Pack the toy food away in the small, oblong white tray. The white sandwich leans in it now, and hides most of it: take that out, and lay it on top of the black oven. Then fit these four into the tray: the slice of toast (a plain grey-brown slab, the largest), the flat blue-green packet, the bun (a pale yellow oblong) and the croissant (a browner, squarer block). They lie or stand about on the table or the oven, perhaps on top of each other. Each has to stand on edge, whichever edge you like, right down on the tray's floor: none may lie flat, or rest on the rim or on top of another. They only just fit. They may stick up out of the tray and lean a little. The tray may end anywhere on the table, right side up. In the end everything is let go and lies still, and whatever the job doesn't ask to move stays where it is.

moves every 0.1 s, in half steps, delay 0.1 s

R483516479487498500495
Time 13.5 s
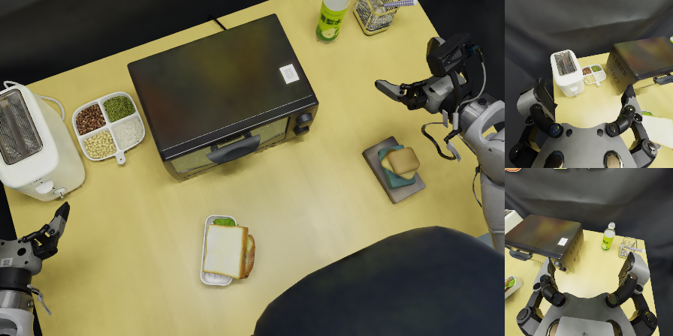C574 R563669348440525576578500562121e617691233 L405670283490530595599497511121e462694180

R467530458473496501495
R464526459478494501500
R464526459478494501494
R460534453471494502495
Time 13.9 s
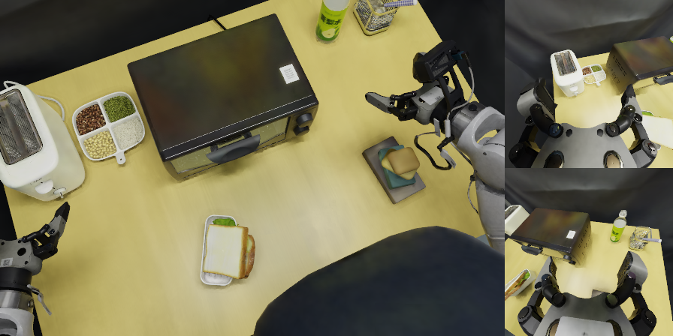C574 R558674341438536570577510563116e617691233 L405670283490530595599497511121e462694180

R464526459478494501500
R466524460478494501494
R460530453471494500494
R465524462478494501500
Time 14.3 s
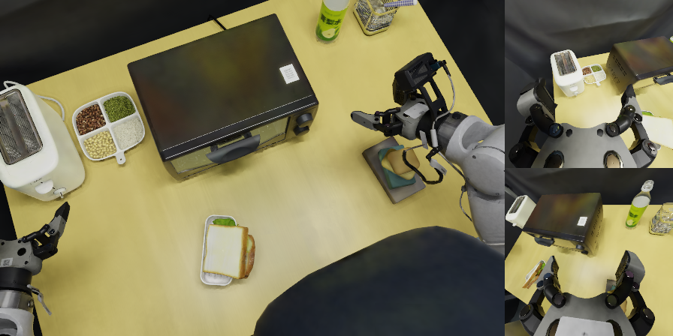C574 R551680332436548560575523562109e617691233 L405670283490530595599497511121e462694180

R463524461478494501494
R460532453472494503494e526484514
R464524459477494502500e535480514
R470532460477494498494
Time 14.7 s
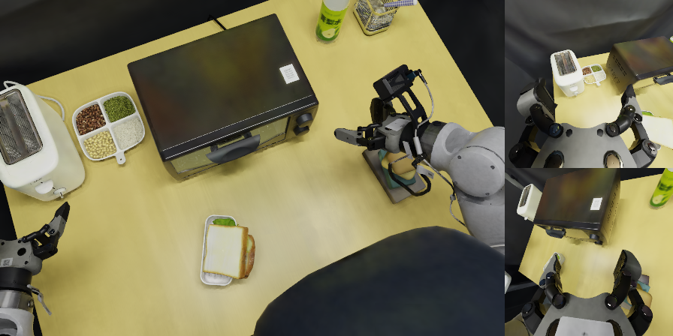C574 R543685324433557548572536559102e619690235 L405670283490530595599497511121e462694180

R463534452472494498495
R466526460476494500500e523484522
R466526460478494501494e530478525
R466536455474494499494
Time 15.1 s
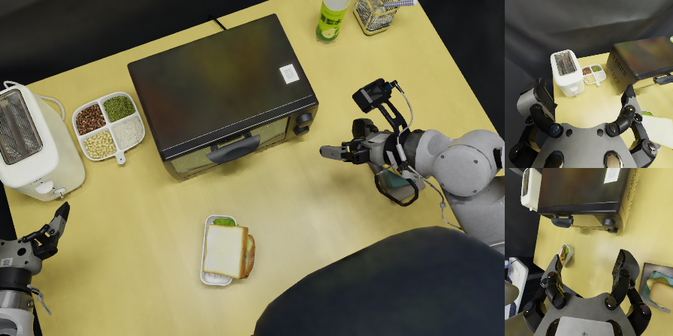C574 R536691315431564534570546554096e622688239 L405670283490530595599497511121e462694180

R468530459476494500500
R467526461476496500494e512486526
R461530456471496502494e514484531
R469530462477494498500
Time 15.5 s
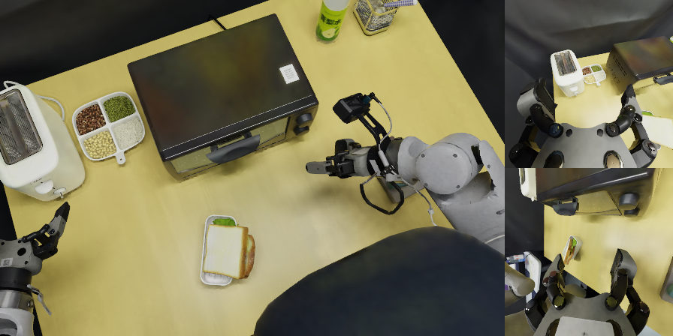C574 R529697306430569519568557546089e624686243 L405670283490530595599497511121e462694180

R469530462478494501494
R462532454472494503495
R467528458475496502500e501492522
R464526459475494502494e503490528
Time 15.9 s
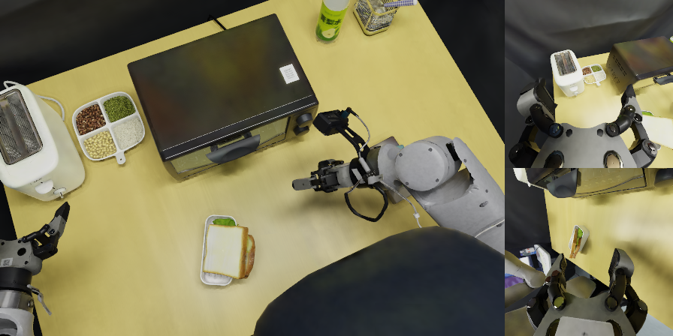C574 R522703298429570504566565538082e622686246 L405670283490530595599497511121e462694180

R467534456472494498494
R469528462476496500500
R466526460475494502494
R465528457475494502494e485504517
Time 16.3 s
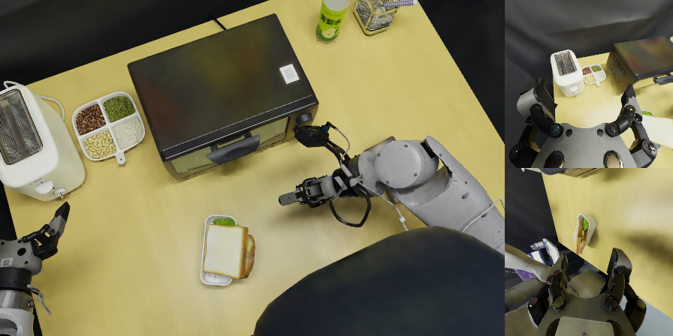C574 R516709290429569489565571528076e620686249 L405670283490530595599497511121e462694180

R466526460478496501500e490500517
R483518479487498499500
R486512483489498499494
R482512481487498500495
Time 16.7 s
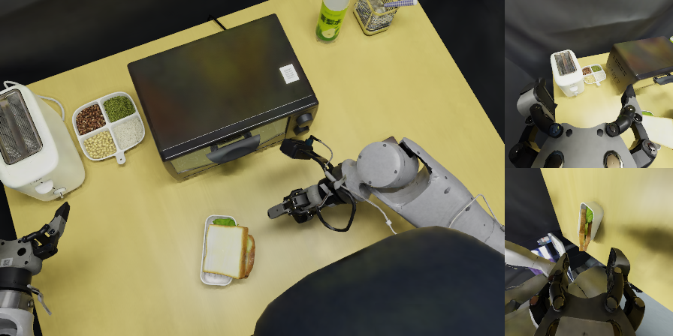C574 R511713283429567478564574520071e618687251 L405670283490530595599497511121e462694180

R481512478487498500500
R486510483491498500500e499496513
R489508486493498501500e504492515
R495510491494498499500
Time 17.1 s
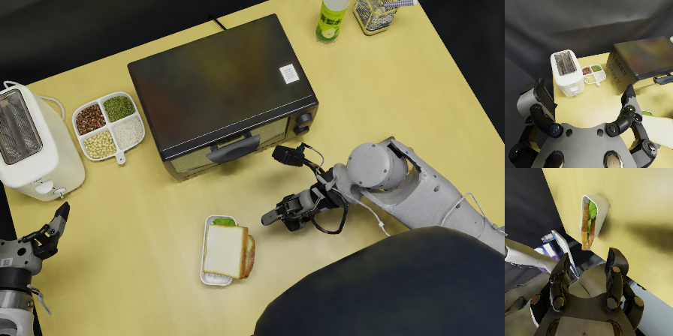C574 R508715279429564472563576515067e616688252 L405670283490530595599497511121e462694180

R493508490494498499500
R492508490494498499500
R490506489493498501500
R493504492
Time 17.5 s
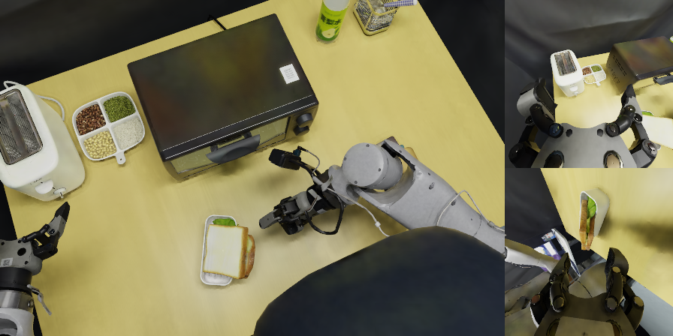C574 R507717278429563468563576512067e615688253 L405670283490530595599497511121e462694180

R495502496e505494509
Re507494508
hold
hold
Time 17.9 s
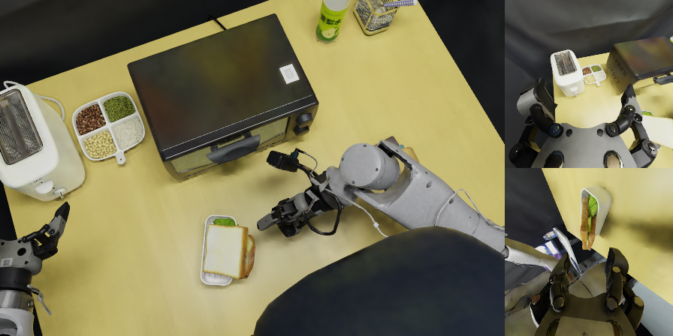C574 R506717277429562467563577511067e615687254 L405670283490530595599497511121e462694180

hold
hold
hold
R480518491
R460534482
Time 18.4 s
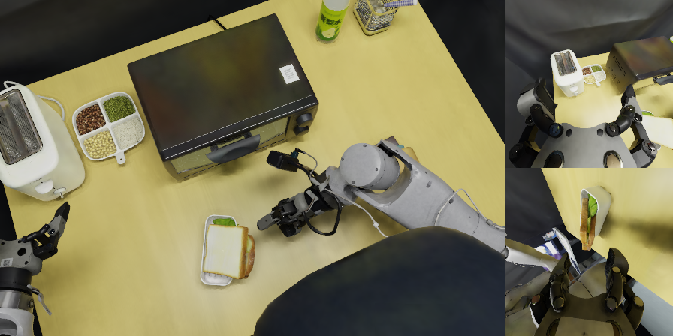C574 R505718277429563468563577511067e615688254 L405670283490530595599497511121e462694180

R453536474
R459528479
R466522484500502500500
R480512491
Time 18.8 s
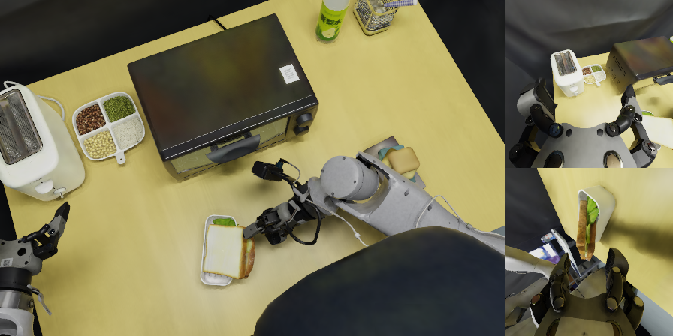C574 R498725273429563468563577511067e609691253 L405670283490530595599497511121e462694180

R485510491
R484514492
R483512490
R485508493
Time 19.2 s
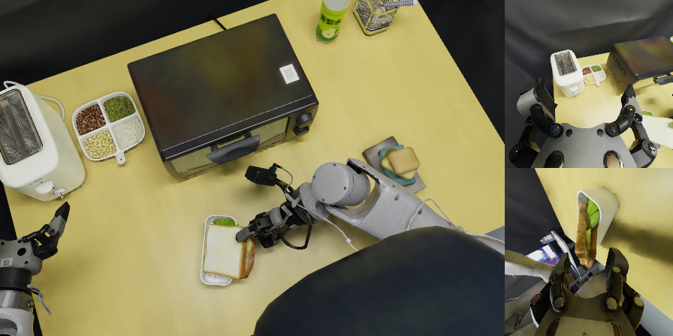C574 R494727271429563468564576511067e607692252 L405670283490530595599497511121e462694180

R486508496
R486508496
R487508494
R487506494
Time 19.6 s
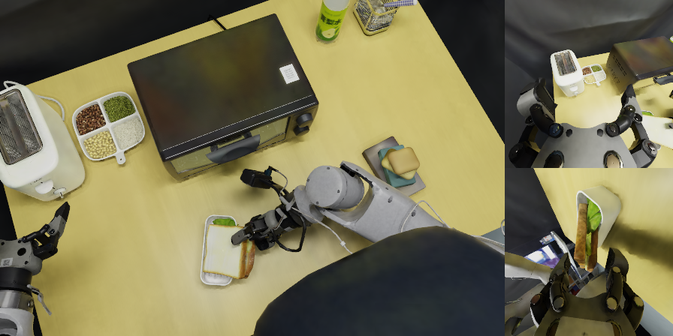C574 R492729270429563468564576511067e605693252 L405670283490530595599497511121e462694180

R493504497502500501460
R496500500502500501460
R498500499500500500460
R498500499500500500464
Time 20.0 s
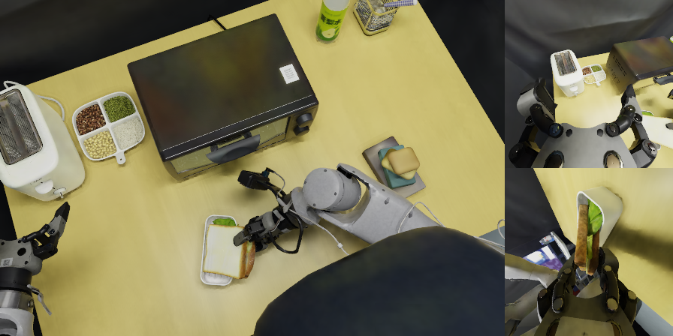C574 R491730270429563468563577511032e604693251 L405670283490530595599497511121e462694180

R498500499500500500472
R498500499500500500472
R500500500500500500472
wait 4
R507460499
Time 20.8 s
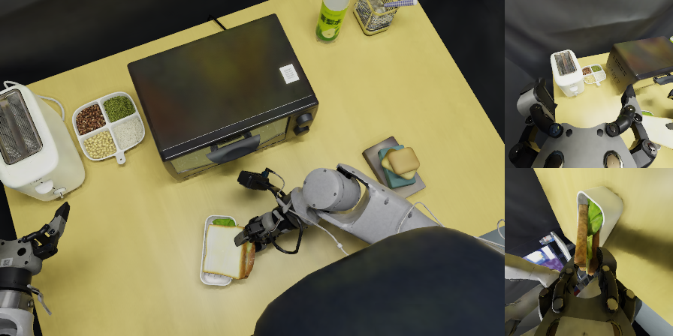C574 R491730270429563468563577511028e604693252 L405670283490530595599497511121e462694180

R512422497
R515402511505502504490
R518404524506502507490
R523410550509506513490
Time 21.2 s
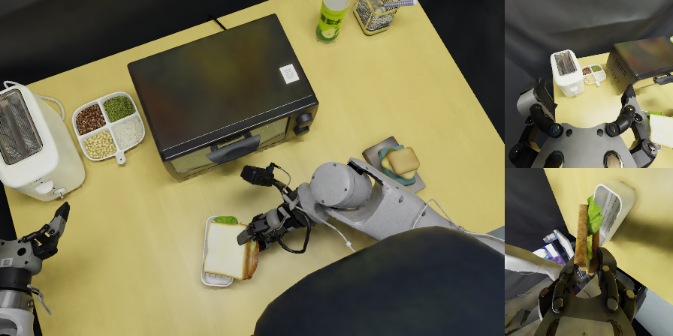C574 R493716270429563469563577511028e607691254 L405670283490530595599497511121e462694180

R526416576514510517490
R530420589514512517490
R530420589513514519490
R526422591513512519490
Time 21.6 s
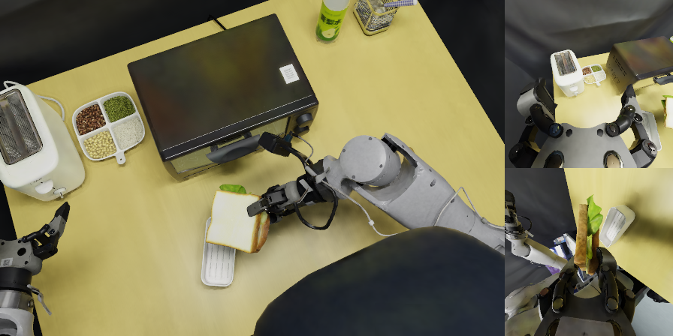C574 R498699284420556478554583514028e610689257 L405670283490530595599497511121e462694180

R524426591511510518490
R514442584507506514490
R505458575502500510490
R501466569501498507490
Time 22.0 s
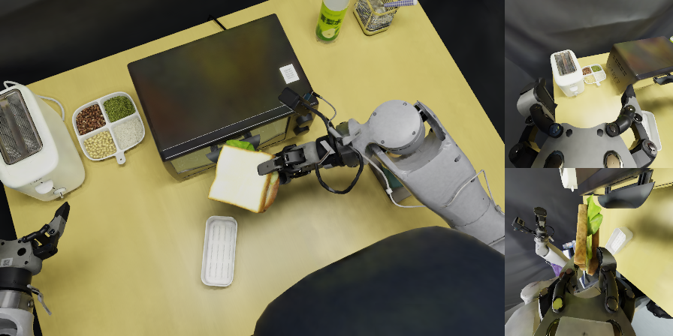C574 R501686301413547485545588516028e610687261 L405670283490530595599497511121e462694180

R486474568497502505490
R473482569494506504490
R464488565492508503490e466480546
R474490543495506502490e482482534
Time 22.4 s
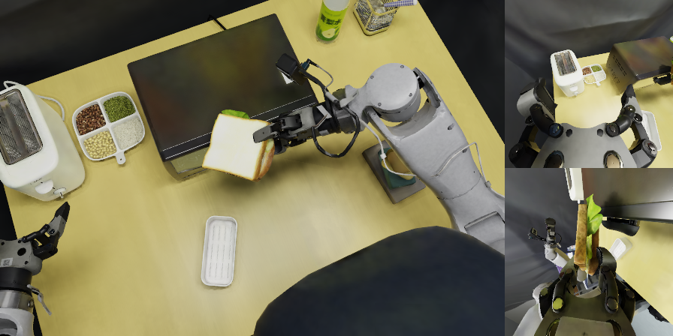C574 R498682314411544486543590513028e604684270 L405670283490530595599497511121e462694180

R475492544497510501490
R468490556497516501490
R463488562497518503490
R473490540498512504490
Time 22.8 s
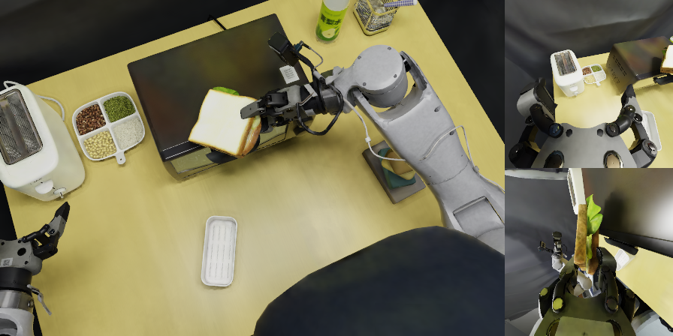C574 R492681325410543493543590507028e598682275 L405670283490530595599497511121e462694180

R473490540499512502490
R466490555497518501490
R459486560497520503490
R471488539498514504490
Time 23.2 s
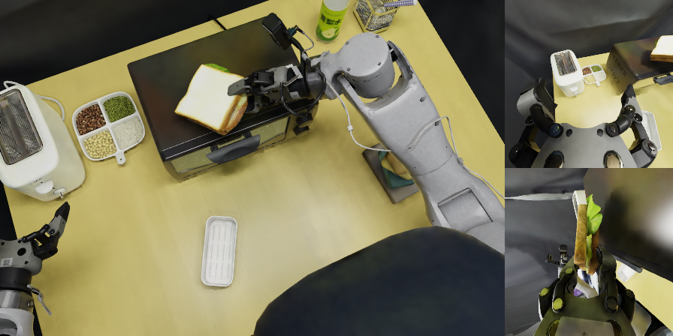C574 R486679336409542504542591500028e591681277 L405670283490530595599497511121e462694180

R477500531498510504490
R478510534499512502490
R480510535499512502490
R487502518499506502490
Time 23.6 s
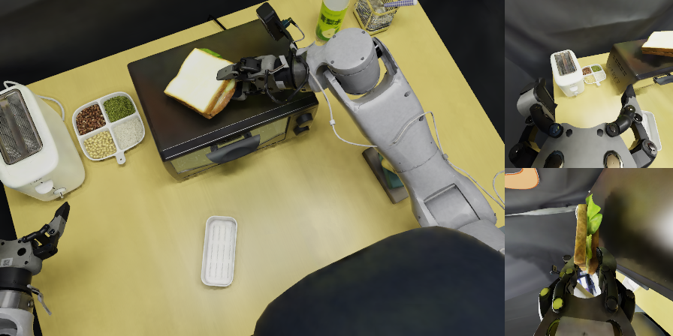C574 R482680343410541511541591496028e586681278 L405670283490530595599497511121e462694180

R495510506
R498516504
R501520503
R500518500
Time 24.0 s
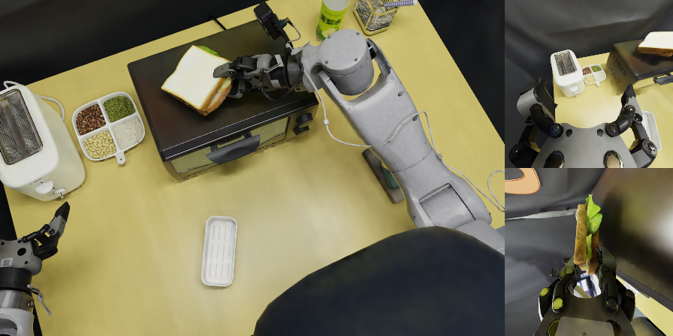C574 R480683345410541513541591495028e584681278 L405670283490530595599497511121e462694180

R500516500
R500516500
R500516500
R498514499
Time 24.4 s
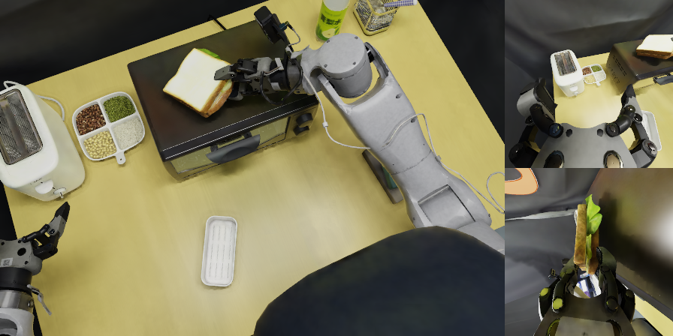C574 R480686345410541513540591495028e584681277 L405670283490530595599497511121e462694180

R498508499
hold
hold
hold
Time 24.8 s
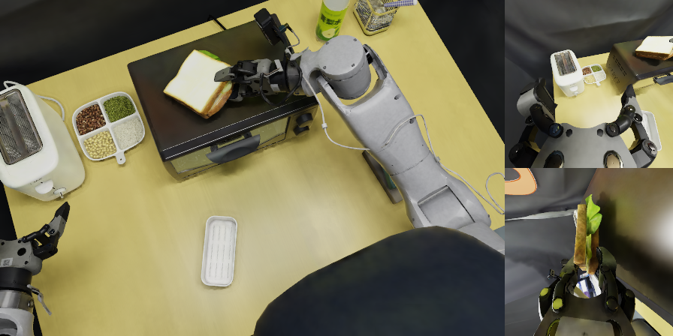C574 R480687345410541513541591495028e584682277 L405670283490530595599497511121e462694179

R500502500500500500540 L517520488491498487500
R500502500500500500540 L534540474481498474500
R528500496500500500540 L543548469481498469500
R554500492500500500527 L543548469481498469500
R572496496500502500513 L544548467479498468500e488490446
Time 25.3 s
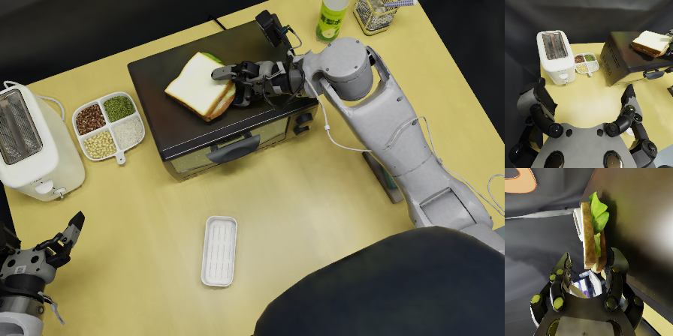C574 R483687344409541512540591495070e586682276 L411678278495542591597480515121e464694176

R572492496498502499505 L541546468479498470500e477486434
R567476493 L543552465476498471500
R562460495501500498500 L544550467479498470500
R554468488508490493500 L543548469481498469500e488486455
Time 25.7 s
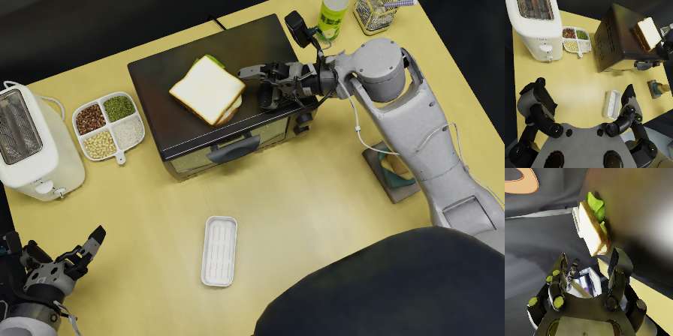C574 R496684342410541512541591494079e596683274 L420688271504556583590461522121e462692168

R552484482512482488500 L543548469479498468500e479480446
R549498479516474483500 L543554465477500469500
R548506476518472480500 L545552466479498470500
R550510477519472478500 L542550467479496468500e485482460
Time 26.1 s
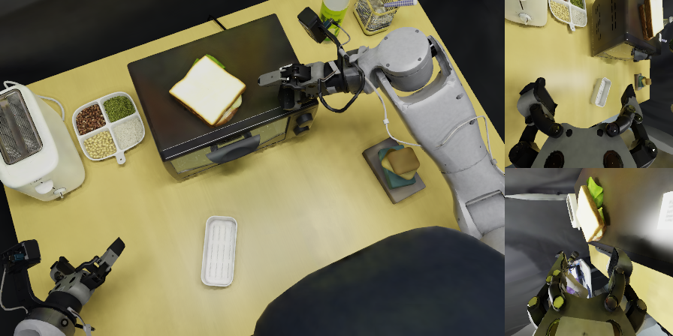C574 R505681337412548502548587509079e605678276 L429697265516565574578446530121e461689161

R548510476518470480500 L544548467478498468500e474476455
R548508476518470480500 L541554464477500469500
R548510476518472480500e546448519 L544552467479498468500
R548508476518472480500e549444518 L525532479487498481500e479480470
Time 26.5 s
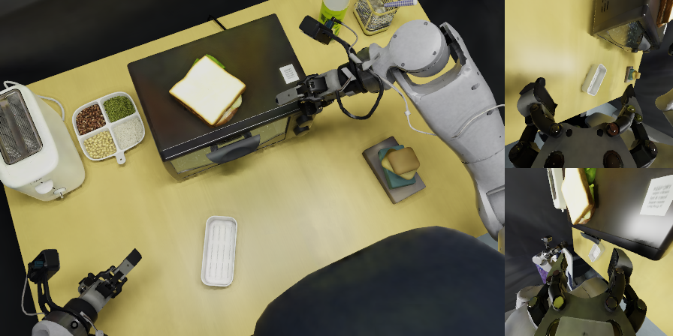C574 R514684331421560490555578531079e612671280 L437707258531570565564434541121e458687154

R553510476519472478500 L510510493496500494500e463474465
R548508476519470478500 L500504496
R546510477516470479500 L502502496
R545510479516472479500e527450513 Le470478479
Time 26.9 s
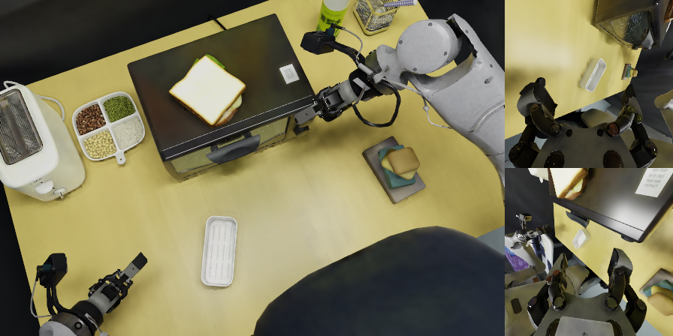C574 R524686325434573483556564553079e618662283 L440710257534570562560432543121e455683150

R545512479516472479500e530446512 Le462472473
R548514482515470476500 L502506496
R546514482515470476500
R545514483515472476500 Le465472480
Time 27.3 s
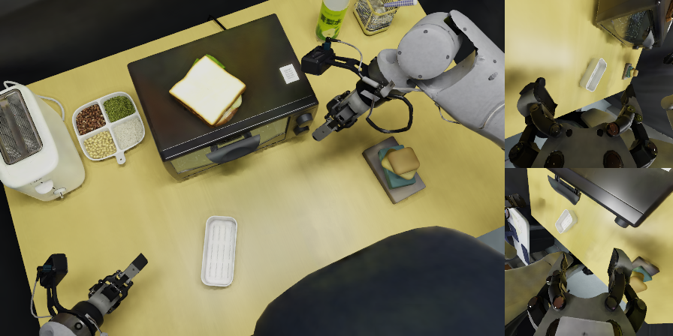C574 R532690320450584478551549571079e623653285 L440710256534571562560433543121e451680147

R544514485513472477500 Le456466475
R545514488514472475500 L500504496
R544514490514472475500
R542516491514472475500
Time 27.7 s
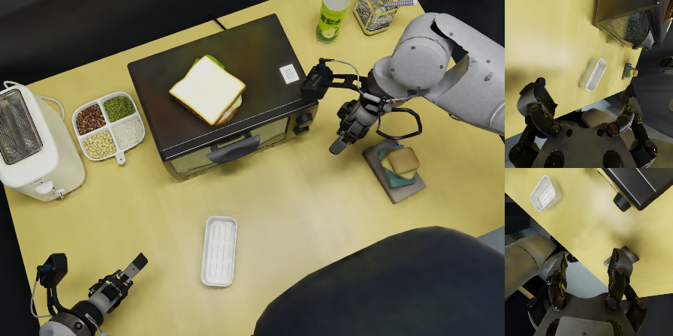C574 R541694317469593478541534585079e625642287 L440710256534570562560433543121e447677145

R542518491512472475500 Le471474487
R541518492512472475500 Le471474487
R538518493513472473500 L500502496
R536520493511470472500e480446515
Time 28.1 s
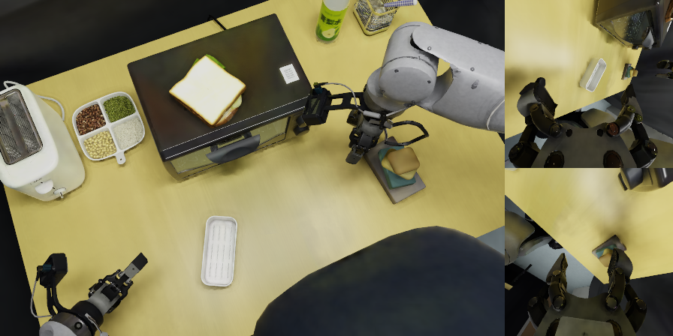C574 R549698314491598482528520594079e624632290 L440710256534570562560433543121e445675143

R536520494510470474500
R536522499511472472500
R535524496509472471500 Le483486494
R535524496509472471500 Le485486495
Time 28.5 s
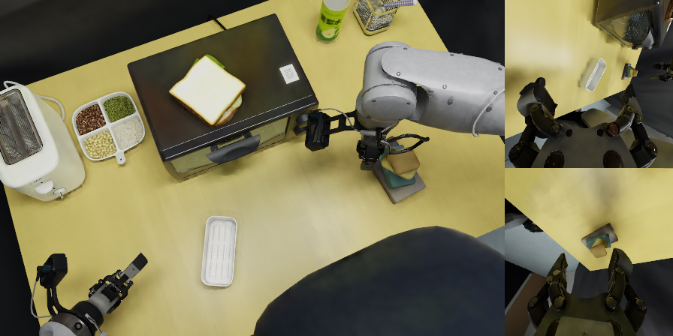C574 R557704313513599489510510599079e619624293 L440710256534570562559432543121e444674143

R535524496509472471500
R535524496509472471500
R535524496509472471500
R520514496506482483500
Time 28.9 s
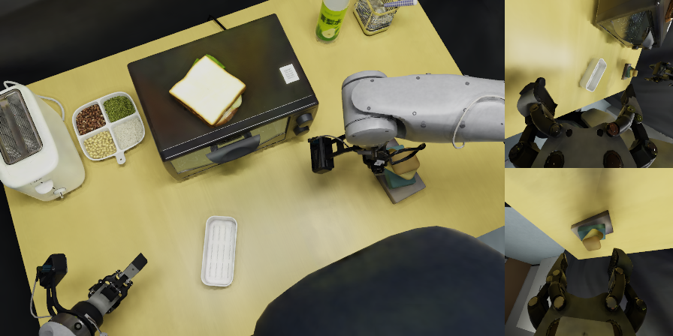C574 R564709313534594500492503600079e613619296 L440710256534570562560432543121e443673142

R517512497504484486500
R520512500506484483500e463468509
R522514495504484482500e454464509
R513504501505490489500
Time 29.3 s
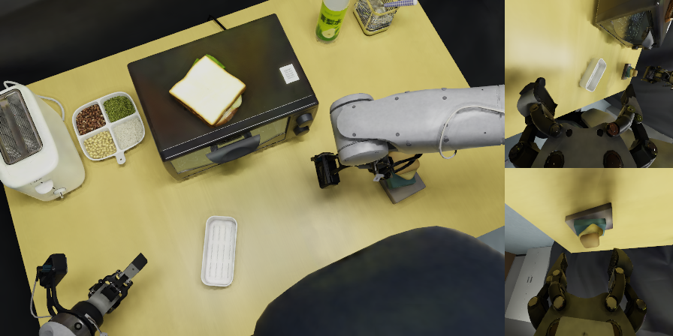C574 R568713312544589508480501598079e607616297 L440710256534570562560432543121e443673142

R509504500504492491500
R509506500504492491500e468476503
R512510497502490490500e459470503 Le492494498
R513504501502490490500 Le492494498
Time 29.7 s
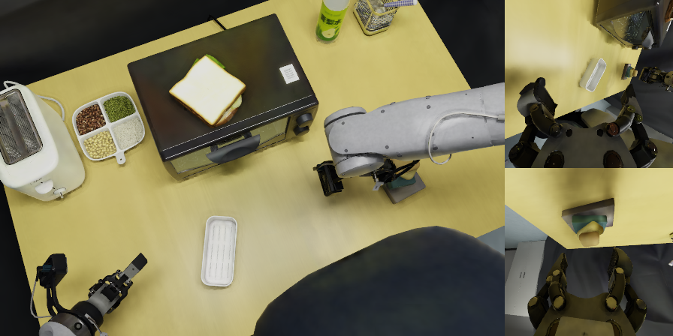C574 R570714312549586513474501596079e601612298 L440710256534570562559432543121e442673142

R513506501504490491500
R511508501504492491500e460478501
R508504497501496494500e465478499
R503496503
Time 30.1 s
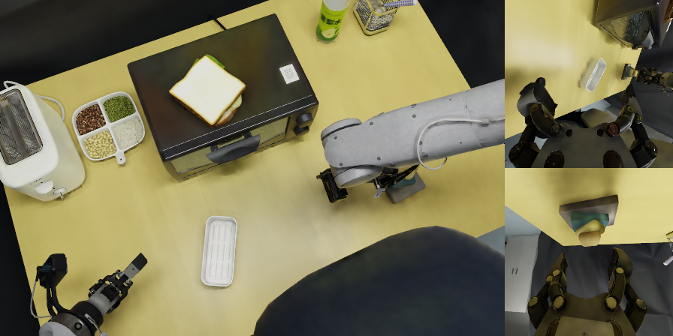C574 R573716312553583517468501595079e595609299 L440710256534570562560432543121e442672142

hold
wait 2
R502504501
R505508503
R508512502499500497500e472484498
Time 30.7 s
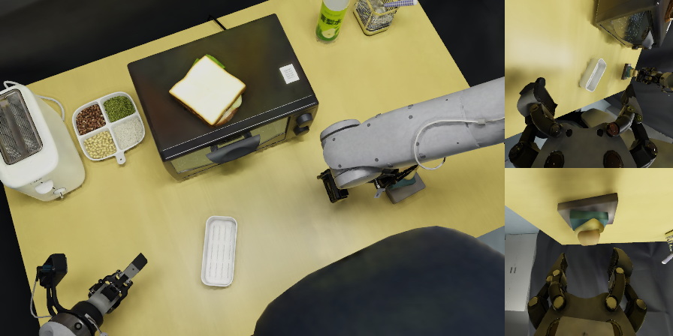C574 R573716312554582518467501595079e593607299 L440710256534570562560432543121e442672142

R508514502e461478498
R509508509
R508508506499500497500
R507510503
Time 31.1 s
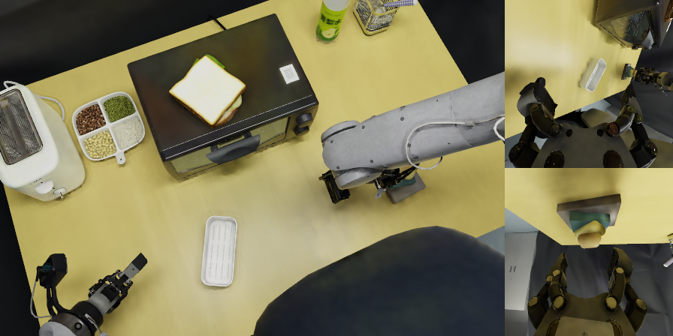C574 R575719312555582517467502594079e588605298 L440710256534570562560432543121e442672142

R505512503e475490497
R508512502e470488497
R508508506
R506510505499500497500
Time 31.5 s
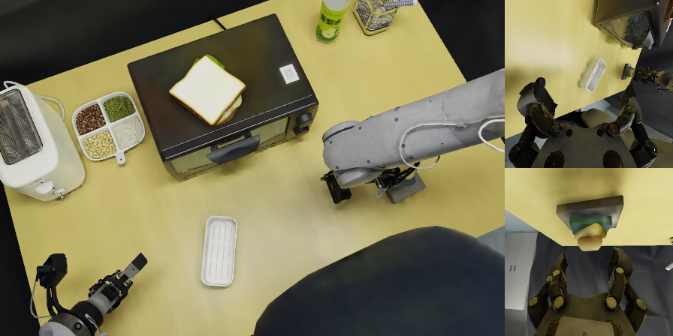C574 R576721313555582516467503594079e585605298 L440710256534570562560432543121e442672142

R507512503
R507512503
R508512502e487502500
R508514502498500499500e487502500
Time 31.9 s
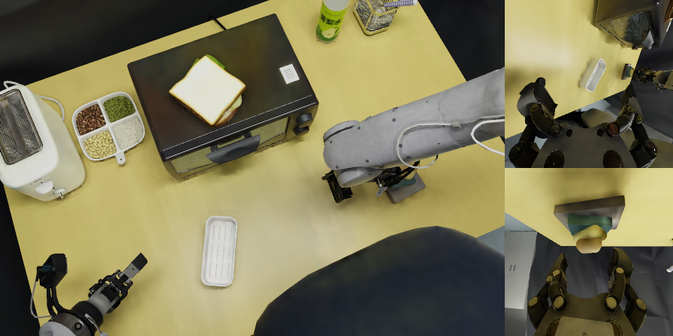C574 R577723313556581516467504594079e584606299 L440710256534570562560432543121e442672142

R507510503
R507510503499500497500
R507512503
R507514503496500498500
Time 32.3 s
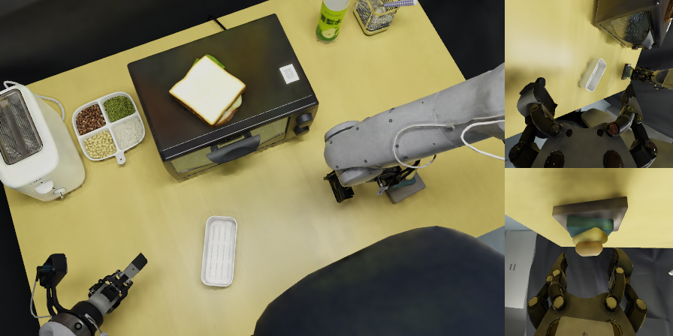C574 R578726314557581515467505594079e582607299 L440710256534570562560432543121e442672142

R508514502
R508512502
R508512502
R508514502499500497500
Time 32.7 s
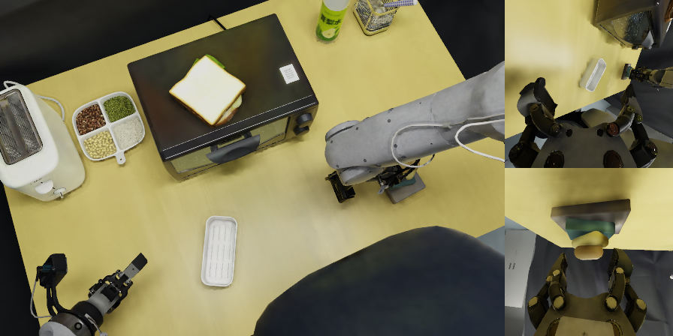C574 R580728314557581514467507594079e582609299 L440710256534570562560432543121e442672142

R508512502
R504506500498500499460
R502502501500500500460
R500502500500502500460
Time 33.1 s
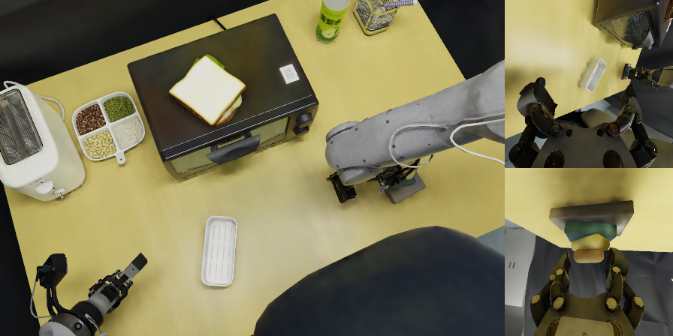C574 R581730314558580514467508594058e582610300 L440710256534570562560432543121e442672142

R500500500500502500460
R500500500500500500460
R500500500500500500460
R500500500500500500460
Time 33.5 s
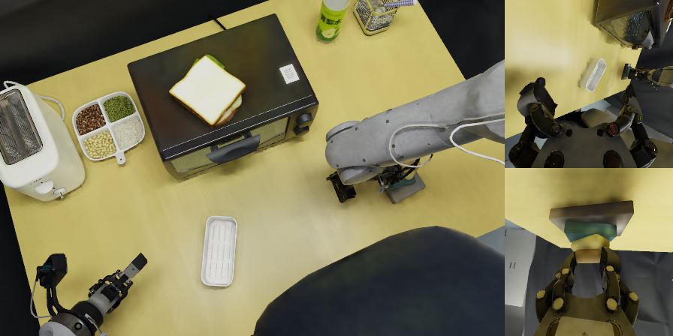C574 R581730314558580514468507594044e582610300 L440710256534570562560432543121e442672142

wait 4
R495466497
R490432498499500502490
R461442489498502514490
R440468477497504525490
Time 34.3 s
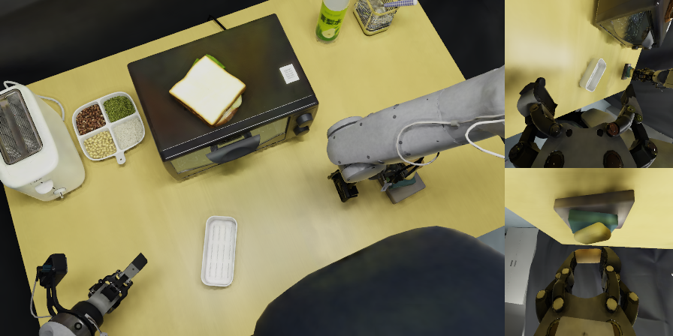C574 R579722313557581512468508594044e584605298 L440710256534570562560432543121e442672142

R456486482499502517490
R456496482499502517490
R443504471495504524490
R441504470495504524490e526508501
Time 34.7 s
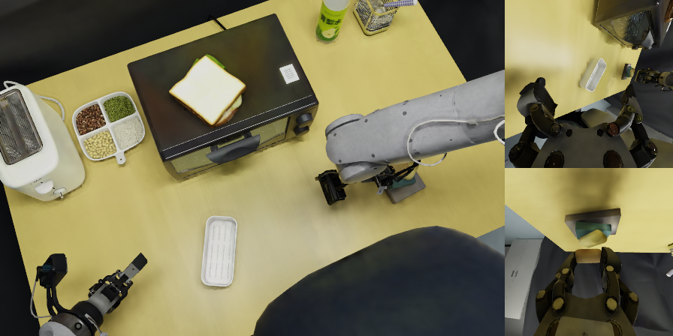C574 R569720309545589510469505595044e588601297 L440710256534570562560432543121e442672142

R440504472495504524490e528512502
R434506467494504528490
R439506470495504524490
R442504469495504524490
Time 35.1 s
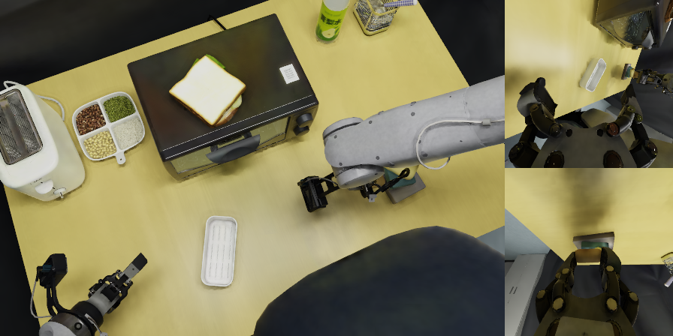C574 R557721303528596506471503596044e592603297 L440710256534570562560432543121e442672142

R436504466495504526490
R442504469495504524490
R440504468495504524490e517526506
R436504466495504524490e519532507
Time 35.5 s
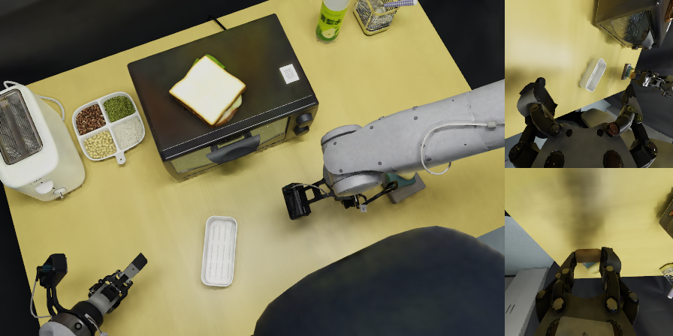C574 R544722297512599502474501596044e594605298 L440710256534570562560432543121e442672142

R440502468494504523490
R440502468495506524490
R434500467497506525490
R439500465496504522490
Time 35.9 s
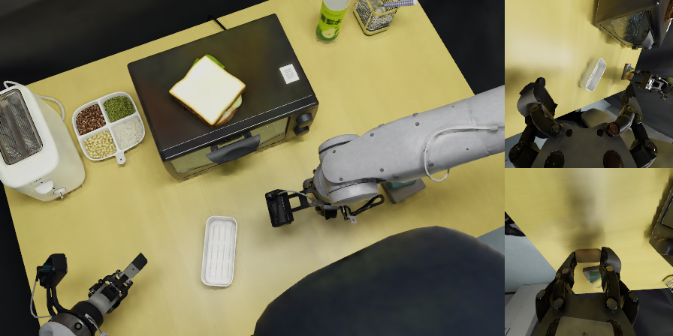C574 R532722291494600499478499597044e596610299 L440710256534570562560432543121e442672142

R439500465496506522490
R435498464496506522490e501536507
R437498464494504522490e499538506
R437496464494506522490
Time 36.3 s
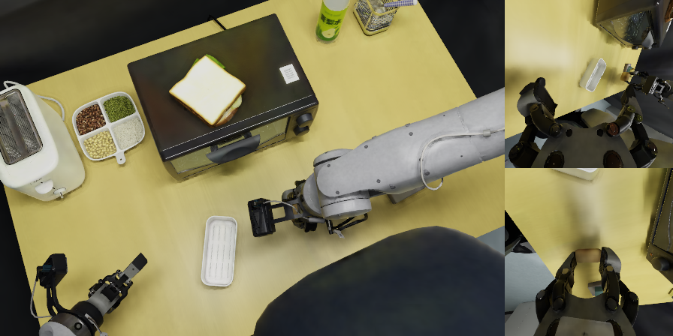C574 R519722285478598498482498598044e596615300 L440710256534570562560432543121e442672142

R436494466496508522490
R434494461496506522490
R437494460497508521490
R434492461497508521490e480544504
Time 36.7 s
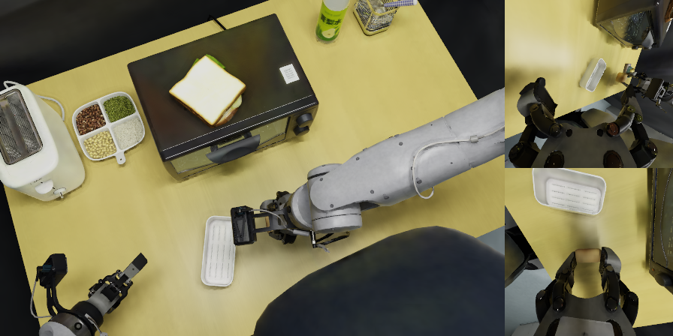C574 R506721279462593498489498599044e593621301 L440710256534570562560432543121e442672142

R433492458497508521490e480550504
R433490458497508521490
R432490456497508521490
R431488459497508521490
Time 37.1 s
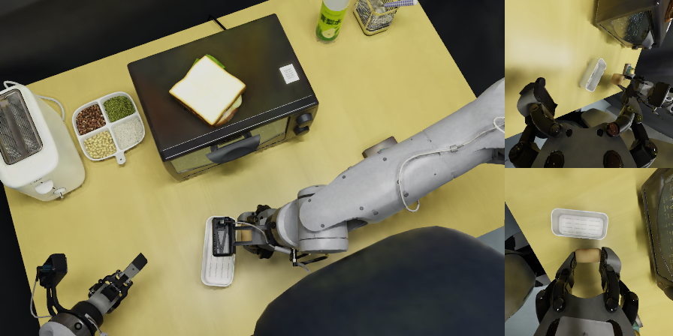C574 R493719272449586501497497600044e589629302 L440710256534570562560432543121e442672142

R458494472497504512490
R457494474499504513490
R448492474499508517490
R448492465497506516490e475548493
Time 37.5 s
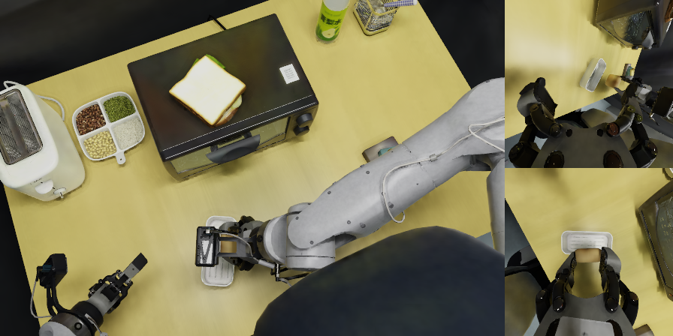C574 R482717267440580503502498600044e583635301 L440710256534570562560432543121e442672142

R458496472499506513490e479544493
R472510480498504508490
R483520485
R490522493498500504490
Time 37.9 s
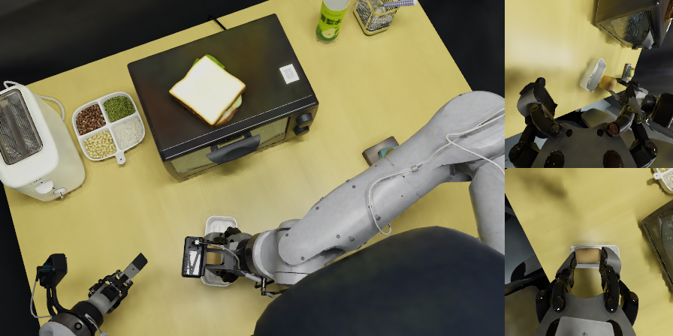C574 R475717263434575504506499600043e579642300 L440710256534570562560432543121e442672142

R493520492
R496518494499502502490
R494514493
R494514493
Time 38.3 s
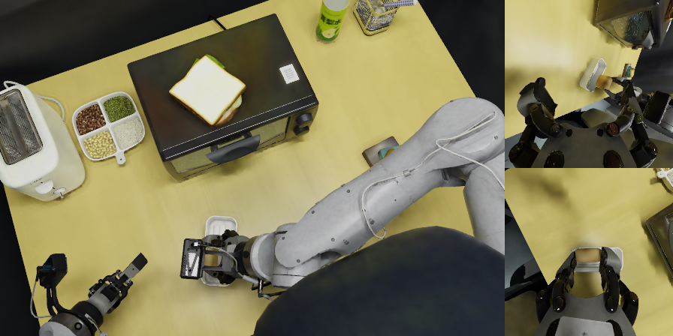C574 R473721262433574505507500600043e578645299 L440710256534570562560432543121e442672142

R494514495501500503490
R495512496
R499508497
hold
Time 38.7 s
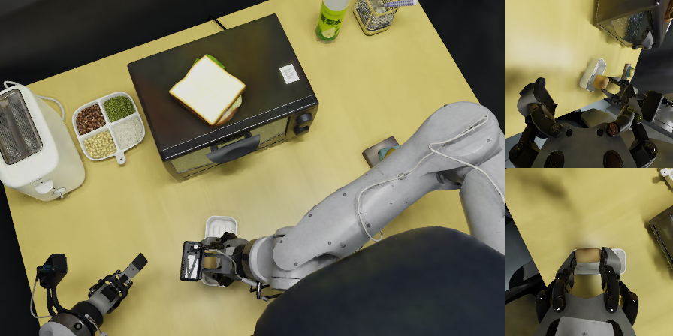C574 R473723261432573505507500600043e577647299 L440710256534570562560432543121e442672142

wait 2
R499506497
R500512496
R503516495498502499490
R503516495
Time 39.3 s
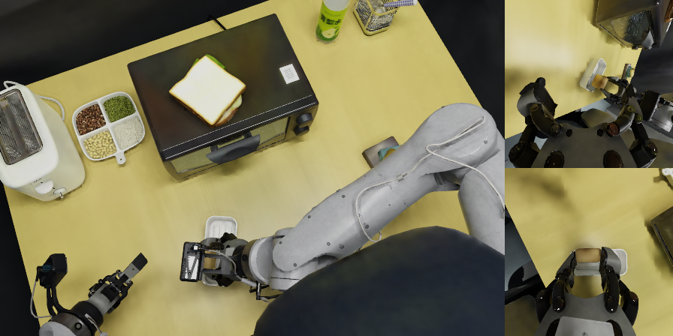C574 R472724261432573505507500600043e577648298 L440710256534570562560432543121e442672142

R502514496
R501514498
R501514498
R501516498
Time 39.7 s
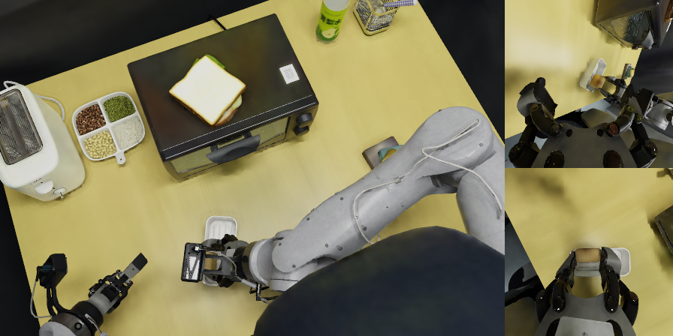C574 R473727261432573505508500600043e576650298 L440710256534570562560432543121e442672142

R499516497
R499516497
R502512496
R502512496
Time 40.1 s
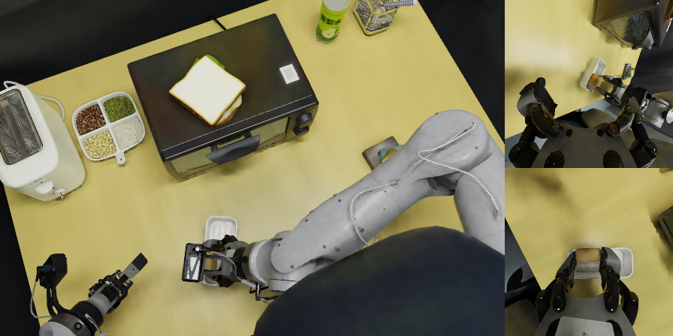C574 R473730260432573505508500600043e576652297 L440710256534570562560432543121e442672142

R501514498
R501516498e505518494
R501516498e505518494
R501514498
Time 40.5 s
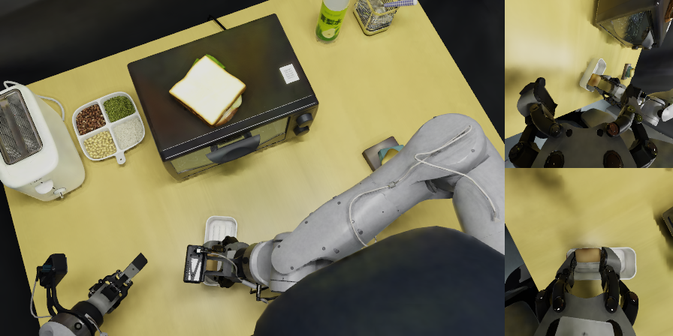C574 R473733260432573505508500600043e576654296 L440710256534570562560432543121e442672142

R500512500
R500508500
R501510498
R499512497
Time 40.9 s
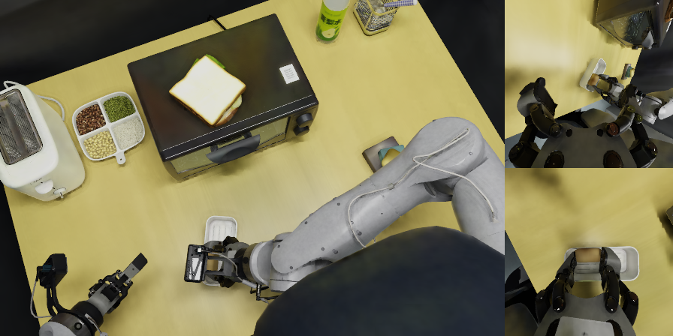C574 R473735260432573505508500600043e577655296 L440710256534570562560432543121e442672142

R501516498
R501516498
R501516498
R500510496
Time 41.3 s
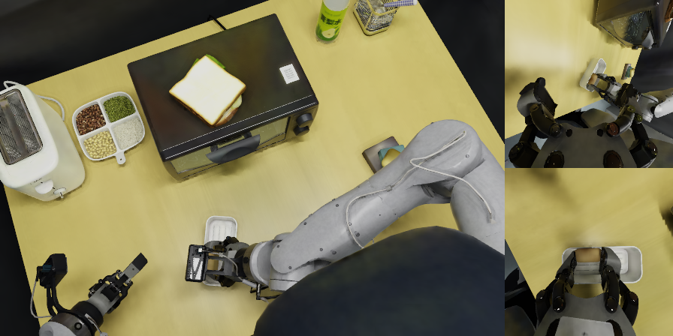C574 R473737261432573506508500600043e576657295 L440710256534570562560432543121e442672142

R500504496
hold
hold
hold
R501502498501500498518 L490478508502498486500
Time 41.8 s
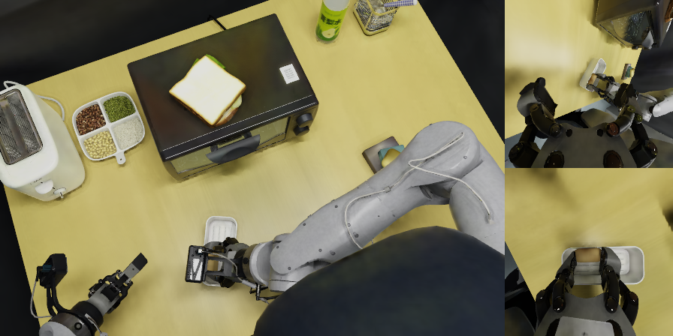C574 R473738260432573505508500600043e576657295 L440710256534570562560432543121e442672142

R500500500501500498518 L479454517507494470500
R513470500500500500516 L466442522511492466500
R524440500 L466442522510492465500
R533432509498502504500 L478466514507494481500e479494508
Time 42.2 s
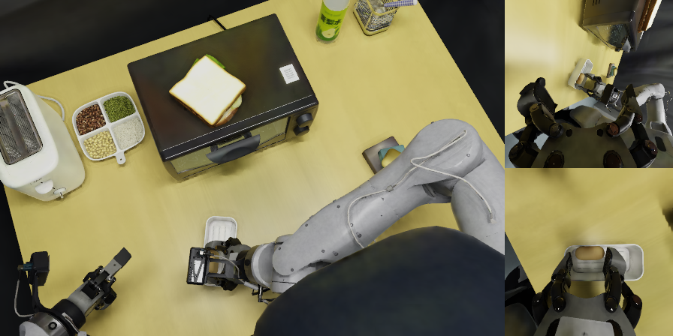C574 R475735259432574505508500600060e578655296 L437701259546559566543420542121e440674145

R539434516497502505500 L490488507504498495500e481482493
R528462515 L499504497
R535480525496504509505e570500497
R552488531492504516505e603506488
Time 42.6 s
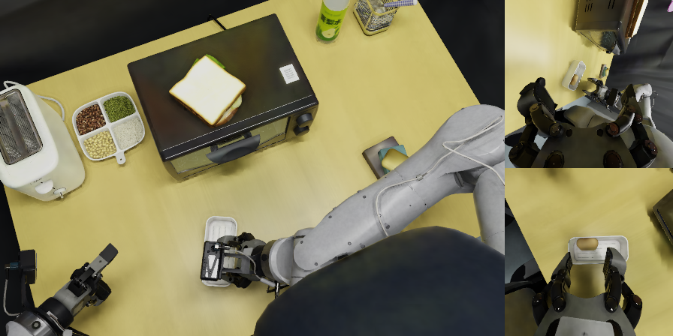C574 R481725261430571504508502600061e588650298 L434698260548555569537416540121e437673146

R569494541491508515500 Le490486493
R552498531494506508500 Le486484491
R550498530496504509505
R556492530493504515505
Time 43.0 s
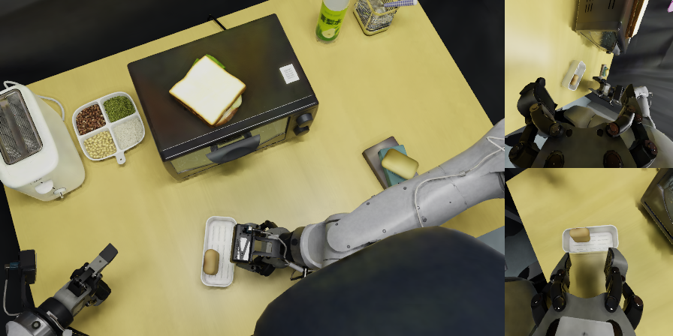C574 R491723266423564502509508599065e606649295 L434698260548555569538416540121e436671145

R572496540494508513500
R552496531496506509500e571492467
R552496526498506508500e569492461
R560490528499506511500
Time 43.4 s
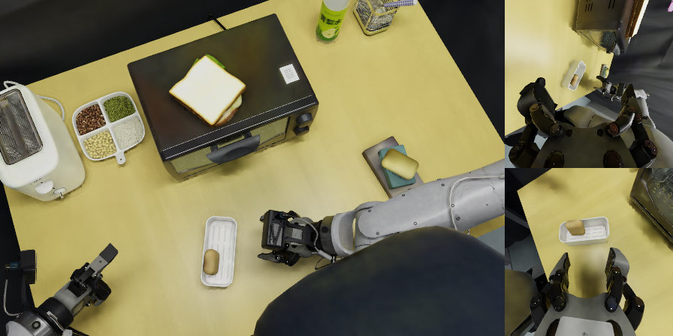C574 R502722271417556501510513599069e621646289 L434698260548554569537416540121e436671145

R572492531499508511500 Le492488494
R551496523501506507500 Le492488494
R552496522501506507500
R561492520504506511500
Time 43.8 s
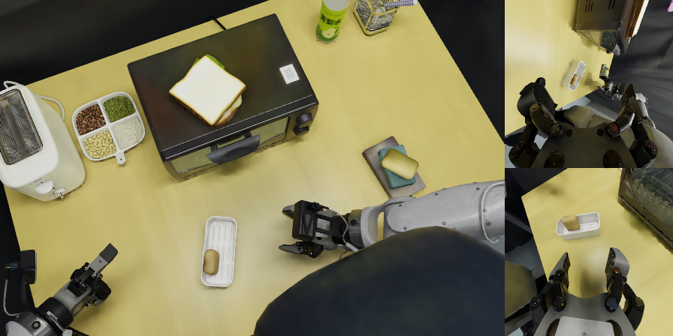C574 R513720275413550504512514598069e633643281 L434698260548555569537416540121e435670145

R576494526505508509500
R553498518502506505500
R553498518505506504500
R563492516507506508500
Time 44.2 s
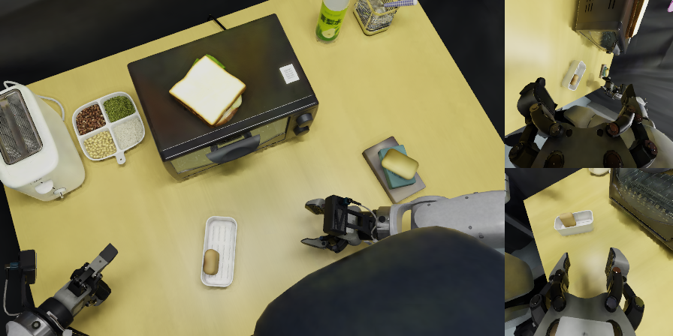C574 R525718278410544507514512598069e642639272 L434698260548554569537416540121e435670145

R577494520507510508500
R554498516505508504500
R555498514505506503500
R564492514508506506500
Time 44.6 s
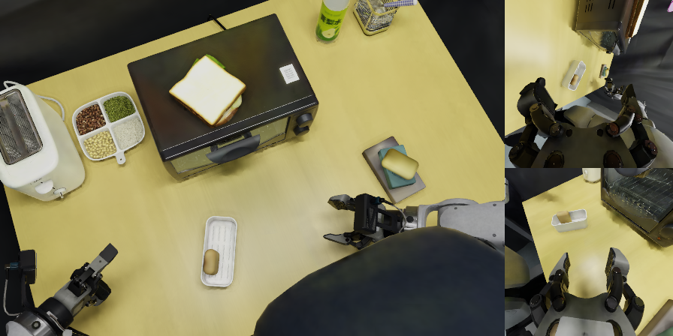C574 R536717281408538513517509598069e648635262 L434698260548554569537416540121e435670145

R578496518510510507500
R556500513506508505500
R555502514505508504500
R563498516508508506500
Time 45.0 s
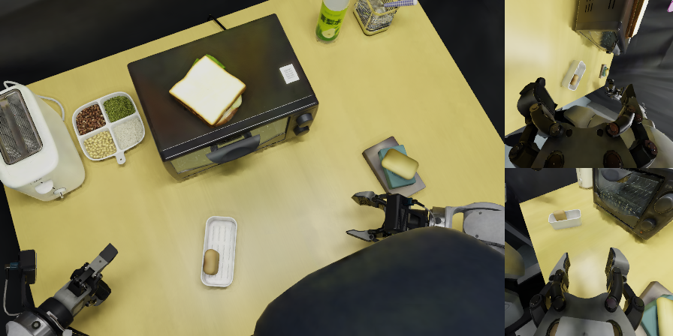C574 R548715284407532519521504598069e652632254 L434698260548554569537416540121e435670145

R575502519508510506500
R551502513505506504500e503486493
R550506516504506502500e499488502
R559504521506508505500
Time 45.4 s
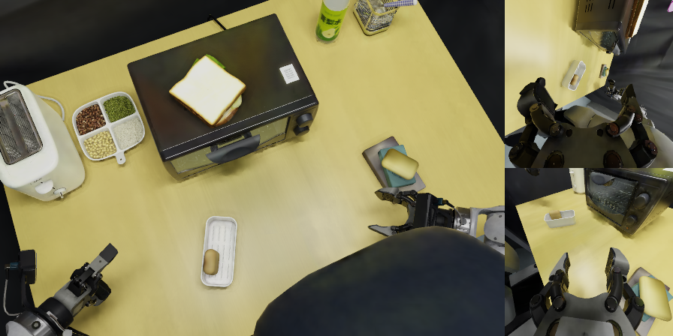C574 R560714286407526524526501597069e653629251 L434698260548554569537416540121e435670145

R573508523507512508500
R548508516505508504500
R545514517504508502500
R554512527506510507500
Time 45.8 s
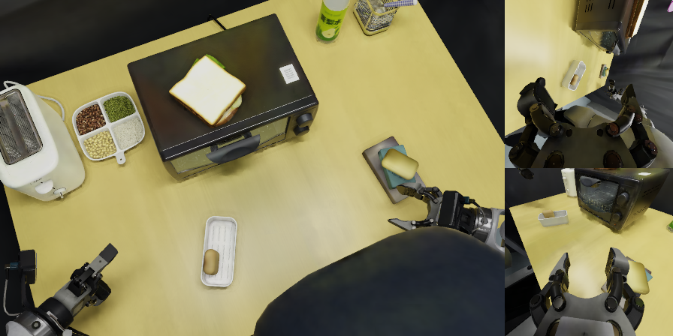C574 R571715290407521531532498595069e653629251 L434698260548554569537416540121e435670145

R567520531504512506500
R540516518503508503500
R537518519503508503500
R548520529501512507500
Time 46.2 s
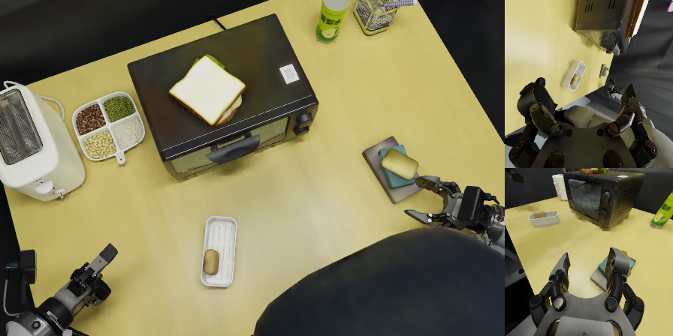C574 R582717295409515539539498592069e652631255 L434698260548554569537416540121e435670145

R556528532501514507500
R537522519500508504500
R528522515501506503500
R531516519503508503500
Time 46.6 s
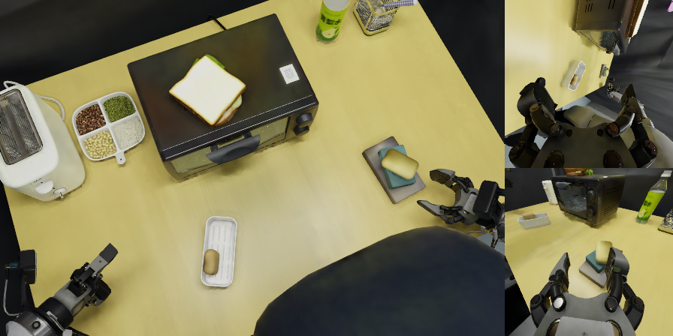C574 R591721301412510546547499588069e649636260 L434698260548554569537416540121e435670145

R526518514501506503500
R521514512
R515512509499502502500
R513508510501504503500
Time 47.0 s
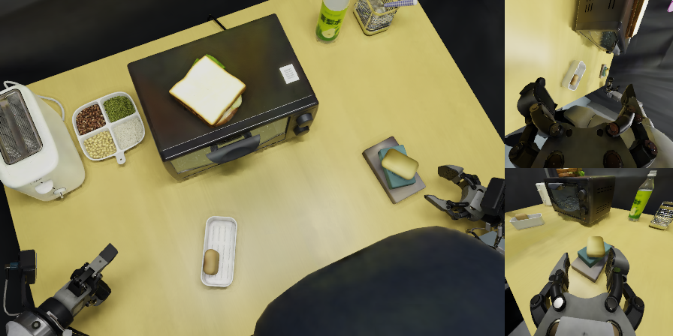C574 R597724304414508550550499586069e647640263 L434698260548554569537416540121e435670145

R510508507
R510508507499502502500e501510494
R510506507e502510492
R513506506500504500500
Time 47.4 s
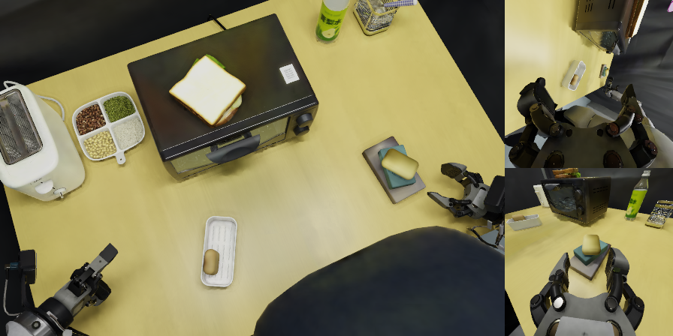C574 R599725306415506552552500586069e646642264 L434698260548554569537416540121e435670145

R509504504
R502502505
R498500504
R498498504
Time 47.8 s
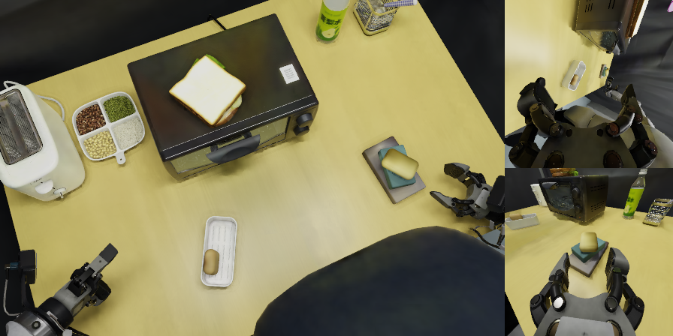C574 R601726306415507553553500585069e646643263 L434698260548554569537416540121e435670145

R497498503
R497498503
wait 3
R496504505
R491506505
R489506506
R490506507
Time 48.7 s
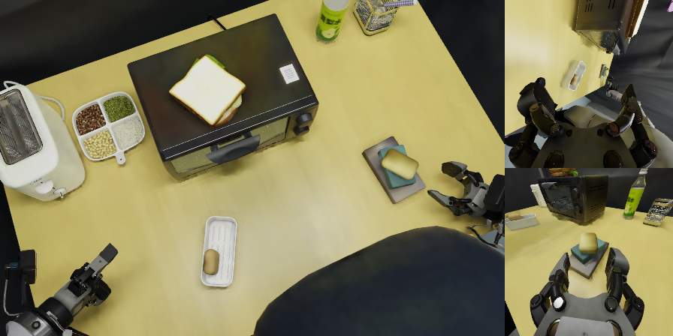C574 R599726307415506553553500585069e646644264 L434698260548554569537416540121e435670145

R490506508
R488508508
R488508508
R490506507
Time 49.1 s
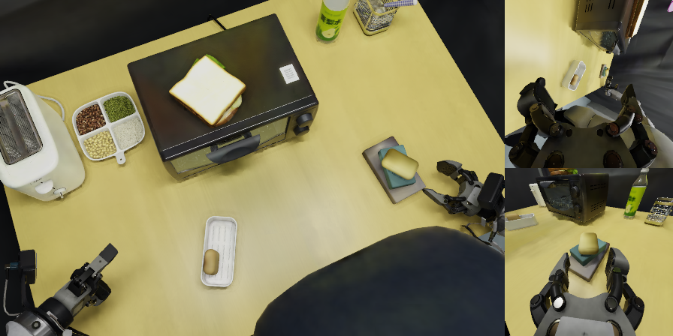C574 R597728308416506553553500585069e645645264 L434698260548554569537416540121e435670145

R490506507e503504493
R490506507499498497500e503504493
R494506504
R494506504
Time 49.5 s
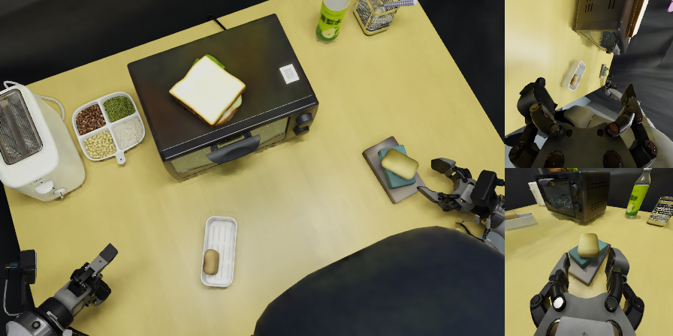C574 R595729310415507553553500585069e645647264 L434698260548554569537416540121e435670145

R490506507
R489508506
R488508508
R490506507
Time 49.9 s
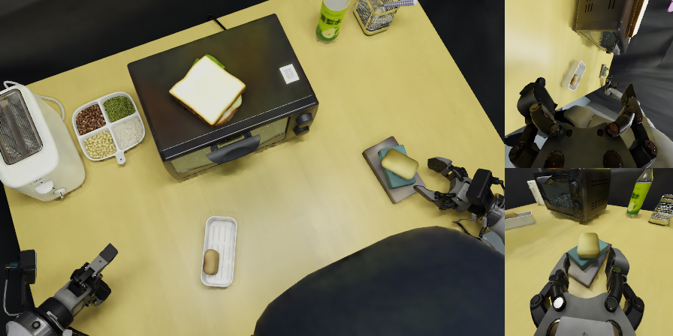C574 R593730311415508552553500585069e644647265 L434698260548554569537416540121e435670145

R490504507
R490506507
R490506508e501508494
R490508508498498499500e502508492
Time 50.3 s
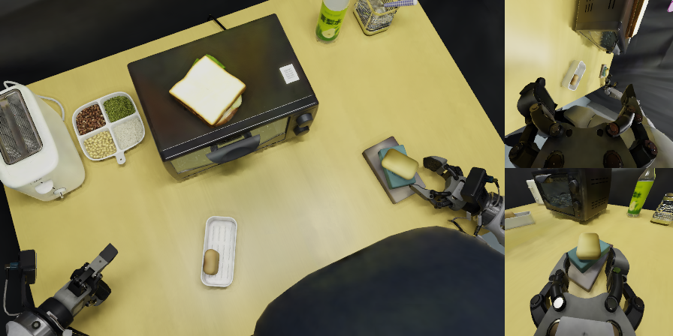C574 R591731312415508552552500585069e643649265 L434698260548554569537416540121e435670145

R491508505
R492508503
R489508504
R491508505
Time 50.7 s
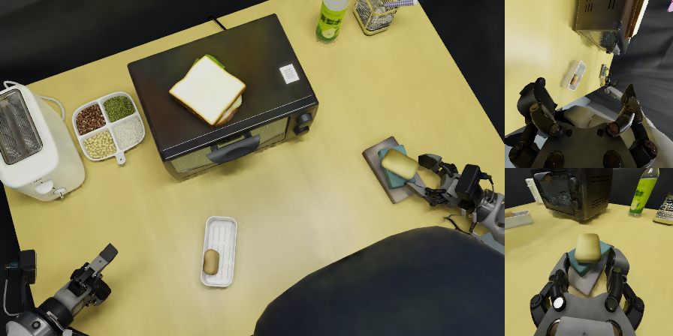C574 R589733313415508552552501586069e643650265 L434698260548554569537416540121e435670145

R495504502500500500460
R499500502500500500460
R500500500500500500460
R500500500501500498460
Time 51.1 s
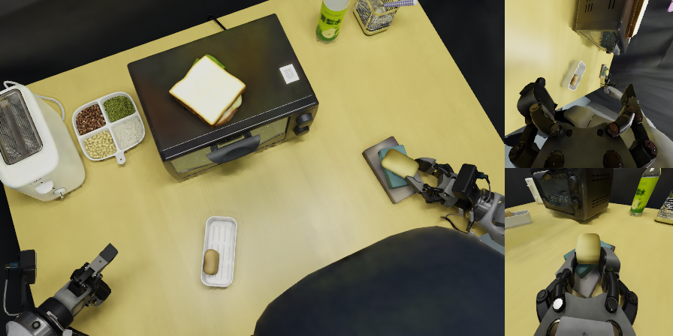C574 R588734314415508552552501586041e643651265 L434698260548554569537416540121e435670145

R500500500501500498460
R502500501500500500460
hold
hold
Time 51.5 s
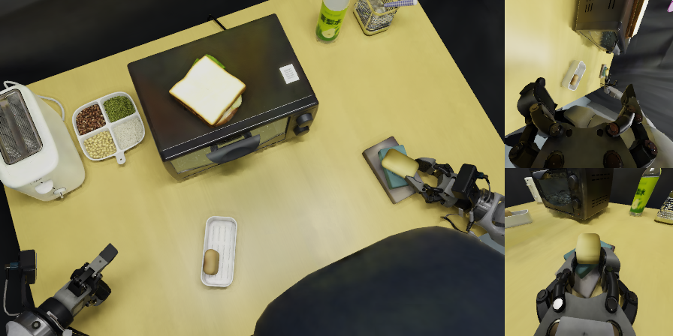C574 R588734314415509552552501585040e643650265 L434698260548554569537416540121e435670145

hold
hold
R498466495499498497490
R497432492
R477438487498496490490
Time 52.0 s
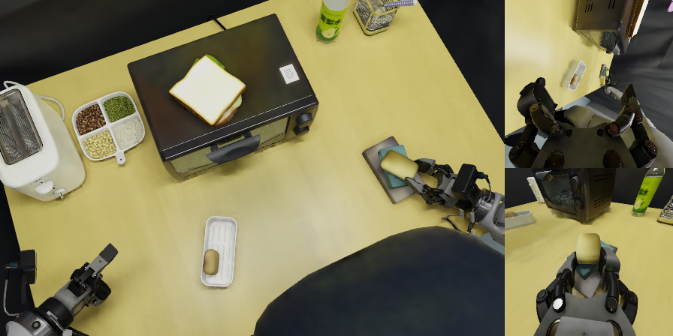C574 R587730312414510550551501586040e645647264 L434698260548554569537416540121e435670145

R452466480497492483490
R449476481498492486490
R447482482498494486490
R440490477495492482490
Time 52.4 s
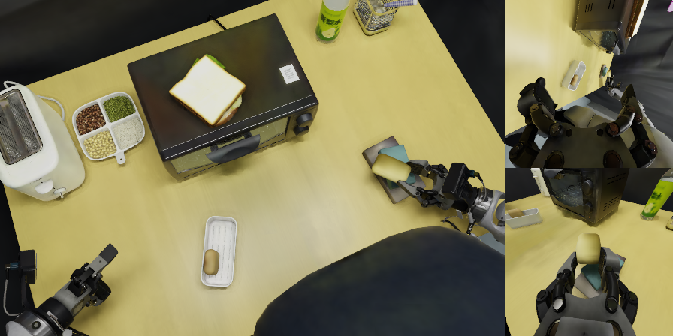C574 R579724308413521545546499589040e649636260 L434698260548554569537416540121e435670145

R433488473495490482490
R458488487499494488490
R458488487497494488490
R446496479495492482490
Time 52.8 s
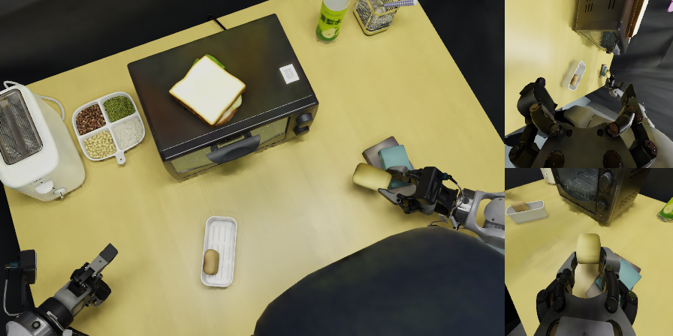C574 R568724303414533539540497591040e651632257 L434698260548554569537416540121e435670145

R432488475495488482490
R457490484498492490490
R457488484498494490490
R446496475496492480490
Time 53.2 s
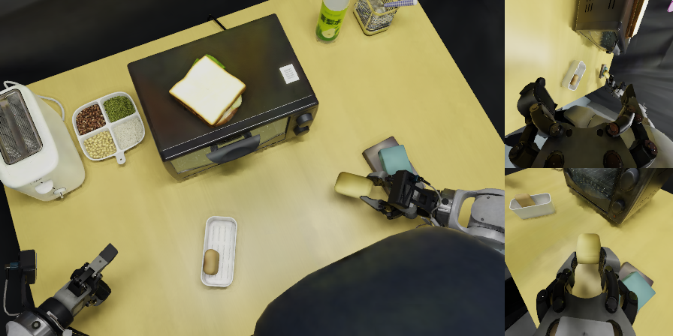C574 R557723299416544532534496594040e651631257 L434698260548554569537416540121e435670145

R429486472496490480490
R454488485498494490490
R455488483498494490490
R447496476494494480490
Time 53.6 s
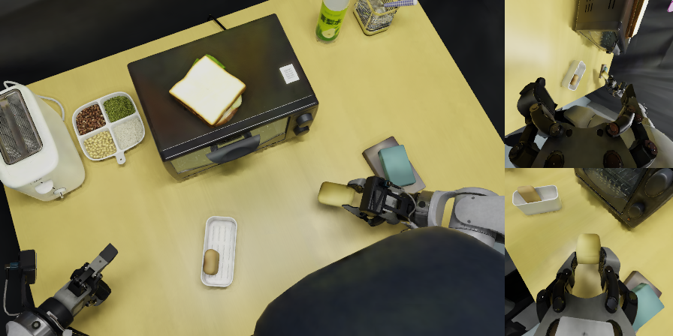C574 R547723294421556526529495596040e650632258 L434698260548554569537416540121e435670145

R428484469495492482490
R429482467495490482490
R430484465494490480490
R433484469495492482490
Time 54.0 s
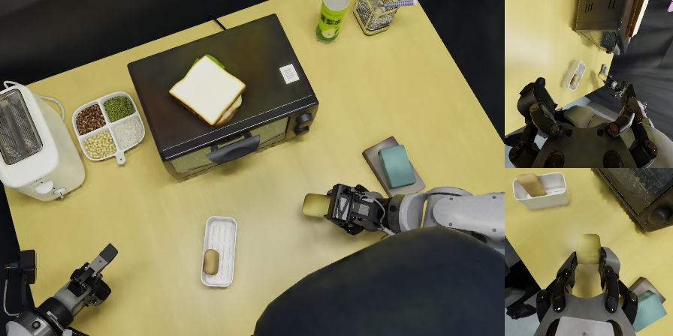C574 R536722288431570520523496597040e647638264 L434698260548554569537416540121e435670145

R430482465495492482490e456564543
R431484464495492478490e440576549
R434484461495494482490
R433484460495492482490
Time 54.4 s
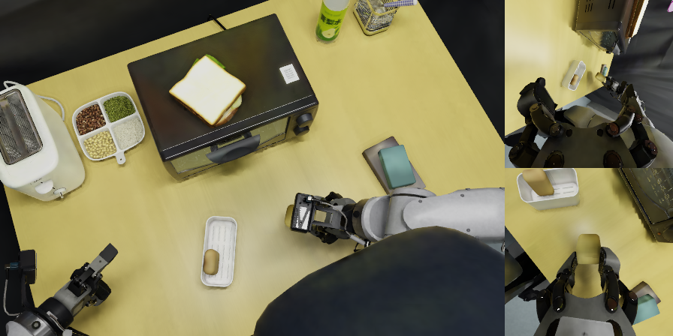C574 R525720282443581514519496598040e636649274 L434698260548554569537416540121e435670145

R433484460495492478490
R435482465496494480490
R435480464496494480490
R434482461496494476490
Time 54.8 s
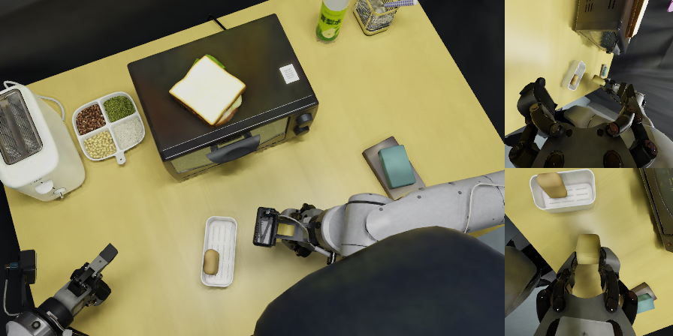C574 R514718275458590509515497599040e618659285 L434698260548554569537416540121e435670145

R440484463496494480490
R441486462496494480490
R441488460495494473490e362470536
R444486463497494479490e376458531
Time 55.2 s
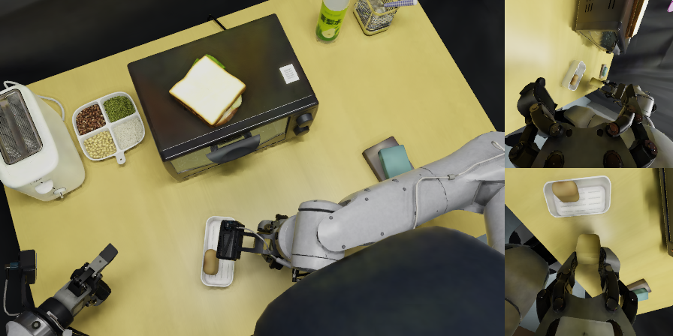C574 R504716267474596504512499599040e593661292 L434698260548554569537416540121e435670145

R445486472499494478490
R449492468498494477490
R449490472498496479490
R472494485501498487490e436448501
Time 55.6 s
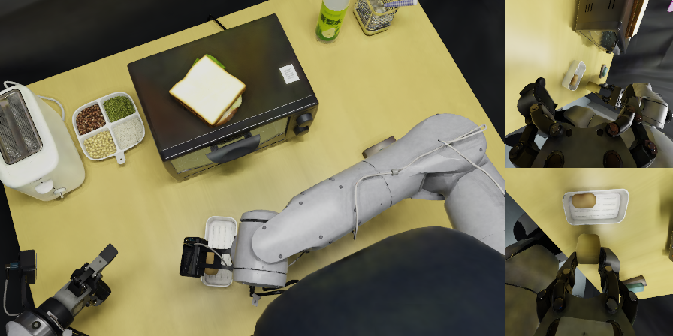C574 R493714260490599500508501600040e571653296 L434698260548554569537416540121e435670145

R481508493503498495490
R486522496
R486524491500500496490e471482496
R489520490e470472497
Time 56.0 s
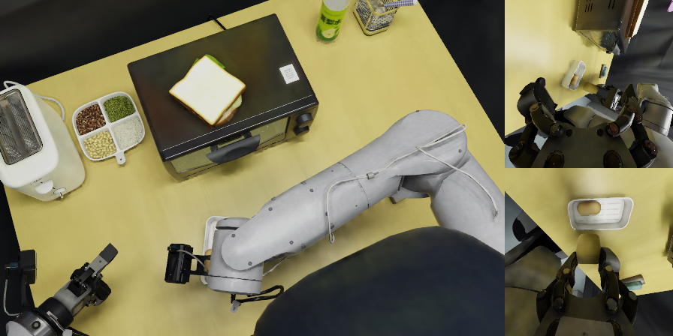C574 R489716258494600500508501600040e562647295 L434698260548554569537416540121e435670145

R491514500502498496490
R494512499
R493512497500500496490
R494514495e478472496
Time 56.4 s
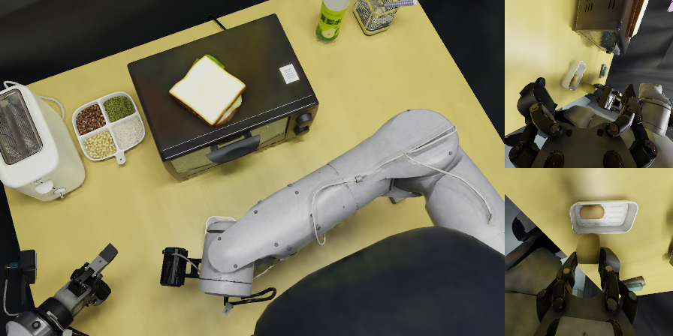C574 R487718257496600500507500600040e557644294 L434698260548554569537416540121e435670145

R496514494e477464498
R497508505
R500504504
hold
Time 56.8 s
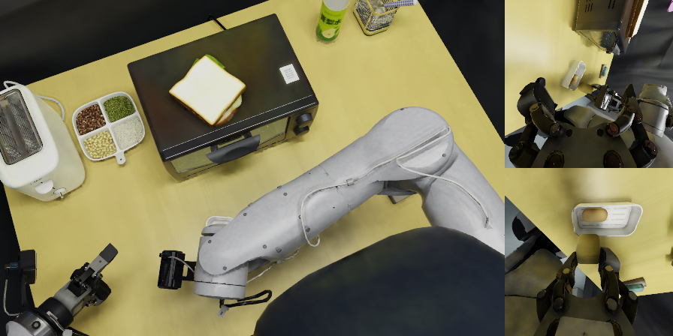C574 R486720256497600500507501600040e554640294 L434698260548554569537416540121e435670145

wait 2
R496506498
R492508498501498498490
R491510496
R492510494500496500490e481480493
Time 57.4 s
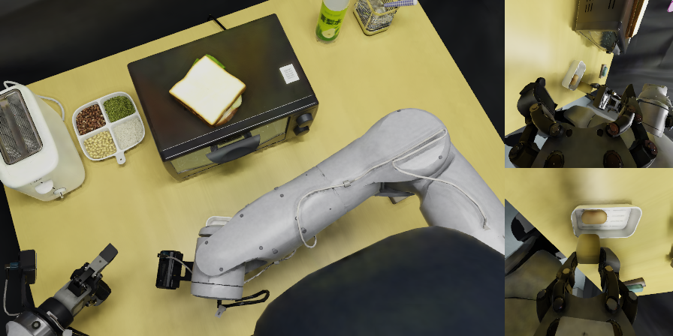C574 R485721256498600500507500600040e553640293 L434698260548554569537416540121e435670145

R490510493e480476495
R492504503
R497508501
R501512498
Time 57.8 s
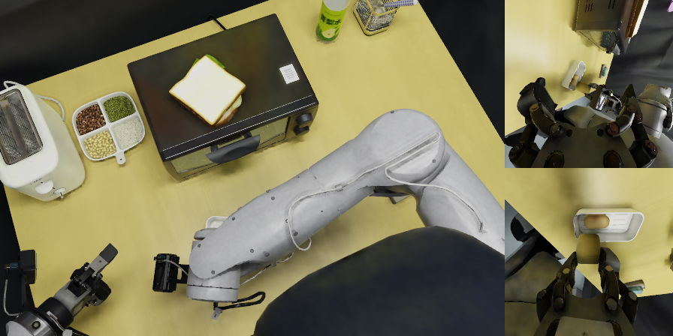C574 R483722255498600500505500600040e550638292 L434698260548554569537416540121e435670145

R501516498e493494497
R499516497e491492496
R501514503
R500512500
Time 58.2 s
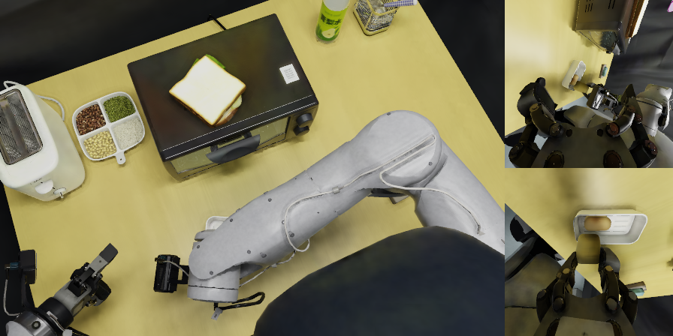C574 R483725255498600500505500600040e549637292 L434698260548554569537416540121e435670145

R501514498
R500516496
R500516496
R500516496
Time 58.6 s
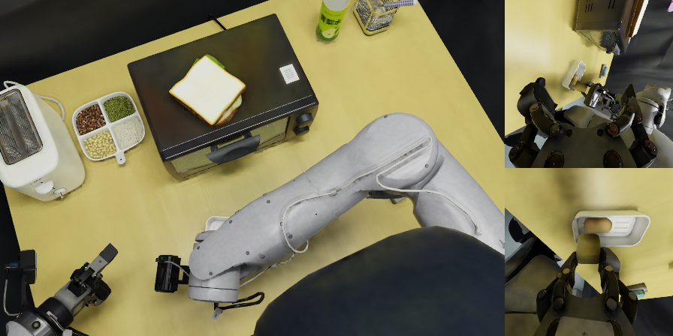C574 R483728255498600500505500600040e549638291 L434698260548554569537416540121e435670145

R500516496
R500516496
R500514496
R502514496
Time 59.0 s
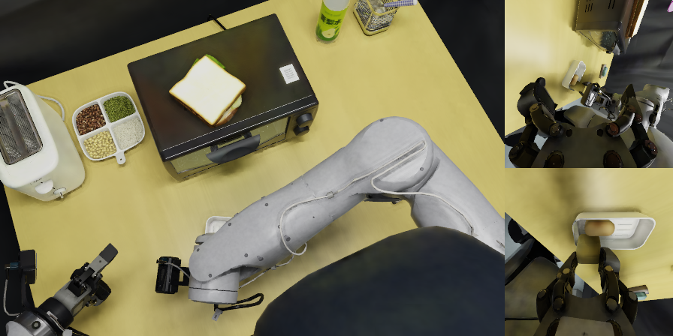C574 R483731254498600500505500600040e548640291 L434698260548554569537416540121e435670145

R501514498
R501516498
R501516498
R501516498
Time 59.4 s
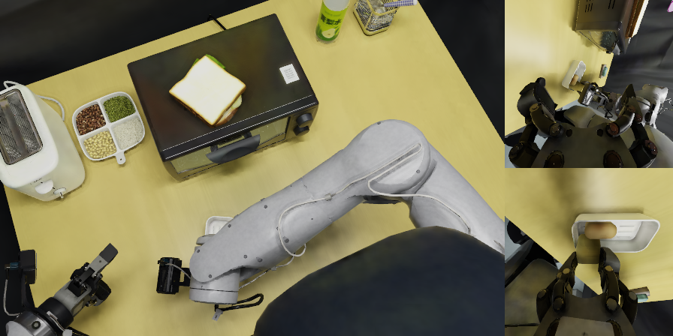C574 R483733254498600500505500600040e548642290 L434698260548554569537416540121e435670145

R501512498
R501508498
hold
hold
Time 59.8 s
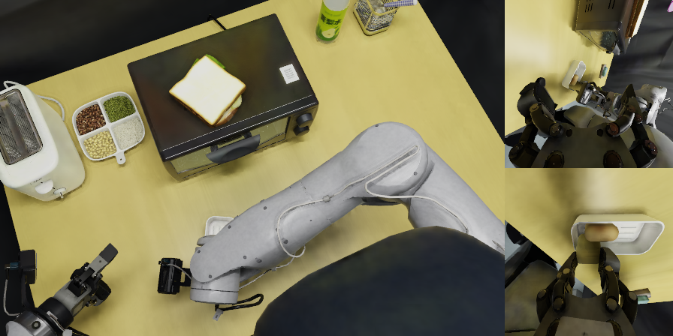C574 R483735254498600500505500600040e548643290 L434698260548554569537416540121e435670145

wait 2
R501500498498498499517
R501500498498498499517
R500500500500500500514
hold
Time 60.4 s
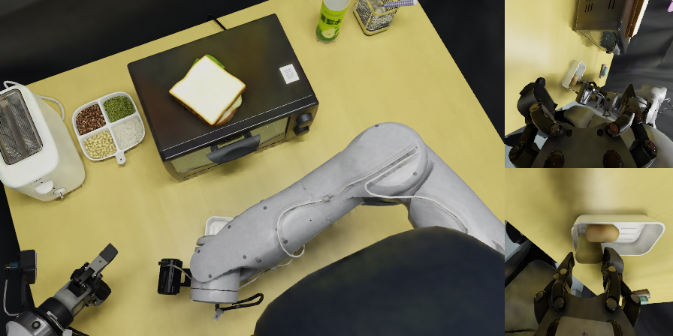C574 R483735254498600500504500600053e548643290 L434698260548554569537416540121e435670145

hold
hold
hold
R500468500
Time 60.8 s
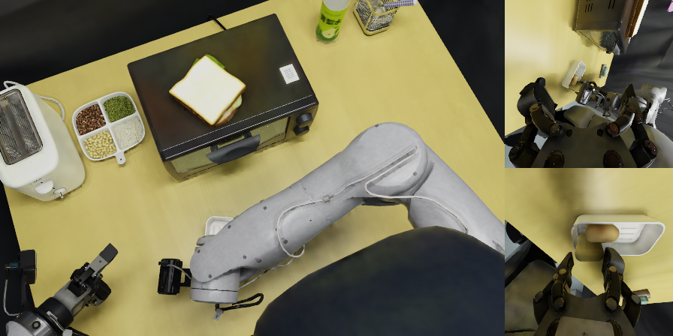C574 R483735254498600500504500600055e548642290 L434698260548554569537416540121e435670145

R502438501
R504428511500504500500
R513436519500508500500
R533464533500514500500
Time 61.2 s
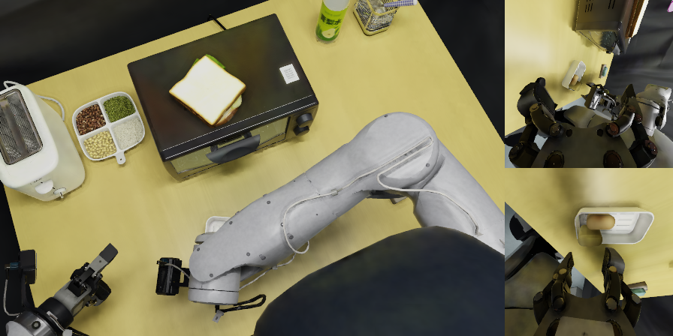C574 R485725254499600499506501600055e550638292 L434698260548554569537416540121e435670145

R551488543500520500500
R560500547500524500500
R541500535500516500500
R541502535498514499506
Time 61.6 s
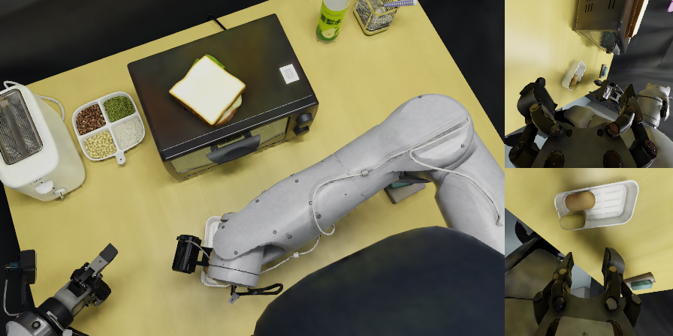C574 R494722261499600499518501598055e560635297 L434698260548554569537416540121e435670145

R551502541498520499506
R561502548501524498500
R542502533500516500500
R542502533498516499500
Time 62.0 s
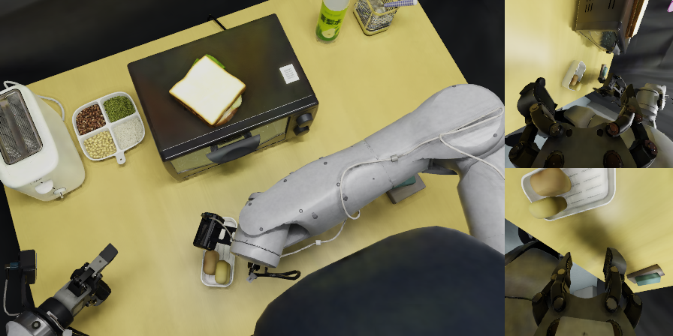C574 R503723268500600499530501595060e572635300 L434698260548554569537416540121e435670145

R552502540498520499500
R561502548501522498500
R543502535501516498500
R541502535500516500506
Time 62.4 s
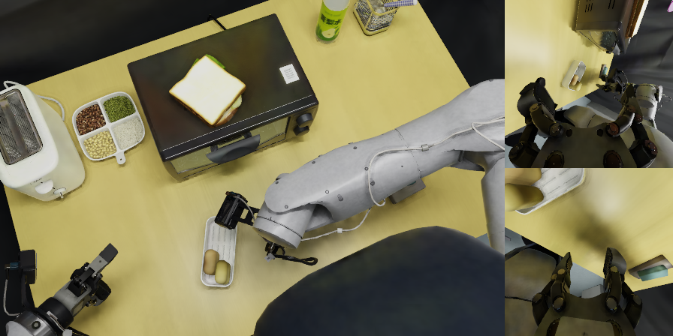C574 R513723275501600498542502591060e583635301 L434698260548554569537416540121e435670145

R552502540498520499506
R562502546499524497500
R542500533500518500500
R542500533500516500500
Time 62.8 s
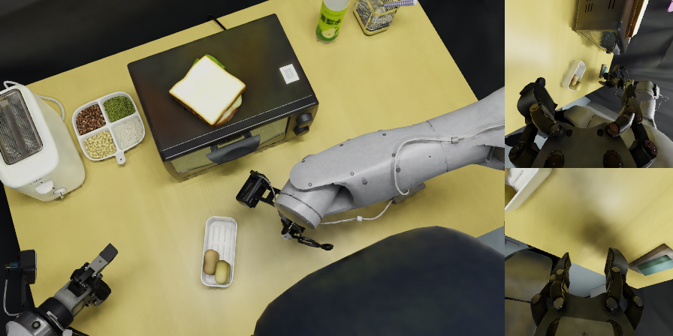C574 R523724282501600497553502585066e594634301 L434698260548554569537416540121e435670145

R552502540498520499500
R561504548499524497500
R544502534500516500500
R542500533500516500506
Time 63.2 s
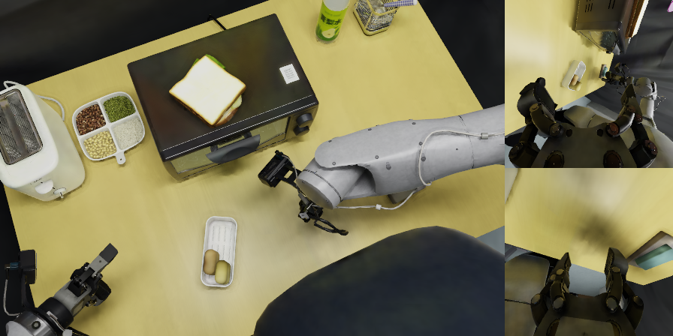C574 R532724290502600496564502577066e605634299 L434698260548554569537416540121e435670145

R552500540498520499506
R562502546499522497500
R544502534501516498500
R542502533500516500500
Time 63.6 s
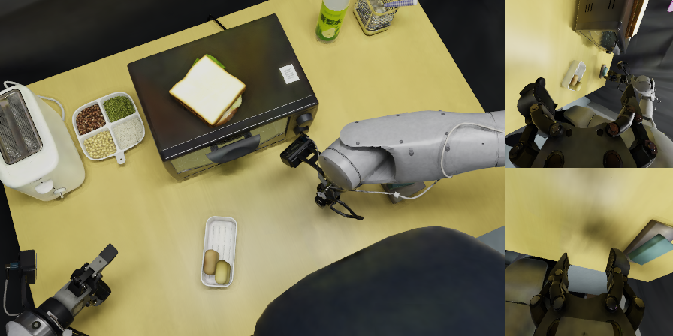C574 R542724296502600495573502569071e614633295 L434698260548554569537416540121e435670145

R551502541500520500500
R563502549499524497500
R544502534498516499500
R542502533500516500505e532508479
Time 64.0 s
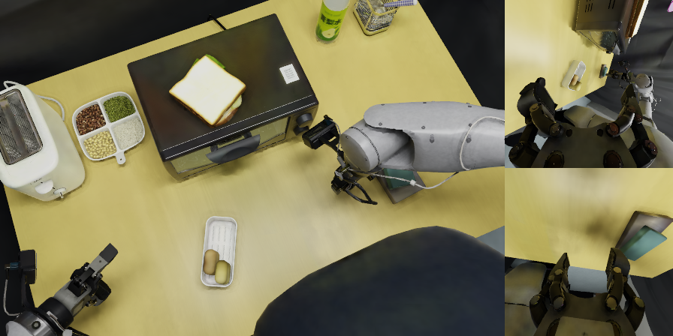C574 R552725304502600494581502559071e622632291 L434698260548554569537416540121e435670145

R553502538500520500505
R560502546500524500500
R542500533500518500500
R542500533499516497500
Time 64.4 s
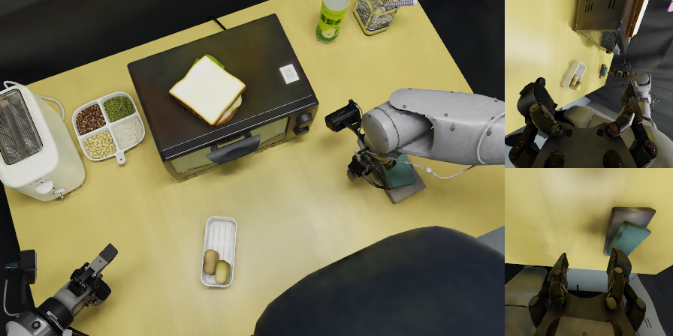C574 R562726311502600494588501548075e628633287 L434698260548554569537416540121e435670145

R550500539498520499500
R558500547500522500500
R543500535500516500500
R535498529501514498506
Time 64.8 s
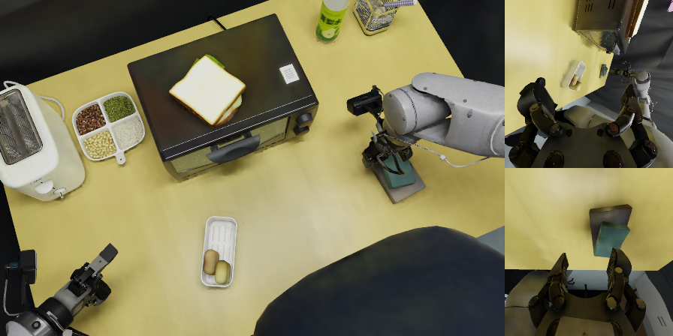C574 R571726317502600492593501537075e631633284 L434698260548554569537416540121e435670145

R529498527500512500506
R528498524500512500500
R526498521500510500500
R518498517502508501500
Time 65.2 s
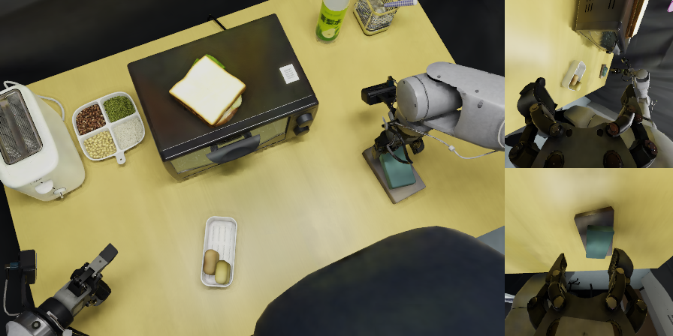C574 R577727322502600491596500529081e633633283 L434698260548554569537416540121e435670145

R515498516502506501500
R512498512500506500500
R512498512
R512498512500504500500
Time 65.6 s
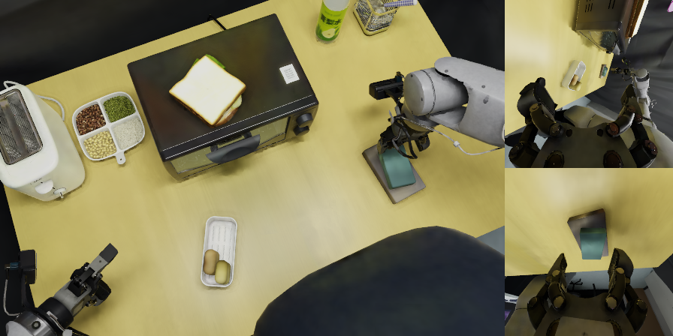C574 R580727324502600491597500525081e633633282 L434698260548554569537416540121e435670145

R512498512502506501500
R508498510
R504498506
R500498504
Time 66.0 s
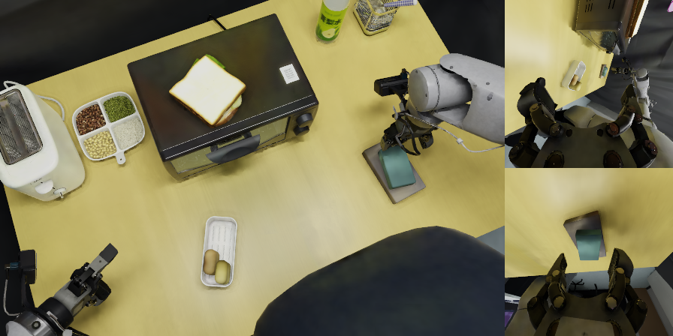C574 R582727326502600492597500523081e634633282 L434698260548554569537416540121e435670145

R500498504
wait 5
R500504500
R501510498
R500514496
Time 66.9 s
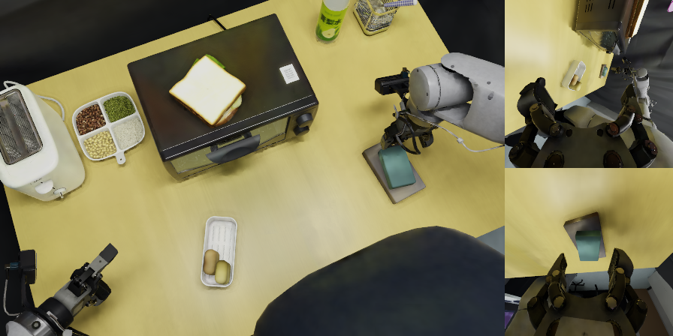C574 R582727326502600492597500523081e634633282 L434698260548554569537416540121e435670145

R500516496
R499516497
R500516496
R500516496
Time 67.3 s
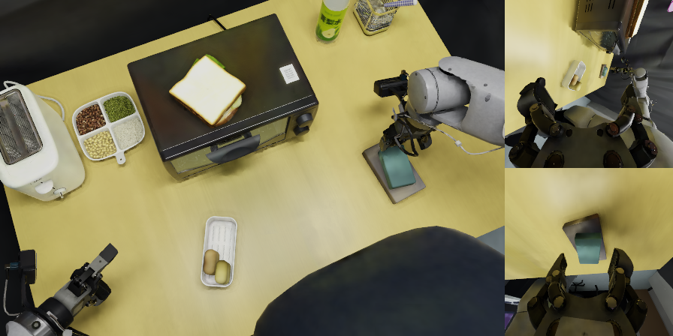C574 R582730326501600492597500522081e634633282 L434698260548554569537416540121e435670145

R500514496
R500516496
R500516496
R501516494
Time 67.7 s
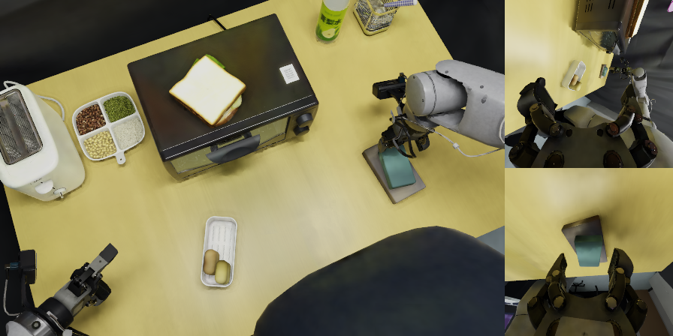C574 R582732326501600493597500522081e633634283 L434698260548554569537416540121e435670145

R503516495
R503518495
R500518496
R500518496
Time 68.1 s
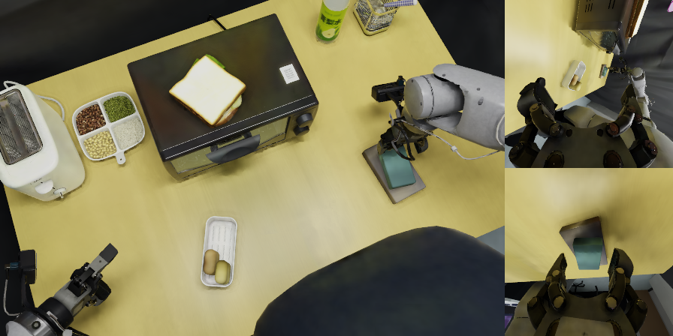C574 R583735326501600493597500522081e633635283 L434698260548554569537416540121e435670145

R500514496
R501514494
R501516494
R501518494
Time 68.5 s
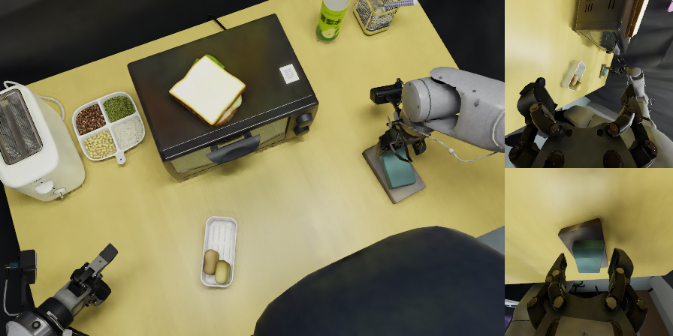C574 R582738325501600493597500522081e632636283 L434698260548554569537416540121e435670145

R501518494
R500516496
R500516496
R500516496
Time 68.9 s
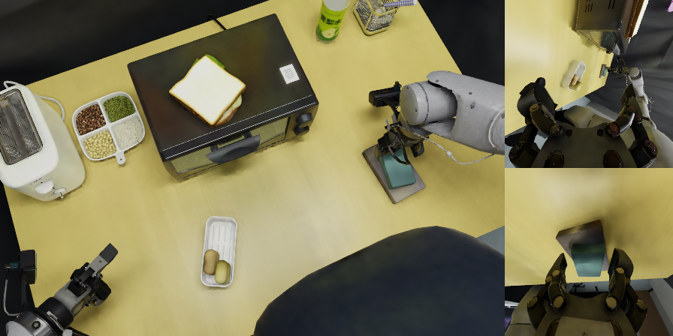C574 R583740325501600492597500522081e631637284 L434698260548554569537416540121e435670145

R501516494
R503510495498500499460
R502504496498500499460
R499502497498500499460
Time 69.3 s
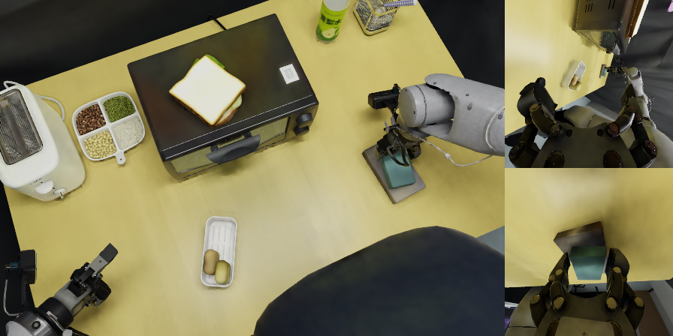C574 R583742325501600492598500522062e631638284 L434698260548554569537416540121e435670145

R500502496498500499460
R500502496498498499460
R500502496500498500460
hold
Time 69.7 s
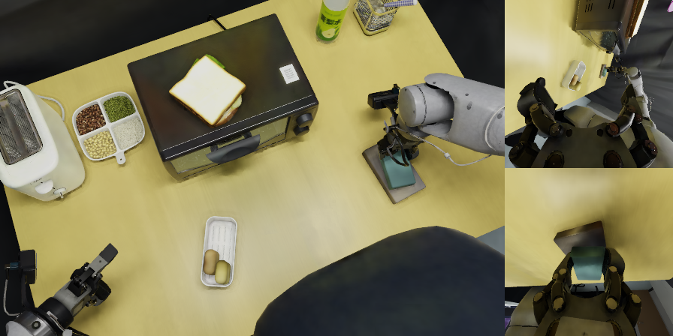C574 R583743324501600492597500522056e630638284 L434698260548554569537416540121e435670145

hold
hold
hold
R498466499
R496430500501500503490
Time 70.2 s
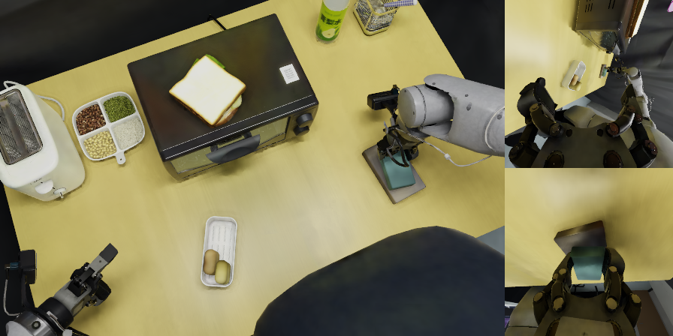C574 R583742324502600491597500523056e631637284 L434698260548554569537416540121e435670145

R474434499509494515490
R459454494514490522490
R448474478513488528490
R440482477516486532490
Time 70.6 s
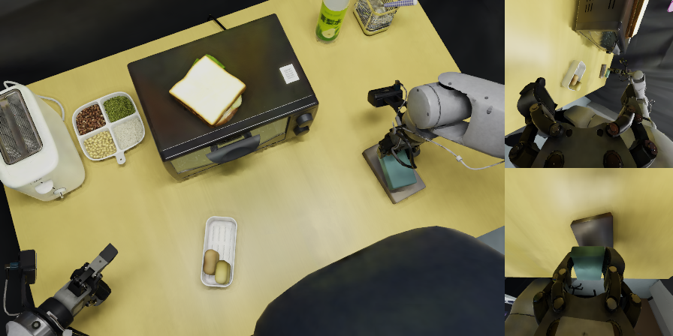C574 R577732322492600497596509528056e637634279 L434698260548554569537416540121e435670145

R442490473516484532490
R441492470515484534490
R443490471516486532490
R443490471516486532490
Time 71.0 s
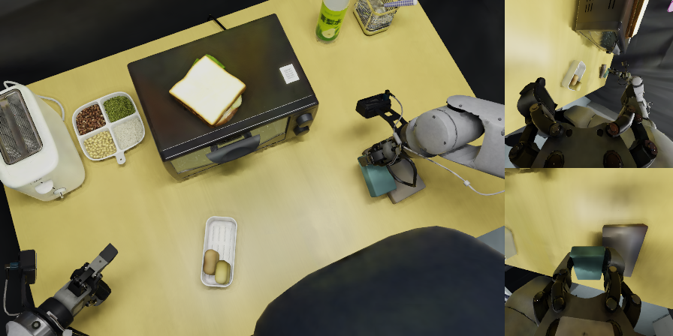C574 R564729317468594507587526541055e642634273 L434698260548554569537416540121e435670145

R443492471514484531490
R446496469514484531490
R444494470514484531490
R443494467514484531490
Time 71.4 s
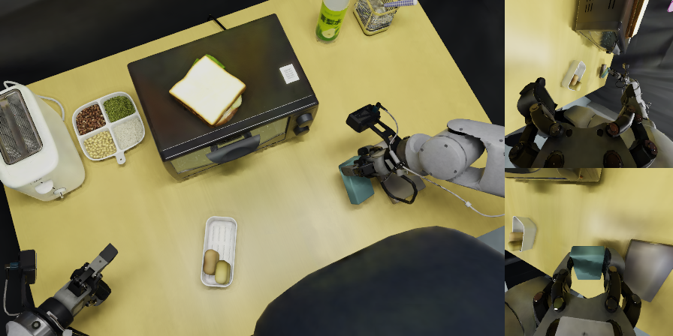C574 R552727312446583513574540555055e644635269 L434698260548554569537416540121e435670145

R440492468517484530490
R439494465515484529490
R435492464515484529490
R435490465516484527490e489530510
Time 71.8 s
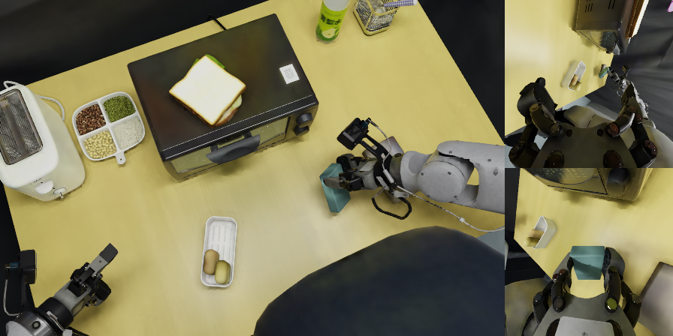C574 R539725307427567516557546568055e644637269 L434698260548554569537416540121e435670145

R461496475509490515490e494524504
R458494476509492515490
R441488475517488521490
R452490476512488517490
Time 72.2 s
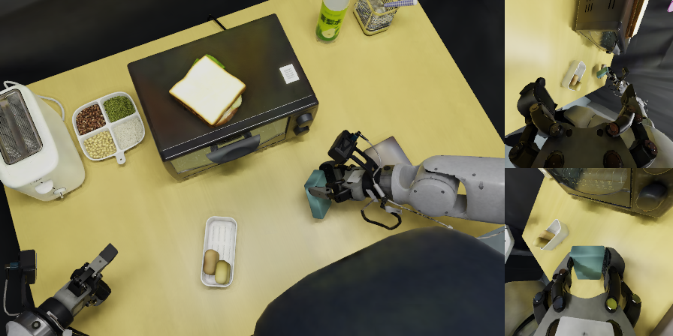C574 R529723302417554516545546577055e642641271 L434698260548554569537416540121e435670145

R455492473510490516490
R444486474516488518490
R449490472513488515490
R448488474513490515490
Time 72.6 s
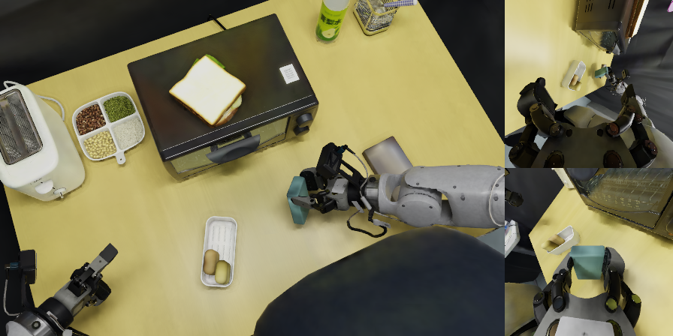C574 R519720297410542514533542585055e637645275 L434698260548554569537416540121e435670145

R440484472517490516490
R443486471516490514490
R443484471515492511490e473536510
R437482469518492513490e470540508
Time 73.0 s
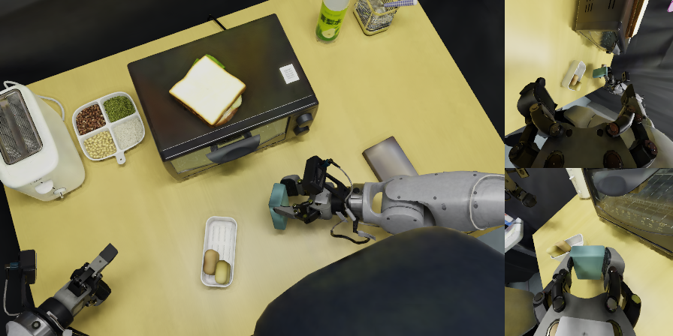C574 R509718292406532512523534591055e632651279 L434698260548554569537416540121e435670145

R431476468520492514490
R431476468518492513490
R430472470518492513490
R431472468519492511490
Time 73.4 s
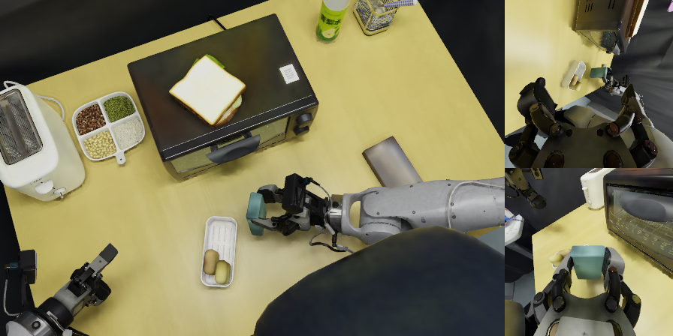C574 R496714286403522511516522596055e625658281 L434698260548554569537416540121e435670145

R451480477514494509490
R451480477514494509490
R446480479518496508490
R444478474515494509490e462532500
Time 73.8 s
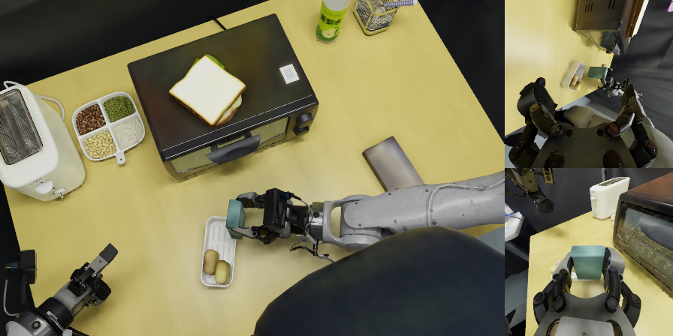C574 R486710282402516509511511599055e618662283 L434698260548554569537416540121e435670145

R454482476512494508490e469530496
R472490489506498505490
R481504493505498504490
R484514497
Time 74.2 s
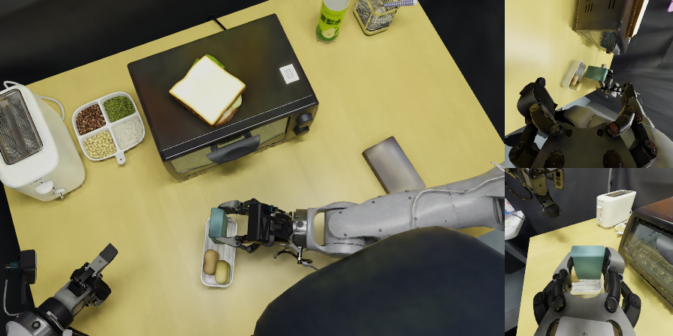C574 R478708278401511507507504600055e612667283 L434698260548554569537416540121e435670145

R486516496504500502490
R489514495
R491512496
R491510496502498501490
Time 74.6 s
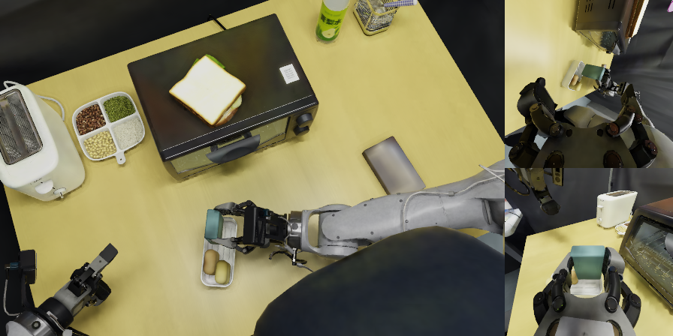C574 R476712277401510507507502600055e609669283 L434698260548554569537416540121e435670145

R491510496504498502490
R491510496
R492508494
R495502497
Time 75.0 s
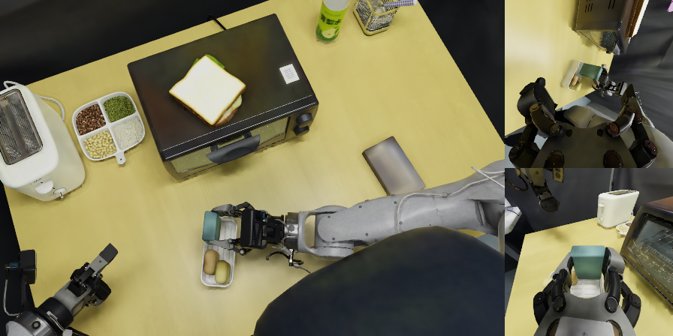C574 R475714277401509506506500600055e607670283 L434698260548554569537416540121e435670145

hold
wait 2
R500502500
R501508498
R502514496502500501490
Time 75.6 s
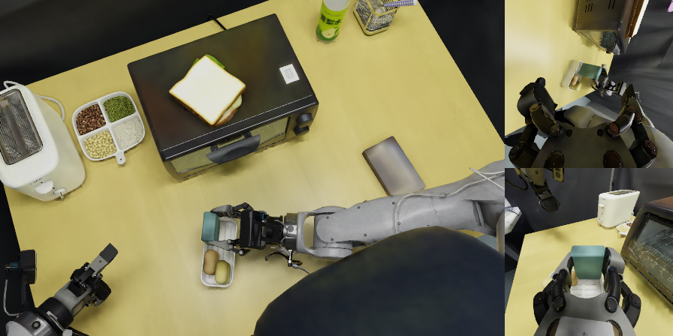C574 R475714276401509506506500600055e607671283 L434698260548554569537416540121e435670145

R503516495
R503514497
R501514498
R499514497
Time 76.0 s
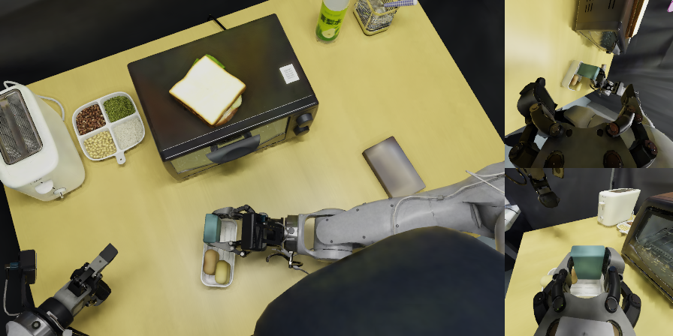C574 R475717276401509507507499600055e606672282 L434698260548554569537416540121e435670145

R499514497
R499514497
R498514499
R499512497
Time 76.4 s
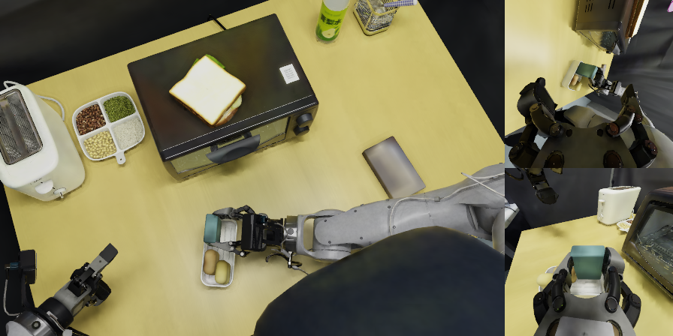C574 R475720276401509507507499600055e605673281 L434698260548554569537416540121e435670145

R499512497
R499514497
R499514497
R497514497
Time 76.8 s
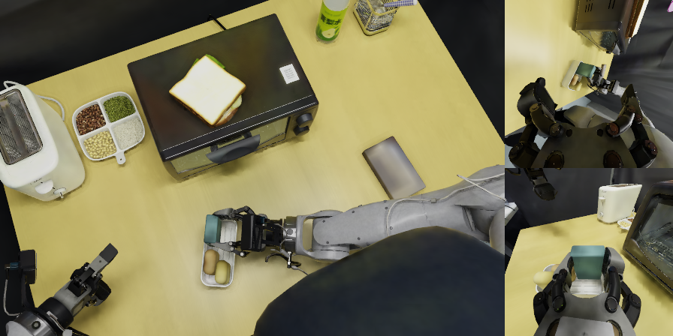C574 R475723276401509507507499600055e604674281 L434698260548554569537416540121e435670145

R496514498
R498514499
R499514497
R499514497
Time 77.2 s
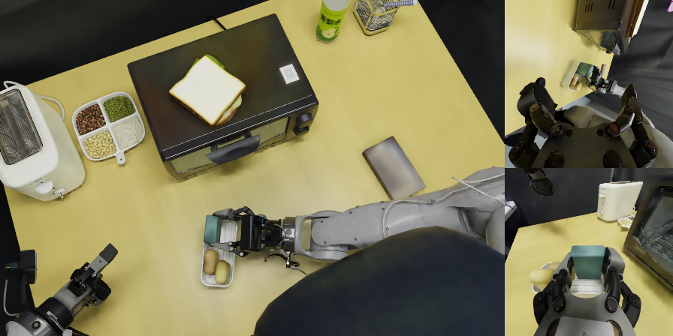C574 R475725276401509507507499600055e603675280 L434698260548554569537416540121e435670145

R499514497
R499514497
R500514496
R500510496
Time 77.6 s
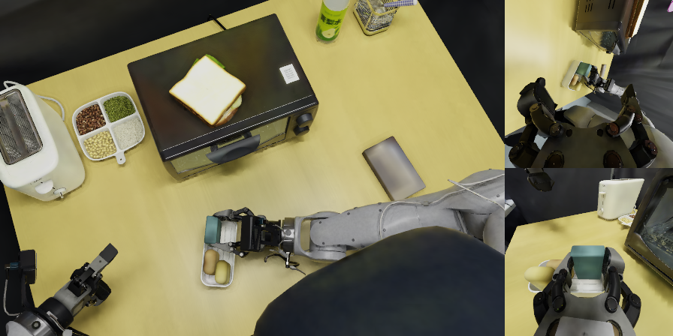C574 R475728276401508507507499600055e602676280 L434698260548554569537416540121e435670145

R499506497
R501504498
R500500500
hold
hold
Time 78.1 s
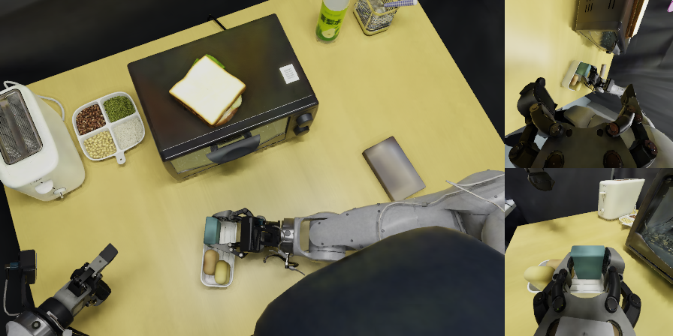C574 R474728276401508507507499600055e601677279 L434698260548554569537416540121e435670145

hold
hold
R502500501500500500516
R502500501500500500516
R499500502500500500513
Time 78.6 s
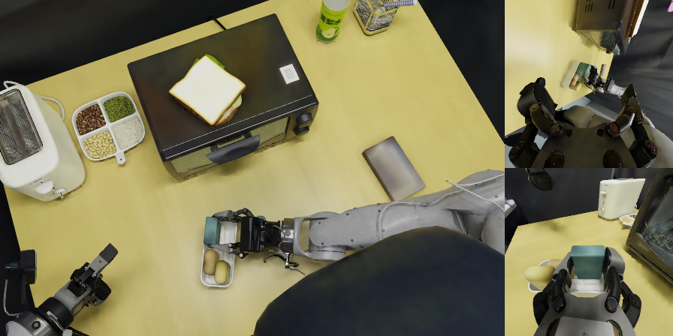C574 R474728276401508506506499600061e601677279 L434698260548554569537416540121e435670145

R500500500
hold
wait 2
R519476498
R541454497
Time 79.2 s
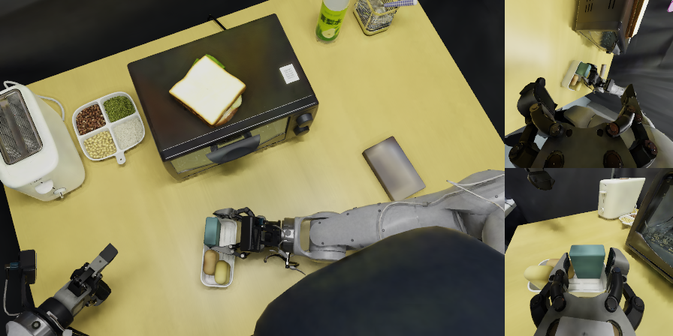C574 R475728276401508506506500600069e603676280 L434698260548554569537416540121e435670145

R556452504499504497500
R560460508498506495500
R566482519491510485500
R569502532486514478500
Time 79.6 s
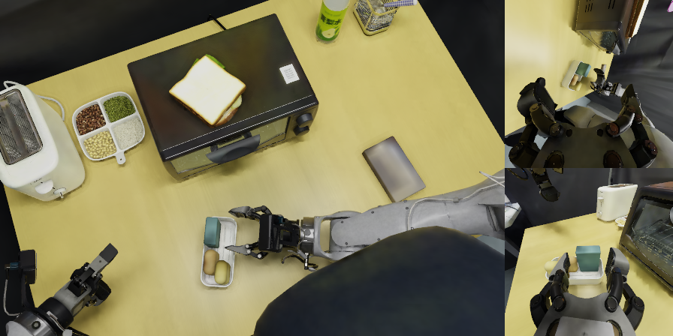C574 R485719276401512509509502600069e614669280 L434698260548554569537416540121e435670145

R552506526491512482500
R552504526491512482508e548476482
R561506530486514478508e554470479
R551504528488512483505
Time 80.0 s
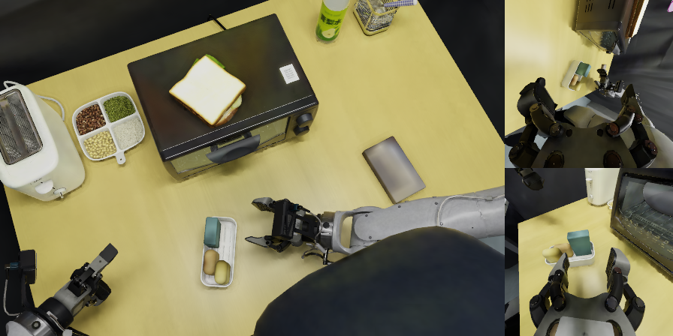C574 R496721281405527515518509598074e624663278 L434698260548554569537416540121e435670145

R552506526490512484500
R561508530486514478500
R551504528491514482500
R550500530492514483507
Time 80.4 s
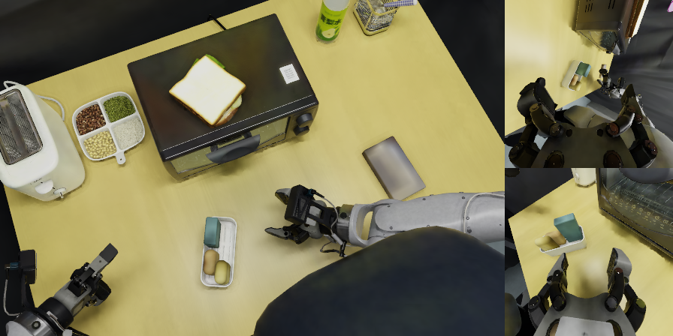C574 R508723286411542520528515595076e632656276 L434698260548554569537416540121e435670145

R559506530486514478507
R549502532491512482500
R549500532491512482500
R560506532486516478500
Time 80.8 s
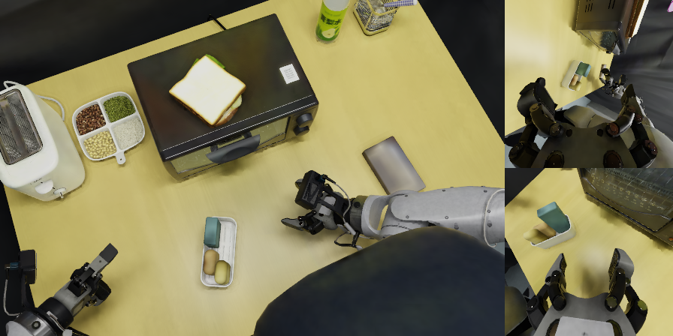C574 R518725291420555523539519590083e637650273 L434698260548554569537416540121e435670145

R549502532492512483500
R550502530492512483507
R561506530486516478507
R550500530491512482500
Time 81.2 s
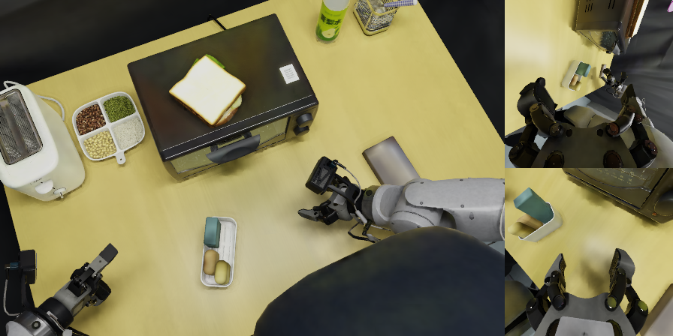C574 R529727296431569524550520584087e641645271 L434698260548554569537416540121e435670145

R547500531492512483500
R560506532488514479500
R548502529491512482500
R551502532491514482507
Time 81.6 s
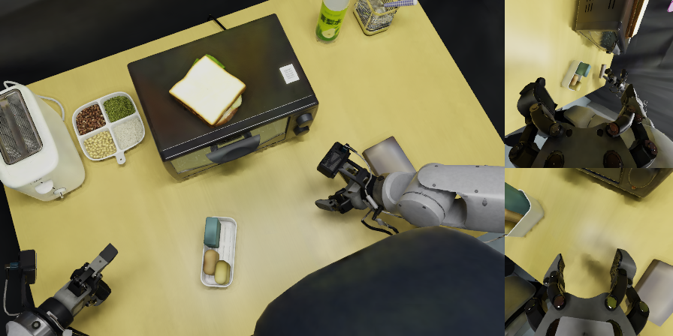C574 R540728301444579523560520578089e643641269 L434698260548554569537416540121e435670145

R560504532486516478507
R551502532491512482500
R547502531492512483500
R560506532488514479500
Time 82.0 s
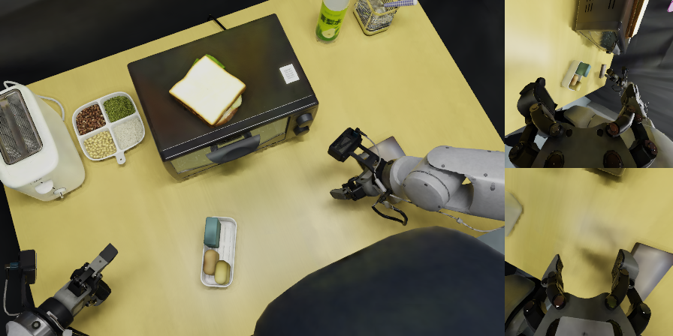C574 R551729306457588519569518570095e644639269 L434698260548554569537416540121e435670145

R547502531491512482500
R549502532491514482507e498508499
R559506530488514479507e497512503
R548508524491512482500
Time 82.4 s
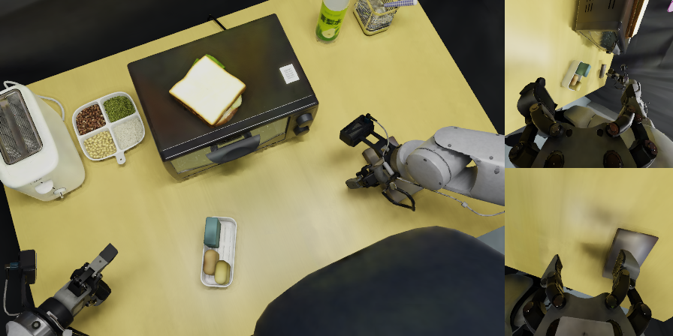C574 R562731311472595514577513562100e644639269 L434698260548554569537416540121e435670145

R545506523491512482500
R548506524489512482500
R546502530490512484500
R524500520495508491500
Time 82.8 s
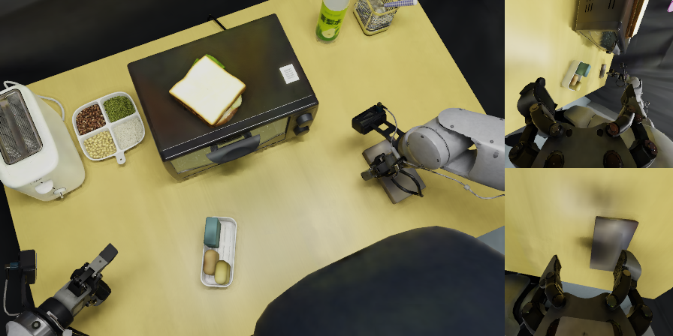C574 R573732315486599508583507555102e642640271 L434698260548554569537416540121e435670145

R517500516497506492507
R521502512495506491507
R522502515495506491500
R519502511496504494500
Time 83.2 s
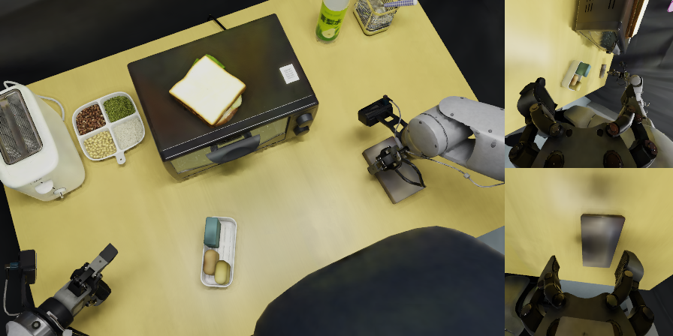C574 R577733318493600504586504551108e641641272 L434698260548554569537416540121e435670145

R515502511496504494500
R514502509496504494500
R510502507
R513502506498504495500
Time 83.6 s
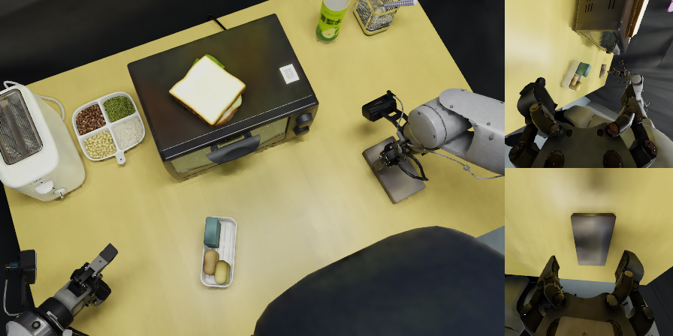C574 R580733320497600502588502548108e640642273 L434698260548554569537416540121e435670145

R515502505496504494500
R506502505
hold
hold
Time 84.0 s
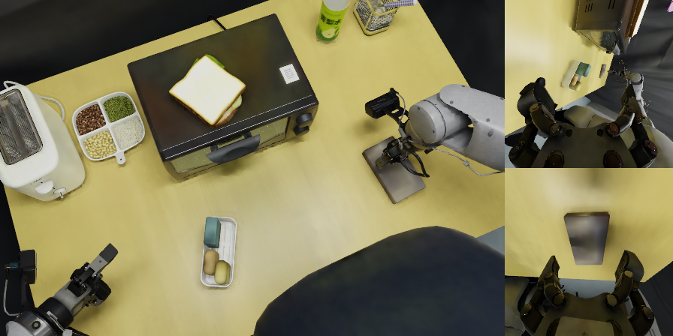C574 R583733321500600501589500546108e639642274 L434698260548554569537416540121e435670145

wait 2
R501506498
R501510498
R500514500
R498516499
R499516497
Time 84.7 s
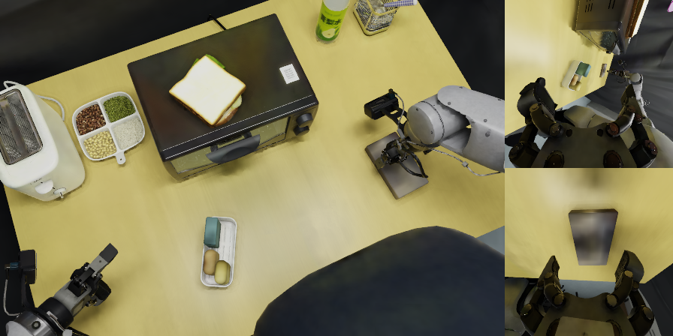C574 R583735321500600501589500546108e639643274 L434698260548554569537416540121e435670145

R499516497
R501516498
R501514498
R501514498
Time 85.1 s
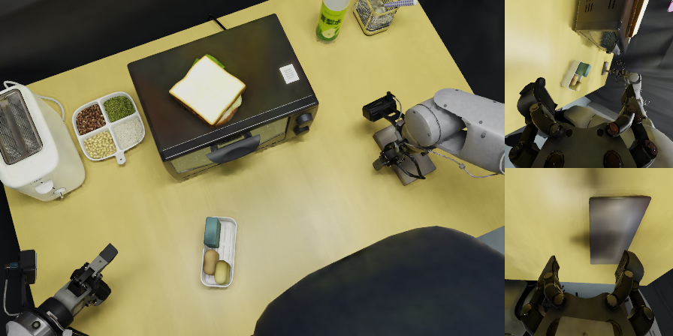C574 R582738321500600500589500546108e638644275 L434698260548554569537416540121e435670145

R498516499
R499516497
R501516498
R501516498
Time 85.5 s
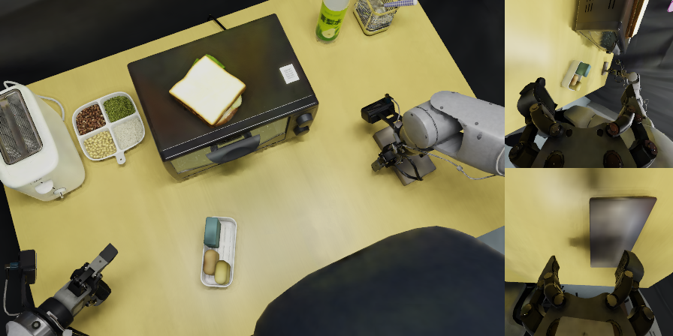C574 R582741321500600501589500546108e638645275 L434698260548554569537416540121e435670145

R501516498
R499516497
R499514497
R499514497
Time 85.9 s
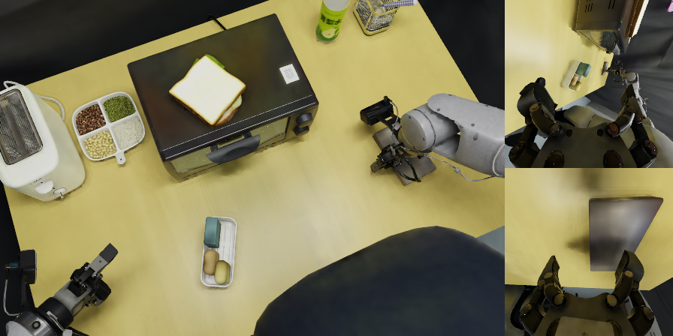C574 R582743321500600500589500546108e637646276 L434698260548554569537416540121e435670145

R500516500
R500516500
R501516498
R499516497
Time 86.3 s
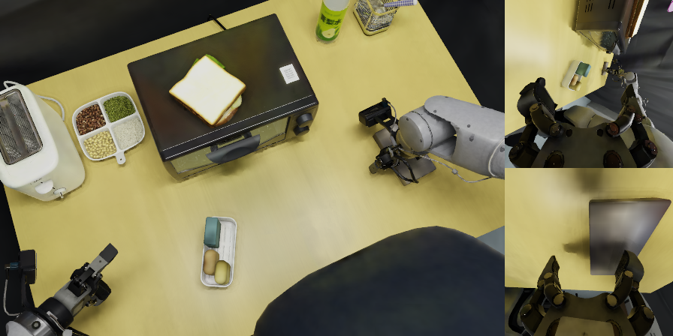C574 R582746321500600501589500546108e636647276 L434698260548554569537416540121e435670145

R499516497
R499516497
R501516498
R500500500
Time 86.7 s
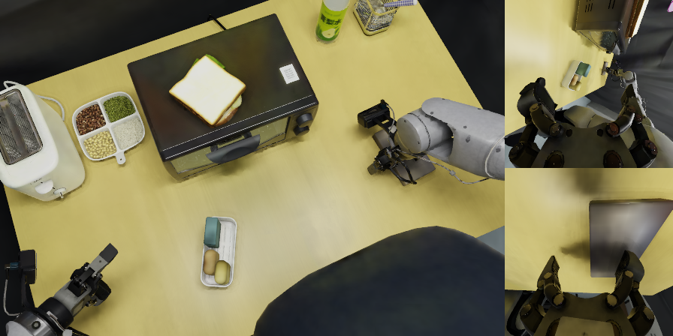C574 R582748321500600501589500546109e635648276 L434698260548554569537416540121e435670145

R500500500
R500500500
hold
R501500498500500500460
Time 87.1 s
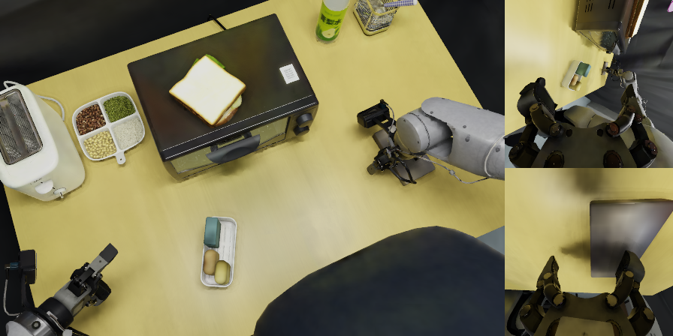C574 R582748321500600500589500546110e635648277 L434698260548554569537416540121e435670145

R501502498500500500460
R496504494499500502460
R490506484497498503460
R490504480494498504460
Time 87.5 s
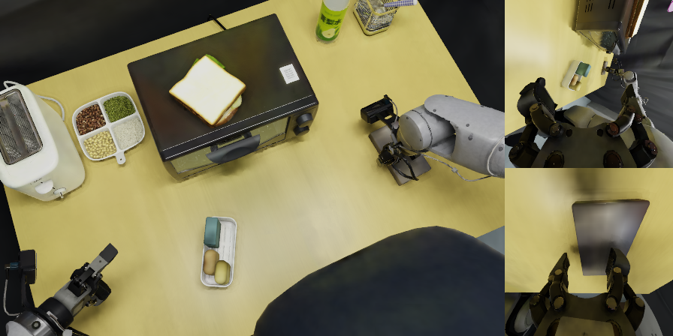C574 R584747324501600503589497545064e636647276 L434698260548554569537416540121e435670145

R490506478494498504460
R493508472492498503460
R499508478494498499469
R509510486495500497484
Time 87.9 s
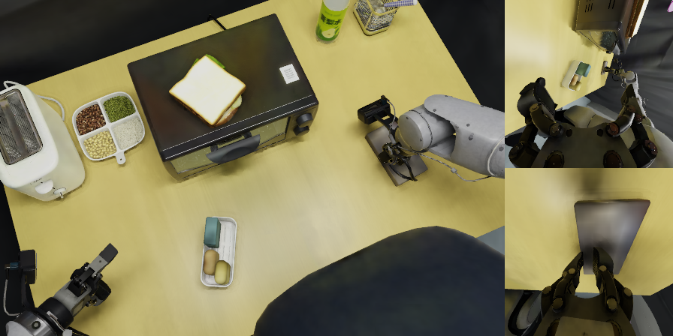C574 R581746323499600502588500547008e636647276 L434698260548554569537416540121e435670145

R507508490
R506508492
R506508492
R506506492
R506506492
R506506492
R506506492
R506506492
R506506492
R506506492
R506506492
R507486494498502499514
R507466494498500499506
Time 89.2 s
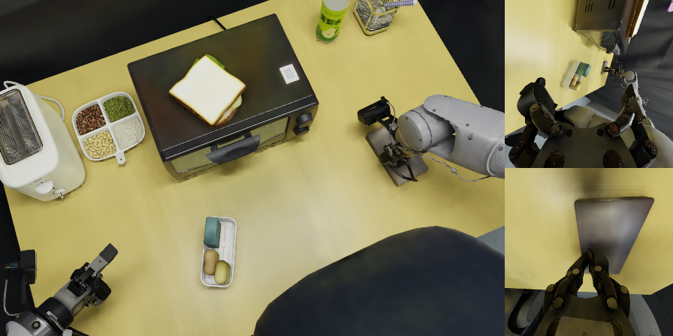C574 R582746322499600501588500547001e636647276 L434698260548554569537416540121e435670145

R507468508500500500526
R507476523503500499522
R508484526501500498540
R507486528500500500530
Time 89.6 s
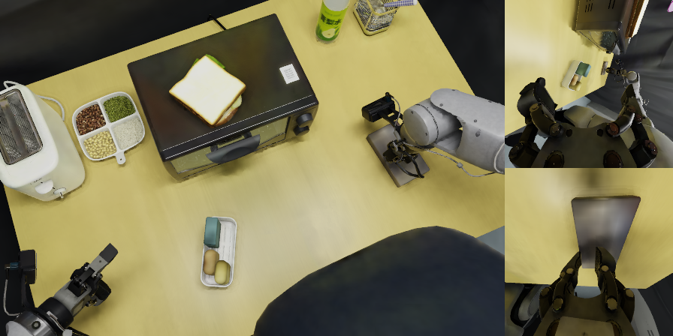C574 R584741323500600500588500547031e637645276 L434698260548554569537416540121e435670145

R505488527500500500540
R504490524502502501531
R502492521502500501519
R499496511500500500506
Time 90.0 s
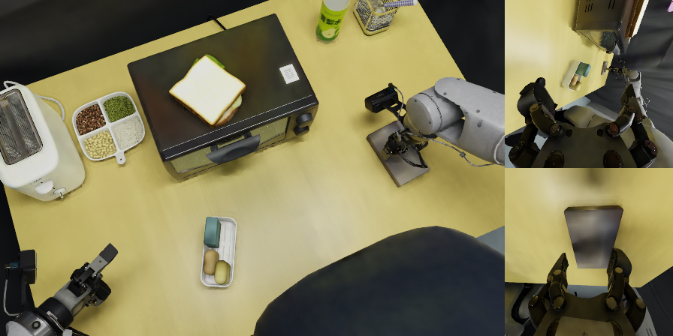C574 R585739327501600500588500547078e636645277 L434698260548554569537416540121e435670145

R499496511500500500528
R500494513500500500527
R503492517502500501517
R502492514
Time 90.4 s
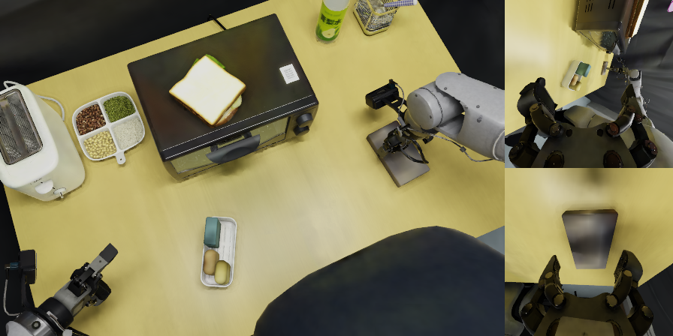C574 R586739329501600499588499547106e635645278 L434698260548554569537416540121e435670145

R500494509
R500496504
hold
hold
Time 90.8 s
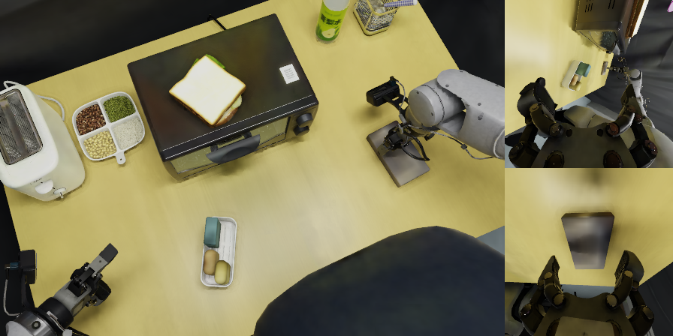C574 R586738330501600500588500547108e635645278 L434698260548554569537416540121e435670145

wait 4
R499506502
R499512502
R500516500
R499518497
R499518497
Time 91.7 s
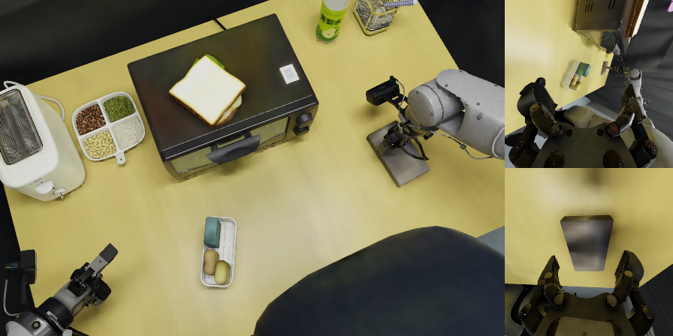C574 R586739331500600501588499547108e635646278 L434698260548554569537416540121e435670145

R499518497
R499518497
R499518497
R499518497
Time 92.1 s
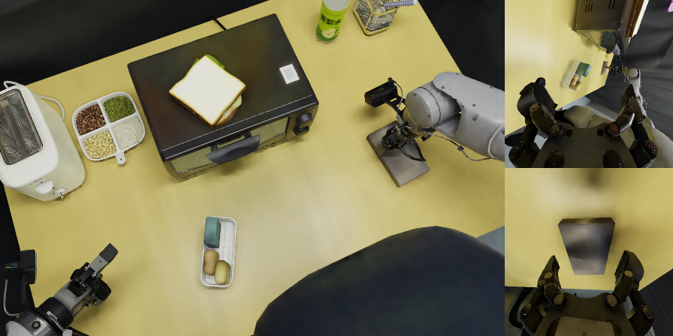C574 R586742331500600501588499547108e634647278 L434698260548554569537416540121e435670145

R499518497
R499520497497498501500
R499520497
R500518496
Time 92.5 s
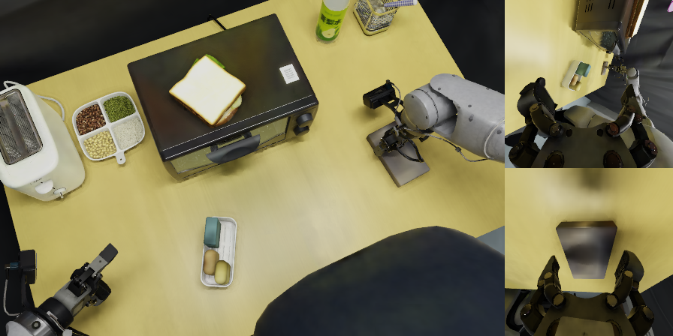C574 R586745332500600500588500548108e633648279 L434698260548554569537416540121e435670145

R500518496
R499518497
R497518497
R497512497500500500460
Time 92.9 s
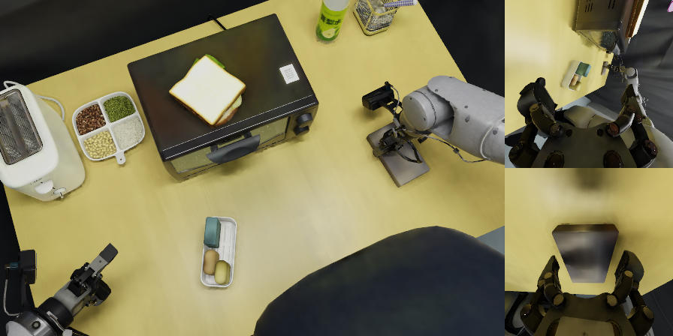C574 R586748332500600500588500548108e632649279 L434698260548554569537416540121e435670145

R500508496500500500460
R500504496500500500460
R500504496500500500460
R502504496500500500460
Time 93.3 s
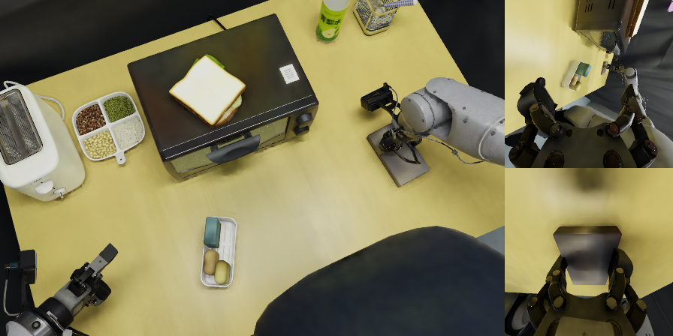C574 R585749332499600500588500548080e632649279 L434698260548554569537416540121e435670145

R502504496498500499460
R502502496
hold
hold
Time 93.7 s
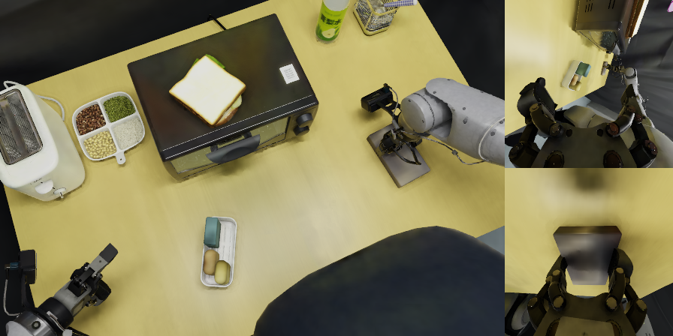C574 R586749332500600500588500548080e632649279 L434698260548554569537416540121e435670145

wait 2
R496464498501500503490
R493426497
R473428492506498511490
R449450481508496521490
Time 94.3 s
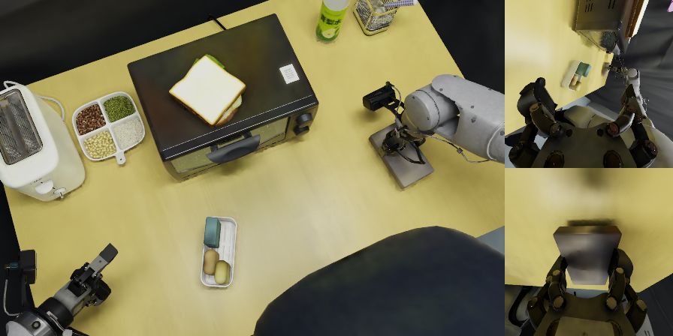C574 R584741330498600500587502548080e635646278 L434698260548554569537416540121e435670145

R455470473507496519490
R455476473507496519490
R446480469507496523490
R442480464508496526490
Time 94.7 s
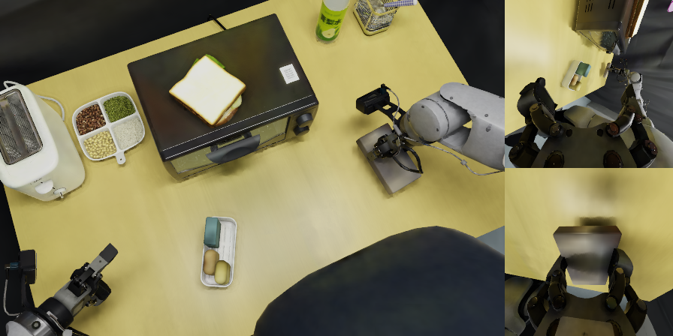C574 R573735324483598504585513551080e639643274 L434698260548554569537416540121e435670145

R465488475504496515490
R464488477505496513490
R448482474508496521490
R440480463506494525490
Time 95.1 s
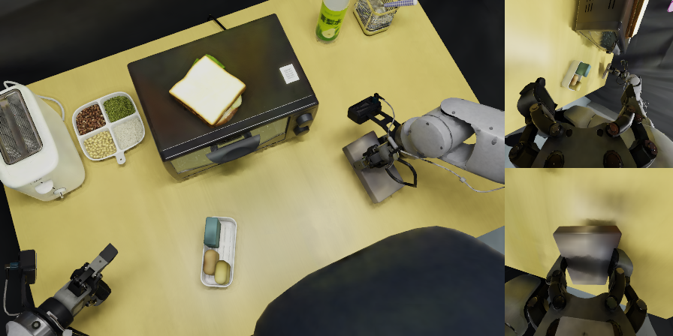C574 R563732318469595507581522554080e641642271 L434698260548554569537416540121e435670145

R466488478505496513490
R464486477507496514490
R450480475510494520490
R447480467510492522490
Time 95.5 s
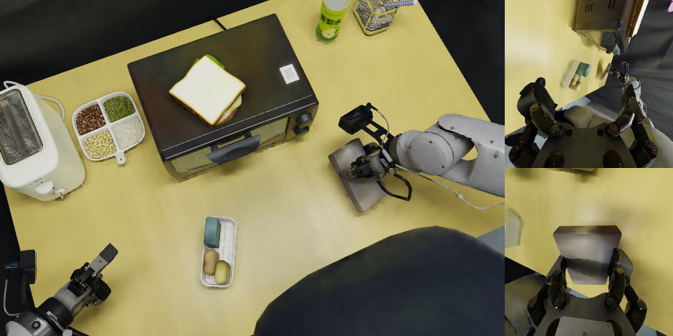C574 R553729313456589511575530558080e643641269 L434698260548554569537416540121e435670145

R447482467511492523490
R444480463511492523490
R453484467509492518490
R451482468513490519490e502514490
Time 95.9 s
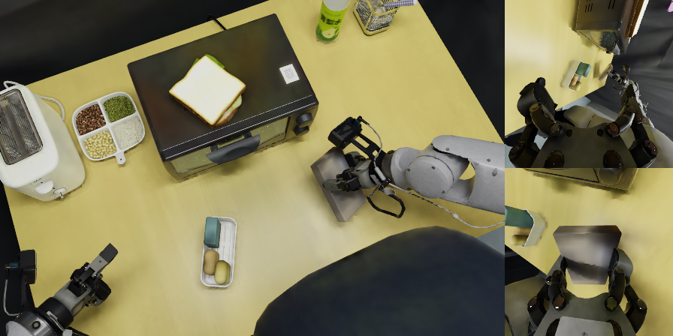C574 R542725306442580515567536565080e644641268 L434698260548554569537416540121e435670145

R444478470516488523490e502518492
R453482469510490520490
R454480472513490519490
R443474471519488522490
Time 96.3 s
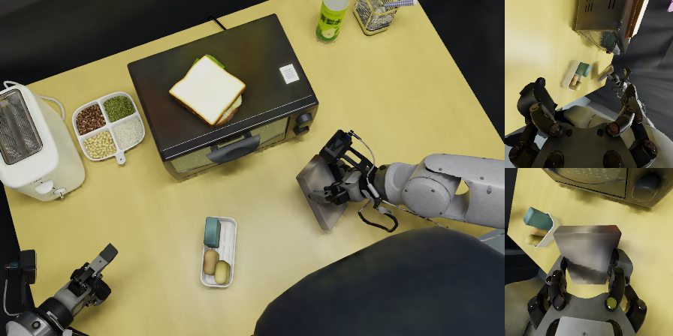C574 R532721301430569518556538573079e644644267 L434698260548554569537416540121e435670145

R454482472512490517490
R455482473511490518490
R445474472520488523490
R459482474513492515490
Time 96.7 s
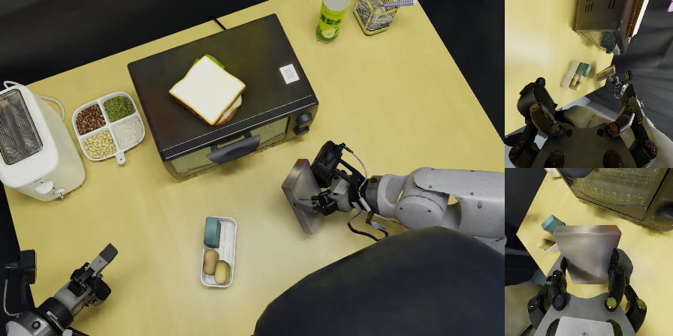C574 R522716297420556520545535582079e643647267 L434698260548554569537416540121e435670145

R457482474512490517490
R447472477522488523490
R460482477515490516490
R460484477513490515490
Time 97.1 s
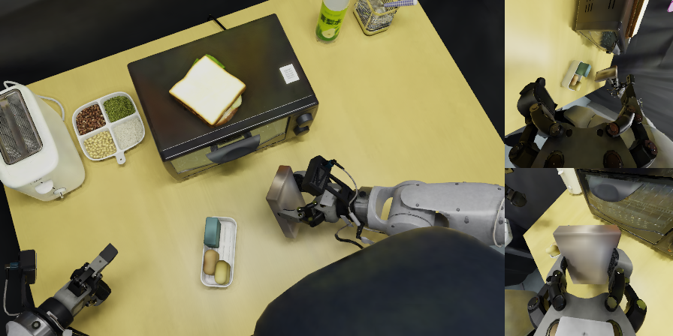C574 R513712292412542520535530589079e640652268 L434698260548554569537416540121e435670145

R447474476520488523490
R461482480515490516490
R462482478515490516490
R447472476523488522490e473546496
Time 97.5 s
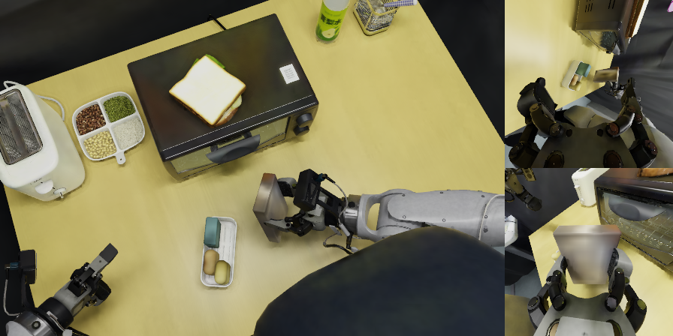C574 R504708288406529518525522594079e636658269 L434698260548554569537416540121e435670145

R459482479513490515490e480538495
R460480482512492517490
R447470480522488523490
R460480482515490516490
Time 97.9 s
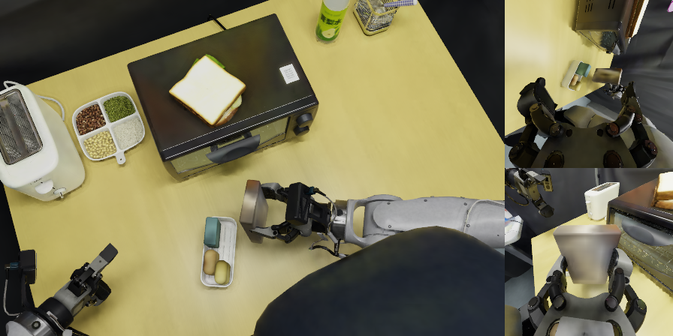C574 R496703283402515513515512598079e632665269 L434698260548554569537416540121e435670145

R463492481513492515490
R456492480518490517490
R465496481510492511490
R481510489504498506490
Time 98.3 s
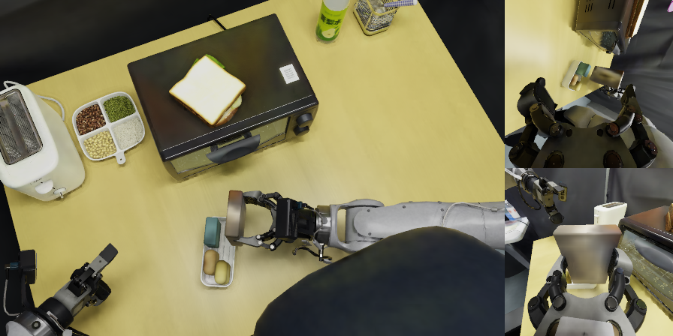C574 R488701279400503508508502600079e625671270 L434698260548554569537416540121e435670145

R488522492
R491530491
R492522494502500501490
R494518495
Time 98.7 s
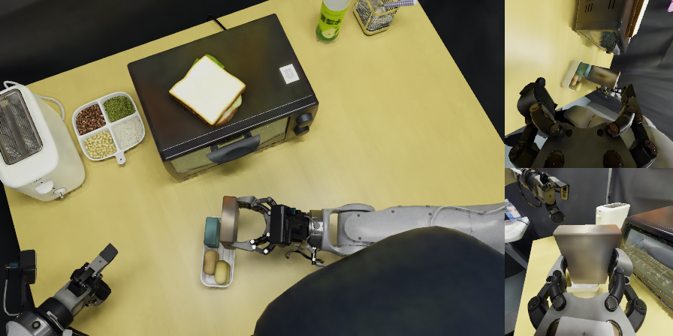C574 R485705277400501507507501600079e622674270 L434698260548554569537416540121e435670145

R495514497
R495512497501498503490
R496512498
R497514497e494512489
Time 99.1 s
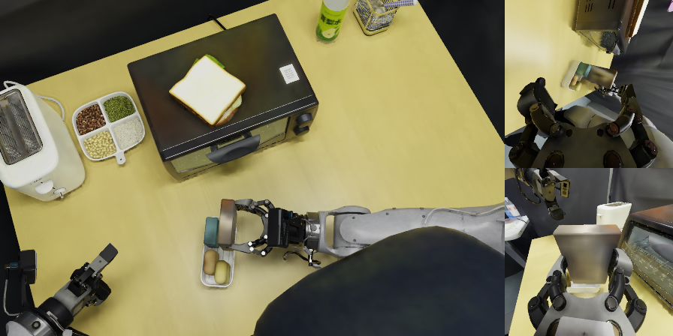C574 R484708277400500506506501600079e620676269 L434698260548554569537416540121e435670145

R495510496e496512489
R497502501
hold
hold
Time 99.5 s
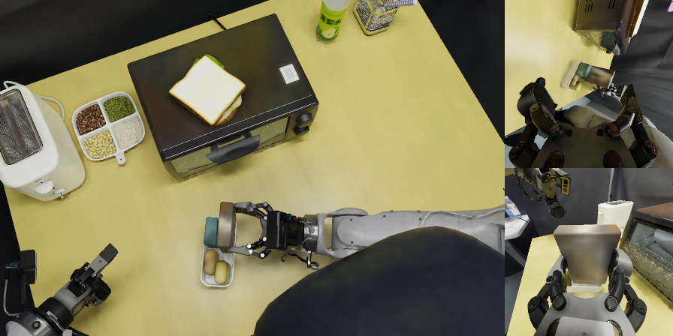C574 R484710276400500506506501600079e619677268 L434698260548554569537416540121e435670145

hold
R496500498
R494504493
R492506490
R492508488
R492508488
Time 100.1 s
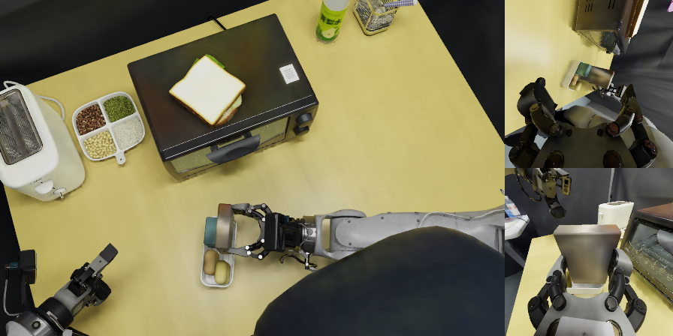C574 R482711275400499506506500600079e618678268 L434698260548554569537416540121e435670145

R496508489
R496510494
R499514497
R499514497
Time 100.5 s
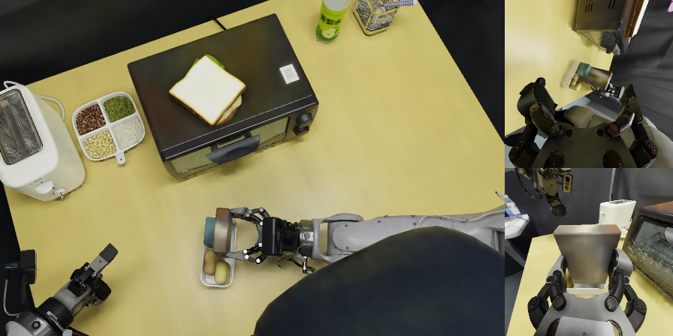C574 R482712273400500506506500600079e617679267 L434698260548554569537416540121e435670145

R499516497
R500514496
R500512496
R500512496
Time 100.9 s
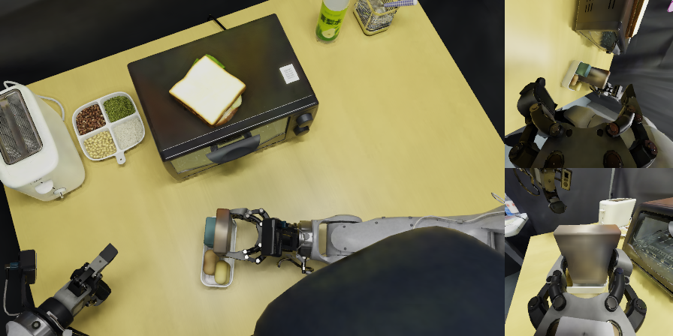C574 R482715273400500506506500600079e616680267 L434698260548554569537416540121e435670145

R499514497
R499516497
R499516497
R499514497
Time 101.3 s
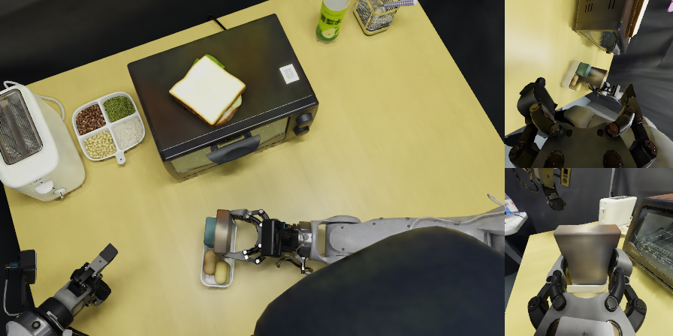C574 R482718273400500506506500600079e615681266 L434698260548554569537416540121e435670145

R500514496
R500514496
R500516496
R499514497
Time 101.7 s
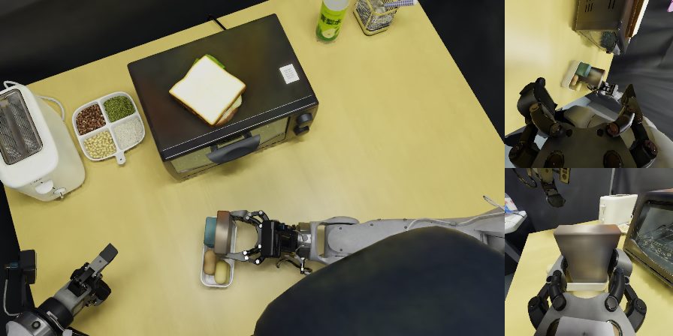C574 R482721273400500506506500600079e614682266 L434698260548554569537416540121e435670145

R499514497
R499514497
R500516496
R500514496
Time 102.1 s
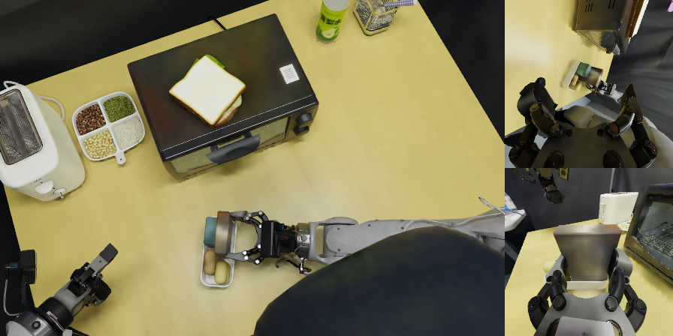C574 R481723273400499506506500600079e613683265 L434698260548554569537416540121e435670145

R500508496
hold
hold
hold
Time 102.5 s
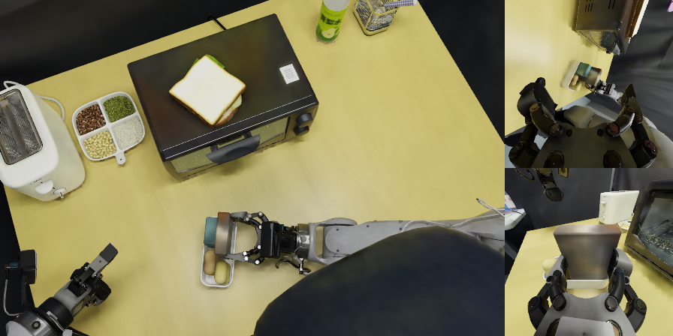C574 R481725273400500506506500600078e612683265 L434698260548554569537416540121e435670145

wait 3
R500500500500500500524
R500500500500500500524
R500500500500500500520
R500500500500500500505
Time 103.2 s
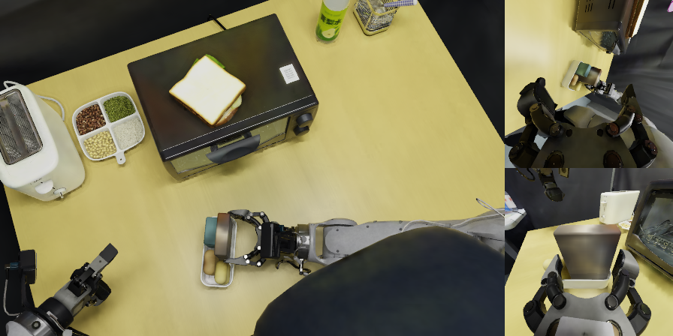C574 R481725273400499506506500600099e612683265 L434698260548554569537416540121e435670145

hold
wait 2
R509480500500500500505
R518458499500500500505
R522442506
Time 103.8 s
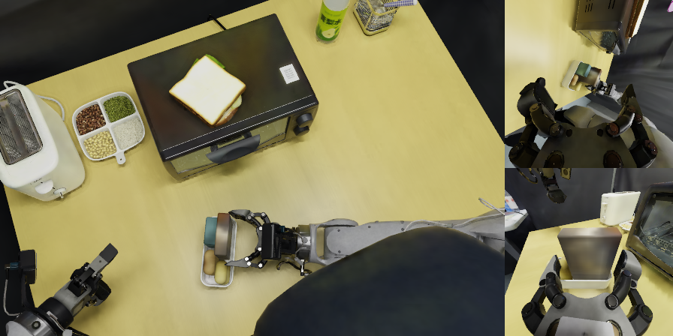C574 R482722272400499505505501600104e614682265 L434698260548554569537416540121e435670145

R523434513
R513422524
R505414531
R495404540
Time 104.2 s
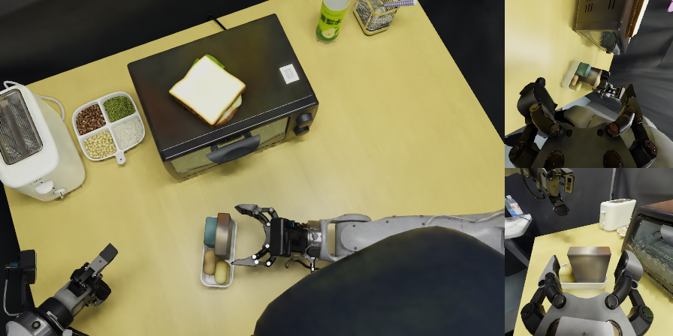C574 R485709273400500505505502600105e621677267 L434698260548554569537416540121e435670145

R489402543e513482510
R491436529e505492503
R498474514
R503500503
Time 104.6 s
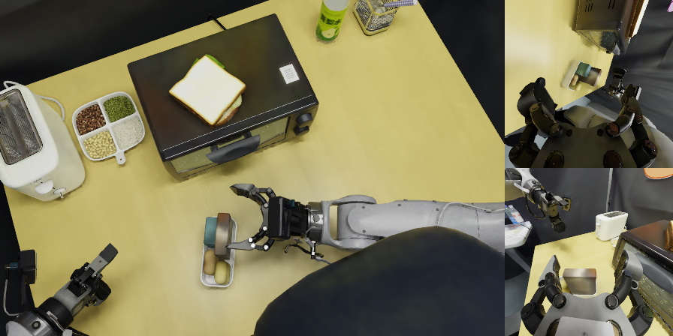C574 R484694279400499506506500600105e623673269 L434698260548554569537416540121e435670145

R503500503
hold
hold
hold
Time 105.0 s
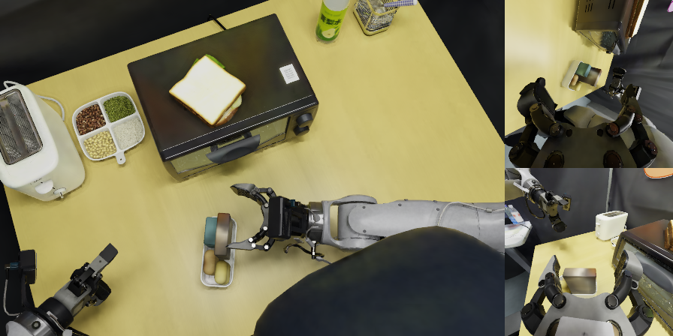C574 R484695279400499506506500600105e623673269 L434698260548554569537416540121e435670145

hold
hold
hold
hold
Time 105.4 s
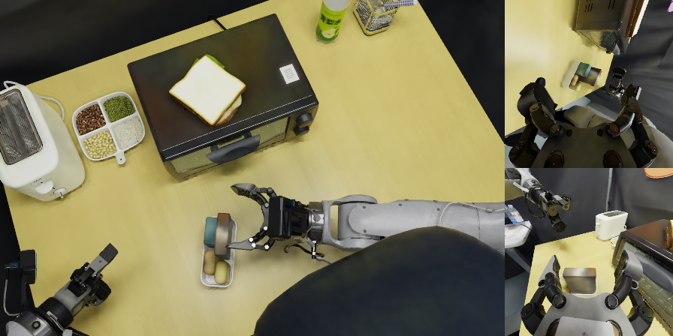C574 R484695279400499506506500600105e623673269 L434698260548554569537416540121e435670145

hold
hold
hold
hold
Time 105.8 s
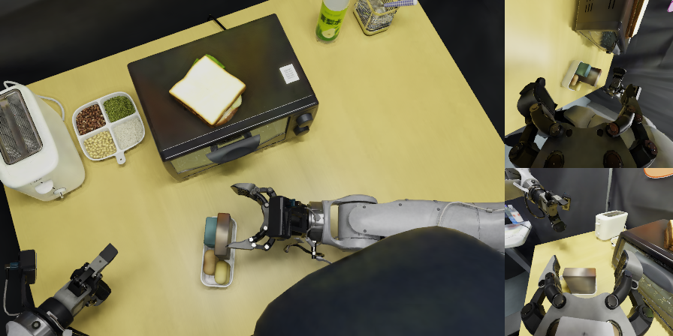C574 R484694279400499506506500600105e623673269 L434698260548554569537416540121e435670145

done
